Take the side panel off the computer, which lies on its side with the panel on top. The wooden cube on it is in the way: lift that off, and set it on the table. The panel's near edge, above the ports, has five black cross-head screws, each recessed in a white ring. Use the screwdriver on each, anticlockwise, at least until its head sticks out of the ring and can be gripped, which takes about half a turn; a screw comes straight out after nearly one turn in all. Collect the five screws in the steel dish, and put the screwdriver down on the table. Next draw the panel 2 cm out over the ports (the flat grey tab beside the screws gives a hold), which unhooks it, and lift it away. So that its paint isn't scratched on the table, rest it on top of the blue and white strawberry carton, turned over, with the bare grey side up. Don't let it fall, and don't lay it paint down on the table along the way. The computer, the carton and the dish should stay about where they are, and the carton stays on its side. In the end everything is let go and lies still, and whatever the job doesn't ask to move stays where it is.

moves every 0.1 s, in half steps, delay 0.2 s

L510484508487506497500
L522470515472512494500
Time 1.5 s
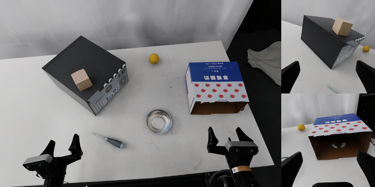C562 R573669302495527596599511502100 L425667294495520598594469512100

L525456529461512493500
L525452537457512494500
L518458549454506497500
L516460558453502501500
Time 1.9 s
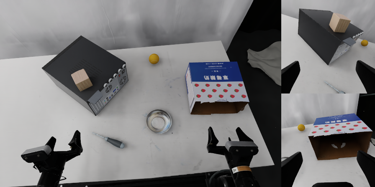C562 R573669302495527596599511502100 L428662297500535594594468512100

L511466569458494506500
L503470580463486509500
L498476570471486509500
L503482571478486510500
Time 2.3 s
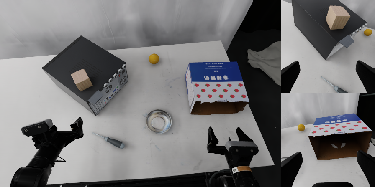C562 R573669302495527596599511502100 L430655308500560580595475520100

L508486574480486511500
L510486582482484512500
L512488585487482515500
L514492585492480516500
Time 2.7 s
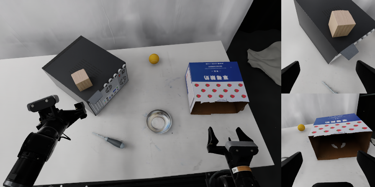C562 R573669302495527596599511502100 L431653319492569572594482528100

L515492579494480516500
L512492557497486511500
L511494547500488510500
L514496540502490510500
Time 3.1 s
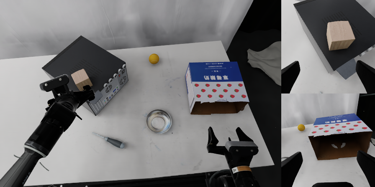C562 R573669302495527596599511502100 L434652333479572566592493538100

L513498538502490508500
L512498534502490508500
L509498529501492506500
L508496523501494506500
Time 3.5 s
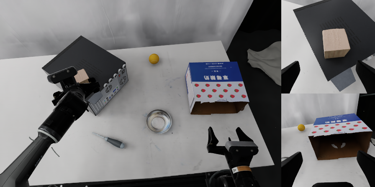C562 R573669302495527596599511502100 L436652339472571565591497542100

L507496519501494506500
L509496519501494506500
L507498519501494504500
L506498517501496504500
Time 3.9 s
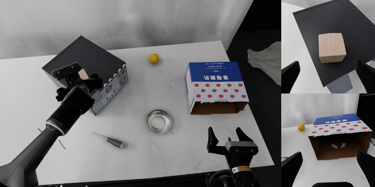C562 R573669302495527596599511502100 L437652343468569564589500545100

L505498511
L503496505
L503496503
L500496502
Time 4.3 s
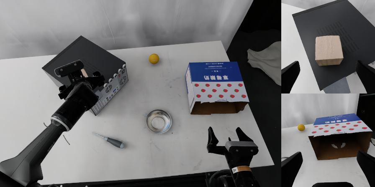C562 R573669302495527596599511502100 L438652345466569564589501546100

hold
hold
hold
hold
hold
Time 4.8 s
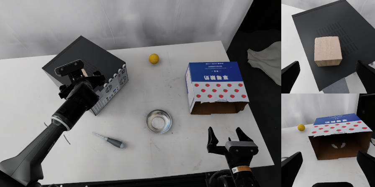C562 R573669302495527596599511502100 L438652346466568565589501546100

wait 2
L490518519502496500495
L484530535500494500495
L479538540500494500494
L485524532
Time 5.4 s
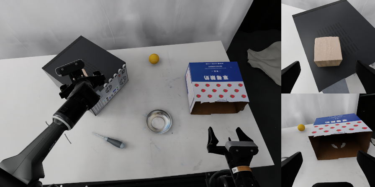C562 R573669302495527596599511502100 L438653347464568564588502547097

L488518528504498499491
L490516525504498499492
L490516525
L489514523
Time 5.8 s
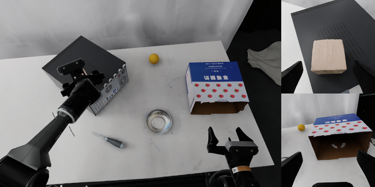C562 R573669302495527596599511502100 L435658351462569562587503550087

L490510519
L492508518
L494508516501500498500
L494510516
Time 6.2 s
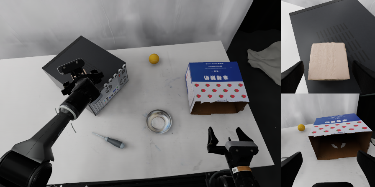C562 R573669302495527596599511502100 L433661354461568562586503551085

L494508516
L497504511503500497495
L498500509503500497495
L499498506503500497490
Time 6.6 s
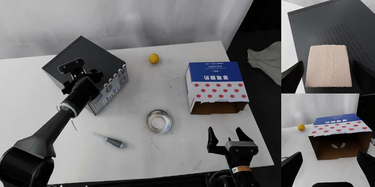C562 R573669302495527596599511502100 L432663356461569561586503551084

L499498504501500498490
L499498504502500500490
L499498504502500500491
L499500502501500498494
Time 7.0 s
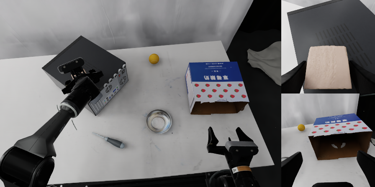C562 R573669302495527596599511502100 L432663356461568562586502552071

hold
hold
hold
hold
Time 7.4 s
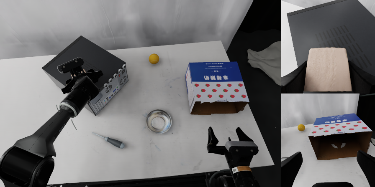C562 R573669302495527596599511502100 L432663357462568562586501552064

L501500498498500500495
L501500498500500500495
L500500498500500500490
L500500498500500500490
L500500498500500500490
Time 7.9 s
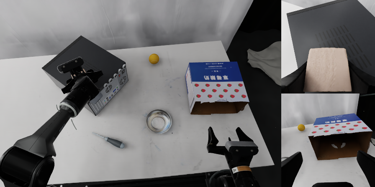C562 R573669302495527596599511502100 L432663357462568562586501552059

L502500500498500500495
L502500500498500500495
L500500498500500500495
L498500499500500500505
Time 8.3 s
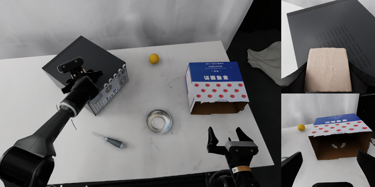C562 R573669302495527596599511502100 L432663357462568562586501552059

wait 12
L492472483502502500500
L482444467504506501500
L469448448502506500500
L460464436500506500500
L454486427496506501500
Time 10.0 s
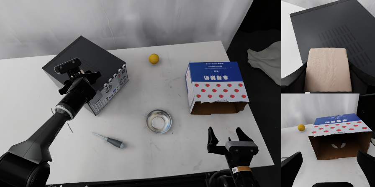C562 R573669302495527596599511502100 L431659353463568563587500550059

L470492452
L473492455502508500500
L471490449504510499500
L464492437506512499500
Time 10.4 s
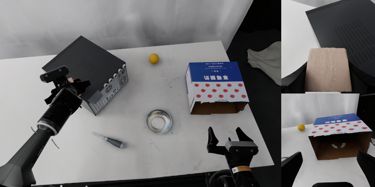C562 R573669302495527596599511502100 L423657342464570562587502548059

L476490459506508499500
L474500461506508501500
L471508456506510501500
L464516445506512501500
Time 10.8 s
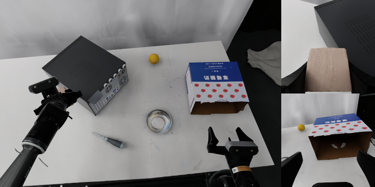C562 R573669302495527596599511502100 L417658332467570563589501545059

L475508465506510501500
L479520474504510501500
L478534478506512501500
L473550472507512502500
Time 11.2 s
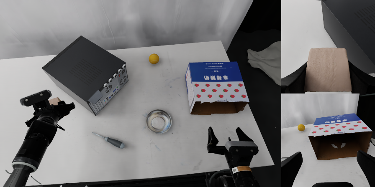C562 R573669302495527596599511502100 L411662322470570565591501541059

L484532483507510502500
L488534493507510502500
L487542497509510502500
L482558494509510502500
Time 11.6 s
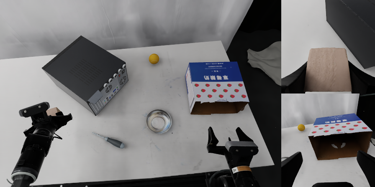C562 R573669302495527596599511502100 L407671316472571565593502538059

L490540500506508501500
L493546506506508499500
L496556509506508499500
L494568508504508499500
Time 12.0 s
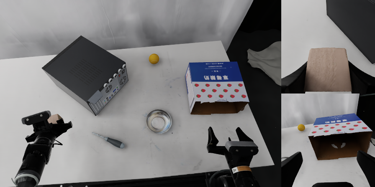C562 R573669302495527596599511502100 L405680314474570567594502534059

L496548509504506499500
L497538513506502499500
L497536513
L497538513504502499500
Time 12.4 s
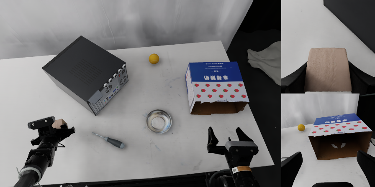C562 R573669302495527596599511502100 L405691313479571567595500530059

L497532511
L497520513
L497516513
L497512511507500502500
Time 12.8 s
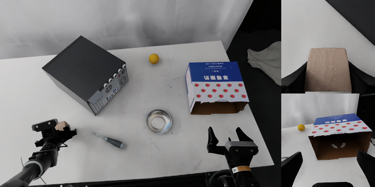C562 R573669302495527596599511502100 L405698313480572567595499530059

L497512511507498502500
L497512511507498502500
L497512511507500502500
L498512511507500502500
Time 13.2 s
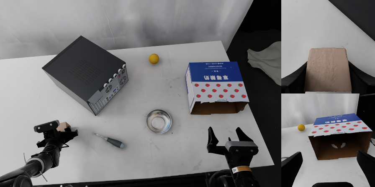C562 R573669302495527596599511502100 L405702313479571567595499530059

L498506511507500502500
L498500511
L499500506
L501500506
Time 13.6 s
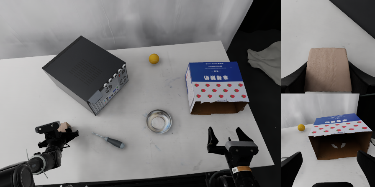C562 R573669302495527596599511502100 L405703313478569569595499530059

L501500506
L501500506
L501500506
hold
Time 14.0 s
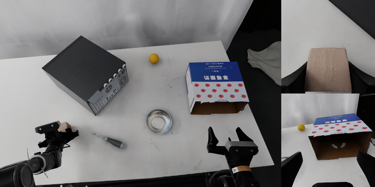C562 R573669302495527596599511502100 L405703314478569569595499530059

hold
hold
hold
L498500500500500498490
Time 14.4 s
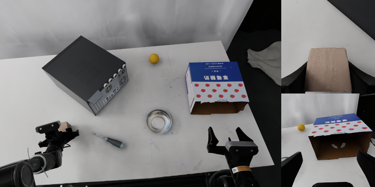C562 R573669302495527596599511502100 L405703314478568570595500530059

hold
hold
hold
hold
hold
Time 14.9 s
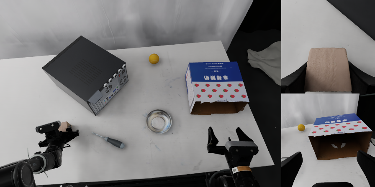C562 R573669302495527596599511502100 L405703314479568570595499530059

hold
hold
hold
hold
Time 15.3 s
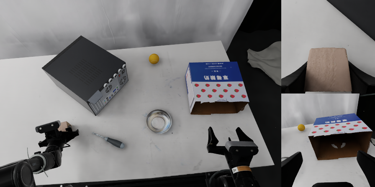C562 R573669302495527596599511502100 L405703314479568570595499530059

R489496507501490487500 L502500500498500500514
R476492512503480477500
R467486516504472466500 L502500500500502500518
R463482519507470461500 L500496502502500501509
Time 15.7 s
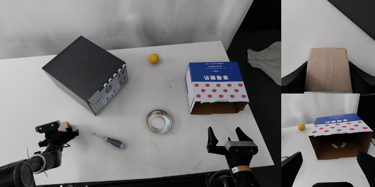C562 R572669302494528596600509504100 L405704314479569569595499530066

R463482519509472461494 L505470486502500500507
R463478517512472464494 L511446471500500498500
R472478513512478472500 L510452465
R468478514511476471500 L527460458491496488500
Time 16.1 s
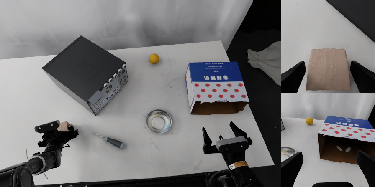C562 R567669305484529594598490520096 L405700314479568570595499530081

R463478515513474468500 L540458462492492483500
R454476515516470463500 L550468469486486475500
R452474516518468463500 L555486479480480470500
R450476514518468465494 L560498485477474466495
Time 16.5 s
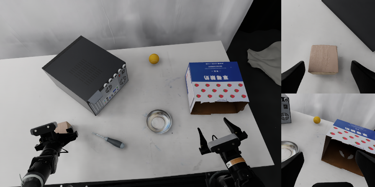C562 R561668306476529592591474532095 L410692308481571568595494532082

R448478513518466465494 L561502489478468468495
R445480509521466466495 L560502492477464473493
R443480510521466466500 L560502494477462473495
R442482506523466468500 L562506491473462474494
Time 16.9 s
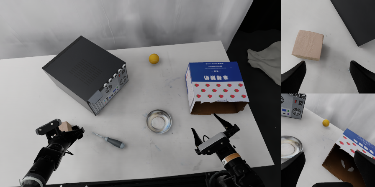C562 R554667308465529589577455545089 L420691306487581558587482546077

R439482504523466468500 L563508489471464474500
R439486502523466468500 L567510488467464475494
R438486500525466469500 L569508487467466475500
R438488499526468471494 L571508487466466477494
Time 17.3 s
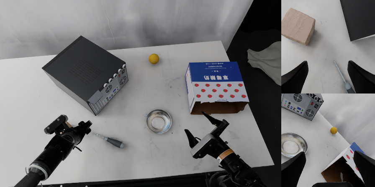C562 R545667308454529584557437553088 L431690306489589544574477564069

R437488497527470475494 L570508485464468480500
R439490496527470475495 L570508485461468483494
R441490496527470477500 L570508485457470484500
R440492492527470477500 L572508485456472488494
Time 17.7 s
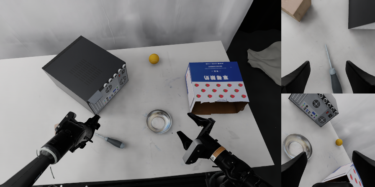C562 R535667307442529577534423554082 L443690306494596527558481579062

R437494486527468477500 L574506482454472490500
R434496481529466476495 L549506482468482495500
R436496483530468480495 L525506484479490499500
R438498480531468482500 L507506486490496500500
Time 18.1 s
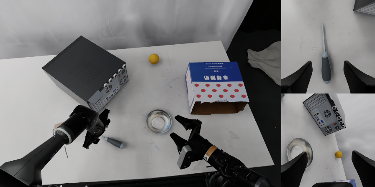C562 R526669304433529569512413547080 L454691305499600506544495590056

R439498478531468482500 L502506491494498501500
R442500475529470485500 L500506492
R449500475526472488500 L500504492
R456498478522476490500 L501504494
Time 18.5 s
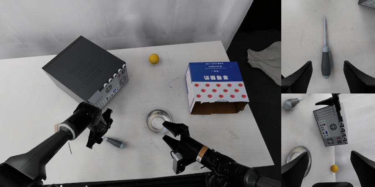C562 R517671300425528560493406535077 L456691304500600502541498591056

R470494487515486494500 L499504494
R474492488514488497494
R477496489514488497494
R477496491512490499500
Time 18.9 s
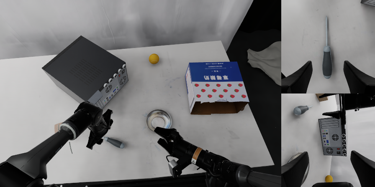C562 R511673296420529553481405523074 L456691304499600501541500591056

R477494491510490500500
R479494491510490500500
R480496493510490500500
R480496493510490500500
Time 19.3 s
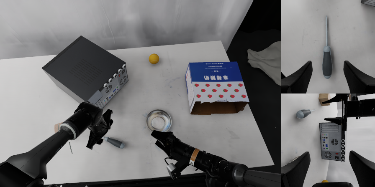C562 R509673295418528550478404518071 L456691304499600501541500591056

R482494494508492500500
R486492495506496501500
R489490498
R490492502
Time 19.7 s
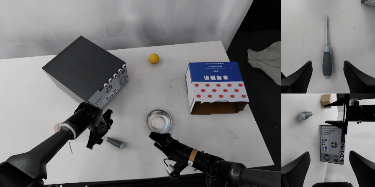C562 R507674293417528548476404514071 L456691304499600501541500591056

R493492504
R493492504
R495494503
R497496503
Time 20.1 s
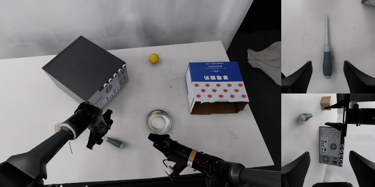C562 R506674293416528547475404512071 L456691303499600500541500591056

hold
hold
hold
hold
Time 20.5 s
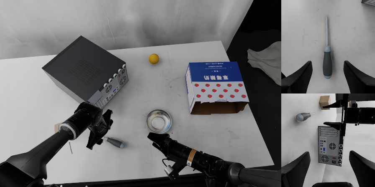C562 R506673293416527548476404512071 L456691303499600500541500591056

L506528499
L509554496498498499500
L514566497
L515556504
L514546507503500497484
L510538508506500499484
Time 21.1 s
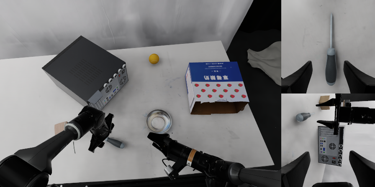C562 R506673293416527548476404512071 L457699301498600497540503591056

L507534504504500499493
L505528505
L505522505
L505520505
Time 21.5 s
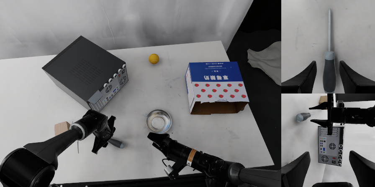C562 R505673293416527548476404512071 L458706302499600498540502592040

L505518505
L505518505
L505516505
L506512507504500499479
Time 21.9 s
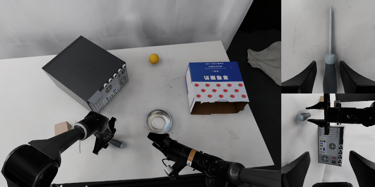C562 R505673293416527548476404512071 L458709301499600497540503591040

L503506505504500499479
L503502505504500499490
L503502503
L503502505
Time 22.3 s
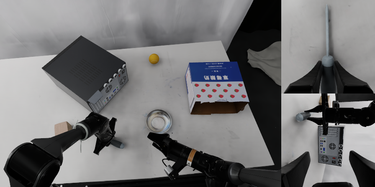C562 R505673293416527548476404512071 L458710302499600498540502592021

L503502503
L502502501502500500479
L502500501502500500479
L502500501500500500480
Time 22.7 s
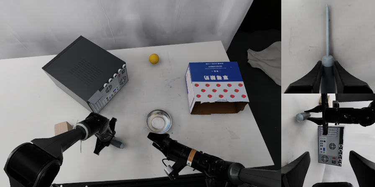C562 R505673293416527548476404512071 L458711302499600499540502592020

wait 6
L500470500500502498490
L500440500
L500436500
R472506494499498502500 L498428492499506494490
R444514489499498504500 L497424486496508493490
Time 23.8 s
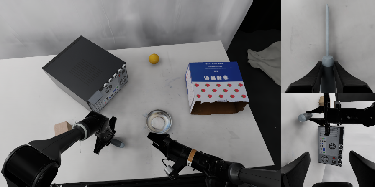C562 R505673293416527548476404512071 L458707302499600499540501592020

R434514489501498506500 L496424484496510493490
R430512490504502507506 L493422481494510491490
R426512491506504509506 L494420477493512489490
R430512490506504507500 L494424477493512489490
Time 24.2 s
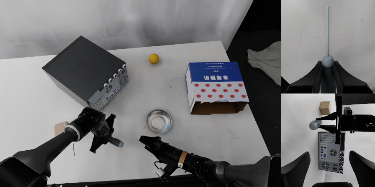C562 R497676291415526545477403512073 L459696300502600498544501590020

R428512493506504507500 L496446483496508493490
R430514492503502505500 L496468491499506494490
R441512494503502505500 L497482497
R451510503 L496486499
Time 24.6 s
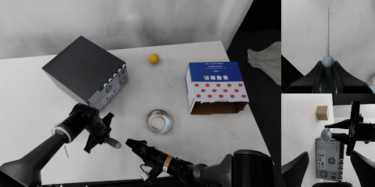C562 R484679289414521546481402510076 L459688298506600495548502588020

R460508512503504503500 L496486499
R464506515 L496486499
R478502511 L498490499
R484502510 L500494500
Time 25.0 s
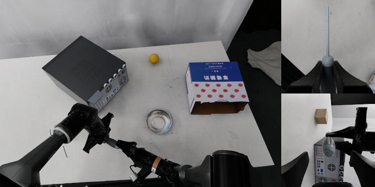C562 R475681289414519547483402509076 L458687298507600495549501587020

R486502512
R485504514
R487506513
R486508512
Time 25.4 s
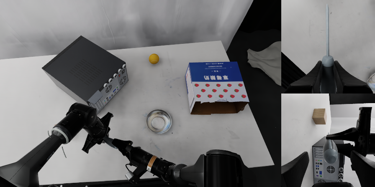C562 R471681290414517548485402508076 L458686297508600495549501587020

R486508510
R487508507
R493506504
R497506503
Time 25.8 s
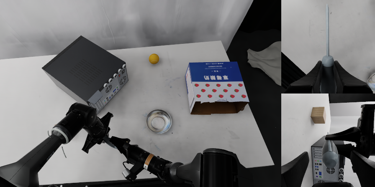C562 R469681292415517549485401508076 L458686297508600495549501587020

R500506500
R500506500
R500504500
R500504500
hold
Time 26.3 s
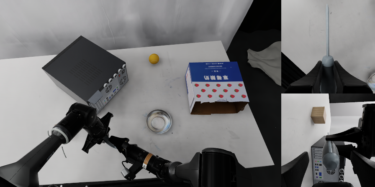C562 R468681293415517549485402508076 L458686297508600495549501587020

hold
hold
hold
hold
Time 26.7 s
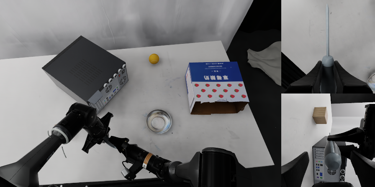C562 R468682293415519549483402508076 L458686297508600495549501587020

R491498504500500500489
R483498506500500500489
R479498507500500500494
R485502506
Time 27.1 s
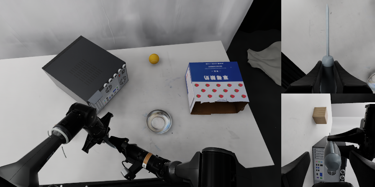C562 R468682293415519549483402508069 L458686297508600495549501587020

R487506505500500498484
R487506505501500498484
R485506506501500498492
R485506506
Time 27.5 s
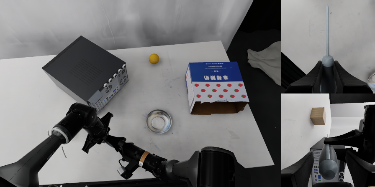C562 R464681294415518549484402508051 L458686297508600495549501587020

R487506505
R492506502500500500483
R498506500500500500483
R500506500500500500492
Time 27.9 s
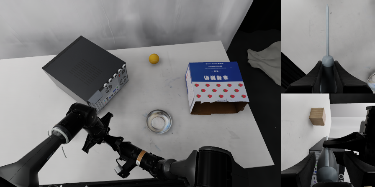C562 R462681295415518549484402508047 L458686297508600495549501587020

hold
hold
hold
R500500500500500500482
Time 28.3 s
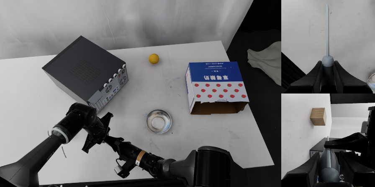C562 R462682295415519549483402508035 L458686297508600495549501587020

R500498500498500500482
R500498500499500502490
R500498500500500500490
R500498500498502500490
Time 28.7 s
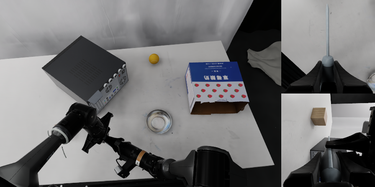C562 R462682295415519549483402508028 L458686297508600495549501587020

hold
hold
hold
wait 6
L500500500500498500514
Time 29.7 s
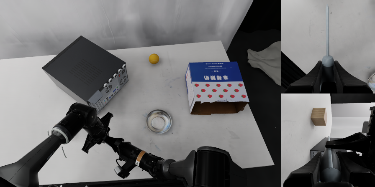C562 R462682295415519549483402508028 L458686297508600494550501587020

hold
L500500500500500500496
R500496500 L500500500500500500488
R500494500 L500500500500500500494
R500494500
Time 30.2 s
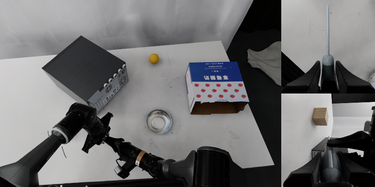C562 R462683295415520549482402509028 L458686297508600494550501587023

R500494500
R500496500
R500496500 L500500500500500500520
R500496500 L500500500500500502520
L500500500500500502510
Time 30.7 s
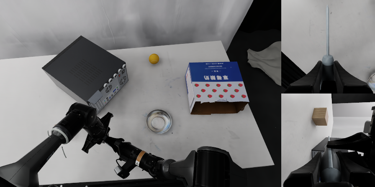C562 R462683295415520549482402509028 L458686297508600494550501587025

hold
hold
hold
L499470502510500500513
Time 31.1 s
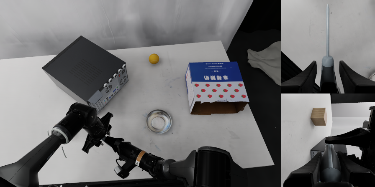C562 R462682295415519549483402509028 L458686297508600495549501587039

L499440504520498499513
L497422503527498500506
R509500510492502508490 L495418512529498501510
R517496519481504515490 L493420522531498501510
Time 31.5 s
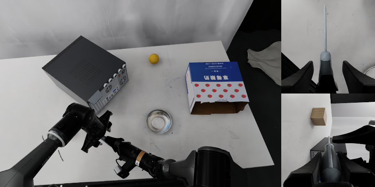C562 R462682295415519549483402509028 L459680298509600502548494587051

R520496522478506518490 L493434524527498502505
R523500519477504516490 L493444539526498504508
R523498519477504516490 L492448553524498507508
R523498519473504517490 L493448565527498508500
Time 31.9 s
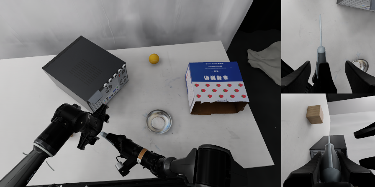C562 R464681298415516550491402517028 L459667303510598520547478585063

R517498512480502513490 L493466547516500508500
R519498512480502513490 L494472551518498508506
R522498515477502516490 L494468561524498507506
R523498519475504516490 L496464567528498506500
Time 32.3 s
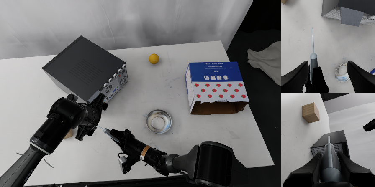C562 R467680301415515551500404528028 L458659311507594532547469582070

R526496521472504519490 L497458575532500505506
R526494521470504520490 L496456579536500504506
R523496517474502519490 L497462571532500503500
R523496519473502517490 L495460573533498502506
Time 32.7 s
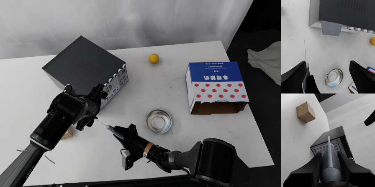C562 R470679304415513552511409540028 L458652321505589546547457577078

R525496519471502517490 L494456578534498504506
R523498517473502517490 L495460573532498503500
R523498519467502518490 L495474548521500503500
R524496523464504521490 L498490525511500502500
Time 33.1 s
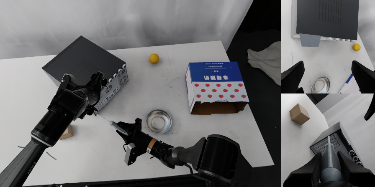C562 R473677308416512552522419554028 L457645334504577563547443567084

R526494524461504524490 L497500513
R527496526459504524490 L498502511
R525498525459504524490 L498502509
R523498525457504527490 L498502509
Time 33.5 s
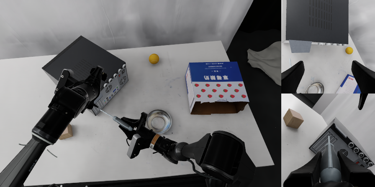C562 R476676312416511553533432566028 L457643336504575566547440565084

R523498525457506527490 L498502507
R521498526459506526490 L499500504
R519496526459506526490
R517496527460504528490
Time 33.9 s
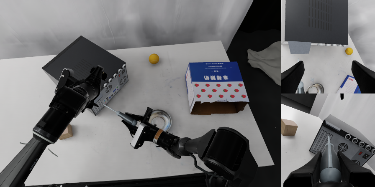C562 R479675317417510554545454577028 L457643337503575567547440565084

R514494525461504528490
R512494526461506528490
R509492529462506530490
R508490531462506530490
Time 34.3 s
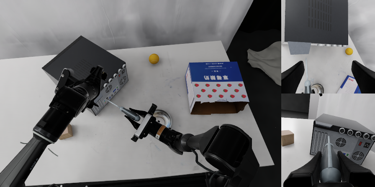C562 R482675322418510556553480582028 L457643337503574567547440565084

R508492531462506530490
R507496529462506530490
R506498532463506527490
R503502530469504524490
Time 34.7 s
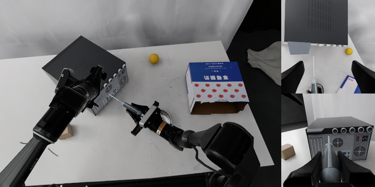C562 R484672327419507558559507581028 L457643337503574567547440565084

R502506526474504519490
R495510520482502511490
R490510517489500505490
R487512515492500500490
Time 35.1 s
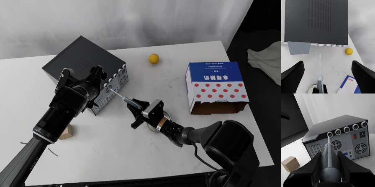C562 R485671331420504560559528576028 L457643337503574567547440565084

R487514515493500498490
R487516515493498498490
R490516511495498497490
R496516507
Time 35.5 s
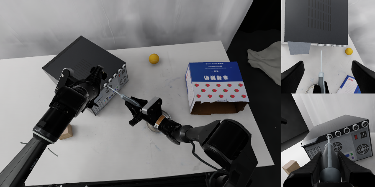C562 R483670333420504560558532575028 L457643337503574567547440565084

R499516504
R499514504
R499514502
R499514502
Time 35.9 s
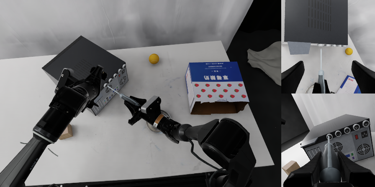C562 R482671334420504560558533575028 L457643337503574567547440565084

R500512502
R500508502
hold
hold
hold
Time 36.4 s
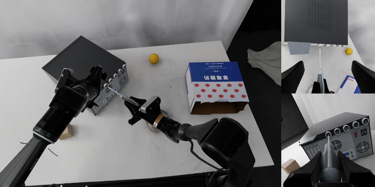C562 R482672334420506560558533574028 L457643337503574567547440565084

hold
R498498500
hold
R497498503
R497500503
R497500503
R497500503
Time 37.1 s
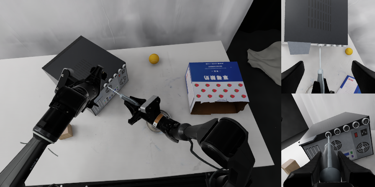C562 R481672334420506560558533574028 L457643337503574567547440565084

R497500503
R497500503
R496500501
R497500503
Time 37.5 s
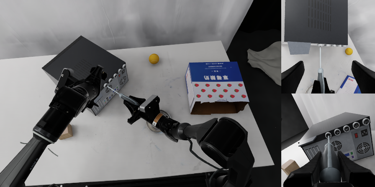C562 R481672335420506560558533574028 L457643337503574567547440565084

R495500503
R494502501
hold
hold
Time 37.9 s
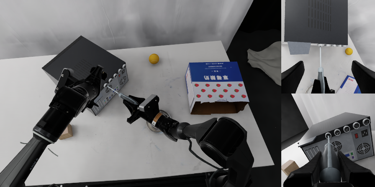C562 R480672335420506560558533574028 L457643337503574567547440565084

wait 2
R494498501
R490498502
R493498504478502518490
R496500501457502533490
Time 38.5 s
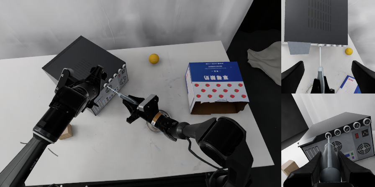C562 R480672336420506560558533574028 L457643337503574567547440565084

R497500503439502546490
R497498503434504551490
R497498503432502551490
R496500501434502551490
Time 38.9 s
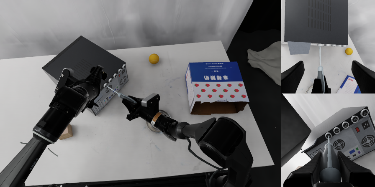C562 R480672336420506559551558563028 L457643337503574567547440565084

R498500500455502534490
R500498502478502518490
R500500500493502506490
hold
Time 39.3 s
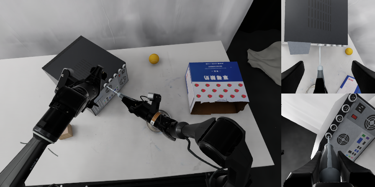C562 R479672336420506559535585539028 L457643337503574567547440565084

hold
hold
hold
R502500500537498473490
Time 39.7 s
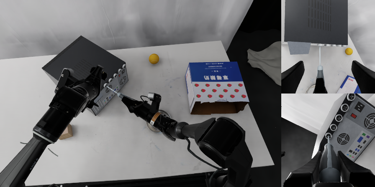C562 R479672336420505560534586537028 L457643337503574567547440565084

R502500500573498445490
R502500500601496422490
R504498499611496416490
R504500499615496413490
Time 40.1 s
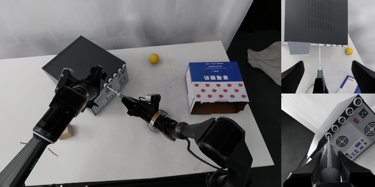C562 R479672336420506560546569555028 L457643337503574567547440565084

R504500499615496413490
R504500499615496413490
R504500499615496413490
R505500497615496413490
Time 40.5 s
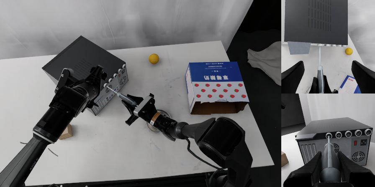C562 R479672336420506560560497580028 L457643337503574567547440565084

R505500497613496413490
R503500497613496415490
R503498497613496413490
R503498495613496413490
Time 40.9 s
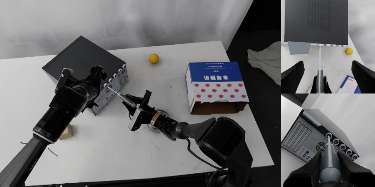C562 R479672336421506561537426556028 L457643337503574567547440565084

R503500495613496413490
R503500495613494413490
R503500495613494413490
R508498492576496440490
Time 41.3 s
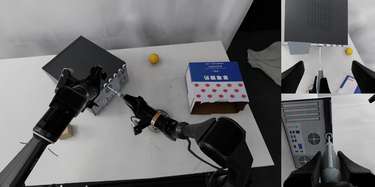C562 R479672336421506562491400498028 L457643337503574567547440565084

R514498488540498470490
R517500486512498489490
R519498483
R525498500503498497490
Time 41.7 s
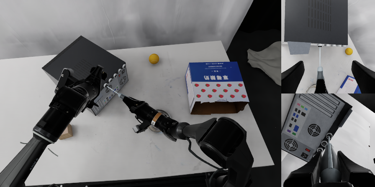C562 R480672335421505562463416460028 L457643337503574567547440565084

R528496514505498497490
R528492522508500498490
R523492519508498498490
R518492516506498499490
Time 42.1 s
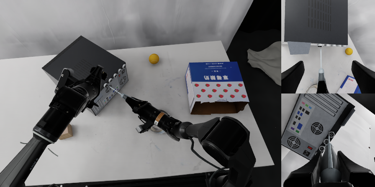C562 R484673337422507562461418459028 L457643337503574567547440565084

R514494515
R512494514504498499490
R509494510
R504496507467500526490
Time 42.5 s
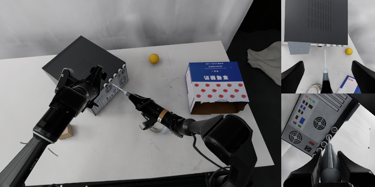C562 R486672339421506561460419457028 L457643337503574567547440565085

R501498504433502553490
R500496502405504574490
R500498502394504581490
R500496502393504584490
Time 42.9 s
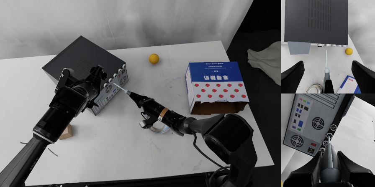C562 R487672340421507561473407475028 L457643337503574567547440565085

R499496502393504584490
R499496502393504584490
R499496502393504585490
R499498502391504586490
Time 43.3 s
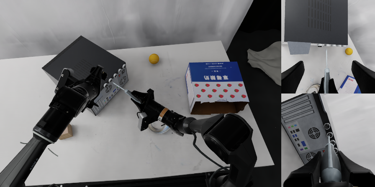C562 R487672340421507561523411540028 L457643337503574567547440565085

R499498502391504586490
R499494502393504585490
R499492502393504585490
R499492502393504585490
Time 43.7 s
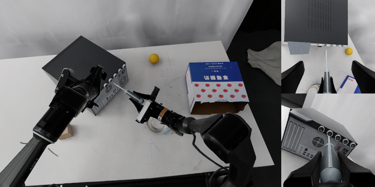C562 R486673341421508560553459575028 L457643337503574567547440565085

R499494502393504585490
R498494500393504584490
R498494500393504584490
R499494502393504584490
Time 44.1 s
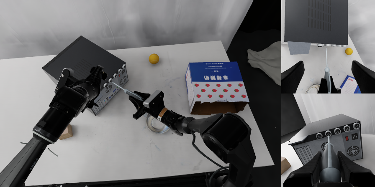C562 R486673341420507560558534574028 L457643337503574567547440565085

R499494502395504583490
R499494502429504556490
R500496502464502529490
R500496502488500511490
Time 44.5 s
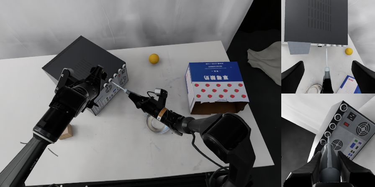C562 R486673341420506559532589534028 L457643337503574567547440565085

R500496502
R500496502
R502496501
R502496501
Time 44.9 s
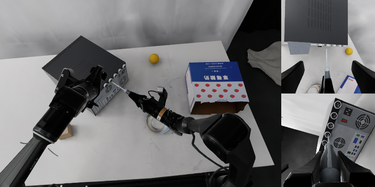C562 R485673341420506559524594523028 L457643337503574567547440565085

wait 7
R498500500
R496500501
R496498501
R496500501
R494502501
R494502501
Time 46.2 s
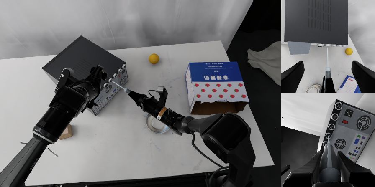C562 R485672341420505560523594524028 L457643337503574567547440565085

R494504501
R494506501
R496508499
R496508499
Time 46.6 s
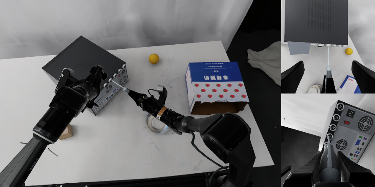C562 R485671342420504560523594524028 L457643337503574567547440565085

R496510499
R496510499
R498508499
R498508499
R498508500
R498508500
R500506502
R500506502
R500506500
R500506500
R500506500
R500506500
R500506500
R500506500
R500506500
R500506500
R503506497
R507506494
R507508494
R507510494
R506514492
R504516493
R504516493
R506514492
R506514492
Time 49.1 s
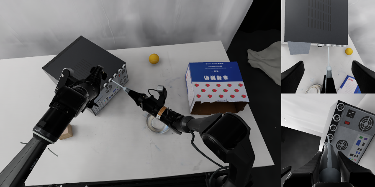C562 R485671342420503560522594524028 L457643337503574567547440565085

R506514492
R505510495
R503492497
R502482501
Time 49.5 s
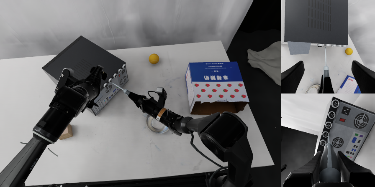C562 R485675341420507559525594522028 L457643337503574567547440565085

R502482501
R502484501
R502484501
R502488501
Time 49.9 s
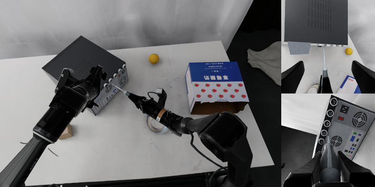C562 R485675340420507559525594523028 L457643337503574567547440565085

R502490501
R502496501
hold
hold
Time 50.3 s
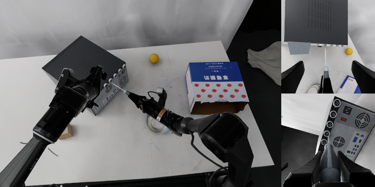C562 R485674340419505559524594524028 L457643337503574567547440565085

hold
R500498502
R499496504
R499496504
R497496505
R497494505
R495494505
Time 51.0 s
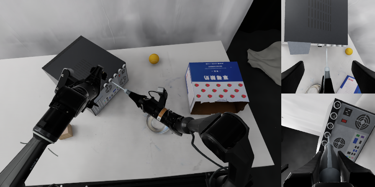C562 R486673341420505560523594524028 L457643337503574567547440565085

R493496506
R491496506
R491496506
R491496504
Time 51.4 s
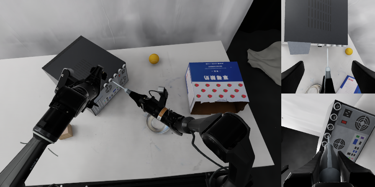C562 R486673341420505560524594524028 L457643337503574567547440565085

R493498504
R493498504
R493498504
R492498502
R494500501
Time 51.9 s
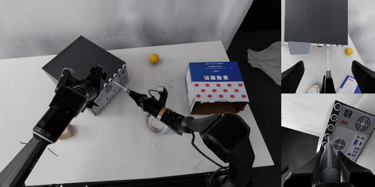C562 R486672342420505560524594524028 L457643337503574567547440565085

R496502499
hold
hold
hold
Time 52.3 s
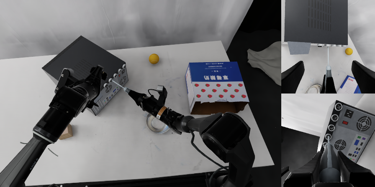C562 R485672342420505560523594523028 L457643337503574567547440565085

R501502498
R503502495
R503502495
R502502493
R501502494
R501502494
R499502494
R499502494
R497502495
R497502497
R497502497
R498502499
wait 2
R498502499
hold
R501502498
R503502495
R502502493
R502502493
R502502493
R500502492
R501502494
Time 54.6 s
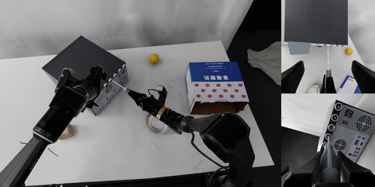C562 R485672342420505560523594523028 L457643337503574567547440565085

R499502494
R499502496
R497502497
R497502497
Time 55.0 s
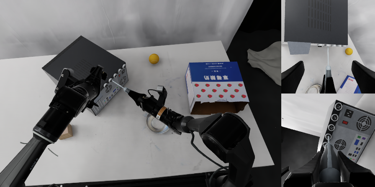C562 R485672342420505560523594523028 L457643337503574567547440565085

R495502497
R495502497
R497502497
R497502497
R495502497
R495502497
R497502497
R497502497
R497502497
R497502497
R497502497
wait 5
R501502498
R505502495
R505502495
R507502494
R507502494
R507500494
R507500496
R508498498
R508498498
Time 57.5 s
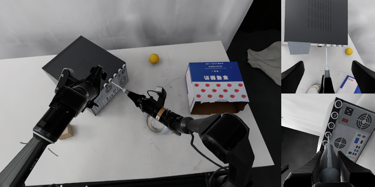C562 R484672341420505560524594523028 L457643337503574567547440565085

R508498500
R508496500
R507494502
R505494503
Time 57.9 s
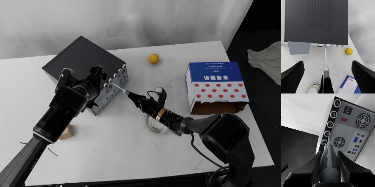C562 R485673340420506559524594523028 L457643337503574567547440565085

R502496501
hold
hold
hold
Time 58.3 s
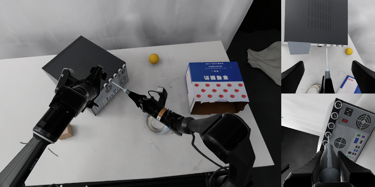C562 R485672341420505560523594524028 L457643337503574567547440565085

R500500502
R499500502
R499500504
R497500505
R497500505
R495500505
R495500505
R493500506
R493500506
R491500506
R493500506
R493502506
R493502506
R493502506
R495504505
R497508503
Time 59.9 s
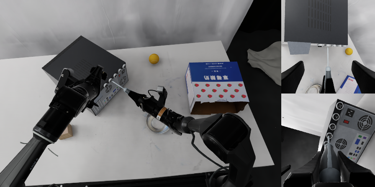C562 R485671341420504560523594524028 L457643337503574567547440565085

R498508500
R498508500
R498506500
R498506500
R498506500
R498506500
R498506500
R500506500
R500506500
R498506500
R498506500
R502506500
R503506497
R501506498
R501506498
R501506498
R501506498
R501506498
R501506498
R501506498
R501506498
R501506498
R501506498
R501506498
R501506498
R501506498
R503508495
R506510492
R506510492
R506510490
R506510492
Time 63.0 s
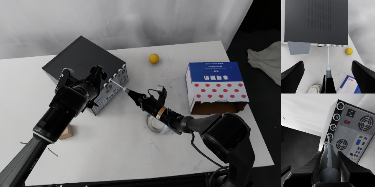C562 R485671342420504560523594524028 L457643337503574567547440565085

R506510492
R506510492
R506508492
R506504492
R503496495
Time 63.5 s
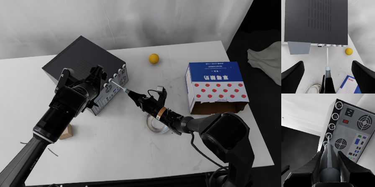C562 R485673341420505560523594523028 L457643337503574567547440565085

R501492498
R502488500
R500490500
R500490500
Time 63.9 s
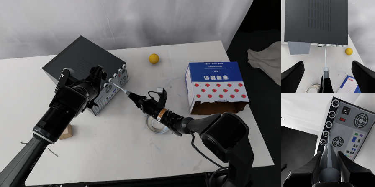C562 R485674340420507559524594523028 L457643337503574567547440565085

R500490500
R500492500
R500494500
hold
hold
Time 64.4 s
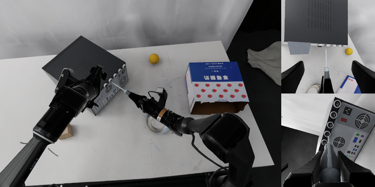C562 R485673340420505559524594524028 L457643337503574567547440565085

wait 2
R500500502
R499500504
R499500504
R497500505500500498490
R498500507
R496500507
R496496509
R494494510
R494492510
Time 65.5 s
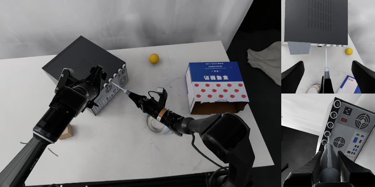C562 R485673340420506559524594523028 L457643337503574567547440565085

R494490510502502501490
R496492509
R496494507
R496494507
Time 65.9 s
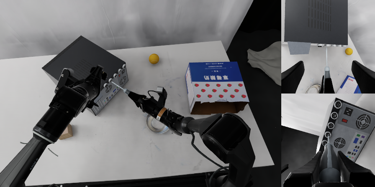C562 R485673341420506559524594524028 L457643337503574567547440565085

R496494507
R496494507
R497498505
hold
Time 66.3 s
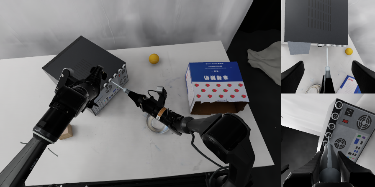C562 R485672341420505560524594524028 L457643337503574567547440565085

hold
hold
R500504500498500499490
R500508500
R500506500
R500506500
R500506500
R500506500
R500506500
R500506500
R500506500
R500506500
R500506500
R500504500
R500504500
R500504500
R500504500
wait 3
R502506500497500497490
R503510497
R503512497
R505514497
R505514497
R505512497
R505514497
R505514497
R505512497
R505512497
R503504497
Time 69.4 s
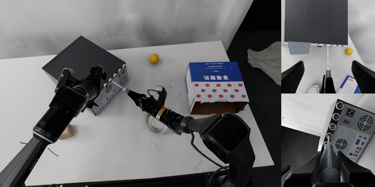C562 R485672341420505560524594524028 L457643337503574567547440565085

R501484498
R500478500505500505490
R500478500505500505490
R500480500
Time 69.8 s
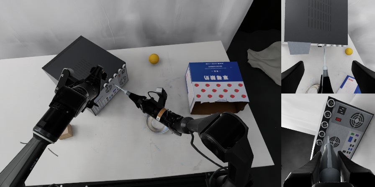C562 R485676341421510560527594520028 L457643337503574567547440565085

R500482500
R500488500
R500494500
hold
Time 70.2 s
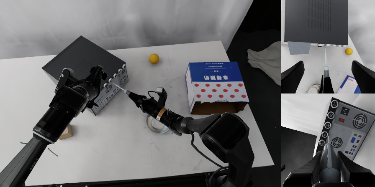C562 R485674341420508560526594522028 L457643337503574567547440565085

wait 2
R498498500
R497496503
R497494503
R495492505500500502490
R495492505
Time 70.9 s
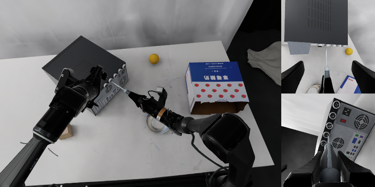C562 R485673341420507560525594523028 L457643337503574567547440565085

R493492506
R493492506
R493492506
R495494505
R495496505
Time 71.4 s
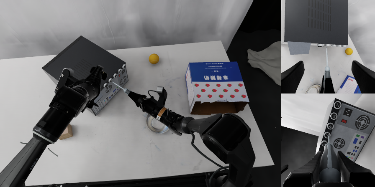C562 R485673341420506560525594523028 L457643337503574567547440565085

R497498505
R497498503
hold
hold
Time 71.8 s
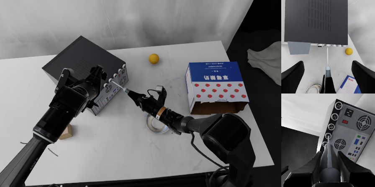C562 R485672342420506560524594523028 L457643337503574567547440565085

hold
R497502503
R493502504
R493502504481500515490
R493502504460500532490
R495500503445502544490
R497500503439502548490
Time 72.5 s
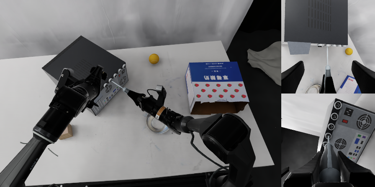C562 R484672342420506560519597515028 L457643337503574567547440565085

R497500503438502548490
R497502503438502550490
R497502503459502533490
R498504500478500518490
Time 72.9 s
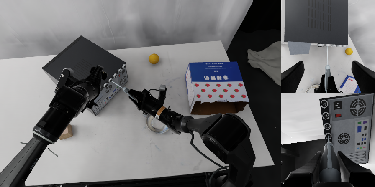C562 R484672342420506560495599484028 L457643337503574567547440565085

R498504500493500506490
hold
hold
hold
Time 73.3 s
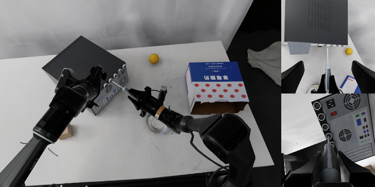C562 R484671342420505560484594471028 L457643337503574567547440565085

hold
hold
hold
hold
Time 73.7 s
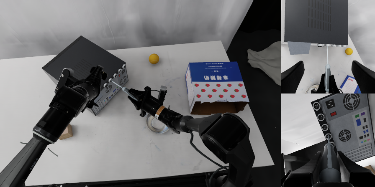C562 R483672342420505560484594471028 L457643337503574567547440565085

hold
hold
R501500498535498475490
R502500500568498449490
R502500500594496428490
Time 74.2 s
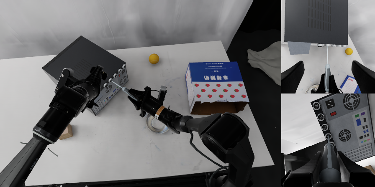C562 R483672342420505560486596474028 L457643337503574567547440565085

R503500497604496421490
R503500497606496419490
R503500497608496418490
R503500497608496418490
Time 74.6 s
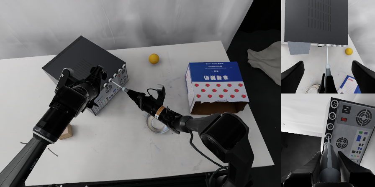C562 R483672342420505560521596520028 L457643337503574567547440565085

R504500499608496418490
R503500497608496418490
R503500497608496418490
R503498497608496418490
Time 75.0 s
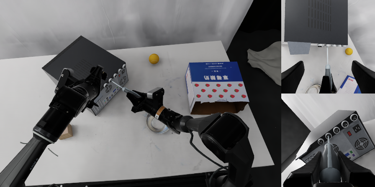C562 R484672342420506560554551567028 L457643337503574567547440565085

R503498497608496418490
R503498497608496418490
R503498497608496418490
R503500497608496418490
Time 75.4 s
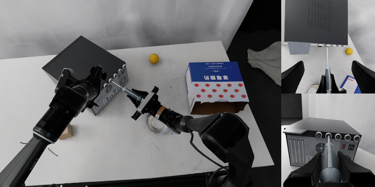C562 R484672342421507560558478579028 L457643337503574567547440565085

R503498495606496419490
R503498495606496419490
R503500495606496419490
R503500495606496419490
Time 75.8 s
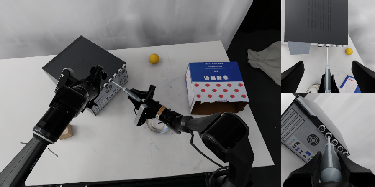C562 R484672342421506561530417547028 L457643337503574567547440565085

R503498495606496419490
R503498495604496417490
R503500495604496417490
R508500492571496444490
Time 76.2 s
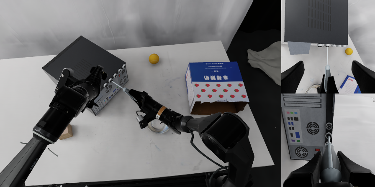C562 R485672342421505562486401491028 L457643337503574567547440565085

R513500487536498471490
R517500486512498489490
R519498485
R523500501
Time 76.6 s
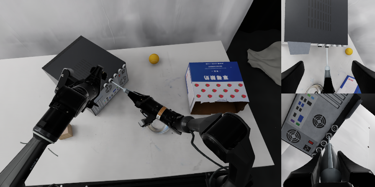C562 R485672341421505561460420456028 L457643337503574567547440565085

R524504515503500497490
R524506523
R520510522503500497490
R513510520
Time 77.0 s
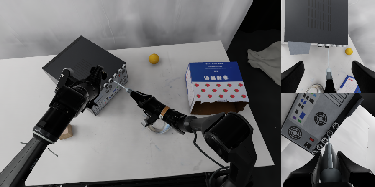C562 R488672342421505562460421455028 L457643337503574567547440565085

R510506516503498497490
R510504514
R509504512
R504502507465500527490
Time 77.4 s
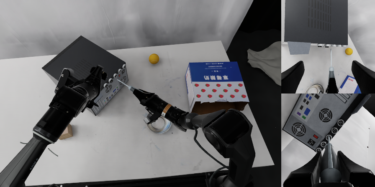C562 R490673346421505562459422454028 L457643337503574567547440565085

R501502504427500557490
R500500502399502578490
R500500502389502584490
R500500502385502587490
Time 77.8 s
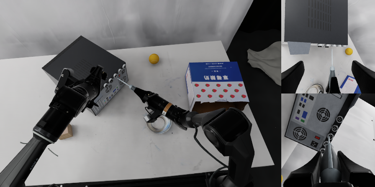C562 R491673347421505561473408473028 L457643337503574567547440565085

R499500502385502587490
R499502502385502587490
R499502502385502587490
R498500500383500588490
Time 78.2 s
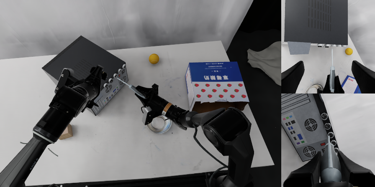C562 R491673347421505561520408534028 L457643337503574567547440565085

R498500500383500588490
R498500500383502588490
R498502500385502587490
R498502500385502585490
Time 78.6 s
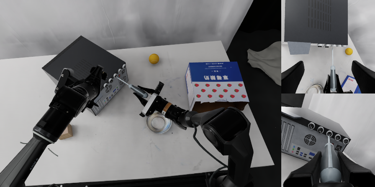C562 R491674347421505561556466576028 L457643337503574567547440565085

R496502501385502585490
R499500502421502558490
R498502500460500530490
R500504500487500507490
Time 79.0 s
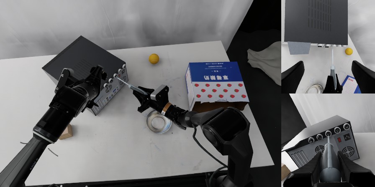C562 R490674347420505560556542571028 L457643337503574567547440565085

hold
hold
hold
R500502502496500501490
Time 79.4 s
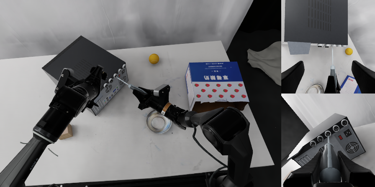C562 R490674347420504560552555566028 L457643337503574567547440565085

R499502504495500503490
R499500504493500506490
R499498504493500506490
R499498504491500506490
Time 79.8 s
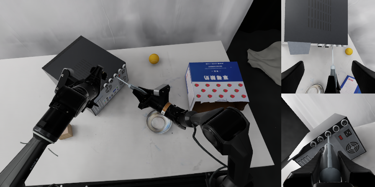C562 R490674348420504560551557564028 L457643337503574567547440565085

R498496507491500506490
R499498504495500503490
hold
hold
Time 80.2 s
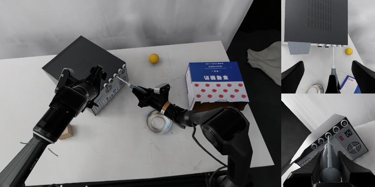C562 R489673348420504560549561562028 L457643337503574567547440565085

hold
R499502502
R495502505
R497500505479500515490
R497500503460500530490
R497500503444500542490
R497502503439502546490
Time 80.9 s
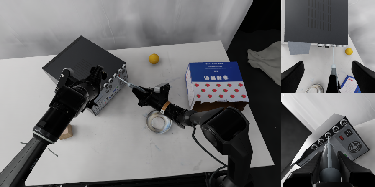C562 R489673348420504560545570556028 L457643337503574567547440565085

R497502505438502548490
R499502502438500548490
R500502502457502533490
R500500500478502518490
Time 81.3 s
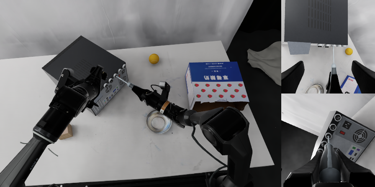C562 R489673349420503559526592531028 L457643337503574567547440565085

R500500500493500506490
hold
hold
hold
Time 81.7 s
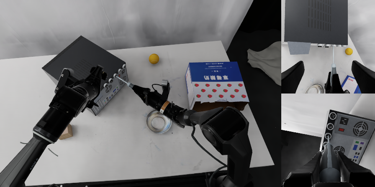C562 R489673349420503559516597517028 L457643337503574567547440565085

R502500500537500473490
R502500500573500445490
R502500500601500424490
R502502500611500416490
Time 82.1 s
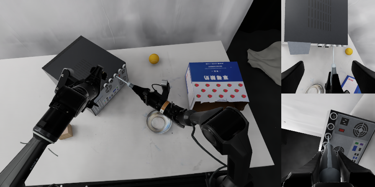C562 R489673349420503559523594526028 L457643337503574567547440565085

R504502499613500415490
R504502499615500413490
R504502499615500415490
R504502499613500415490
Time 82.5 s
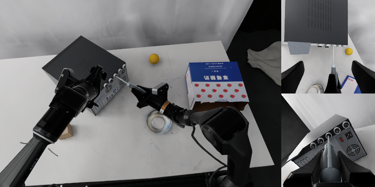C562 R489673349420504559555545571028 L457643337503574567547440565085

R504502499613500415490
R505500497613500415490
R505500497613500415490
R505500497613500415490
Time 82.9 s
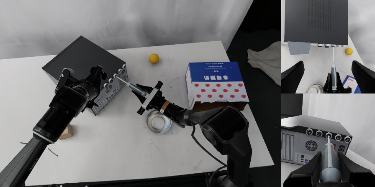C562 R489673349420504560556467576028 L457643337503574567547440565085

R505500497613500415490
R503500495613500415490
R503500495611500416490
R505500495611498414490
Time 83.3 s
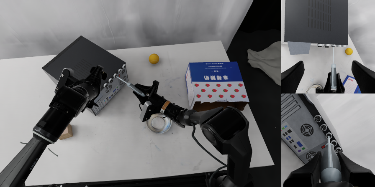C562 R489673349421504561523409535028 L457643337503574567547440565085

R505502495611500414490
R505502495611500414490
R510502491576500440490
R513502487538500468490
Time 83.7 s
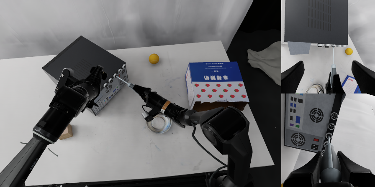C562 R489672349421503561476407473028 L457643337503574567547440565085

R517502484512500489490
R519502485
R523504501501500498490
R522500513503498497490
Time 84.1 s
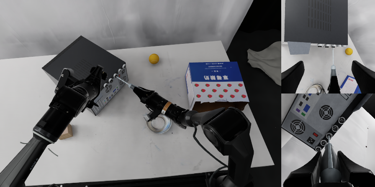C562 R491673348421503561459422452028 L457643337503574567547440565085

R521498520505498497490
R515498519
R511500518503498497490
R508504517
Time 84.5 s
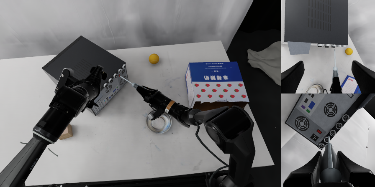C562 R494673350421504562457424451028 L457643337503574567547440565085

R508504515501498498490
R507506511
R504506507465500525490
R501506504428502552490
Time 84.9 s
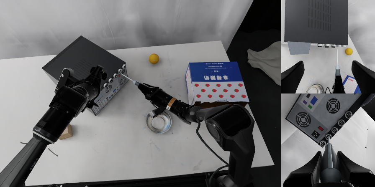C562 R495673352421503561457426449028 L457643337503574567547440565085

R500504502402502573490
R500504502392502580490
R499504502390502582490
R499504502390502582490
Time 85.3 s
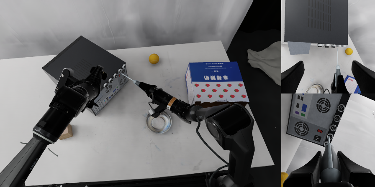C562 R496673353421504561480404481028 L457643337503574567547440565085

R499504502390502582490
R498504500388502583490
R498504500388502583490
R496504501388502583490
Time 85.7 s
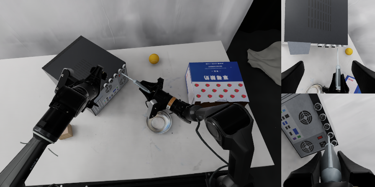C562 R496673354421505561530416546028 L457643337503574567547440565085

R496504501390502582490
R496504501390502582490
R498504500425502555490
R498502500460500530490
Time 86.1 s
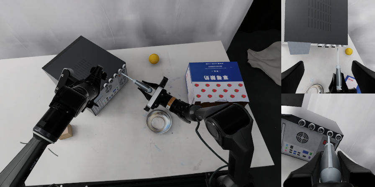C562 R495674354420505560556469577028 L457643337503574567547440565085

R499502502488500509490
hold
hold
hold
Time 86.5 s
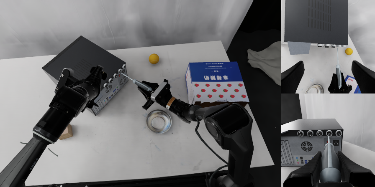C562 R495674354420505560560499580028 L457643337503574567547440565085

hold
R500500502497500503490
R500500502495500505490
R499496504493500506490
R499494504494500508490
R499492504494500508490
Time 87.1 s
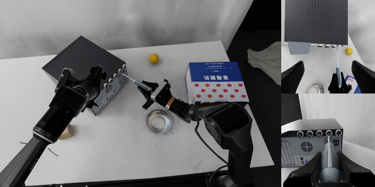C562 R495674354420505560560501580028 L457643337503574567547440565085

R499492504494500508490
R499494504495500505490
R499496502
hold
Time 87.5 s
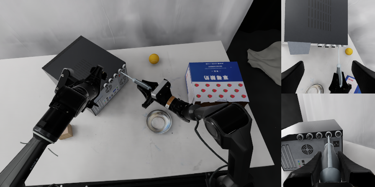C562 R494673355420504560560507580028 L457643337503574567547440565085

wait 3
R499500502
R495500503
R497500503481500515490
R497500503460500530490
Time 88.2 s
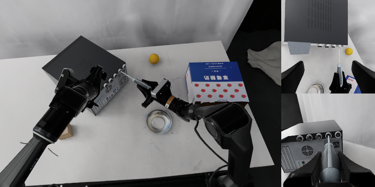C562 R494673355420504560560508580028 L457643337503574567547440565085

R497500503444500542490
R497500503439500546490
R499500502438500548490
R499500502438502548490
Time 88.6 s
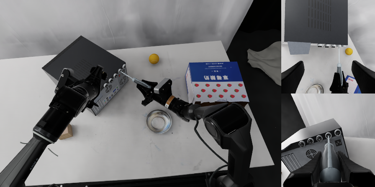C562 R494673355420504560557534575028 L457643337503574567547440565085

R500500500459500533490
R500500500479500517490
R500500500493500506490
hold
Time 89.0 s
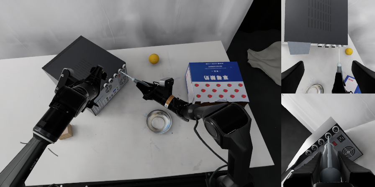C562 R494673355420503559546566559028 L457643337503574567547440565085

hold
R500500500535500473490
R502500500570500448490
R502500500598500427490
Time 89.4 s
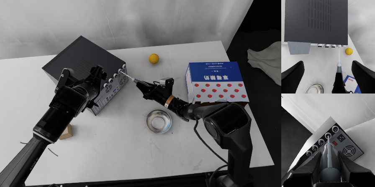C562 R494673355420503559547565559028 L457643337503574567547440565085

R502500500608500418490
R502498500610500418490
R504498499610500418490
R504500499610500418490
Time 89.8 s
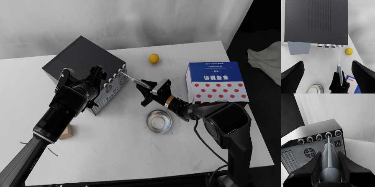C562 R494673355420504560560511579028 L457643337503574567547440565085

R504500499610500418490
R503498497610500418490
R503500497610500418490
R503500497610500418490
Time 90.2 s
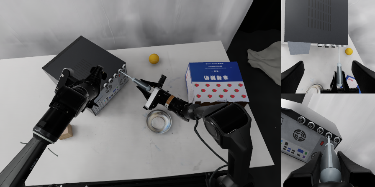C562 R494673355420504560546439564028 L457643337503574567547440565085

R503500495608500418490
R503500495608500418490
R503500495607500416490
R503500495607500416490
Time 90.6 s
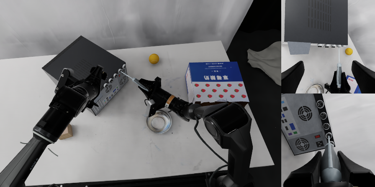C562 R494673355421503561506401513028 L457643337503574567547440565085

R503500495607500416490
R508500492573500443490
R514500488538500470490
R517502486510500489490
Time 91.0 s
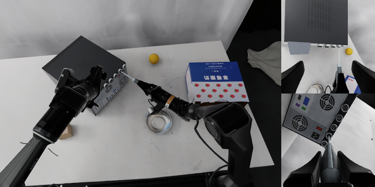C562 R494672355421502561464418456028 L457643337503574567547440565085

R521500485
R522502499501502496490
R521500511503502495490
R521500518502502493490
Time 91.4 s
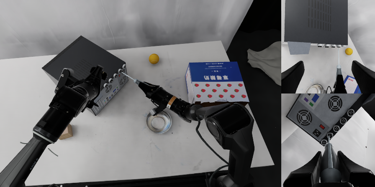C562 R496673354421503562457426449028 L457643337503574567547440565085

R517500519502502493490
R512500518501502494490
R512500516501502496490
R512502514
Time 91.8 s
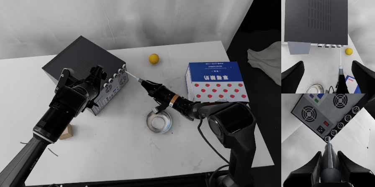C562 R499673357422505563454427449028 L457643337503574567547440565085

R506502509465504525490
R503502505429504554490
R500504502401504577490
R500502502393504585490
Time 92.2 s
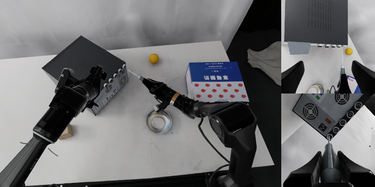C562 R500673359423506563458421456028 L457643337503574567547440565085

R500502502392504588490
R499502502390504588490
R498500500390504588490
R498500500390506588490
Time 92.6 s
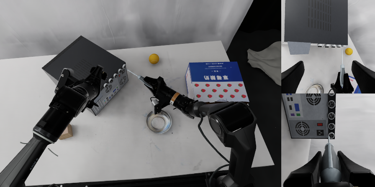C562 R500674359423507563507402518028 L457643337503574567547440565085

R498502500390504588490
R498502500390504588490
R499500502390506588490
R498500500390506588490
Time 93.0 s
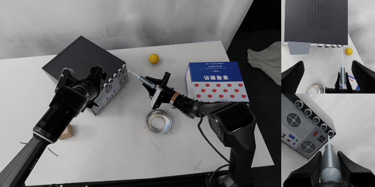C562 R500674359422507563545436563028 L457643337503574567547440565085

R496500501390506588490
R499500502390506588490
R499500502424504561490
R500500502460502532490
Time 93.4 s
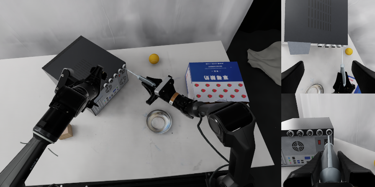C562 R499674359422507562562510578028 L457643337503574567547440565085

R500500502488502509490
hold
hold
hold
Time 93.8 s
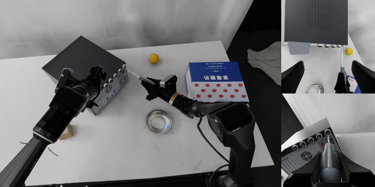C562 R499674359422507562559541570028 L457643337503574567547440565085

R500496502499500504490
R499492504498500507490
R499490504496500507490
R499488506494500510490
R499490504494500508490
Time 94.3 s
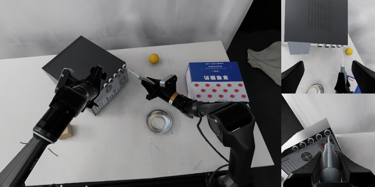C562 R499674360422507562558543569028 L457643337503574567547440565085

R499490504496500507490
R499494504
R500496502
hold
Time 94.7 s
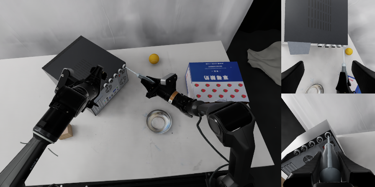C562 R499673360422505562557548567028 L457643337503574567547440565085

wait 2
R499498502
R495498503
R495498503479502517490
R495498503460502532490
R497498503445502546490
R499498504440502549490
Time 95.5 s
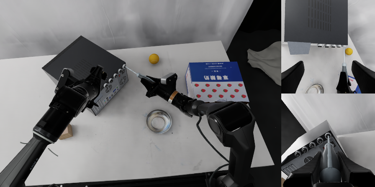C562 R499672361422505562554554564028 L457643337503574567547440565085

R497498503440502549490
R497498503440502549490
R499498502459502533490
R499500502478500518490
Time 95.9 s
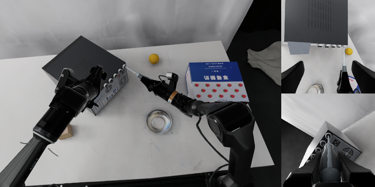C562 R498672361422505562536584540028 L457643337503574567547440565085

R500500502493500506490
hold
hold
hold
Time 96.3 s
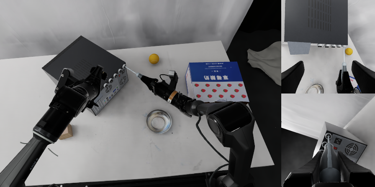C562 R498672361422504562527592527028 L457643337503574567547440565085

R500500502536500471490
R500500502571500444490
R500500502598498421490
R500498502607498415490
R502498501609498414490
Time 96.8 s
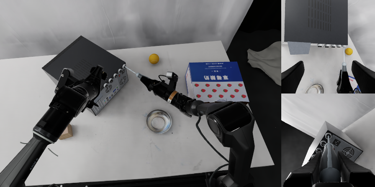C562 R498672361422505562546572552028 L457643337503574567547440565085

R502500500608498412490
R502498500610498412490
R502498500610498412490
R504498499610498412490
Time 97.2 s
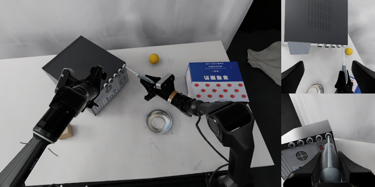C562 R498672361422505562562513577028 L457643337503574567547440565085

R504498499608498412490
R503498497608498412490
R503498497608498412490
R503498497608498412490
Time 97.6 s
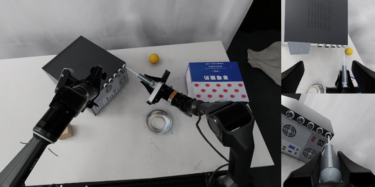C562 R498672361423505563547439563028 L457643337503574567547440565085

R503498497608498412490
R503498495608498412490
R503500495608498412490
R503500495606498413490
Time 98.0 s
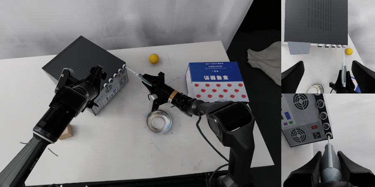C562 R498672361423505564498400504028 L457643337503574567547440565085

R503500495606498413490
R508500492572498441490
R512500489538498468490
R513500487510500489490
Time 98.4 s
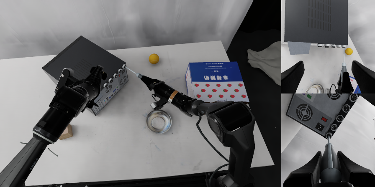C562 R499672361423504564460420456028 L457643337503574567547440565085

R517500484
R519500483
R515498486
R507498488
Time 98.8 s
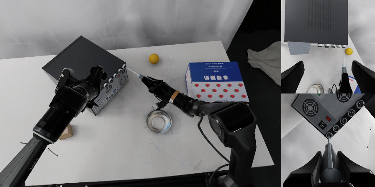C562 R500672360423504564453429448028 L457643337503574567547440565085

R503496487
R501496487
R501496487
R502496489
R500498492
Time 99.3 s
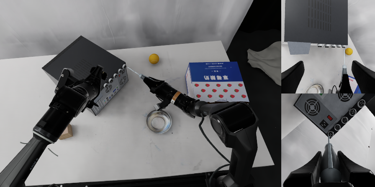C562 R501672360424505564452429449028 L457643337503574567547440565085

R501498494
hold
hold
hold
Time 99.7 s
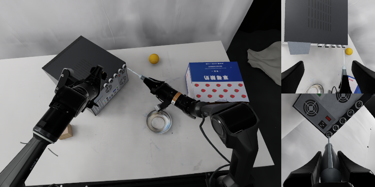C562 R501672359423504564453429448028 L457643337503574567547440565085

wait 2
R505502486500500500506
R510500473
R507500478464500529500
R503500489428502561500
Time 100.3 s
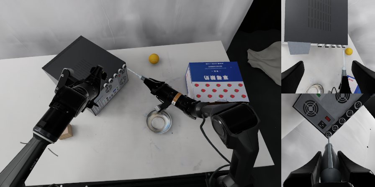C562 R502672357423505564453429448028 L457643337503574567547440565085

R500498498400502582500
R500500500388502591500
R500502500384504592500
R500502500385504594500
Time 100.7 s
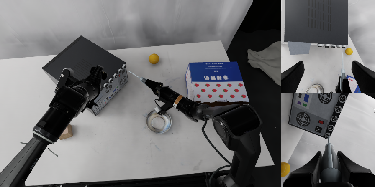C562 R503671355423504563478404480028 L457643337503574567547440565085

R484514477407502568500
R470522452428498544500
R474520459460498522500
R468524454464498515500
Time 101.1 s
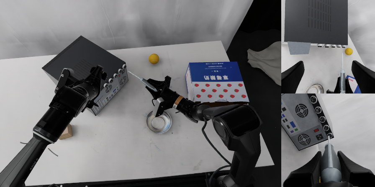C562 R502672353422506563522409536028 L457643337503574567547440565085

R467530448460500514500
R476524461467500510500
R471528456465500508500
R467530448461500509500
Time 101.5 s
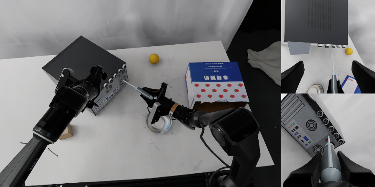C562 R496675344420510559529421553028 L457643337503574567547440565085

R476526461467502508500
R473528455465502508500
R467532448461502507500
R476526461468502506500
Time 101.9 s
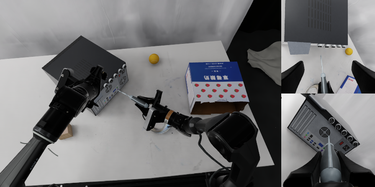C562 R491678336418516555532432567028 L457643337503574567547440565085

R472530453465502507500
R468532446461502507500
R476526459468502506500
R472528453464502505500
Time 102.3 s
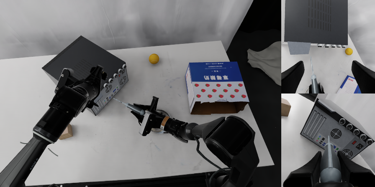C562 R487682328417522552534446577028 L457643337503574567547440565085

R468532446460504504500
R476528459467504502500
R472530451465504500500
R468532446459504502500
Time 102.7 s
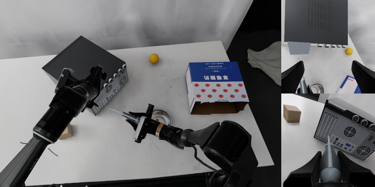C562 R481686320416528547536462586028 L457643337503574567547440565085

R476526459467506502500
R470526454466504502500
R463526447464504505500
R467522459468506504500
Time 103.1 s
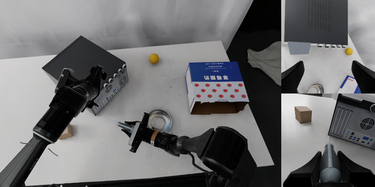C562 R477690311417536542536478591028 L457643337503574567547440565085

R471532464474504502500
R476546469477504499500
R483542479481504498500
R487540489487504499500
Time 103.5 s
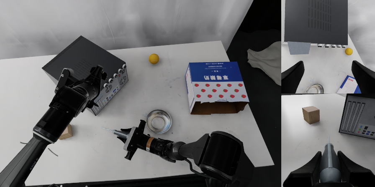C562 R473693303416540537538493592028 L457643337503574567547440565085

R489536498492504500500
R490536500494504499500
R490524500
R492528500
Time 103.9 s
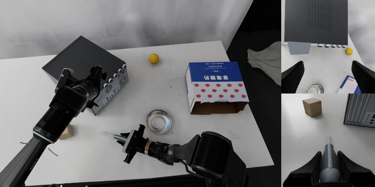C562 R472700301417543536539499592028 L457643337503574567547440565085

R494530499
R496532499
R498534499
R498534499
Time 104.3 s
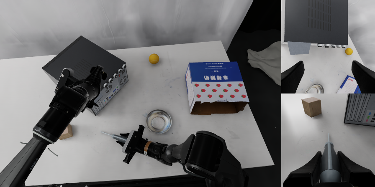C562 R471701301417542536540499592028 L457643337503574567547440565085

R498536499
R498532499
R498526499
R498522499
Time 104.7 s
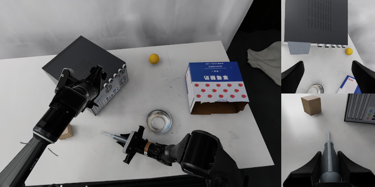C562 R471704302417542536540499592028 L457643337503574567547440565085

R498520499
R498518499
R498518499
R498514499
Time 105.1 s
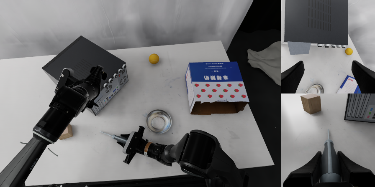C562 R471705302417542536540499592028 L457643337503574567547440565085

R500512498
R501508498
R501506498
R502504500
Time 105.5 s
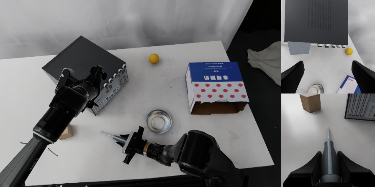C562 R470706302417543536540500591028 L457643337503574567547440565085

hold
hold
hold
hold
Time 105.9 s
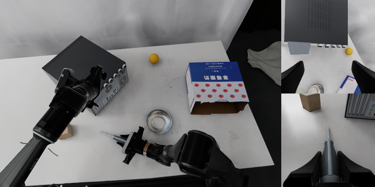C562 R471707301418544536540500591028 L457643337503574567547440565085

R500500498502498500518
R500500498502498500518
R504450501499500506510
R509400504498502511500
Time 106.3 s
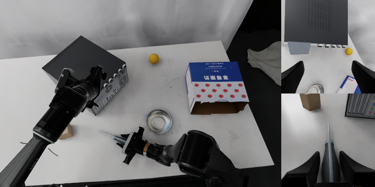C562 R471707301418545536540500591040 L457643337503574567547440565085

R506390532490512519500
R501404557482520527500
R495434573476524530500
R486442577476524537500
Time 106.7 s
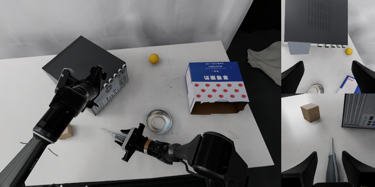C562 R471695304417541538544505590045 L457643337503574567547440565085

R482444578479522540495
R482450578479520540495
R480450581479520542494
R480450581480518544500
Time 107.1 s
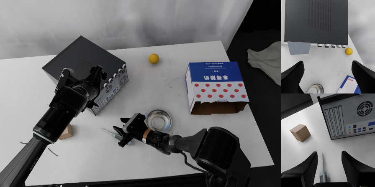C562 R470688316417533545554527580042 L457643337503574567547440565085

R481448583480518544500
R483446582480516546500
R483446582480516546500
R483446582482514545500
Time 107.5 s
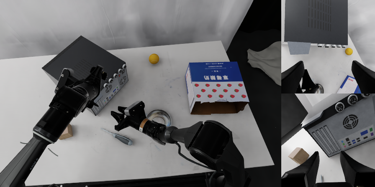C562 R466683331417520553555552566038 L457643337503574567547440565085

R489458556489508531500
R492460551492508529494
R491462547492506529494
R489462550492506529500
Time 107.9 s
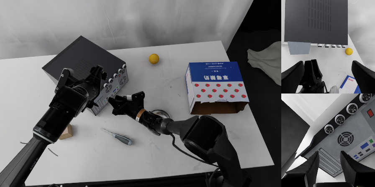C562 R464678341419511557548568555035 L457643337503574567547440565085

R495466540495506524500
R498472525463504544500
R501478512430502566500
R502478508401502586500
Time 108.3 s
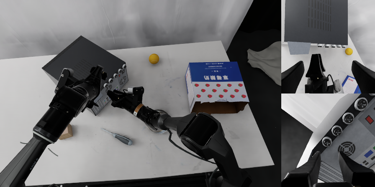C562 R462676347420506559542577549033 L457643337503574567547440565085

R504480507392502590500
R495480514427502563500
R488480519465502535500
R485480522491502514500
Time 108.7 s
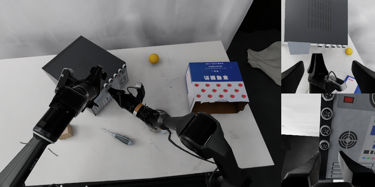C562 R462676347420504559505600500033 L457643337503574567547440565085

R486486520499500506500
R488488517
R489488515
R490488517
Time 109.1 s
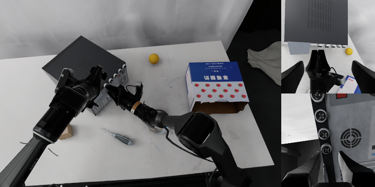C562 R459675349420503559495599489033 L457643337503574567547440565085

R489486515
R495486512
R498486509
R499486506
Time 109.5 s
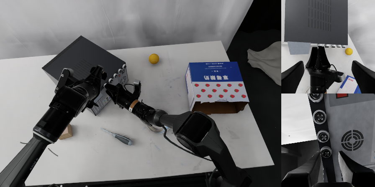C562 R457675351420503560495599489033 L457643337503574567547440565085

R499486506
R501486506
R501488506
R501488504
R500490502
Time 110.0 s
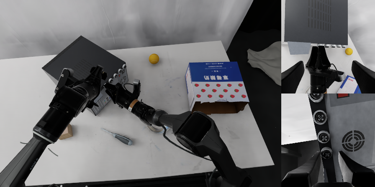C562 R457674352420503560495599489033 L457643337503574567547440565085

R500492500
R500494500
R500494500
R500494500
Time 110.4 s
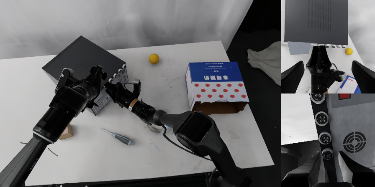C562 R457674352420502560495599489033 L457643337503574567547440565085

R500494500
R500496500
hold
hold
hold
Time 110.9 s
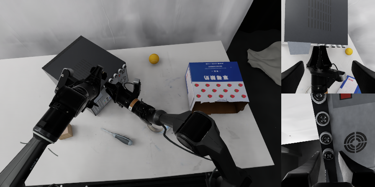C562 R457674352420502560495599490033 L457643337503574567547440565085

hold
R502498500500502500494
R506498499500500500494
R506498499500500500487
R504498499500500500490
R502500500498500500495
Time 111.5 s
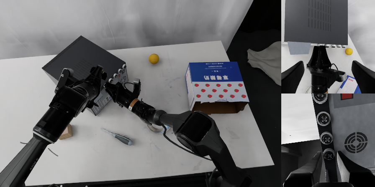C562 R457673352420501560495599490025 L457643337503574567547440565085

R502502500496500501500
R500502500495500503500
R498502500493500504500
R498502500493500504500
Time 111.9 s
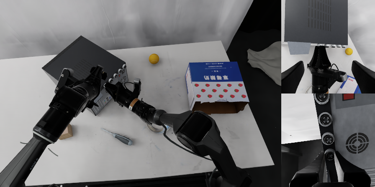C562 R457673352420501560494599490018 L457643337503574567547440565085

R497502503493500504500
R497502503495500503500
R499502502
R499502502
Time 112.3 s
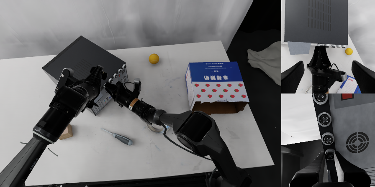C562 R457673352420501560493599488018 L457643337503574567547440565085

hold
hold
hold
R498502500498500500495
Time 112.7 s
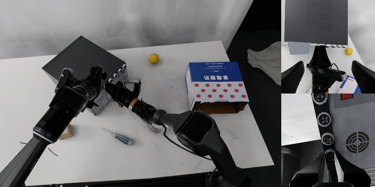C562 R457673352420501560492599488018 L457643337503574567547440565085

R500504502498500500495
R500502502500500500492
R500502500500500500495
R500502500533502474495
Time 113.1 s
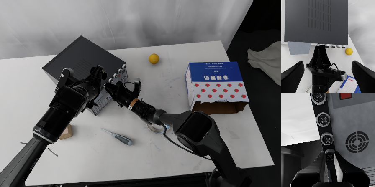C562 R457673352420501560492599487016 L457643337503574567547440565085

R500502500568502449505
R500502500596502428500
R502500500606504421505
R502500500608504418500
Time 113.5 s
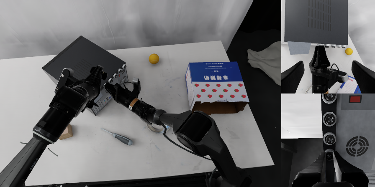C562 R457673352420502559507599507014 L457643337503574567547440565085

R502500500608504418500
R502500500608502418500
R501500498608502418500
R504500499608502418500
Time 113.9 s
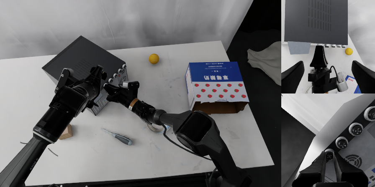C562 R457673353420502559546566559014 L457643337503574567547440565085

R504500499608504418500
R504500499608504418500
R504500499606502419500
R504500499606502419500
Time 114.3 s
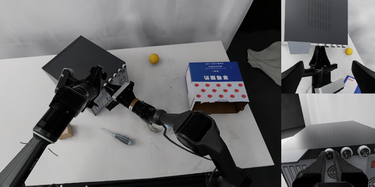C562 R458673353420503560560497580014 L457643337503574567547440565085

R506500499606504421500
R506500499606504419500
R506500499606504419500
R506500499606502419500
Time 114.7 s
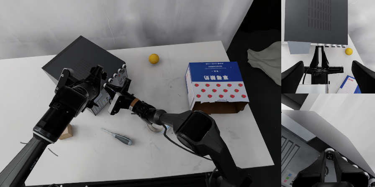C562 R458673352420503560542430558014 L457643337503574567547440565085

R506500499606502419500
R509500496571502446500
R515500492537502473500
R516500490510502491500
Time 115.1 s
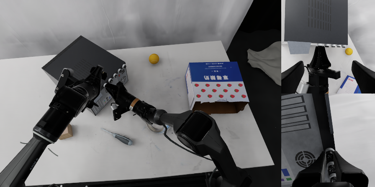C562 R458673352420502560502400506014 L457643337503574567547440565085

R516500490
R513500493
R511500493
R509500496
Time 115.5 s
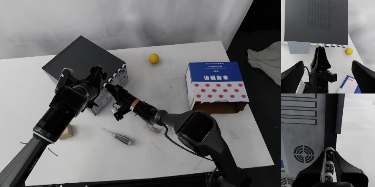C562 R459673352420502561494400496014 L457643337503574567547440565085

R509500496
R509500496
R507500496
R506500499
hold
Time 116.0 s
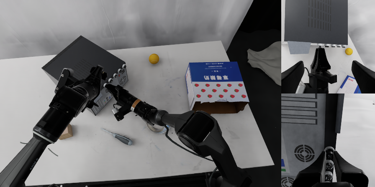C562 R459673351420503561494400496014 L457643337503574567547440565085

hold
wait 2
R509500494
R518500488
R528502479
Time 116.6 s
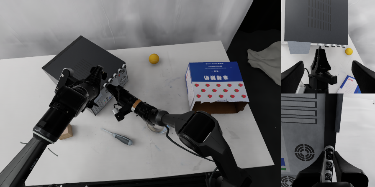C562 R460673351421502561494400496014 L457643337503574567547440565085

R535500473
R524500480464498529500
R512498491427498557500
R501498498398498578500
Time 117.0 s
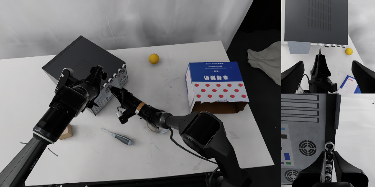C562 R465673347421503561495400498014 L457643337503574567547440565085

R500498498387498587500
R498500499383496588500
R497502497383496588500
R523514486408500555500
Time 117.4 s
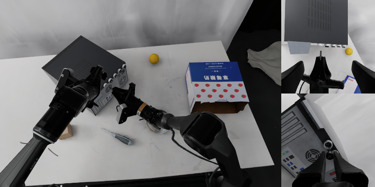C562 R466673347421502561534419547013 L457643337503574567547440565085

R550524476433502522500
R546524477461500501500
R552532475467500491500
R558536469466502488500
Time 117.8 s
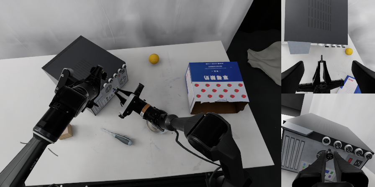C562 R471673345421508561555463575013 L457643337503574567547440565085

R547532474472500488500
R551534471470502487500
R558538469468504485500
R549534474472504486500
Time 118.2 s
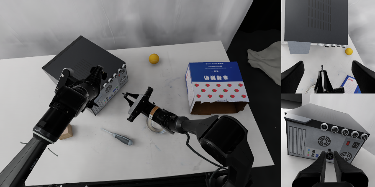C562 R480677342423520561556474579013 L457643337503574567547440565085

R555536472470506487500
R562538468468508485500
R551532473474506486500
R555534472473510484500
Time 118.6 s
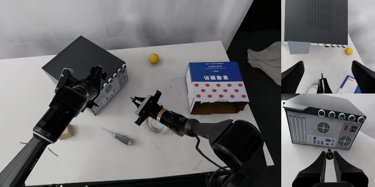C562 R490680337427534560558483580013 L457643337503574567547440565085

R562536468471512482500
R551532473476510485500
R555536472474512486500
R565538470472516484500
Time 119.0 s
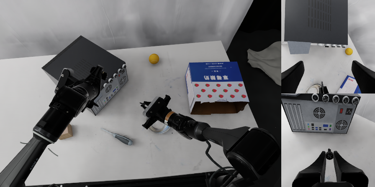C562 R501684333435548559563492577013 L457643337503574567547440565085

R556534474476514485500
R557540474478514485500
R557544474478514485500
R550540478481512488500
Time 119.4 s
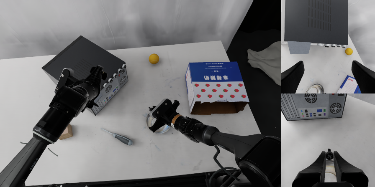C562 R508687329442558557569497573013 L457643337503574567547440565085

R536546485485510489500
R520548491487506491500
R515550492489504490500
R511542493492502494500
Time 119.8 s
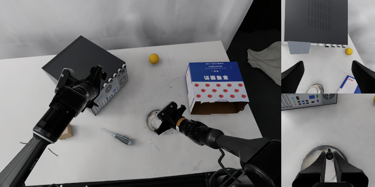C562 R515692326448565556573500568013 L457643337503574567547440565085

R505536497495500495500
R500532498
R500532500
R500532500
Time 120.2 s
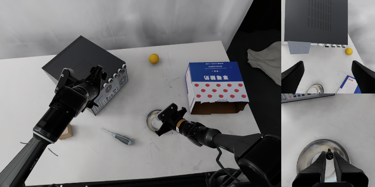C562 R517697326451568555575500566013 L457643337503574567547440565085

R500532498
R500532498
R500528498
R499522496
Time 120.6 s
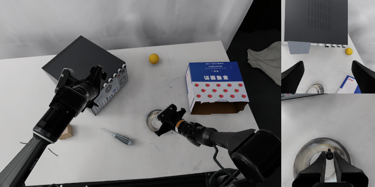C562 R517700327451568555575501566013 L457643337503574567547440565085

R501518494
R501516494
R501516494497496495500
R501516494497496495500
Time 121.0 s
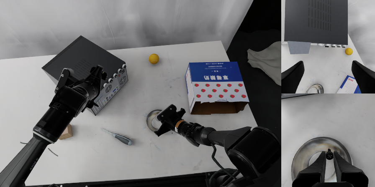C562 R516701327451567555575501566013 L457643337503574567547440565085

R501512494
R499508496
R499504496
R500504498
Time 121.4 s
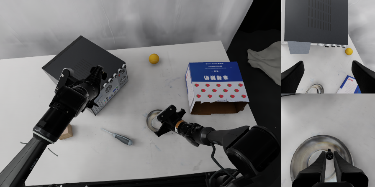C562 R517703327452568554575501566013 L457643337503574567547440565085

hold
hold
hold
hold
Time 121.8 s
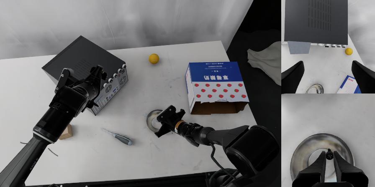C562 R517703326452569553574500567013 L457643337503574567547440565085

hold
R499496502500502502517
R499496502500502502517
R492450502504504509510
R488404503506506517500
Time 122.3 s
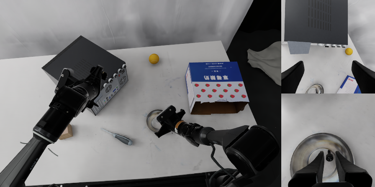C562 R517703326452570553574500567024 L457643337503574567547440565085

R465400519503508528500
R446420532500508535500
R446448532497506532500
R441460535498506535500
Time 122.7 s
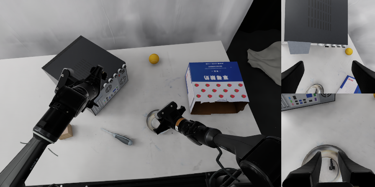C562 R514692328447564556576506565029 L457643337503574567547440565085

R431464537498506542500
R445472530498504533500
R444468532499504537500
R437466536500504541500
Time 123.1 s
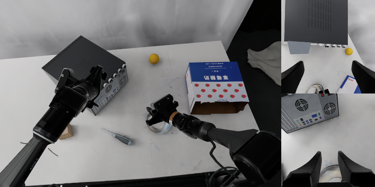C562 R505687333439555557576520562029 L457643337503574567547440565085

R447472527500502535500
R443468530501504537500
R437464536500506541500
R450468533500504535500
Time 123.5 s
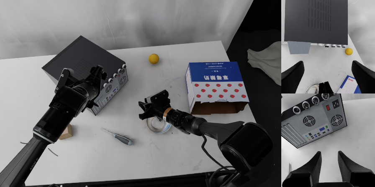C562 R496684338431544558572534560029 L457643337503574567547440565085

R447464535499504537500
R440462539498504542500
R450468531498504535500
R448466533497504540500
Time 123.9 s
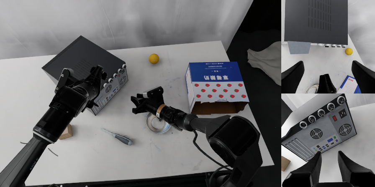C562 R487681344426532559566547558029 L457643337503574567547440565085

R441464537498502542500
R452466532498502535500
R454466530498502535500
R457468527498502533500
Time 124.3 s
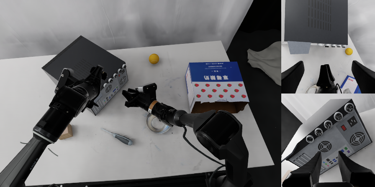C562 R477678349421518559556560556029 L457643337503574567547440565085

R457468527500500533500
R466472523500500527500
R480476513462502546500
R493480506426502567500
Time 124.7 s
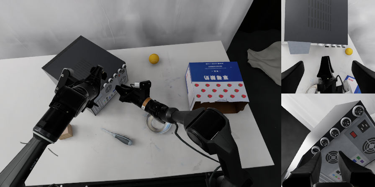C562 R470676353420507559547569555029 L457643337503574567547440565085

R490484511434502557500
R485486516463502536500
R481486517491502514500
R483490514497502505500
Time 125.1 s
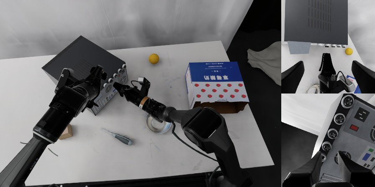C562 R467674355419503559526592530029 L457643337503574567547440565085

R487494513
R487494513
R487494513
R488494511
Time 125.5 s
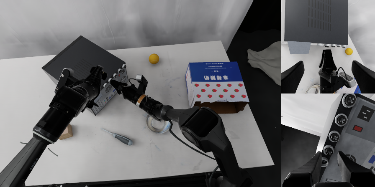C562 R465674357419502559523593528029 L457643337503574567547440565085

R492492508
R497492505
R499492504
R500492502
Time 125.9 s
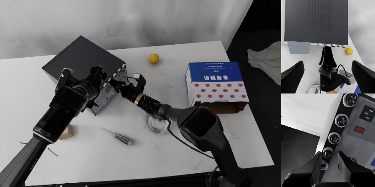C562 R463674358419503559523593527029 L457643337503574567547440565085

R500492502
R500494502
R499494502
R499494502
R500496500
hold
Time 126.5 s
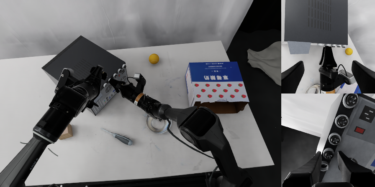C562 R463673359420502560523594527029 L457643337503574567547440565085

hold
R498500500500500500495
R499500502500500500495
R497498503502500501490
R497500503500500500491
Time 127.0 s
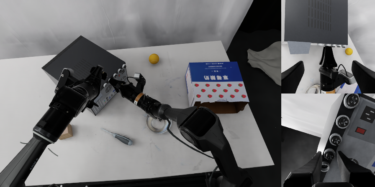C562 R463673359420502560522594527027 L457643337503574567547440565085

R497502503500500500495
R497500503
R497500503500500500495
R499502502500500500495
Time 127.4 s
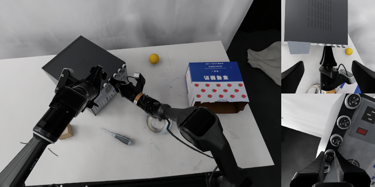C562 R462673359420502560522594527017 L457643337503574567547440565085

R498500500500500500493
R498500500502500500493
R498500500539500472494
R500500500575500445495
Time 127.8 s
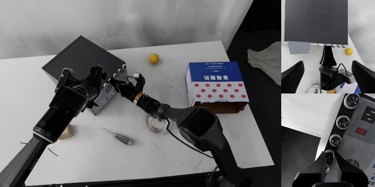C562 R462673359420502560522594527013 L457643337503574567547440565085

R500498500603502424505
R500500500613502415500
R502500500617502412500
R502500500617502412500
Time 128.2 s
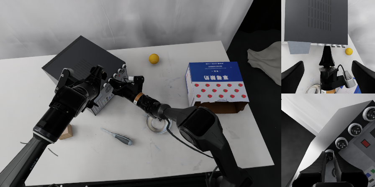C562 R462673359420502560545567558013 L457643337503574567547440565085

R502502500617502412500
R502502501617502412500
R502502501617502412500
R505500503616502410500
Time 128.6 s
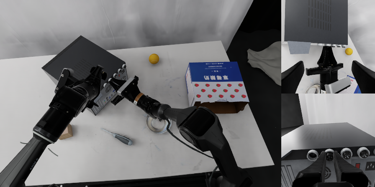C562 R462673359420502560560493580013 L457643337503574567547440565085

R505500503617502412500
R505500503617504412500
R510500500578502440500
R514498497541502467500
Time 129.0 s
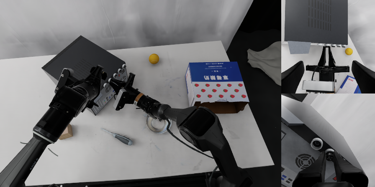C562 R462673359420502560537423552013 L457643337503574567547440565085

R517500496512500491500
R516500496
R514498497
R512498499
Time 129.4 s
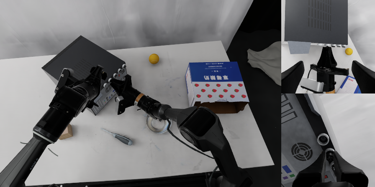C562 R463673358420502561520407529013 L457643337503574567547440565085

R512498499
R510498500
R510498500
R508498500
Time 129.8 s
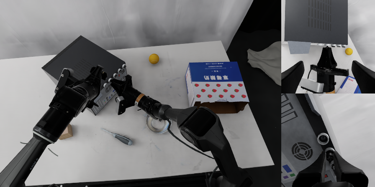C562 R463673358420502561520407529013 L457643337503574567547440565085

R507498502
R505498503
R503498503
hold
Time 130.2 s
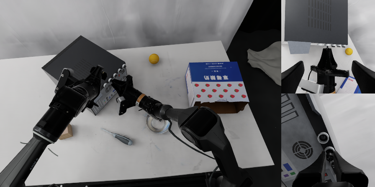C562 R464673357420502560519406529013 L457643337503574567547440565085

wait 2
R511498495
R520498487
R530498478
R532500470
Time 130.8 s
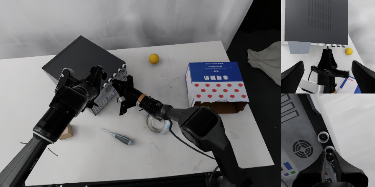C562 R465673357420503560519406529013 L457643337503574567547440565085

R519500477463498527500
R504498485427498557500
R516508473422504550500
R533518459435508528500
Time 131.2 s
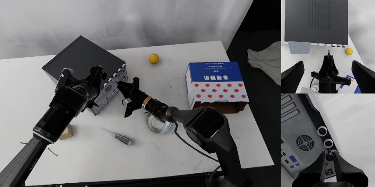C562 R471673355421503561526412538013 L457643337503574567547440565085

R547526448448512506500
R550534445452514499500
R552538444452514497500
R552540444452516497500
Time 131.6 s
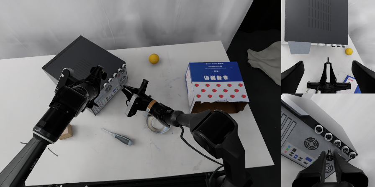C562 R478674349424512564543436563013 L457643337503574567547440565085

R552540444452516497500
R552540444452516497500
R552538444454516499500
R552538444454518499500
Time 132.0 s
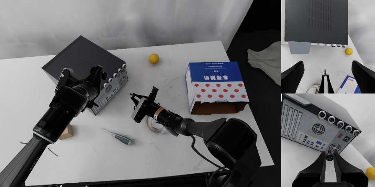C562 R488679341431529566550453573013 L457643337503574567547440565085

R552538442454518499500
R552540442452518497500
R552540442454520497500
R554540442454520497500
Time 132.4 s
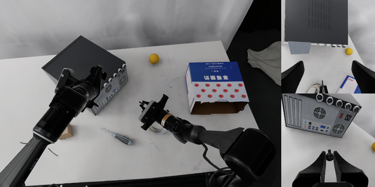C562 R498683333438544565559471576013 L457643337503574567547440565085

R556546441454522499500
R552550442457520500500
R537540456469514499500
R524544472477510497500
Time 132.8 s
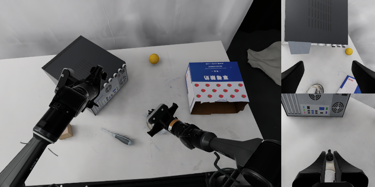C562 R508688325446559560568489572013 L457643337503574567547440565085

R514546480483506496500
R510548483485506496500
R509542486488504495500
R502538491493500496500
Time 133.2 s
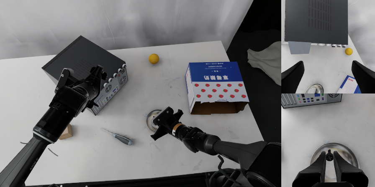C562 R512693321450566556574498568013 L457643337503574567547440565085

R497534495
R495532495
R495530495
R494530493499496496500
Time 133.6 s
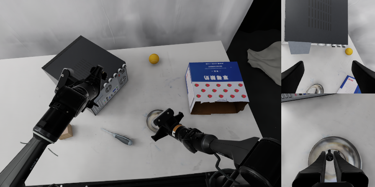C562 R513697321452568555576500565014 L457643337503574567547440565085

R494532493499494496500
R494530493499494496500
R496524491497494497500
R496518491497496497500
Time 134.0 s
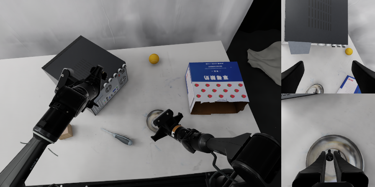C562 R513700321452568555576500565014 L457643337503574567547440565085

R498514490
R498514492
R498514490
R498514490
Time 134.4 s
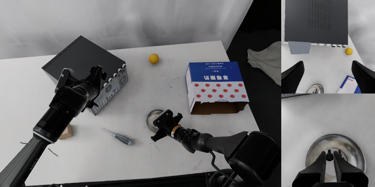C562 R513701321451568555575501566014 L457643337503574567547440565085

R496510493
R497506495
R497504497
hold
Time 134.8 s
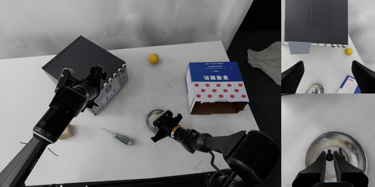C562 R513703321452569554575500566014 L457643337503574567547440565085

hold
hold
hold
R500498500502498500517
R500496500502498500517
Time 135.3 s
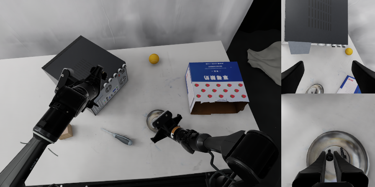C562 R513703320452569554575500566014 L457643337503574567547440565085

R497454503503500505510
R495410503507502513500
R478406522507506521500
R461424544507510527500
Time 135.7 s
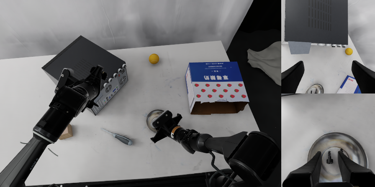C562 R512700320451568554574500567029 L457643337503574567547440565085

R457444552505512528500
R451454559506514532500
R446460565507514537500
R457468554506510532500
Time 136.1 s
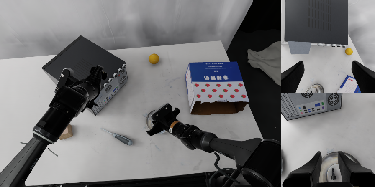C562 R507689325445559559576507564029 L457643337503574567547440565085

R456466556505508536500
R449464562505506538500
R457468552506506532500
R455464552506504534500
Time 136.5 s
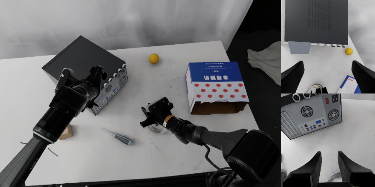C562 R499686334439548563577519560029 L457643337503574567547440565085

R451462559505502538500
R461466551504502532500
R457464552503500536500
R452462557501498539500
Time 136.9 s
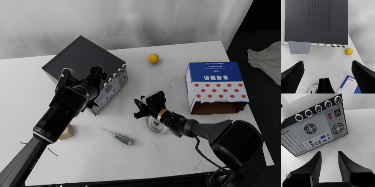C562 R490682343432533565573534559029 L457643337503574567547440565085

R458468549502498533500
R457464552500496535500
R452462557501494537500
R462466548499496531500
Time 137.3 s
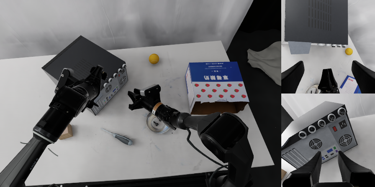C562 R484679349427523565567545560029 L457643337503574567547440565085

R464468546499494531500
R465470541501492529500
R467468543500492527500
R475472533499494521500
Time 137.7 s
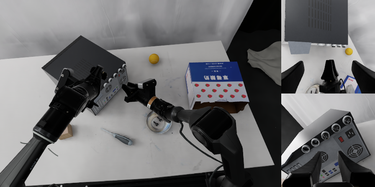C562 R476676357422509562555557561029 L457643337503574567547440565085

R487476522463498542500
R495482514427500565500
R500484510399500584500
R500486510390500588500
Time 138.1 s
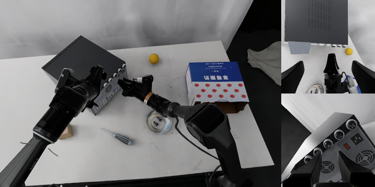C562 R473675360420504560544571555029 L457643337503574567547440565085

R493484514424500561500
R486484520463500534500
R483486523490502511500
R482490521
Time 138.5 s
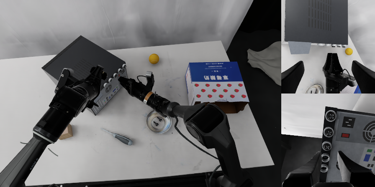C562 R472674361420502560507600507029 L457643337503574567547440565085

R485492516
R485492516
R485492516
R487492515
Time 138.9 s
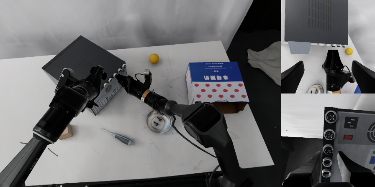C562 R469674363420501559507600507029 L457643337503574567547440565085

R491492513
R497492511
R498492509
R500490508
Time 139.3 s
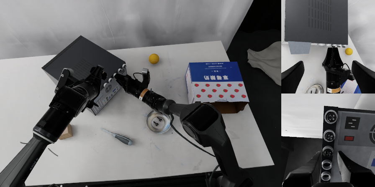C562 R468674364420502559507600507029 L457643337503574567547440565085

R500490508
R500490508
R499492506
R501494504
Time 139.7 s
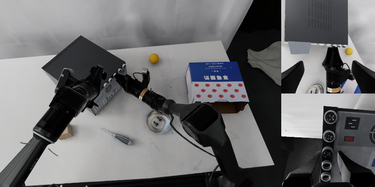C562 R467674364420502560507600506029 L457643337503574567547440565085

R501494504
R500496502
R500496502
hold
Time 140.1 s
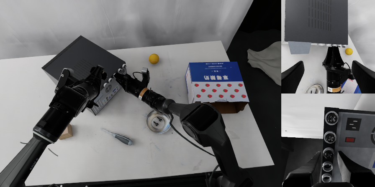C562 R467674365420502560507600506029 L457643337503574567547440565085

hold
R500496502500500502495
R501496504500500502495
R499496504500500502490
R499500504500500500492
R499502504
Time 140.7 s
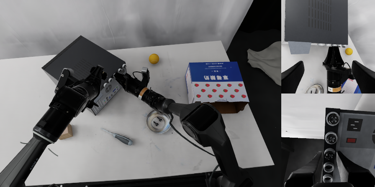C562 R467673365420501560506600506023 L457643337503574567547440565085

R499502504
R499502504500498500495
R500502502500498500495
R500500502500500500492
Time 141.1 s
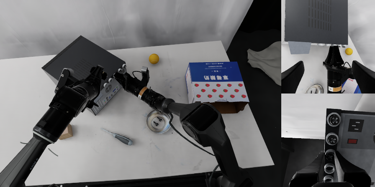C562 R467673366420502560506600506017 L457643337503574567547440565085

R500498502502500500493
R502498501537500475494
R502498500570500448495
R502498500596500429495
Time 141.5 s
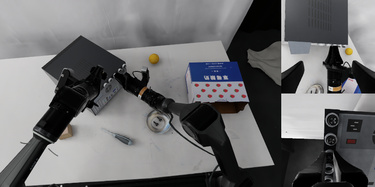C562 R467673366420502560507600506013 L457643337503574567547440565085

R502500500604502421505
R502500500606502421500
R502502500608502418500
R504502499606502419500
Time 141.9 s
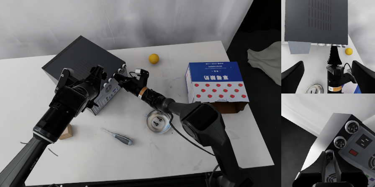C562 R467673366420502560540576551013 L457643337503574567547440565085

R504502501606502419500
R504502501606502419500
R504502501606504419500
R505504503606504419500
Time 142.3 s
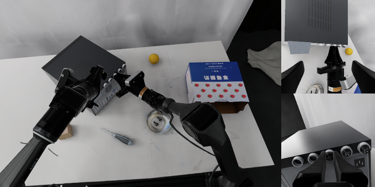C562 R467673366420502559559512580013 L457643337503574567547440565085

R507502502606504419500
R507502502604504421500
R507502502604504421500
R507502504604504421500
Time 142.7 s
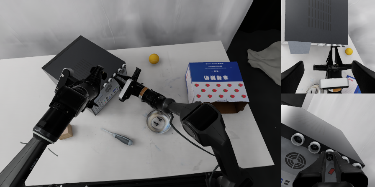C562 R467673365420503560543434561013 L457643337503574567547440565085

R509500504604504421500
R513500501571504446500
R518500498537504473500
R520498497510502491500
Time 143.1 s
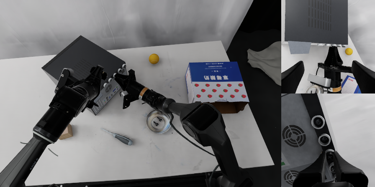C562 R467673365420503560511402518013 L457643337503574567547440565085

R518498498
R515498501
R513498501
R513498501
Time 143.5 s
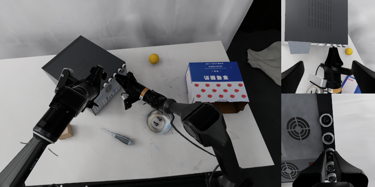C562 R468673364420503560502400508013 L457643337503574567547440565085

R511498502
R509498504
R507498504
R505498505
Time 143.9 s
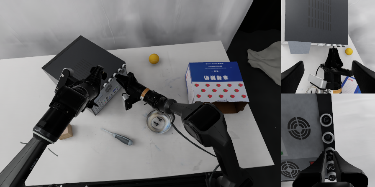C562 R469673364420503560502400508013 L457643337503574567547440565085

R505498505
R505498505
R505498503
R503500503
R503500503
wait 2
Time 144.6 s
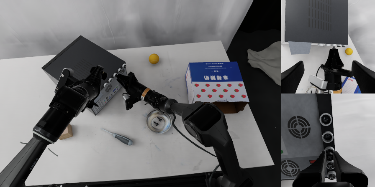C562 R469673364420503560502400508013 L457643337503574567547440565085

R509500496
R518500489
R530500478
R531502468
R521500474464498529500
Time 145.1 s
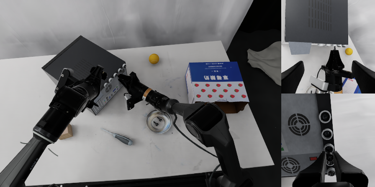C562 R472673364421503561503400509013 L457643337503574567547440565085

R498502476429494556500
R482502478401492577500
R480504478391492584500
R500514459409498557500
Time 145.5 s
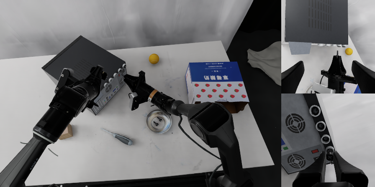C562 R478672363422502563522408531013 L457643337503574567547440565085

R520526438430500527500
R516528439460498504500
R519534436466500494500
R527538432463502492500
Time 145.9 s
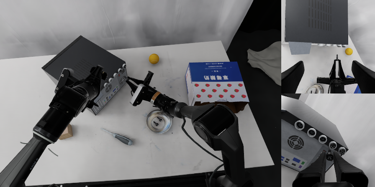C562 R482673359423507564550443566013 L457643337503574567547440565085

R520534440469502493500
R521536435468502493500
R528538429465504492500
R520534438469502491500
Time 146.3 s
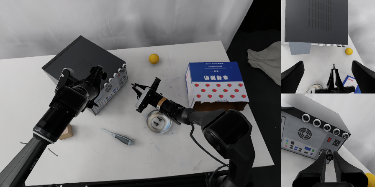C562 R489676352427519566553455572013 L457643337503574567547440565085

R523536435467502491500
R529538431465504490500
R522534437471502492500
R526538436469506491500
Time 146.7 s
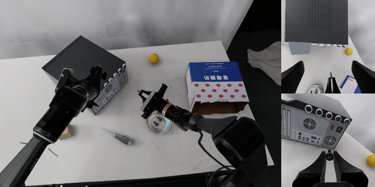C562 R496679345432532566557467575013 L457643337503574567547440565085

R533540430465508490500
R524534439469504491500
R528536438469506491500
R533540432467508490500
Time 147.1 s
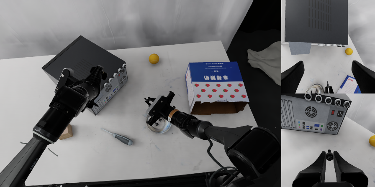C562 R505683336438546564563481575013 L457643337503574567547440565085

R525534441473506490500
R530540437471508491500
R534544434471508492500
R531542439473508492500
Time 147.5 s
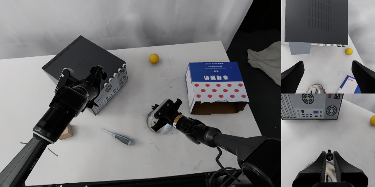C562 R511685330444555562569490572013 L457643337503574567547440565085

R521550450477504491500
R511554460482500492500
R504554466484498492500
R499546471488496493500
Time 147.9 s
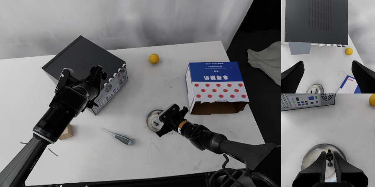C562 R517690324450563559575498566013 L457643337503574567547440565085

R492540477492494494500
R487538480497492495500
R486538483499490494500
R486536483499488494500
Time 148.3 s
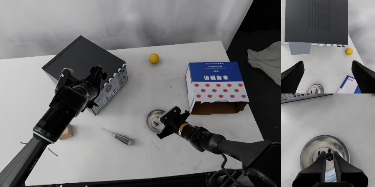C562 R519696322453567557578501563013 L457643337503574567547440565085

R486534483499488494500
R486532483499488494500
R486532483498488492500
R488528482498488492500
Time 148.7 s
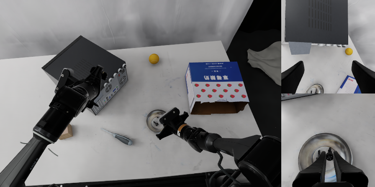C562 R518699323452567557578502563013 L457643337503574567547440565085

R487522480498488492500
R487516480501488494500
R487516480501488494500
R488516482499488494500
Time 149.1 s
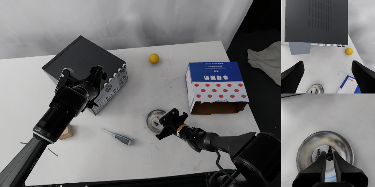C562 R518701323453568556578502563013 L457643337503574567547440565085

R489518480499488494500
R492514483499490494500
R493508487499492496500
R496504493
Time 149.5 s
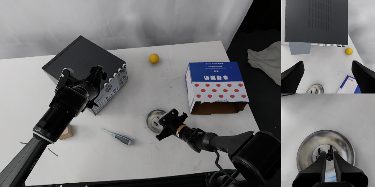C562 R518702322452568555577501564013 L457643337503574567547440565085

R499502496
hold
hold
hold
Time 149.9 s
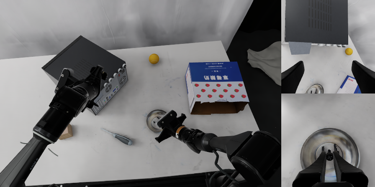C562 R517702321451569554574500567013 L457643337503574567547440565085

R500500500500500500518
R500500500500500500518
R499454504503502505510
R496410507507502513500
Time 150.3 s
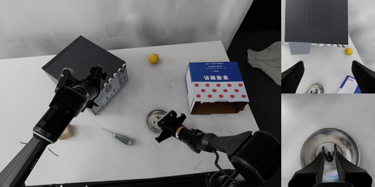C562 R517702320451569554574500567025 L457643337503574567547440565085

R478406530509504520500
R461424553508508525500
R449440570509508529500
R463458552505508521500
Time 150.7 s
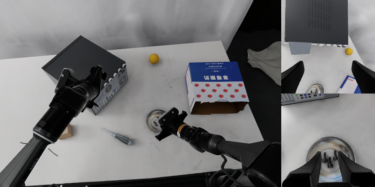C562 R515693322448565556574502567030 L457643337503574567547440565085

R460464555508506525500
R453464563509504531500
R449460568510504535500
R446456573511504536500
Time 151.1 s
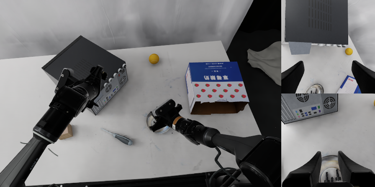C562 R509688330443557559576509565030 L457643337503574567547440565085

R444454573511502538500
R449456570511502536500
R447456570511500536500
R446454573511500538500
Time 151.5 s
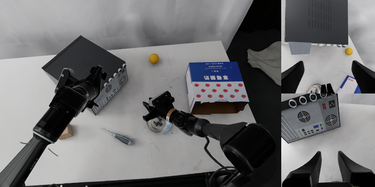C562 R501685340435544562574520564030 L457643337503574567547440565085

R447454570511498536500
R447454570511498536500
R448454572509496539500
R451454569509496537500
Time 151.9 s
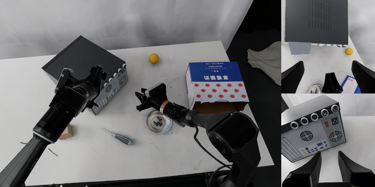C562 R492681351428530563569530565030 L457643337503574567547440565085

R452454567509494537500
R455456562508494533500
R462458555507494529500
R470462546506496525500
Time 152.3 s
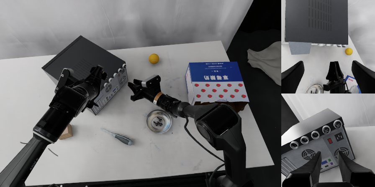C562 R483678361423515562561540568030 L457643337503574567547440565085

R481466533505498519500
R491472521467500541500
R497474513429500564500
R500476510401500584500
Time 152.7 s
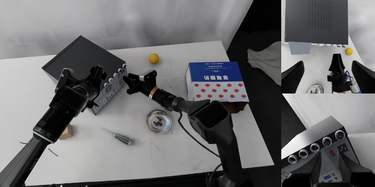C562 R478676367420505560554550568030 L457643337503574567547440565085

R500478510392500590500
R500478510391502592500
R500478510391502592500
R493476514427502565500
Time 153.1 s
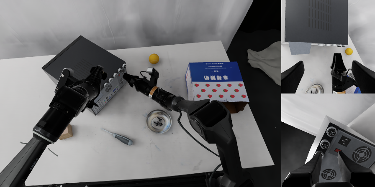C562 R478676367420505559526593527030 L457643337503574567547440565085

R486476520464502538500
R482476521491500514500
R482478521499502506500
R484482518
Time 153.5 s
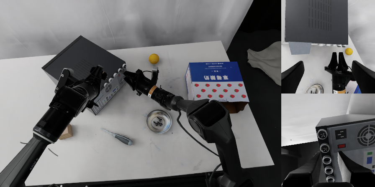C562 R477675368420503559495599488030 L457643337503574567547440565085

R484484518
R484484518
R488484517
R493484514
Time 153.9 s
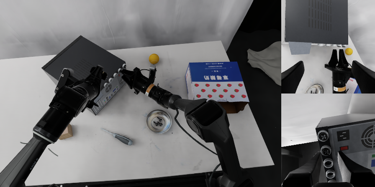C562 R474675370419503559494599487030 L457643337503574567547440565085

R497484511
R498484511
R498482509
R499484506
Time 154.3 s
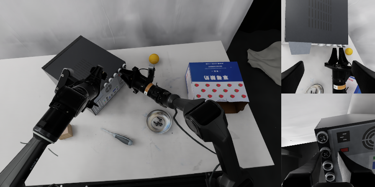C562 R473675371420503559495599487030 L457643337503574567547440565085

R499490504
R500494502
R500494500
R500498500
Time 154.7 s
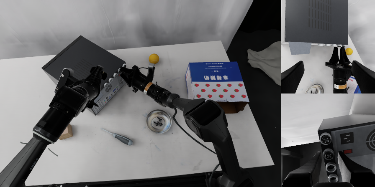C562 R473674372420502560493599488030 L457643337503574567547440565085

hold
R498496500500500500495
R499496502500500500495
R497498503500500500490
R497498503500500500491
R497500503502498500495
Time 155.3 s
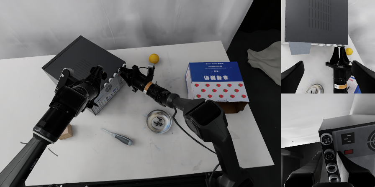C562 R472673372420502560493599488022 L457643337503574567547440565085

R497500503
R497498503502498501495
R499498502502500501495
R498498500500500500492
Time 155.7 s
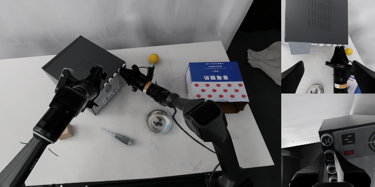C562 R472673373420502560493599488017 L457643337503574567547440565085

R498498500502498500493
R500498500537500473494
R500498500572500448495
R500498500600502427495
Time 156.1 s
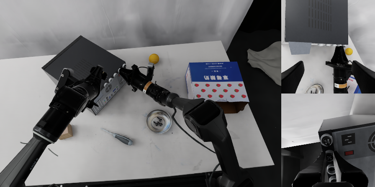C562 R472673373420502560494599489013 L457643337503574567547440565085

R500498498610502418505
R501500498613502415500
R501502498613502415500
R501502498611502416500
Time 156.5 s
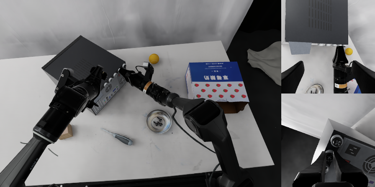C562 R472673373420502560530587538013 L457643337503574567547440565085

R502504500611502414500
R504506499611504414500
R504506499611504414500
R504506501611504414500
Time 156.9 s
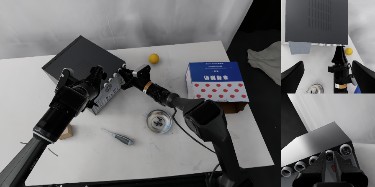C562 R472673372420501560558528577013 L457643337503574567547440565085

R506506501609504414500
R507506502609504414500
R507506502609504414500
R509506502609504416500
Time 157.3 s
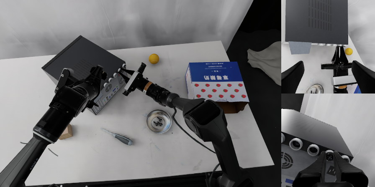C562 R472672372420502560551451571013 L457643337503574567547440565085

R509504504609506416500
R509502504609506416500
R511502503609506416500
R512500505608506418500
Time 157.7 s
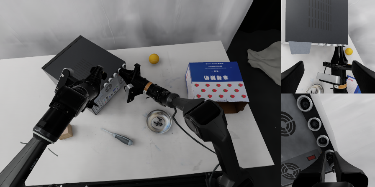C562 R472673372420502560514404523013 L457643337503574567547440565085

R512500505608506418500
R515498503573504445500
R520496497539504472500
R521496495510504491500
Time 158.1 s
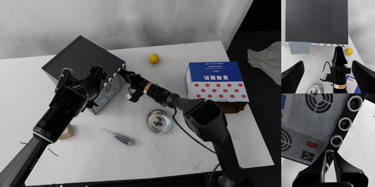C562 R472674371420502560471412464013 L457643337503574567547440565085

R520496497
R514494499
R513494501
R513496501
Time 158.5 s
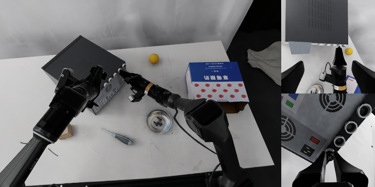C562 R473674371420502560463419454013 L457643337503574567547440565085

R513496501
R511496502
R507494502
R505496503
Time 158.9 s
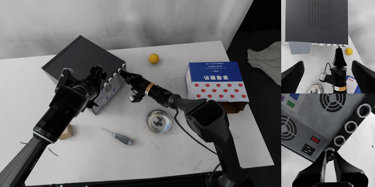C562 R474674370420503560463419455013 L457643337503574567547440565085

R503496503
R503498503
R502498501
R502498501
hold
R502498501
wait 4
R509498496
R518498489
R530500480
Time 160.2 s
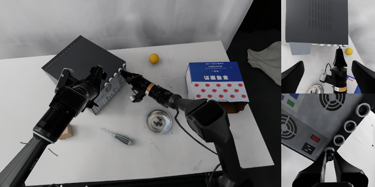C562 R475673370421503561463419455013 L457643337503574567547440565085

R537498475
R522502478464498529500
R504504485427496557500
R490512486395492577500
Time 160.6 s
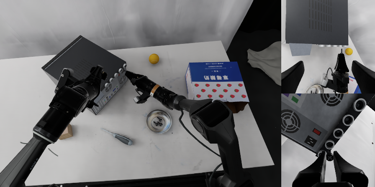C562 R481672369422501562464417457013 L457643337503574567547440565085

R486514485384492583500
R487516487383492586500
R486518485383490586500
R502526467403496558500
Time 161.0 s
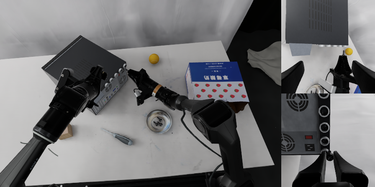C562 R482670369422500563505400506013 L457643337503574567547440565085

R518536448425498530500
R532542437440500508500
R535546434447502501500
R537548431448504496500
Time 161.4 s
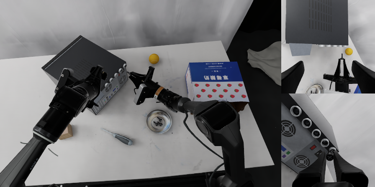C562 R485671365422505563537422551013 L457643337503574567547440565085

R535550430448504496500
R537550431448506496500
R536552429450508496500
R538552429450508496500
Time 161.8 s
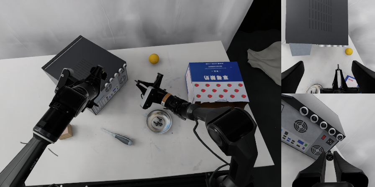C562 R494675355426520564542440568013 L457643337503574567547440565085

R540550429452510495500
R540550429452512495500
R540550429451514493500
R540550427451516493500
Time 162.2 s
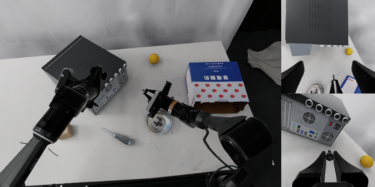C562 R503679345432536563551462577013 L457643337503574567547440565085

R541550424453516493500
R543550424455518494500
R543550424455520494500
R545554423457522494500
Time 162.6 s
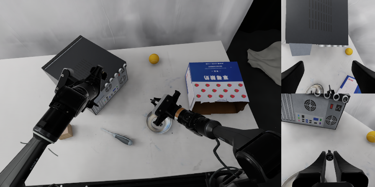C562 R510682336438549562560478577013 L457643337503574567547440565085

R544556428460522495500
R534548444470516495500
R521554460476510493500
R511556471480506493500
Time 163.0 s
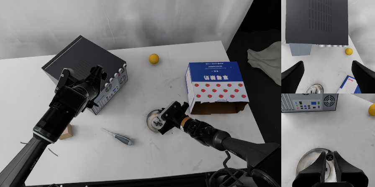C562 R518688326446560559570494571013 L457643337503574567547440565085

R506558474482504492500
R503552477486500491500
R500548482490496492500
R494544485494494493500
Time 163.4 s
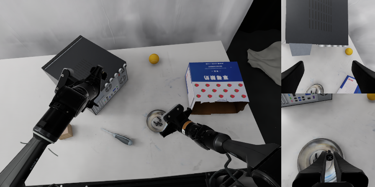C562 R521693324451565557576500565013 L457643337503574567547440565085

R492544485496492493500
R492542485496492493500
R492540485494492493500
R492538483494492493500
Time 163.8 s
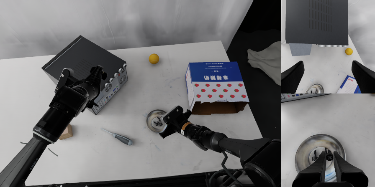C562 R521696324451566557577501564013 L457643337503574567547440565085

R492538483494492493500
R492534483496492493500
R494528483496492493500
R496524483496492493500
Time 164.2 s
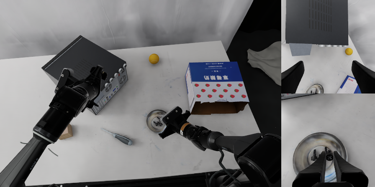C562 R521699324451566557576501565013 L457643337503574567547440565085

R495524481494492493500
R495524481494492491500
R495524481494492491500
R496520484494494493500
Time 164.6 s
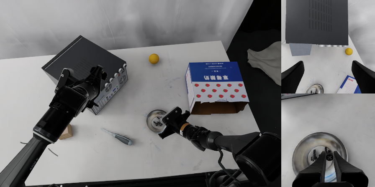C562 R521700324451566557576501565013 L457643337503574567547440565085

R499514488497494495500
R500510492
R501506496
R503506495
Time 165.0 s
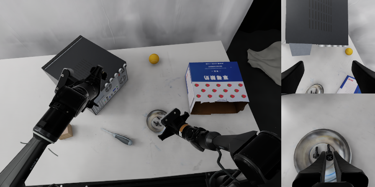C562 R520701323451568555575501566013 L457643337503574567547440565085

R503506495
R503506497
R503506497
R501506498
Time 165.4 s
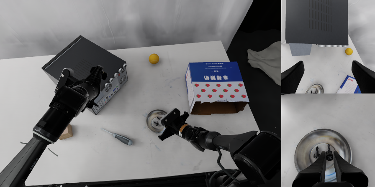C562 R520701322451568555574500567013 L457643337503574567547440565085

R501506498
R501504498
R501504498
R501504498
R503504497
R504504499
R502504500
R501504498
R501504498
R502504500
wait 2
R501500498498502499518
R501498498500502500518
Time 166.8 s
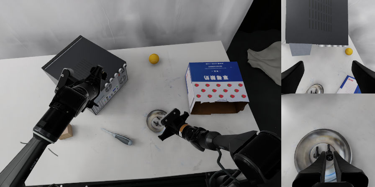C562 R520701323450568554574500567013 L457643337503574567547440565085

R497448505504502509510
R484388520513504521500
R468380545513506530500
R451394569515508536500
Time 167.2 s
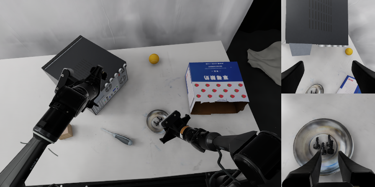C562 R522703319454573551574501567030 L457643337503574567547440565085

R444408582515508537500
R438416585514508542500
R433422588515506546500
R439428579515504544500
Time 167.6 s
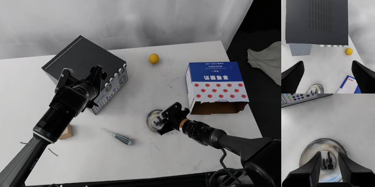C562 R518694326449567554577509563030 L457643337503574567547440565085

R439426581517502545500
R436422585518502549500
R442424576517502545500
R442420576517502545500
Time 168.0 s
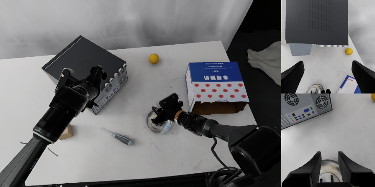C562 R511692337441557556577522560030 L457643337503574567547440565085

R441418580518500547500
R446420575519500543500
R447416577517500545500
R443414580518500547500
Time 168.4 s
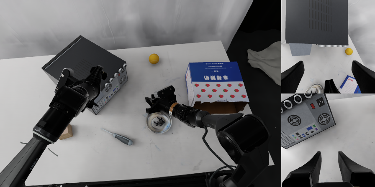C562 R503689347433545559574535558030 L457643337503574567547440565085

R450416574517500543500
R448412574517498545500
R447410579517498545500
R451412571517496543500
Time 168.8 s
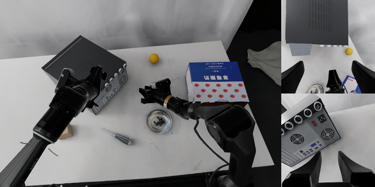C562 R496687357427533560568547557030 L457643337503574567547440565085

R454412567517496543500
R457412562518496541500
R460412557518496539500
R467414549517496535500
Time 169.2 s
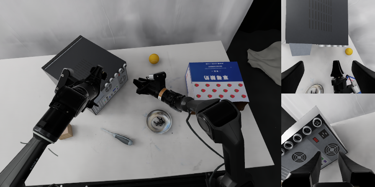C562 R488684369423518561558558557030 L457643337503574567547440565085

R479418532517496527500
R488422519479498548500
R493426512442500574500
R494426510413502593500
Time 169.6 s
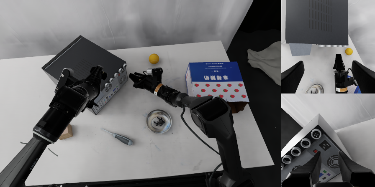C562 R485682373421512560552564556030 L457643337503574567547440565085

R496428509405502599500
R487426515441500572500
R480426519478500544500
R477426522504498524500
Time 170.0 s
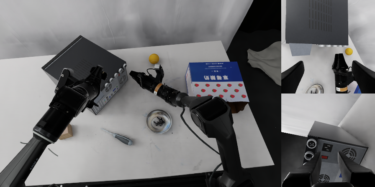C562 R484682374421510560520597510030 L457643337503574567547440565085

R476430520512498514500
R479434517513498511500
R479434515515498511500
R479434515515498511500
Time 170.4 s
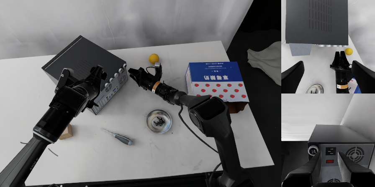C562 R482681376421509560511599500030 L457643337503574567547440565085

R479434515515498511500
R484432512515498511500
R488432509515498511500
R491432506515498513500
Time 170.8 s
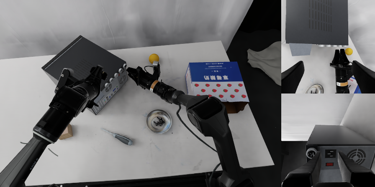C562 R480682378421509560511599500030 L457643337503574567547440565085

R491432504513498513500
R491430504515498513500
R491430504515498513500
R493436504513498511500
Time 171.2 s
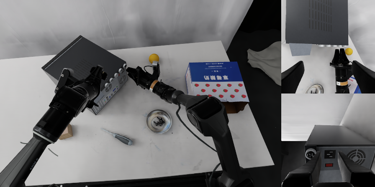C562 R479682378421509560511599500030 L457643337503574567547440565085

R495448503510498508500
R499464502508500506500
R500484500
hold
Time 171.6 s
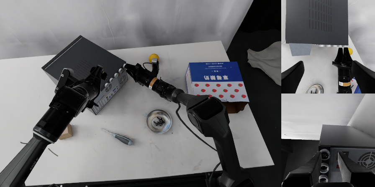C562 R478674379420502560507600506030 L457643337503574567547440565085

hold
R500504500
R500504500
hold
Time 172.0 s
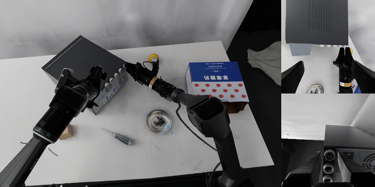C562 R478673379420501560506600507030 L457643337503574567547440565085

R500504500
R500504500
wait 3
R500504500498500499495
R498502500498500499495
R496502501498500499490
R496502501498500500491
R495500503500500500495
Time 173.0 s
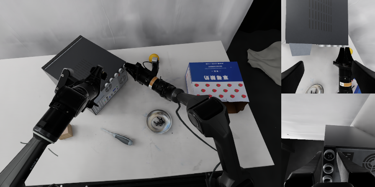C562 R478673379420501560506600507024 L457643337503574567547440565085

R493498506
R492498508
R492502508
R494506508
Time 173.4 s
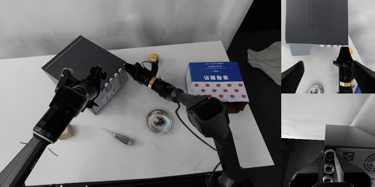C562 R477673379420501560506600507018 L457643337503574567547440565085

R495506505
R495506505
R495508505
R495508505
R497506505
R497506505
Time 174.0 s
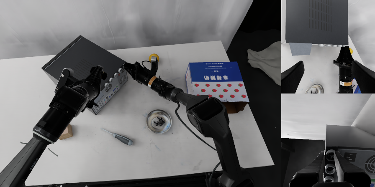C562 R477672379420500560506600507018 L457643337503574567547440565085

R497506505
R497506505
R497506505
R497506505
R497506505
R497506505
R500508502494500501500
R502508500493500504500
R502510500491500504500
R502510500491500504500
R502510500491500504500
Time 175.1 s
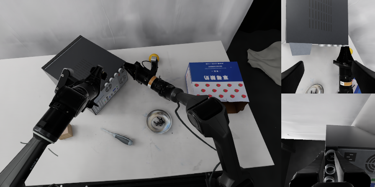C562 R477672379420500560505600506018 L457643337503574567547440565085

R500510500489500507500
R499510502489500507500
R497510503489500507500
R495510503489498507500
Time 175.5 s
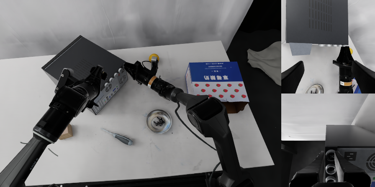C562 R477672379420500560502600502018 L457643337503574567547440565085

R493510506489498507500
R493508506493500504500
R495508503
R494508501
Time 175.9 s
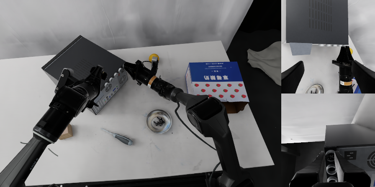C562 R477673380420500560498600497018 L457643337503574567547440565085

R497508503
R497508503
R497508503
R499508502
R499506502
R499508502
R499508502
R499508502
R499508502
R499508502
R498510500501500496500
R500510498502500493500
R501512498504500491500
R503514495506500490500
R501514496504500491500
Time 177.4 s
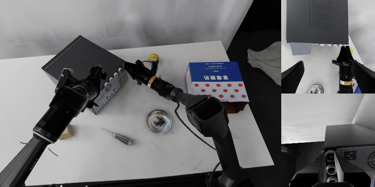C562 R477673380420500560498600497018 L457643337503574567547440565085

R501514496502500493500
R501514494
R501514496
R501512496
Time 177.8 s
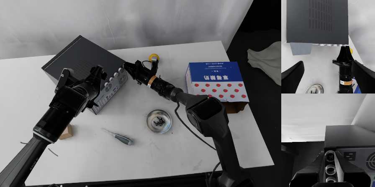C562 R477673380420500560500600500018 L457643337503574567547440565085

R501512496
R501512496
R501510496
R501506498
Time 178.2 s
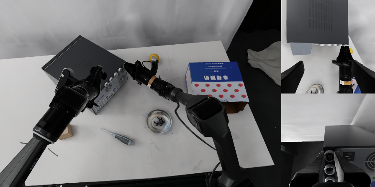C562 R477673380420501560501600500018 L457643337503574567547440565085

R504502499
R504502499
R504502501
R504502501
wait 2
R505502503496500501500
R505502505495500503500
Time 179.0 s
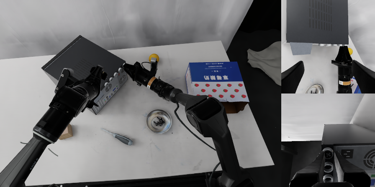C562 R476674379420501560502600500018 L457643337503574567547440565085

R503500505493500504500
R501496506493500506500
R497494505496500507500
R495492505496500507500
R493490506498500507500
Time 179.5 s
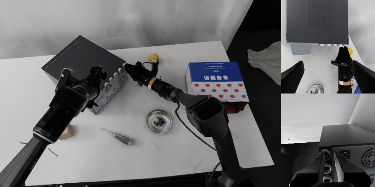C562 R478675380420503561500600495018 L457643337503574567547440565085

R491488506498498507500
R492486508499498506500
R492484508499498506500
R492482508501500506500
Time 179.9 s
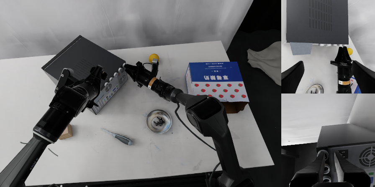C562 R478677380421504561498600492018 L457643337503574567547440565085

R493480506
R493480506505500505500
R493480506505498503500
R493480506505498503500
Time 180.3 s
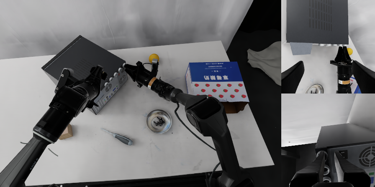C562 R478677380421504561497600491018 L457643337503574567547440565085

R493482504
R495486503
R495486503
R494488501
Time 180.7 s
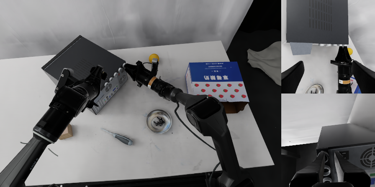C562 R477676380420503560497600491018 L457643337503574567547440565085

R494488501
R496488499
R496488499
R496488499
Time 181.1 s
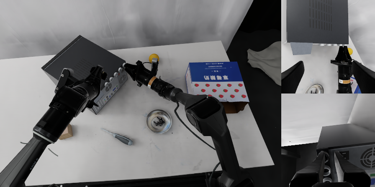C562 R477676381420503560497600492018 L457643337503574567547440565085

R496488499
R496488499
R496488499
R496488499
R500484490506498501500
R504482481510496498500
R487482456511494495500
R469482433511494495500
R471490441509496496500
R463496439
R458498438
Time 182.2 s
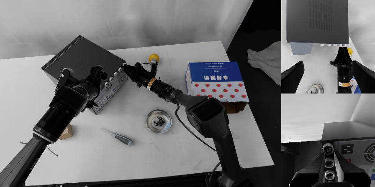C562 R475674376419501559499600497018 L457643337503574567547440565085

R470500462
R481500480
R493500498
hold
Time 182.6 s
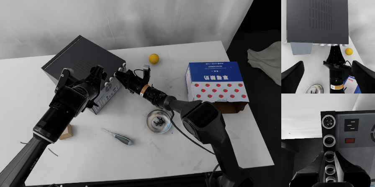C562 R468673367418501557500600498018 L457643337503574567547440565085

R497502503
R496504501
R498506500
R498506500
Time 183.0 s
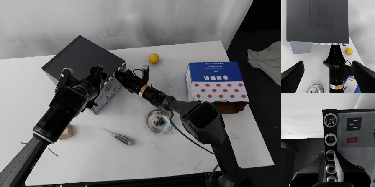C562 R467672368418500558499600499018 L457643337503574567547440565085

R508506498498500499514
R519506495498500499514
R537506516498500499507
R551506531
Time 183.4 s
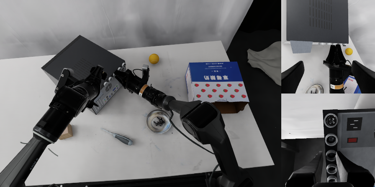C562 R467672368418500558499600499027 L457643337503574567547440565085

R552504535
R541502533
R527502528
R520504522
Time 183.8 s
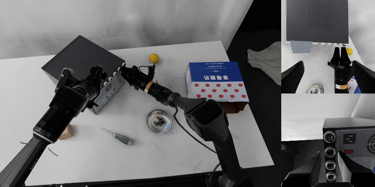C562 R474673373419501559500600498031 L457643337503574567547440565085

R517506519
R514506515
R512508514
R510508508
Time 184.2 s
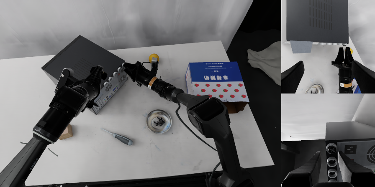C562 R477672378419500558499600498031 L457643337503574567547440565085

R502510508
R496510507
R491510506
R495512503
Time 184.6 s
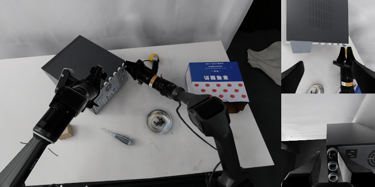C562 R478672380419500558498600499031 L457643337503574567547440565085

R496514499
R497512497
R497512497
R497512497
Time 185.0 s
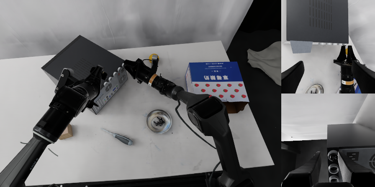C562 R477672381419499558498600499031 L457643337503574567547440565085

R497512497
R497512497
R497512497
R500510498
R500508498
hold
R502494500
R502494500
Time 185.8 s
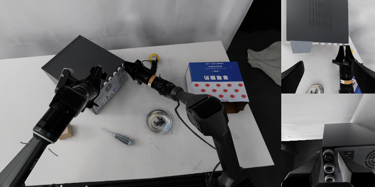C562 R477674380418502558500600497031 L457643337503574567547440565085

R502496500
R502496500
R502496500
R502496500
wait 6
R502498501502502500495
R500496500502502500495
R498496500502500500490
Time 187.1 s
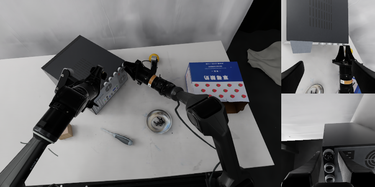C562 R477674380418501558500600497030 L457643337503574567547440565085

R497496503500500500490
R497498503500500500494
R495498503
R495498503500500500491
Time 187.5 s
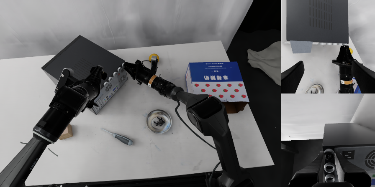C562 R477674380418501558500600498018 L457643337503574567547440565085

R495498503500500500495
R495498503500500500494
R495498503500500500495
R497498503535502475495
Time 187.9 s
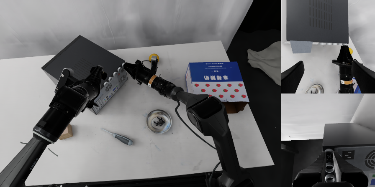C562 R477674380418501558500600498013 L457643337503574567547440565085

R496500501572502448495
R496502501600502427495
R496508501608504420500
R496508499612504417500
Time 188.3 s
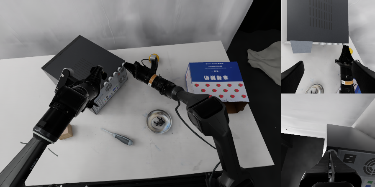C562 R477672381418500558515597521001 L457643337503574567547440565085

R496508499612504417500
R496508499612504417500
R498510499612502417500
R498510499610502418500
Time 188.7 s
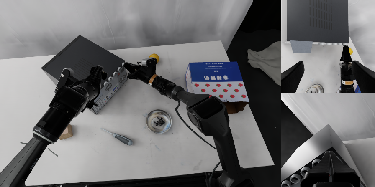C562 R477672381418501558550551570000 L457643337503574567547440565085

R497510497610502418500
R497510497612502417500
R497510497612502417500
R497510497610502418500
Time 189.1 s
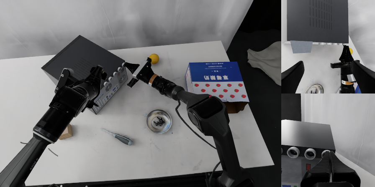C562 R477672381419502559555467577000 L457643337503574567547440565085

R497510497610502418500
R499510496610502418500
R499508494610502418500
R502508491575502445500
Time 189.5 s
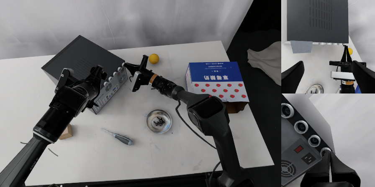C562 R478672381419502559530415543000 L457643337503574567547440565085

R507510488538500470500
R509508487510500489500
R508504490
R507502494
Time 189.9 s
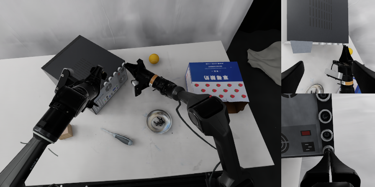C562 R478673380419502559501400505000 L457643337503574567547440565085

R505502497
R503502497
R503502497
R503502497
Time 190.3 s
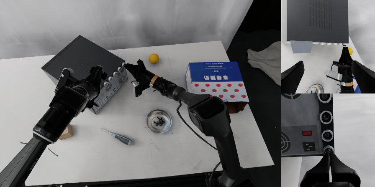C562 R478673379419502559500400504000 L457643337503574567547440565085

R504502499
hold
hold
hold
hold
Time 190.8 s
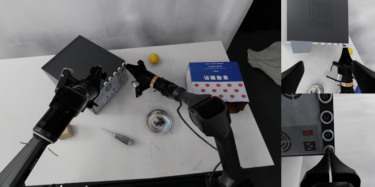C562 R479673379419503559500400505000 L457643337503574567547440565085

hold
R500502500467498524531
R498500500434498549531
R498500500407498568520
R498502500400498571500
R496504501397498574500
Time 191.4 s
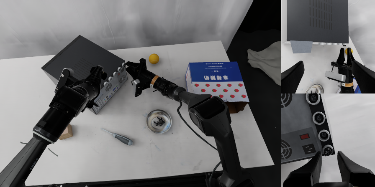C562 R479672379419502559516405525029 L457643337503574567547440565085

R496504501397498574500
R496504501397498574500
R496504501397498574500
R494504501397498574500
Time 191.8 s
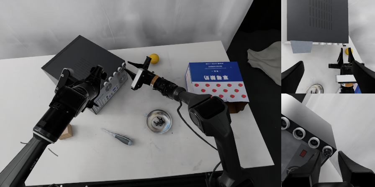C562 R479672379419502559549447569030 L457643337503574567547440565085

R494504501397498574500
R494504501399498574500
R492504502399498574500
R492504500399498574500
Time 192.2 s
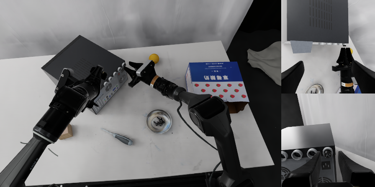C562 R479673379419502558558516580030 L457643337503574567547440565085

R492504500397498574500
R486506503432498549500
R483506506466498523500
R481504509493500504500
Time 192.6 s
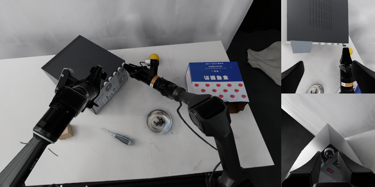C562 R479673379419501558539576552030 L457643337503574567547440565085

R485506508
R489510505
R493512504
R493512504
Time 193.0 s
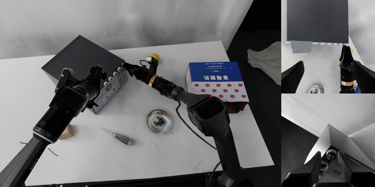C562 R477672380418501558533583546030 L457643337503574567547440565085

R493510504
R493510506
R495508503
R497504503
hold
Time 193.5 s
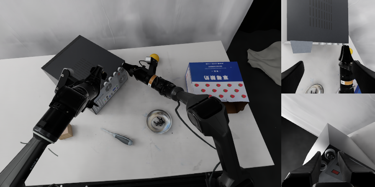C562 R477673380418502558534583545030 L457643337503574567547440565085

hold
hold
hold
hold
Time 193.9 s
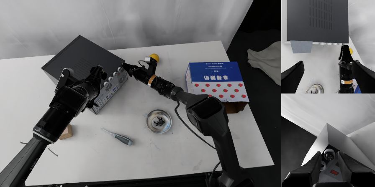C562 R476673380419502558534582545030 L457643337503574567547440565085

R500500500500500500495
R500500500500500500495
R500500500500500500490
R500500500500500500490
R500500500500500500490
R500500500500500500491
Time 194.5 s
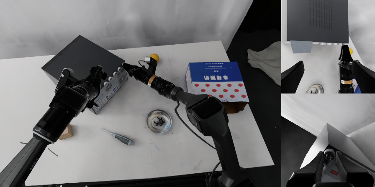C562 R476673380419502558534582545021 L457643337503574567547440565085

R500500500500500500493
R500500500500500500494
R500500500500500500495
R500500500500500500495
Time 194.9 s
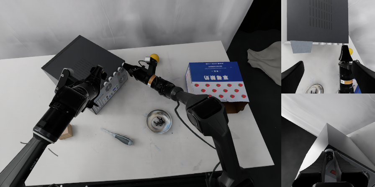C562 R476673380419502558534582545013 L457643337503574567547440565085

R500500500500500500505
hold
R502500500535500475500
R501500498570500450500
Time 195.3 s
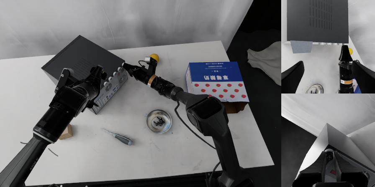C562 R476673380419502558534582545013 L457643337503574567547440565085

R502500500598502429500
R502500500609502422500
R504502499610502420500
R504502499610502420500
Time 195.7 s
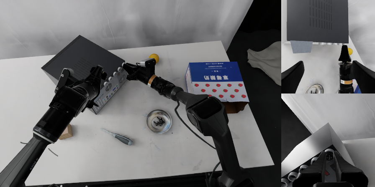C562 R476673380419502558552548571013 L457643337503574567547440565085

R504502499610502420500
R504502499610502420500
R506502499610502420500
R506502499610502420500
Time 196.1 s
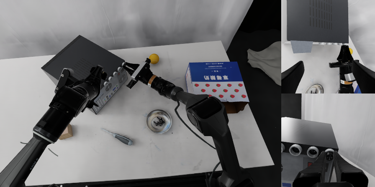C562 R477673380419502558556473579013 L457643337503574567547440565085

R512502497573502445500
R515502494537502473500
R519502491508500492500
R517502494
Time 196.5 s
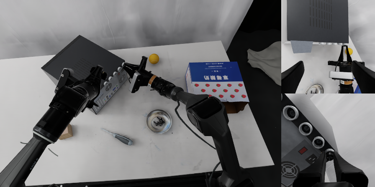C562 R477673380419502559532418547013 L457643337503574567547440565085

R514502497
R512502497
R512502497
R512502497
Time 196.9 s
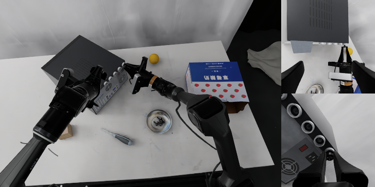C562 R477673379419502559532418547013 L457643337503574567547440565085

R508502500
R506500501
R504500501
hold
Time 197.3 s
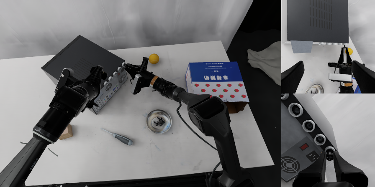C562 R478673379419503558531418547013 L457643337503574567547440565085

hold
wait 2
R509498494
R518498488
R528498479
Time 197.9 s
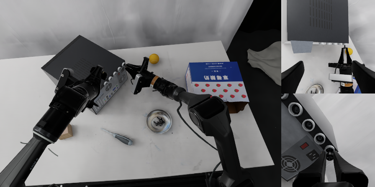C562 R479673379419503558532418548013 L457643337503574567547440565085

R533496474
R534500455490506502500
R534506436478510503500
R519502450483508504500
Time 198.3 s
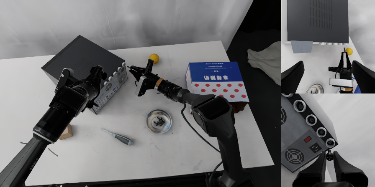C562 R485675376420505560532420550013 L457643337503574567547440565085

R516504447477512506500
R520510440470514505500
R515508453476512504500
R518512448474512504500
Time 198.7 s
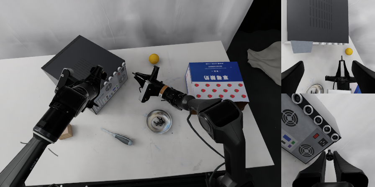C562 R490676367424512564536427557013 L457643337503574567547440565085

R525516441468514506500
R530522429460518506500
R531524425458520506500
R533524424458520504500
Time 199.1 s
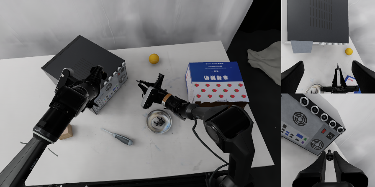C562 R495678357429521567543438566013 L457643337503574567547440565085

R534524426458520504500
R534524426456518504500
R533526424456518504500
R533528424456520504500
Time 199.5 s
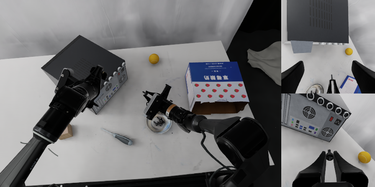C562 R502682345436536568552455572013 L457643337503574567547440565085

R533528424458520504500
R533528424458520504500
R533526424456520504500
R533532422458518504500
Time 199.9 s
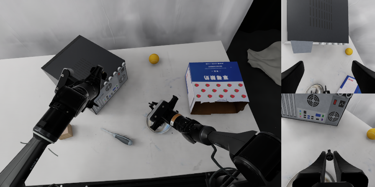C562 R508685333443550565562474574013 L457643337503574567547440565085

R532536427460518504500
R523530443470512503500
R513534462478508501500
R504538474484506500500
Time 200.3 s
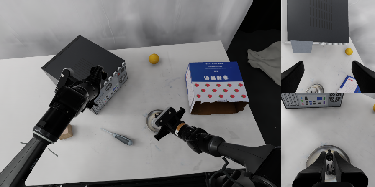C562 R515690320449564558572494569013 L457643337503574567547440565085

R499540480487502497500
R498534484491500498500
R496530493
R493526498
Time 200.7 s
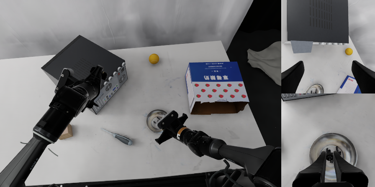C562 R517695317451568555574499567013 L457643337503574567547440565085

R491524498
R491524498
R491524498
R489524497
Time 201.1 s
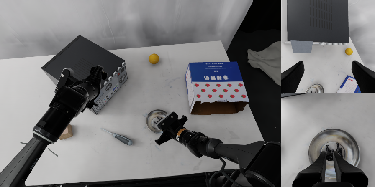C562 R517698317452569554575501566013 L457643337503574567547440565085

R489522497
R491516496
R493510496
R492506494
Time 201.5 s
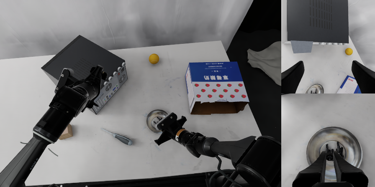C562 R516701318452568555576501566013 L457643337503574567547440565085

R492506494
R492506494
R495504495
R497502497
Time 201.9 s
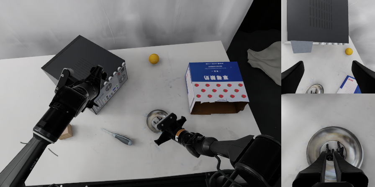C562 R516702317452568555575501566013 L457643337503574567547440565085

hold
hold
hold
hold
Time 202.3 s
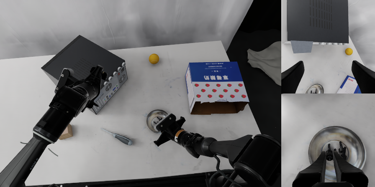C562 R515702317451568554574501567013 L457643337503574567547440565085

R500500500500500498518 L476496487500496498500
R500500500500500498518 L452492472499490496500
R496470499500502502511 L444492462499490496500
R494440499502504508500 L447492459499490496500
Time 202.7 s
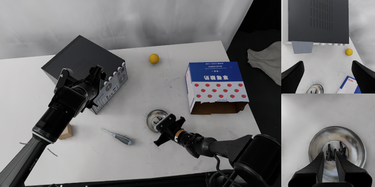C562 R515702317451568554574500567025 L455643336502574567546440565085

R490414500505504511500 L453494460499492496500
R462418513505506521500 L455496459501492496500
R440430523503508528500 L457498457501492496500
R430444527501510531500 L459498458501492496500
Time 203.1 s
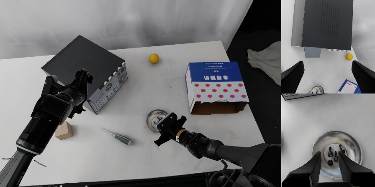C562 R515694316449566555574501567030 L446641331500573568539438568085

R424450533501512537500 L458498455501490494500
R418456536502512541500 L455500449501490494500
R431462531503512536500 L464502455501492496500
R431460531503510538500 L466506453501492496500
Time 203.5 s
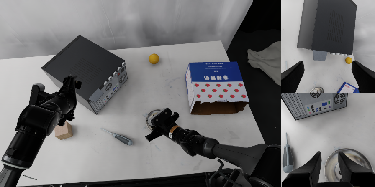C562 R504687319442558557576512564030 L439640324498572569533435569085

R426458532502508543500 L465506447501490496500
R437462530501508539500 L470506454501492496500
R431458529502504541500 L472508451501492496500
R425456529502502541500 L470512445503490495500
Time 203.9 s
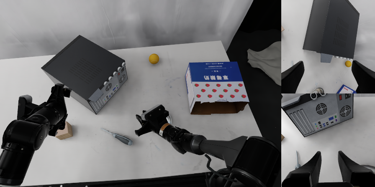C562 R493684323435546561575526561030 L433640317496571570526433569085

R436460524500502535500 L476512452503492495500
R432458525501500539500 L487508470
R427458528500498541500 L497506486
R438462523500498535500 L501506494
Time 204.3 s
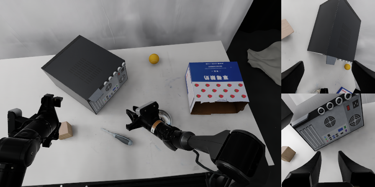C562 R483680327429534562570540559030 L428640310493569572520430569085

R433458522499498537500 L503506495
R426456524498496542500 L503504495
R439460521498496535500 L501504496
R435460522497494538505 L501504496
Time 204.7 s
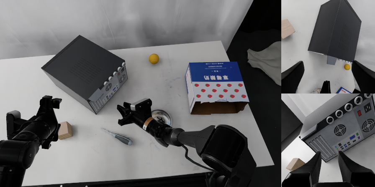C562 R473677331424521561562553559030 L427641309494569572519430569085

R430458525497492540505
R441462520498494533500
R465468510463498550500
R484476504426498567500
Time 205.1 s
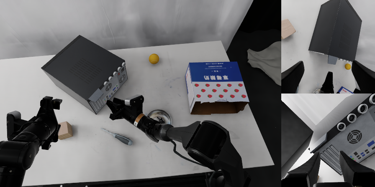C562 R461673335419506559547566558034 L428641308494569572520430569085

R492480502396498583500
R495482503388500589500
R478480518424500561500
R461480528461500534500
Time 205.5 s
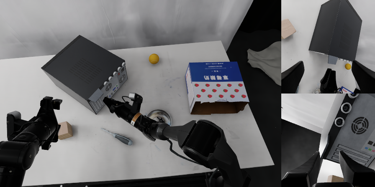C562 R460672335418504558521595524034 L428641308494570572520431569085

R460482530489500513500
R466488529
R471490525
R475490523
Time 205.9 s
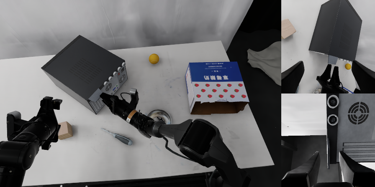C562 R455671338418502558502600500034 L428641308494570572520431569085

R478488520
R482488519
R485488516
R487488515
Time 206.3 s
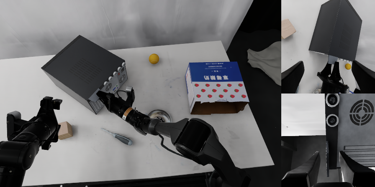C562 R451672341418502558502600499034 L428641308494570572520431569085

R485486516
R485486516
R489486513500500502466
R495486512500502502466
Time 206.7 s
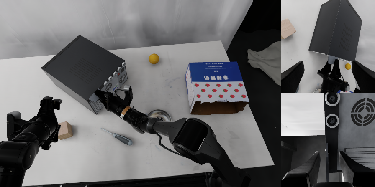C562 R449672342418502558502600499034 L428641308494570572520431569085

R498486509500502502481
R500496508
R500496508
R500494508
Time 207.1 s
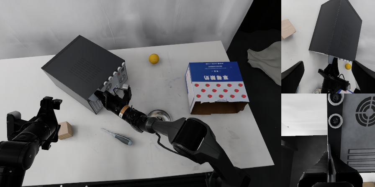C562 R448671343418501557501600500004 L428641308494570572520431569085

R500496508
R499496506
R499496506
R499496506
R499496506
R499496506
R499496506
R499496506
R499496506
R499496506
R499496506
R506498499
R513498493
R518500488
R521500485
R523498484
R520498487
R520498487
R519498485
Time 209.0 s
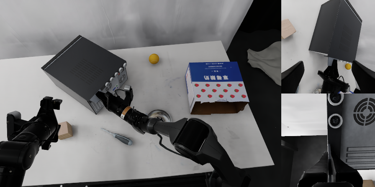C562 R450671341418501558501600500004 L428641308494570572520431569085

R521498485
R516498488
R510500491
R507500494
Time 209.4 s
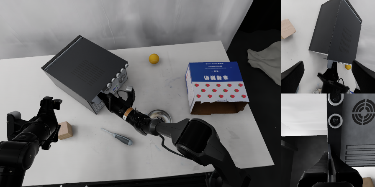C562 R452670340418501558501600500004 L428641308494570572520431569085

R507500494
R507500494
R507500494
R505500495
R503502497
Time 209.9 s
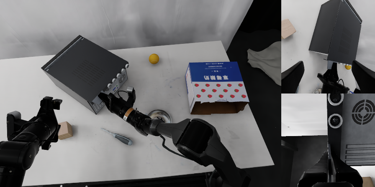C562 R452670340418501558501600500004 L428641308494570572520431569085

hold
hold
hold
R500478500
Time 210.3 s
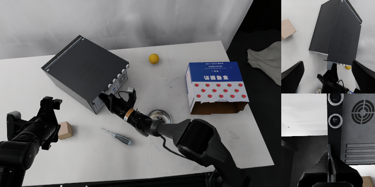C562 R453670339419501558501600500004 L428641308494570572520431569085

R500456500500500502497
R500438500
R498426500
R502416501518500498497
R507408504531502492497
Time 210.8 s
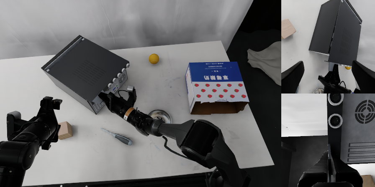C562 R453668339419504558504600498004 L428641308494570572520431569085

R515404504544504487497
R524402505552506485497
R536406504554508485497
R544408504554510485497
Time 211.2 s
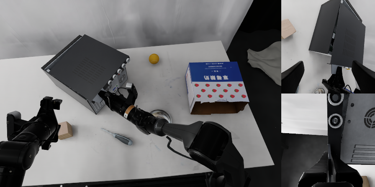C562 R455663338419508559516599507004 L428641308494570572520431569085

R552416504554512485497
R557422505554512485497
R565426505554514485497
R569426506554514485497
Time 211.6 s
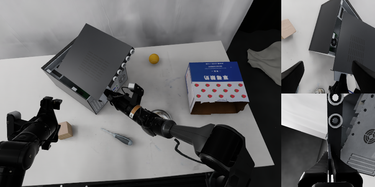C562 R463659338422509563533590528004 L428641308494570572520431569085

R573426505552516485497
R578424506552518485497
R581426505552518483497
R586428506552520483497
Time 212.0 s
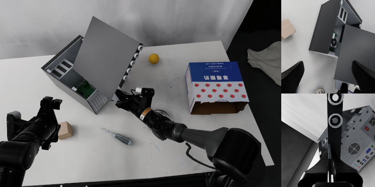C562 R475658337428510568551575543004 L428641308494570572520431569085

R588430507549520482497
R589432509547520480497
R562434510537516491497
R562440510535516490497
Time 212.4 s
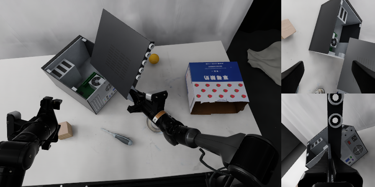C562 R489656337435508575566554551004 L428641308494570572520431569085

R573440511536518487497
R562444512531516492497
R567446513532516488497
R579448514533520484497
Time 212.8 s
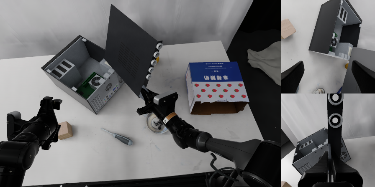C562 R499655337440507580576538553004 L428641308494570572520431569085

R567450513528516487497
R576452515529518485497
R589456520528522481497
R584460525525524486497
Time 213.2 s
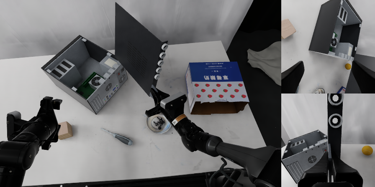C562 R508653336444506583582522553004 L428641308494570572520431569085

R595462528524528482496
R606466528524530480496
R576460515521520487500
R566448509527514483500
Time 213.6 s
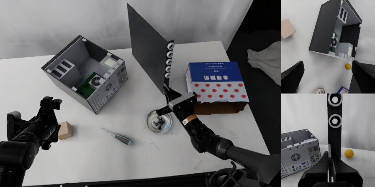C562 R522653338454507589589504545004 L428641308494570572520431569085

R568444508528512481500
R557446507527510485497
R559448506524510482497
R567448504525512477497
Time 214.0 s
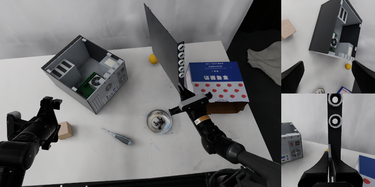C562 R535653339464509593592488537004 L428641308494570572520431569085

R557450505524510482497
R561450504524510480497
R566450502525510477497
R554448503524508482497
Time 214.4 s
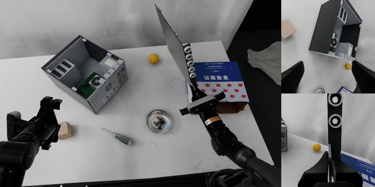C562 R547653339471510595591472530004 L428641308494570572520431569085

R558448500523508478497
R565448499523510474497
R555450497522508478497
R556452495521508476497
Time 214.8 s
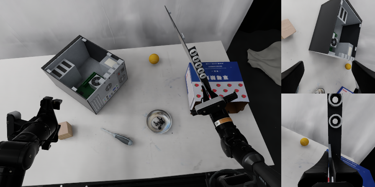C562 R558653338479510597587457523004 L428641308494570572520431569085

R562452493520508471497
R550452496519506477497
R552456494518506473497
R561458489517506469497
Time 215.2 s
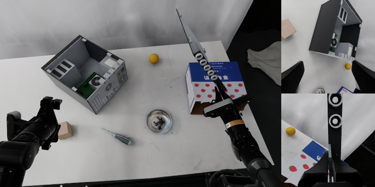C562 R570652337488511599579440516004 L428641308494570572520431569085

R545456491518504479497
R541460490517502475497
R544466487516502472497
R554476485513502462497
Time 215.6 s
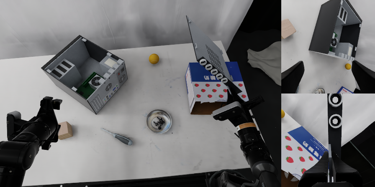C562 R581653334496513599567427513004 L428641308494570572520431569085

R553486483511502458497
R544496487508498455497
R540506488506498455497
R531510492506496455497
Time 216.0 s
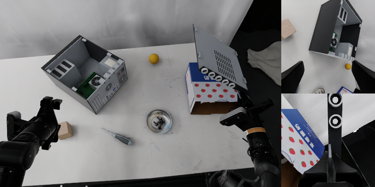C562 R591655331503514599548413511004 L428641308494570572520431569085

R525510494506496457497
R515494501509494471497
R507492504510494473497
R503492505510492473497
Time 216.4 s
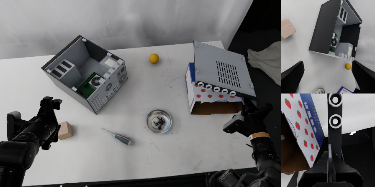C562 R597662328506518598523404516004 L428641308494570572520431569085

R503492505508494475497
R506490507511496485497
R504486509511496495497
R504486509513498501497
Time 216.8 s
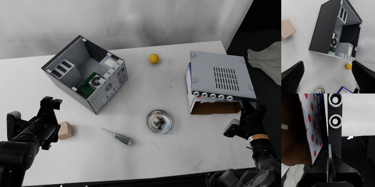C562 R597666327505520598505402519004 L428641308494570572520431569085

R504488507511500502497
R504492507511500502497
R504494507509500502497
R504492507509500502497
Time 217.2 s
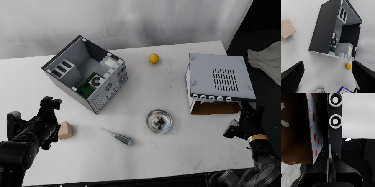C562 R597668327505519598500402519004 L428641308494570572520431569085

R504490507507500502497
R503488505507500502497
R503488505505500503497
R503488505505500503497
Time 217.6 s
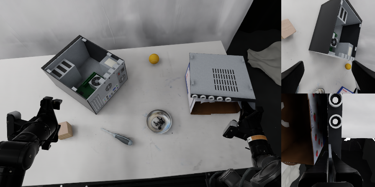C562 R597668328505518598499402518004 L428641308494570572520431569085

R503488505505500505497
R503488505505500503497
R503488505505500503497
R503488505
R503490505
R503490503
R503490503
R502490501
R500492502
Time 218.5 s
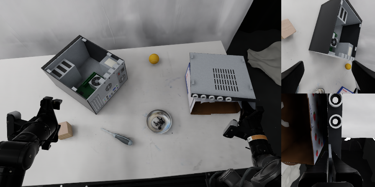C562 R597668328505518598500402518004 L428641308494570572520431569085

R499494502
hold
hold
hold
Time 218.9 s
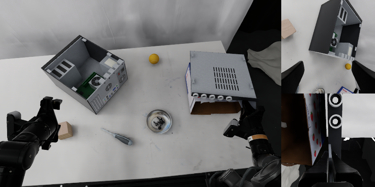C562 R598667328505516599501401516004 L428641308494570572520431569085

hold
R500506500
R500514500496500499497
R500520498494498499514
R500526498492498500509
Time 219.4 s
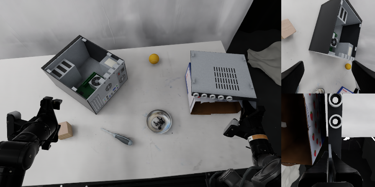C562 R598668328505516599501401516004 L428641308494570572520431569085

R498534499489498498510
R497544497485500497500
R497546495483500496508
R496548493483500496506
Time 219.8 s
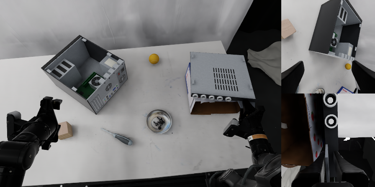C562 R598669329505516599503401516016 L428641308494570572520431569085

R494552493481498496509
R494556491481498496506
R493550487481500498525
R492542483483500498523
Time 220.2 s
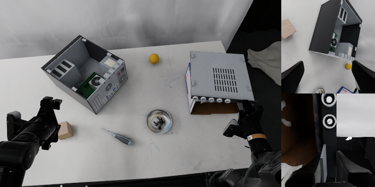C562 R599672329505519598502402519026 L428641308494570572520431569085

R491536480485500499531
R488536476485500499521
R487534470485500499512
R486534466485500499500
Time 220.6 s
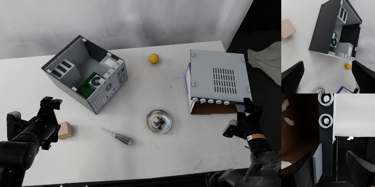C562 R599674329506521598502402520065 L428641308494570572520431569085

R502530467487504497500
R519526469487510497500
R538518468488518493500
R549512464489522490500
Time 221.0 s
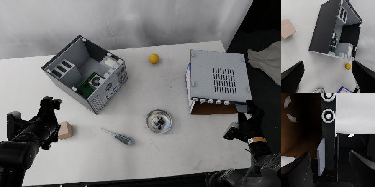C562 R602674326511521597503402521072 L428641308494570572520431569085

R552506461491524488500
R548506462489522488500
R538506468489518488500
R521514476488510493500
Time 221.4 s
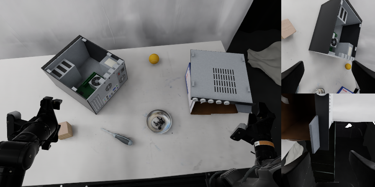C562 R611671322524517596501402518072 L428641308494570572520431569085

R526504473489514488500
R537492464490520484500
R528498471488514486500
R512514481486508493500
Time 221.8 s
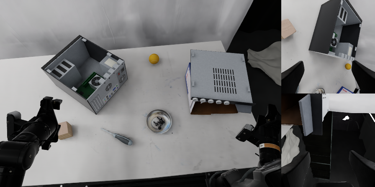C562 R618666318535512593495401515072 L428641308494570572520431569085

R500528490485502499500
R496532493486500501500
R496532493486500501500
R495532495486500501500
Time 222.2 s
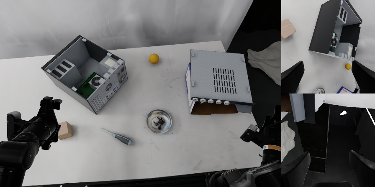C562 R620663316539510592493401514072 L428641308494570572520431569085

R495530495486500501500
R495524497490500502500
R493516498495500503500
R494508499
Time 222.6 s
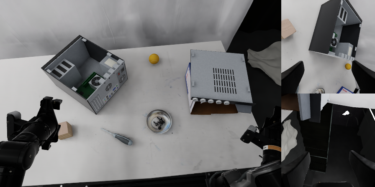C562 R620666315539514591492402519072 L428641308494570572520431569085

R496506499
hold
hold
hold
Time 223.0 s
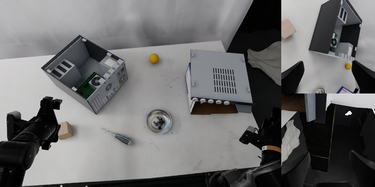C562 R620667315539516590493402521072 L428641308494570572520431569085

hold
hold
hold
hold
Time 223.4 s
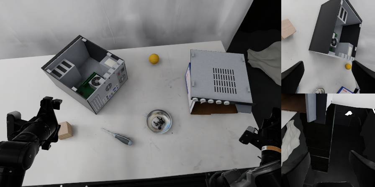C562 R619667315539517590493402521072 L428641308494570572520431569085

hold
hold
hold
hold
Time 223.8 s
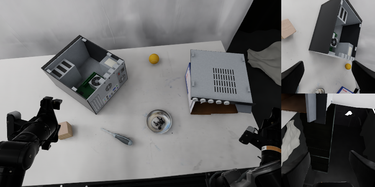C562 R619667315539517590493402521072 L428641308494570572520431569085

hold
hold
hold
hold
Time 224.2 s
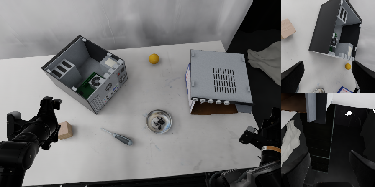C562 R619667315539517590493402521072 L428641308494570572520431569085

done
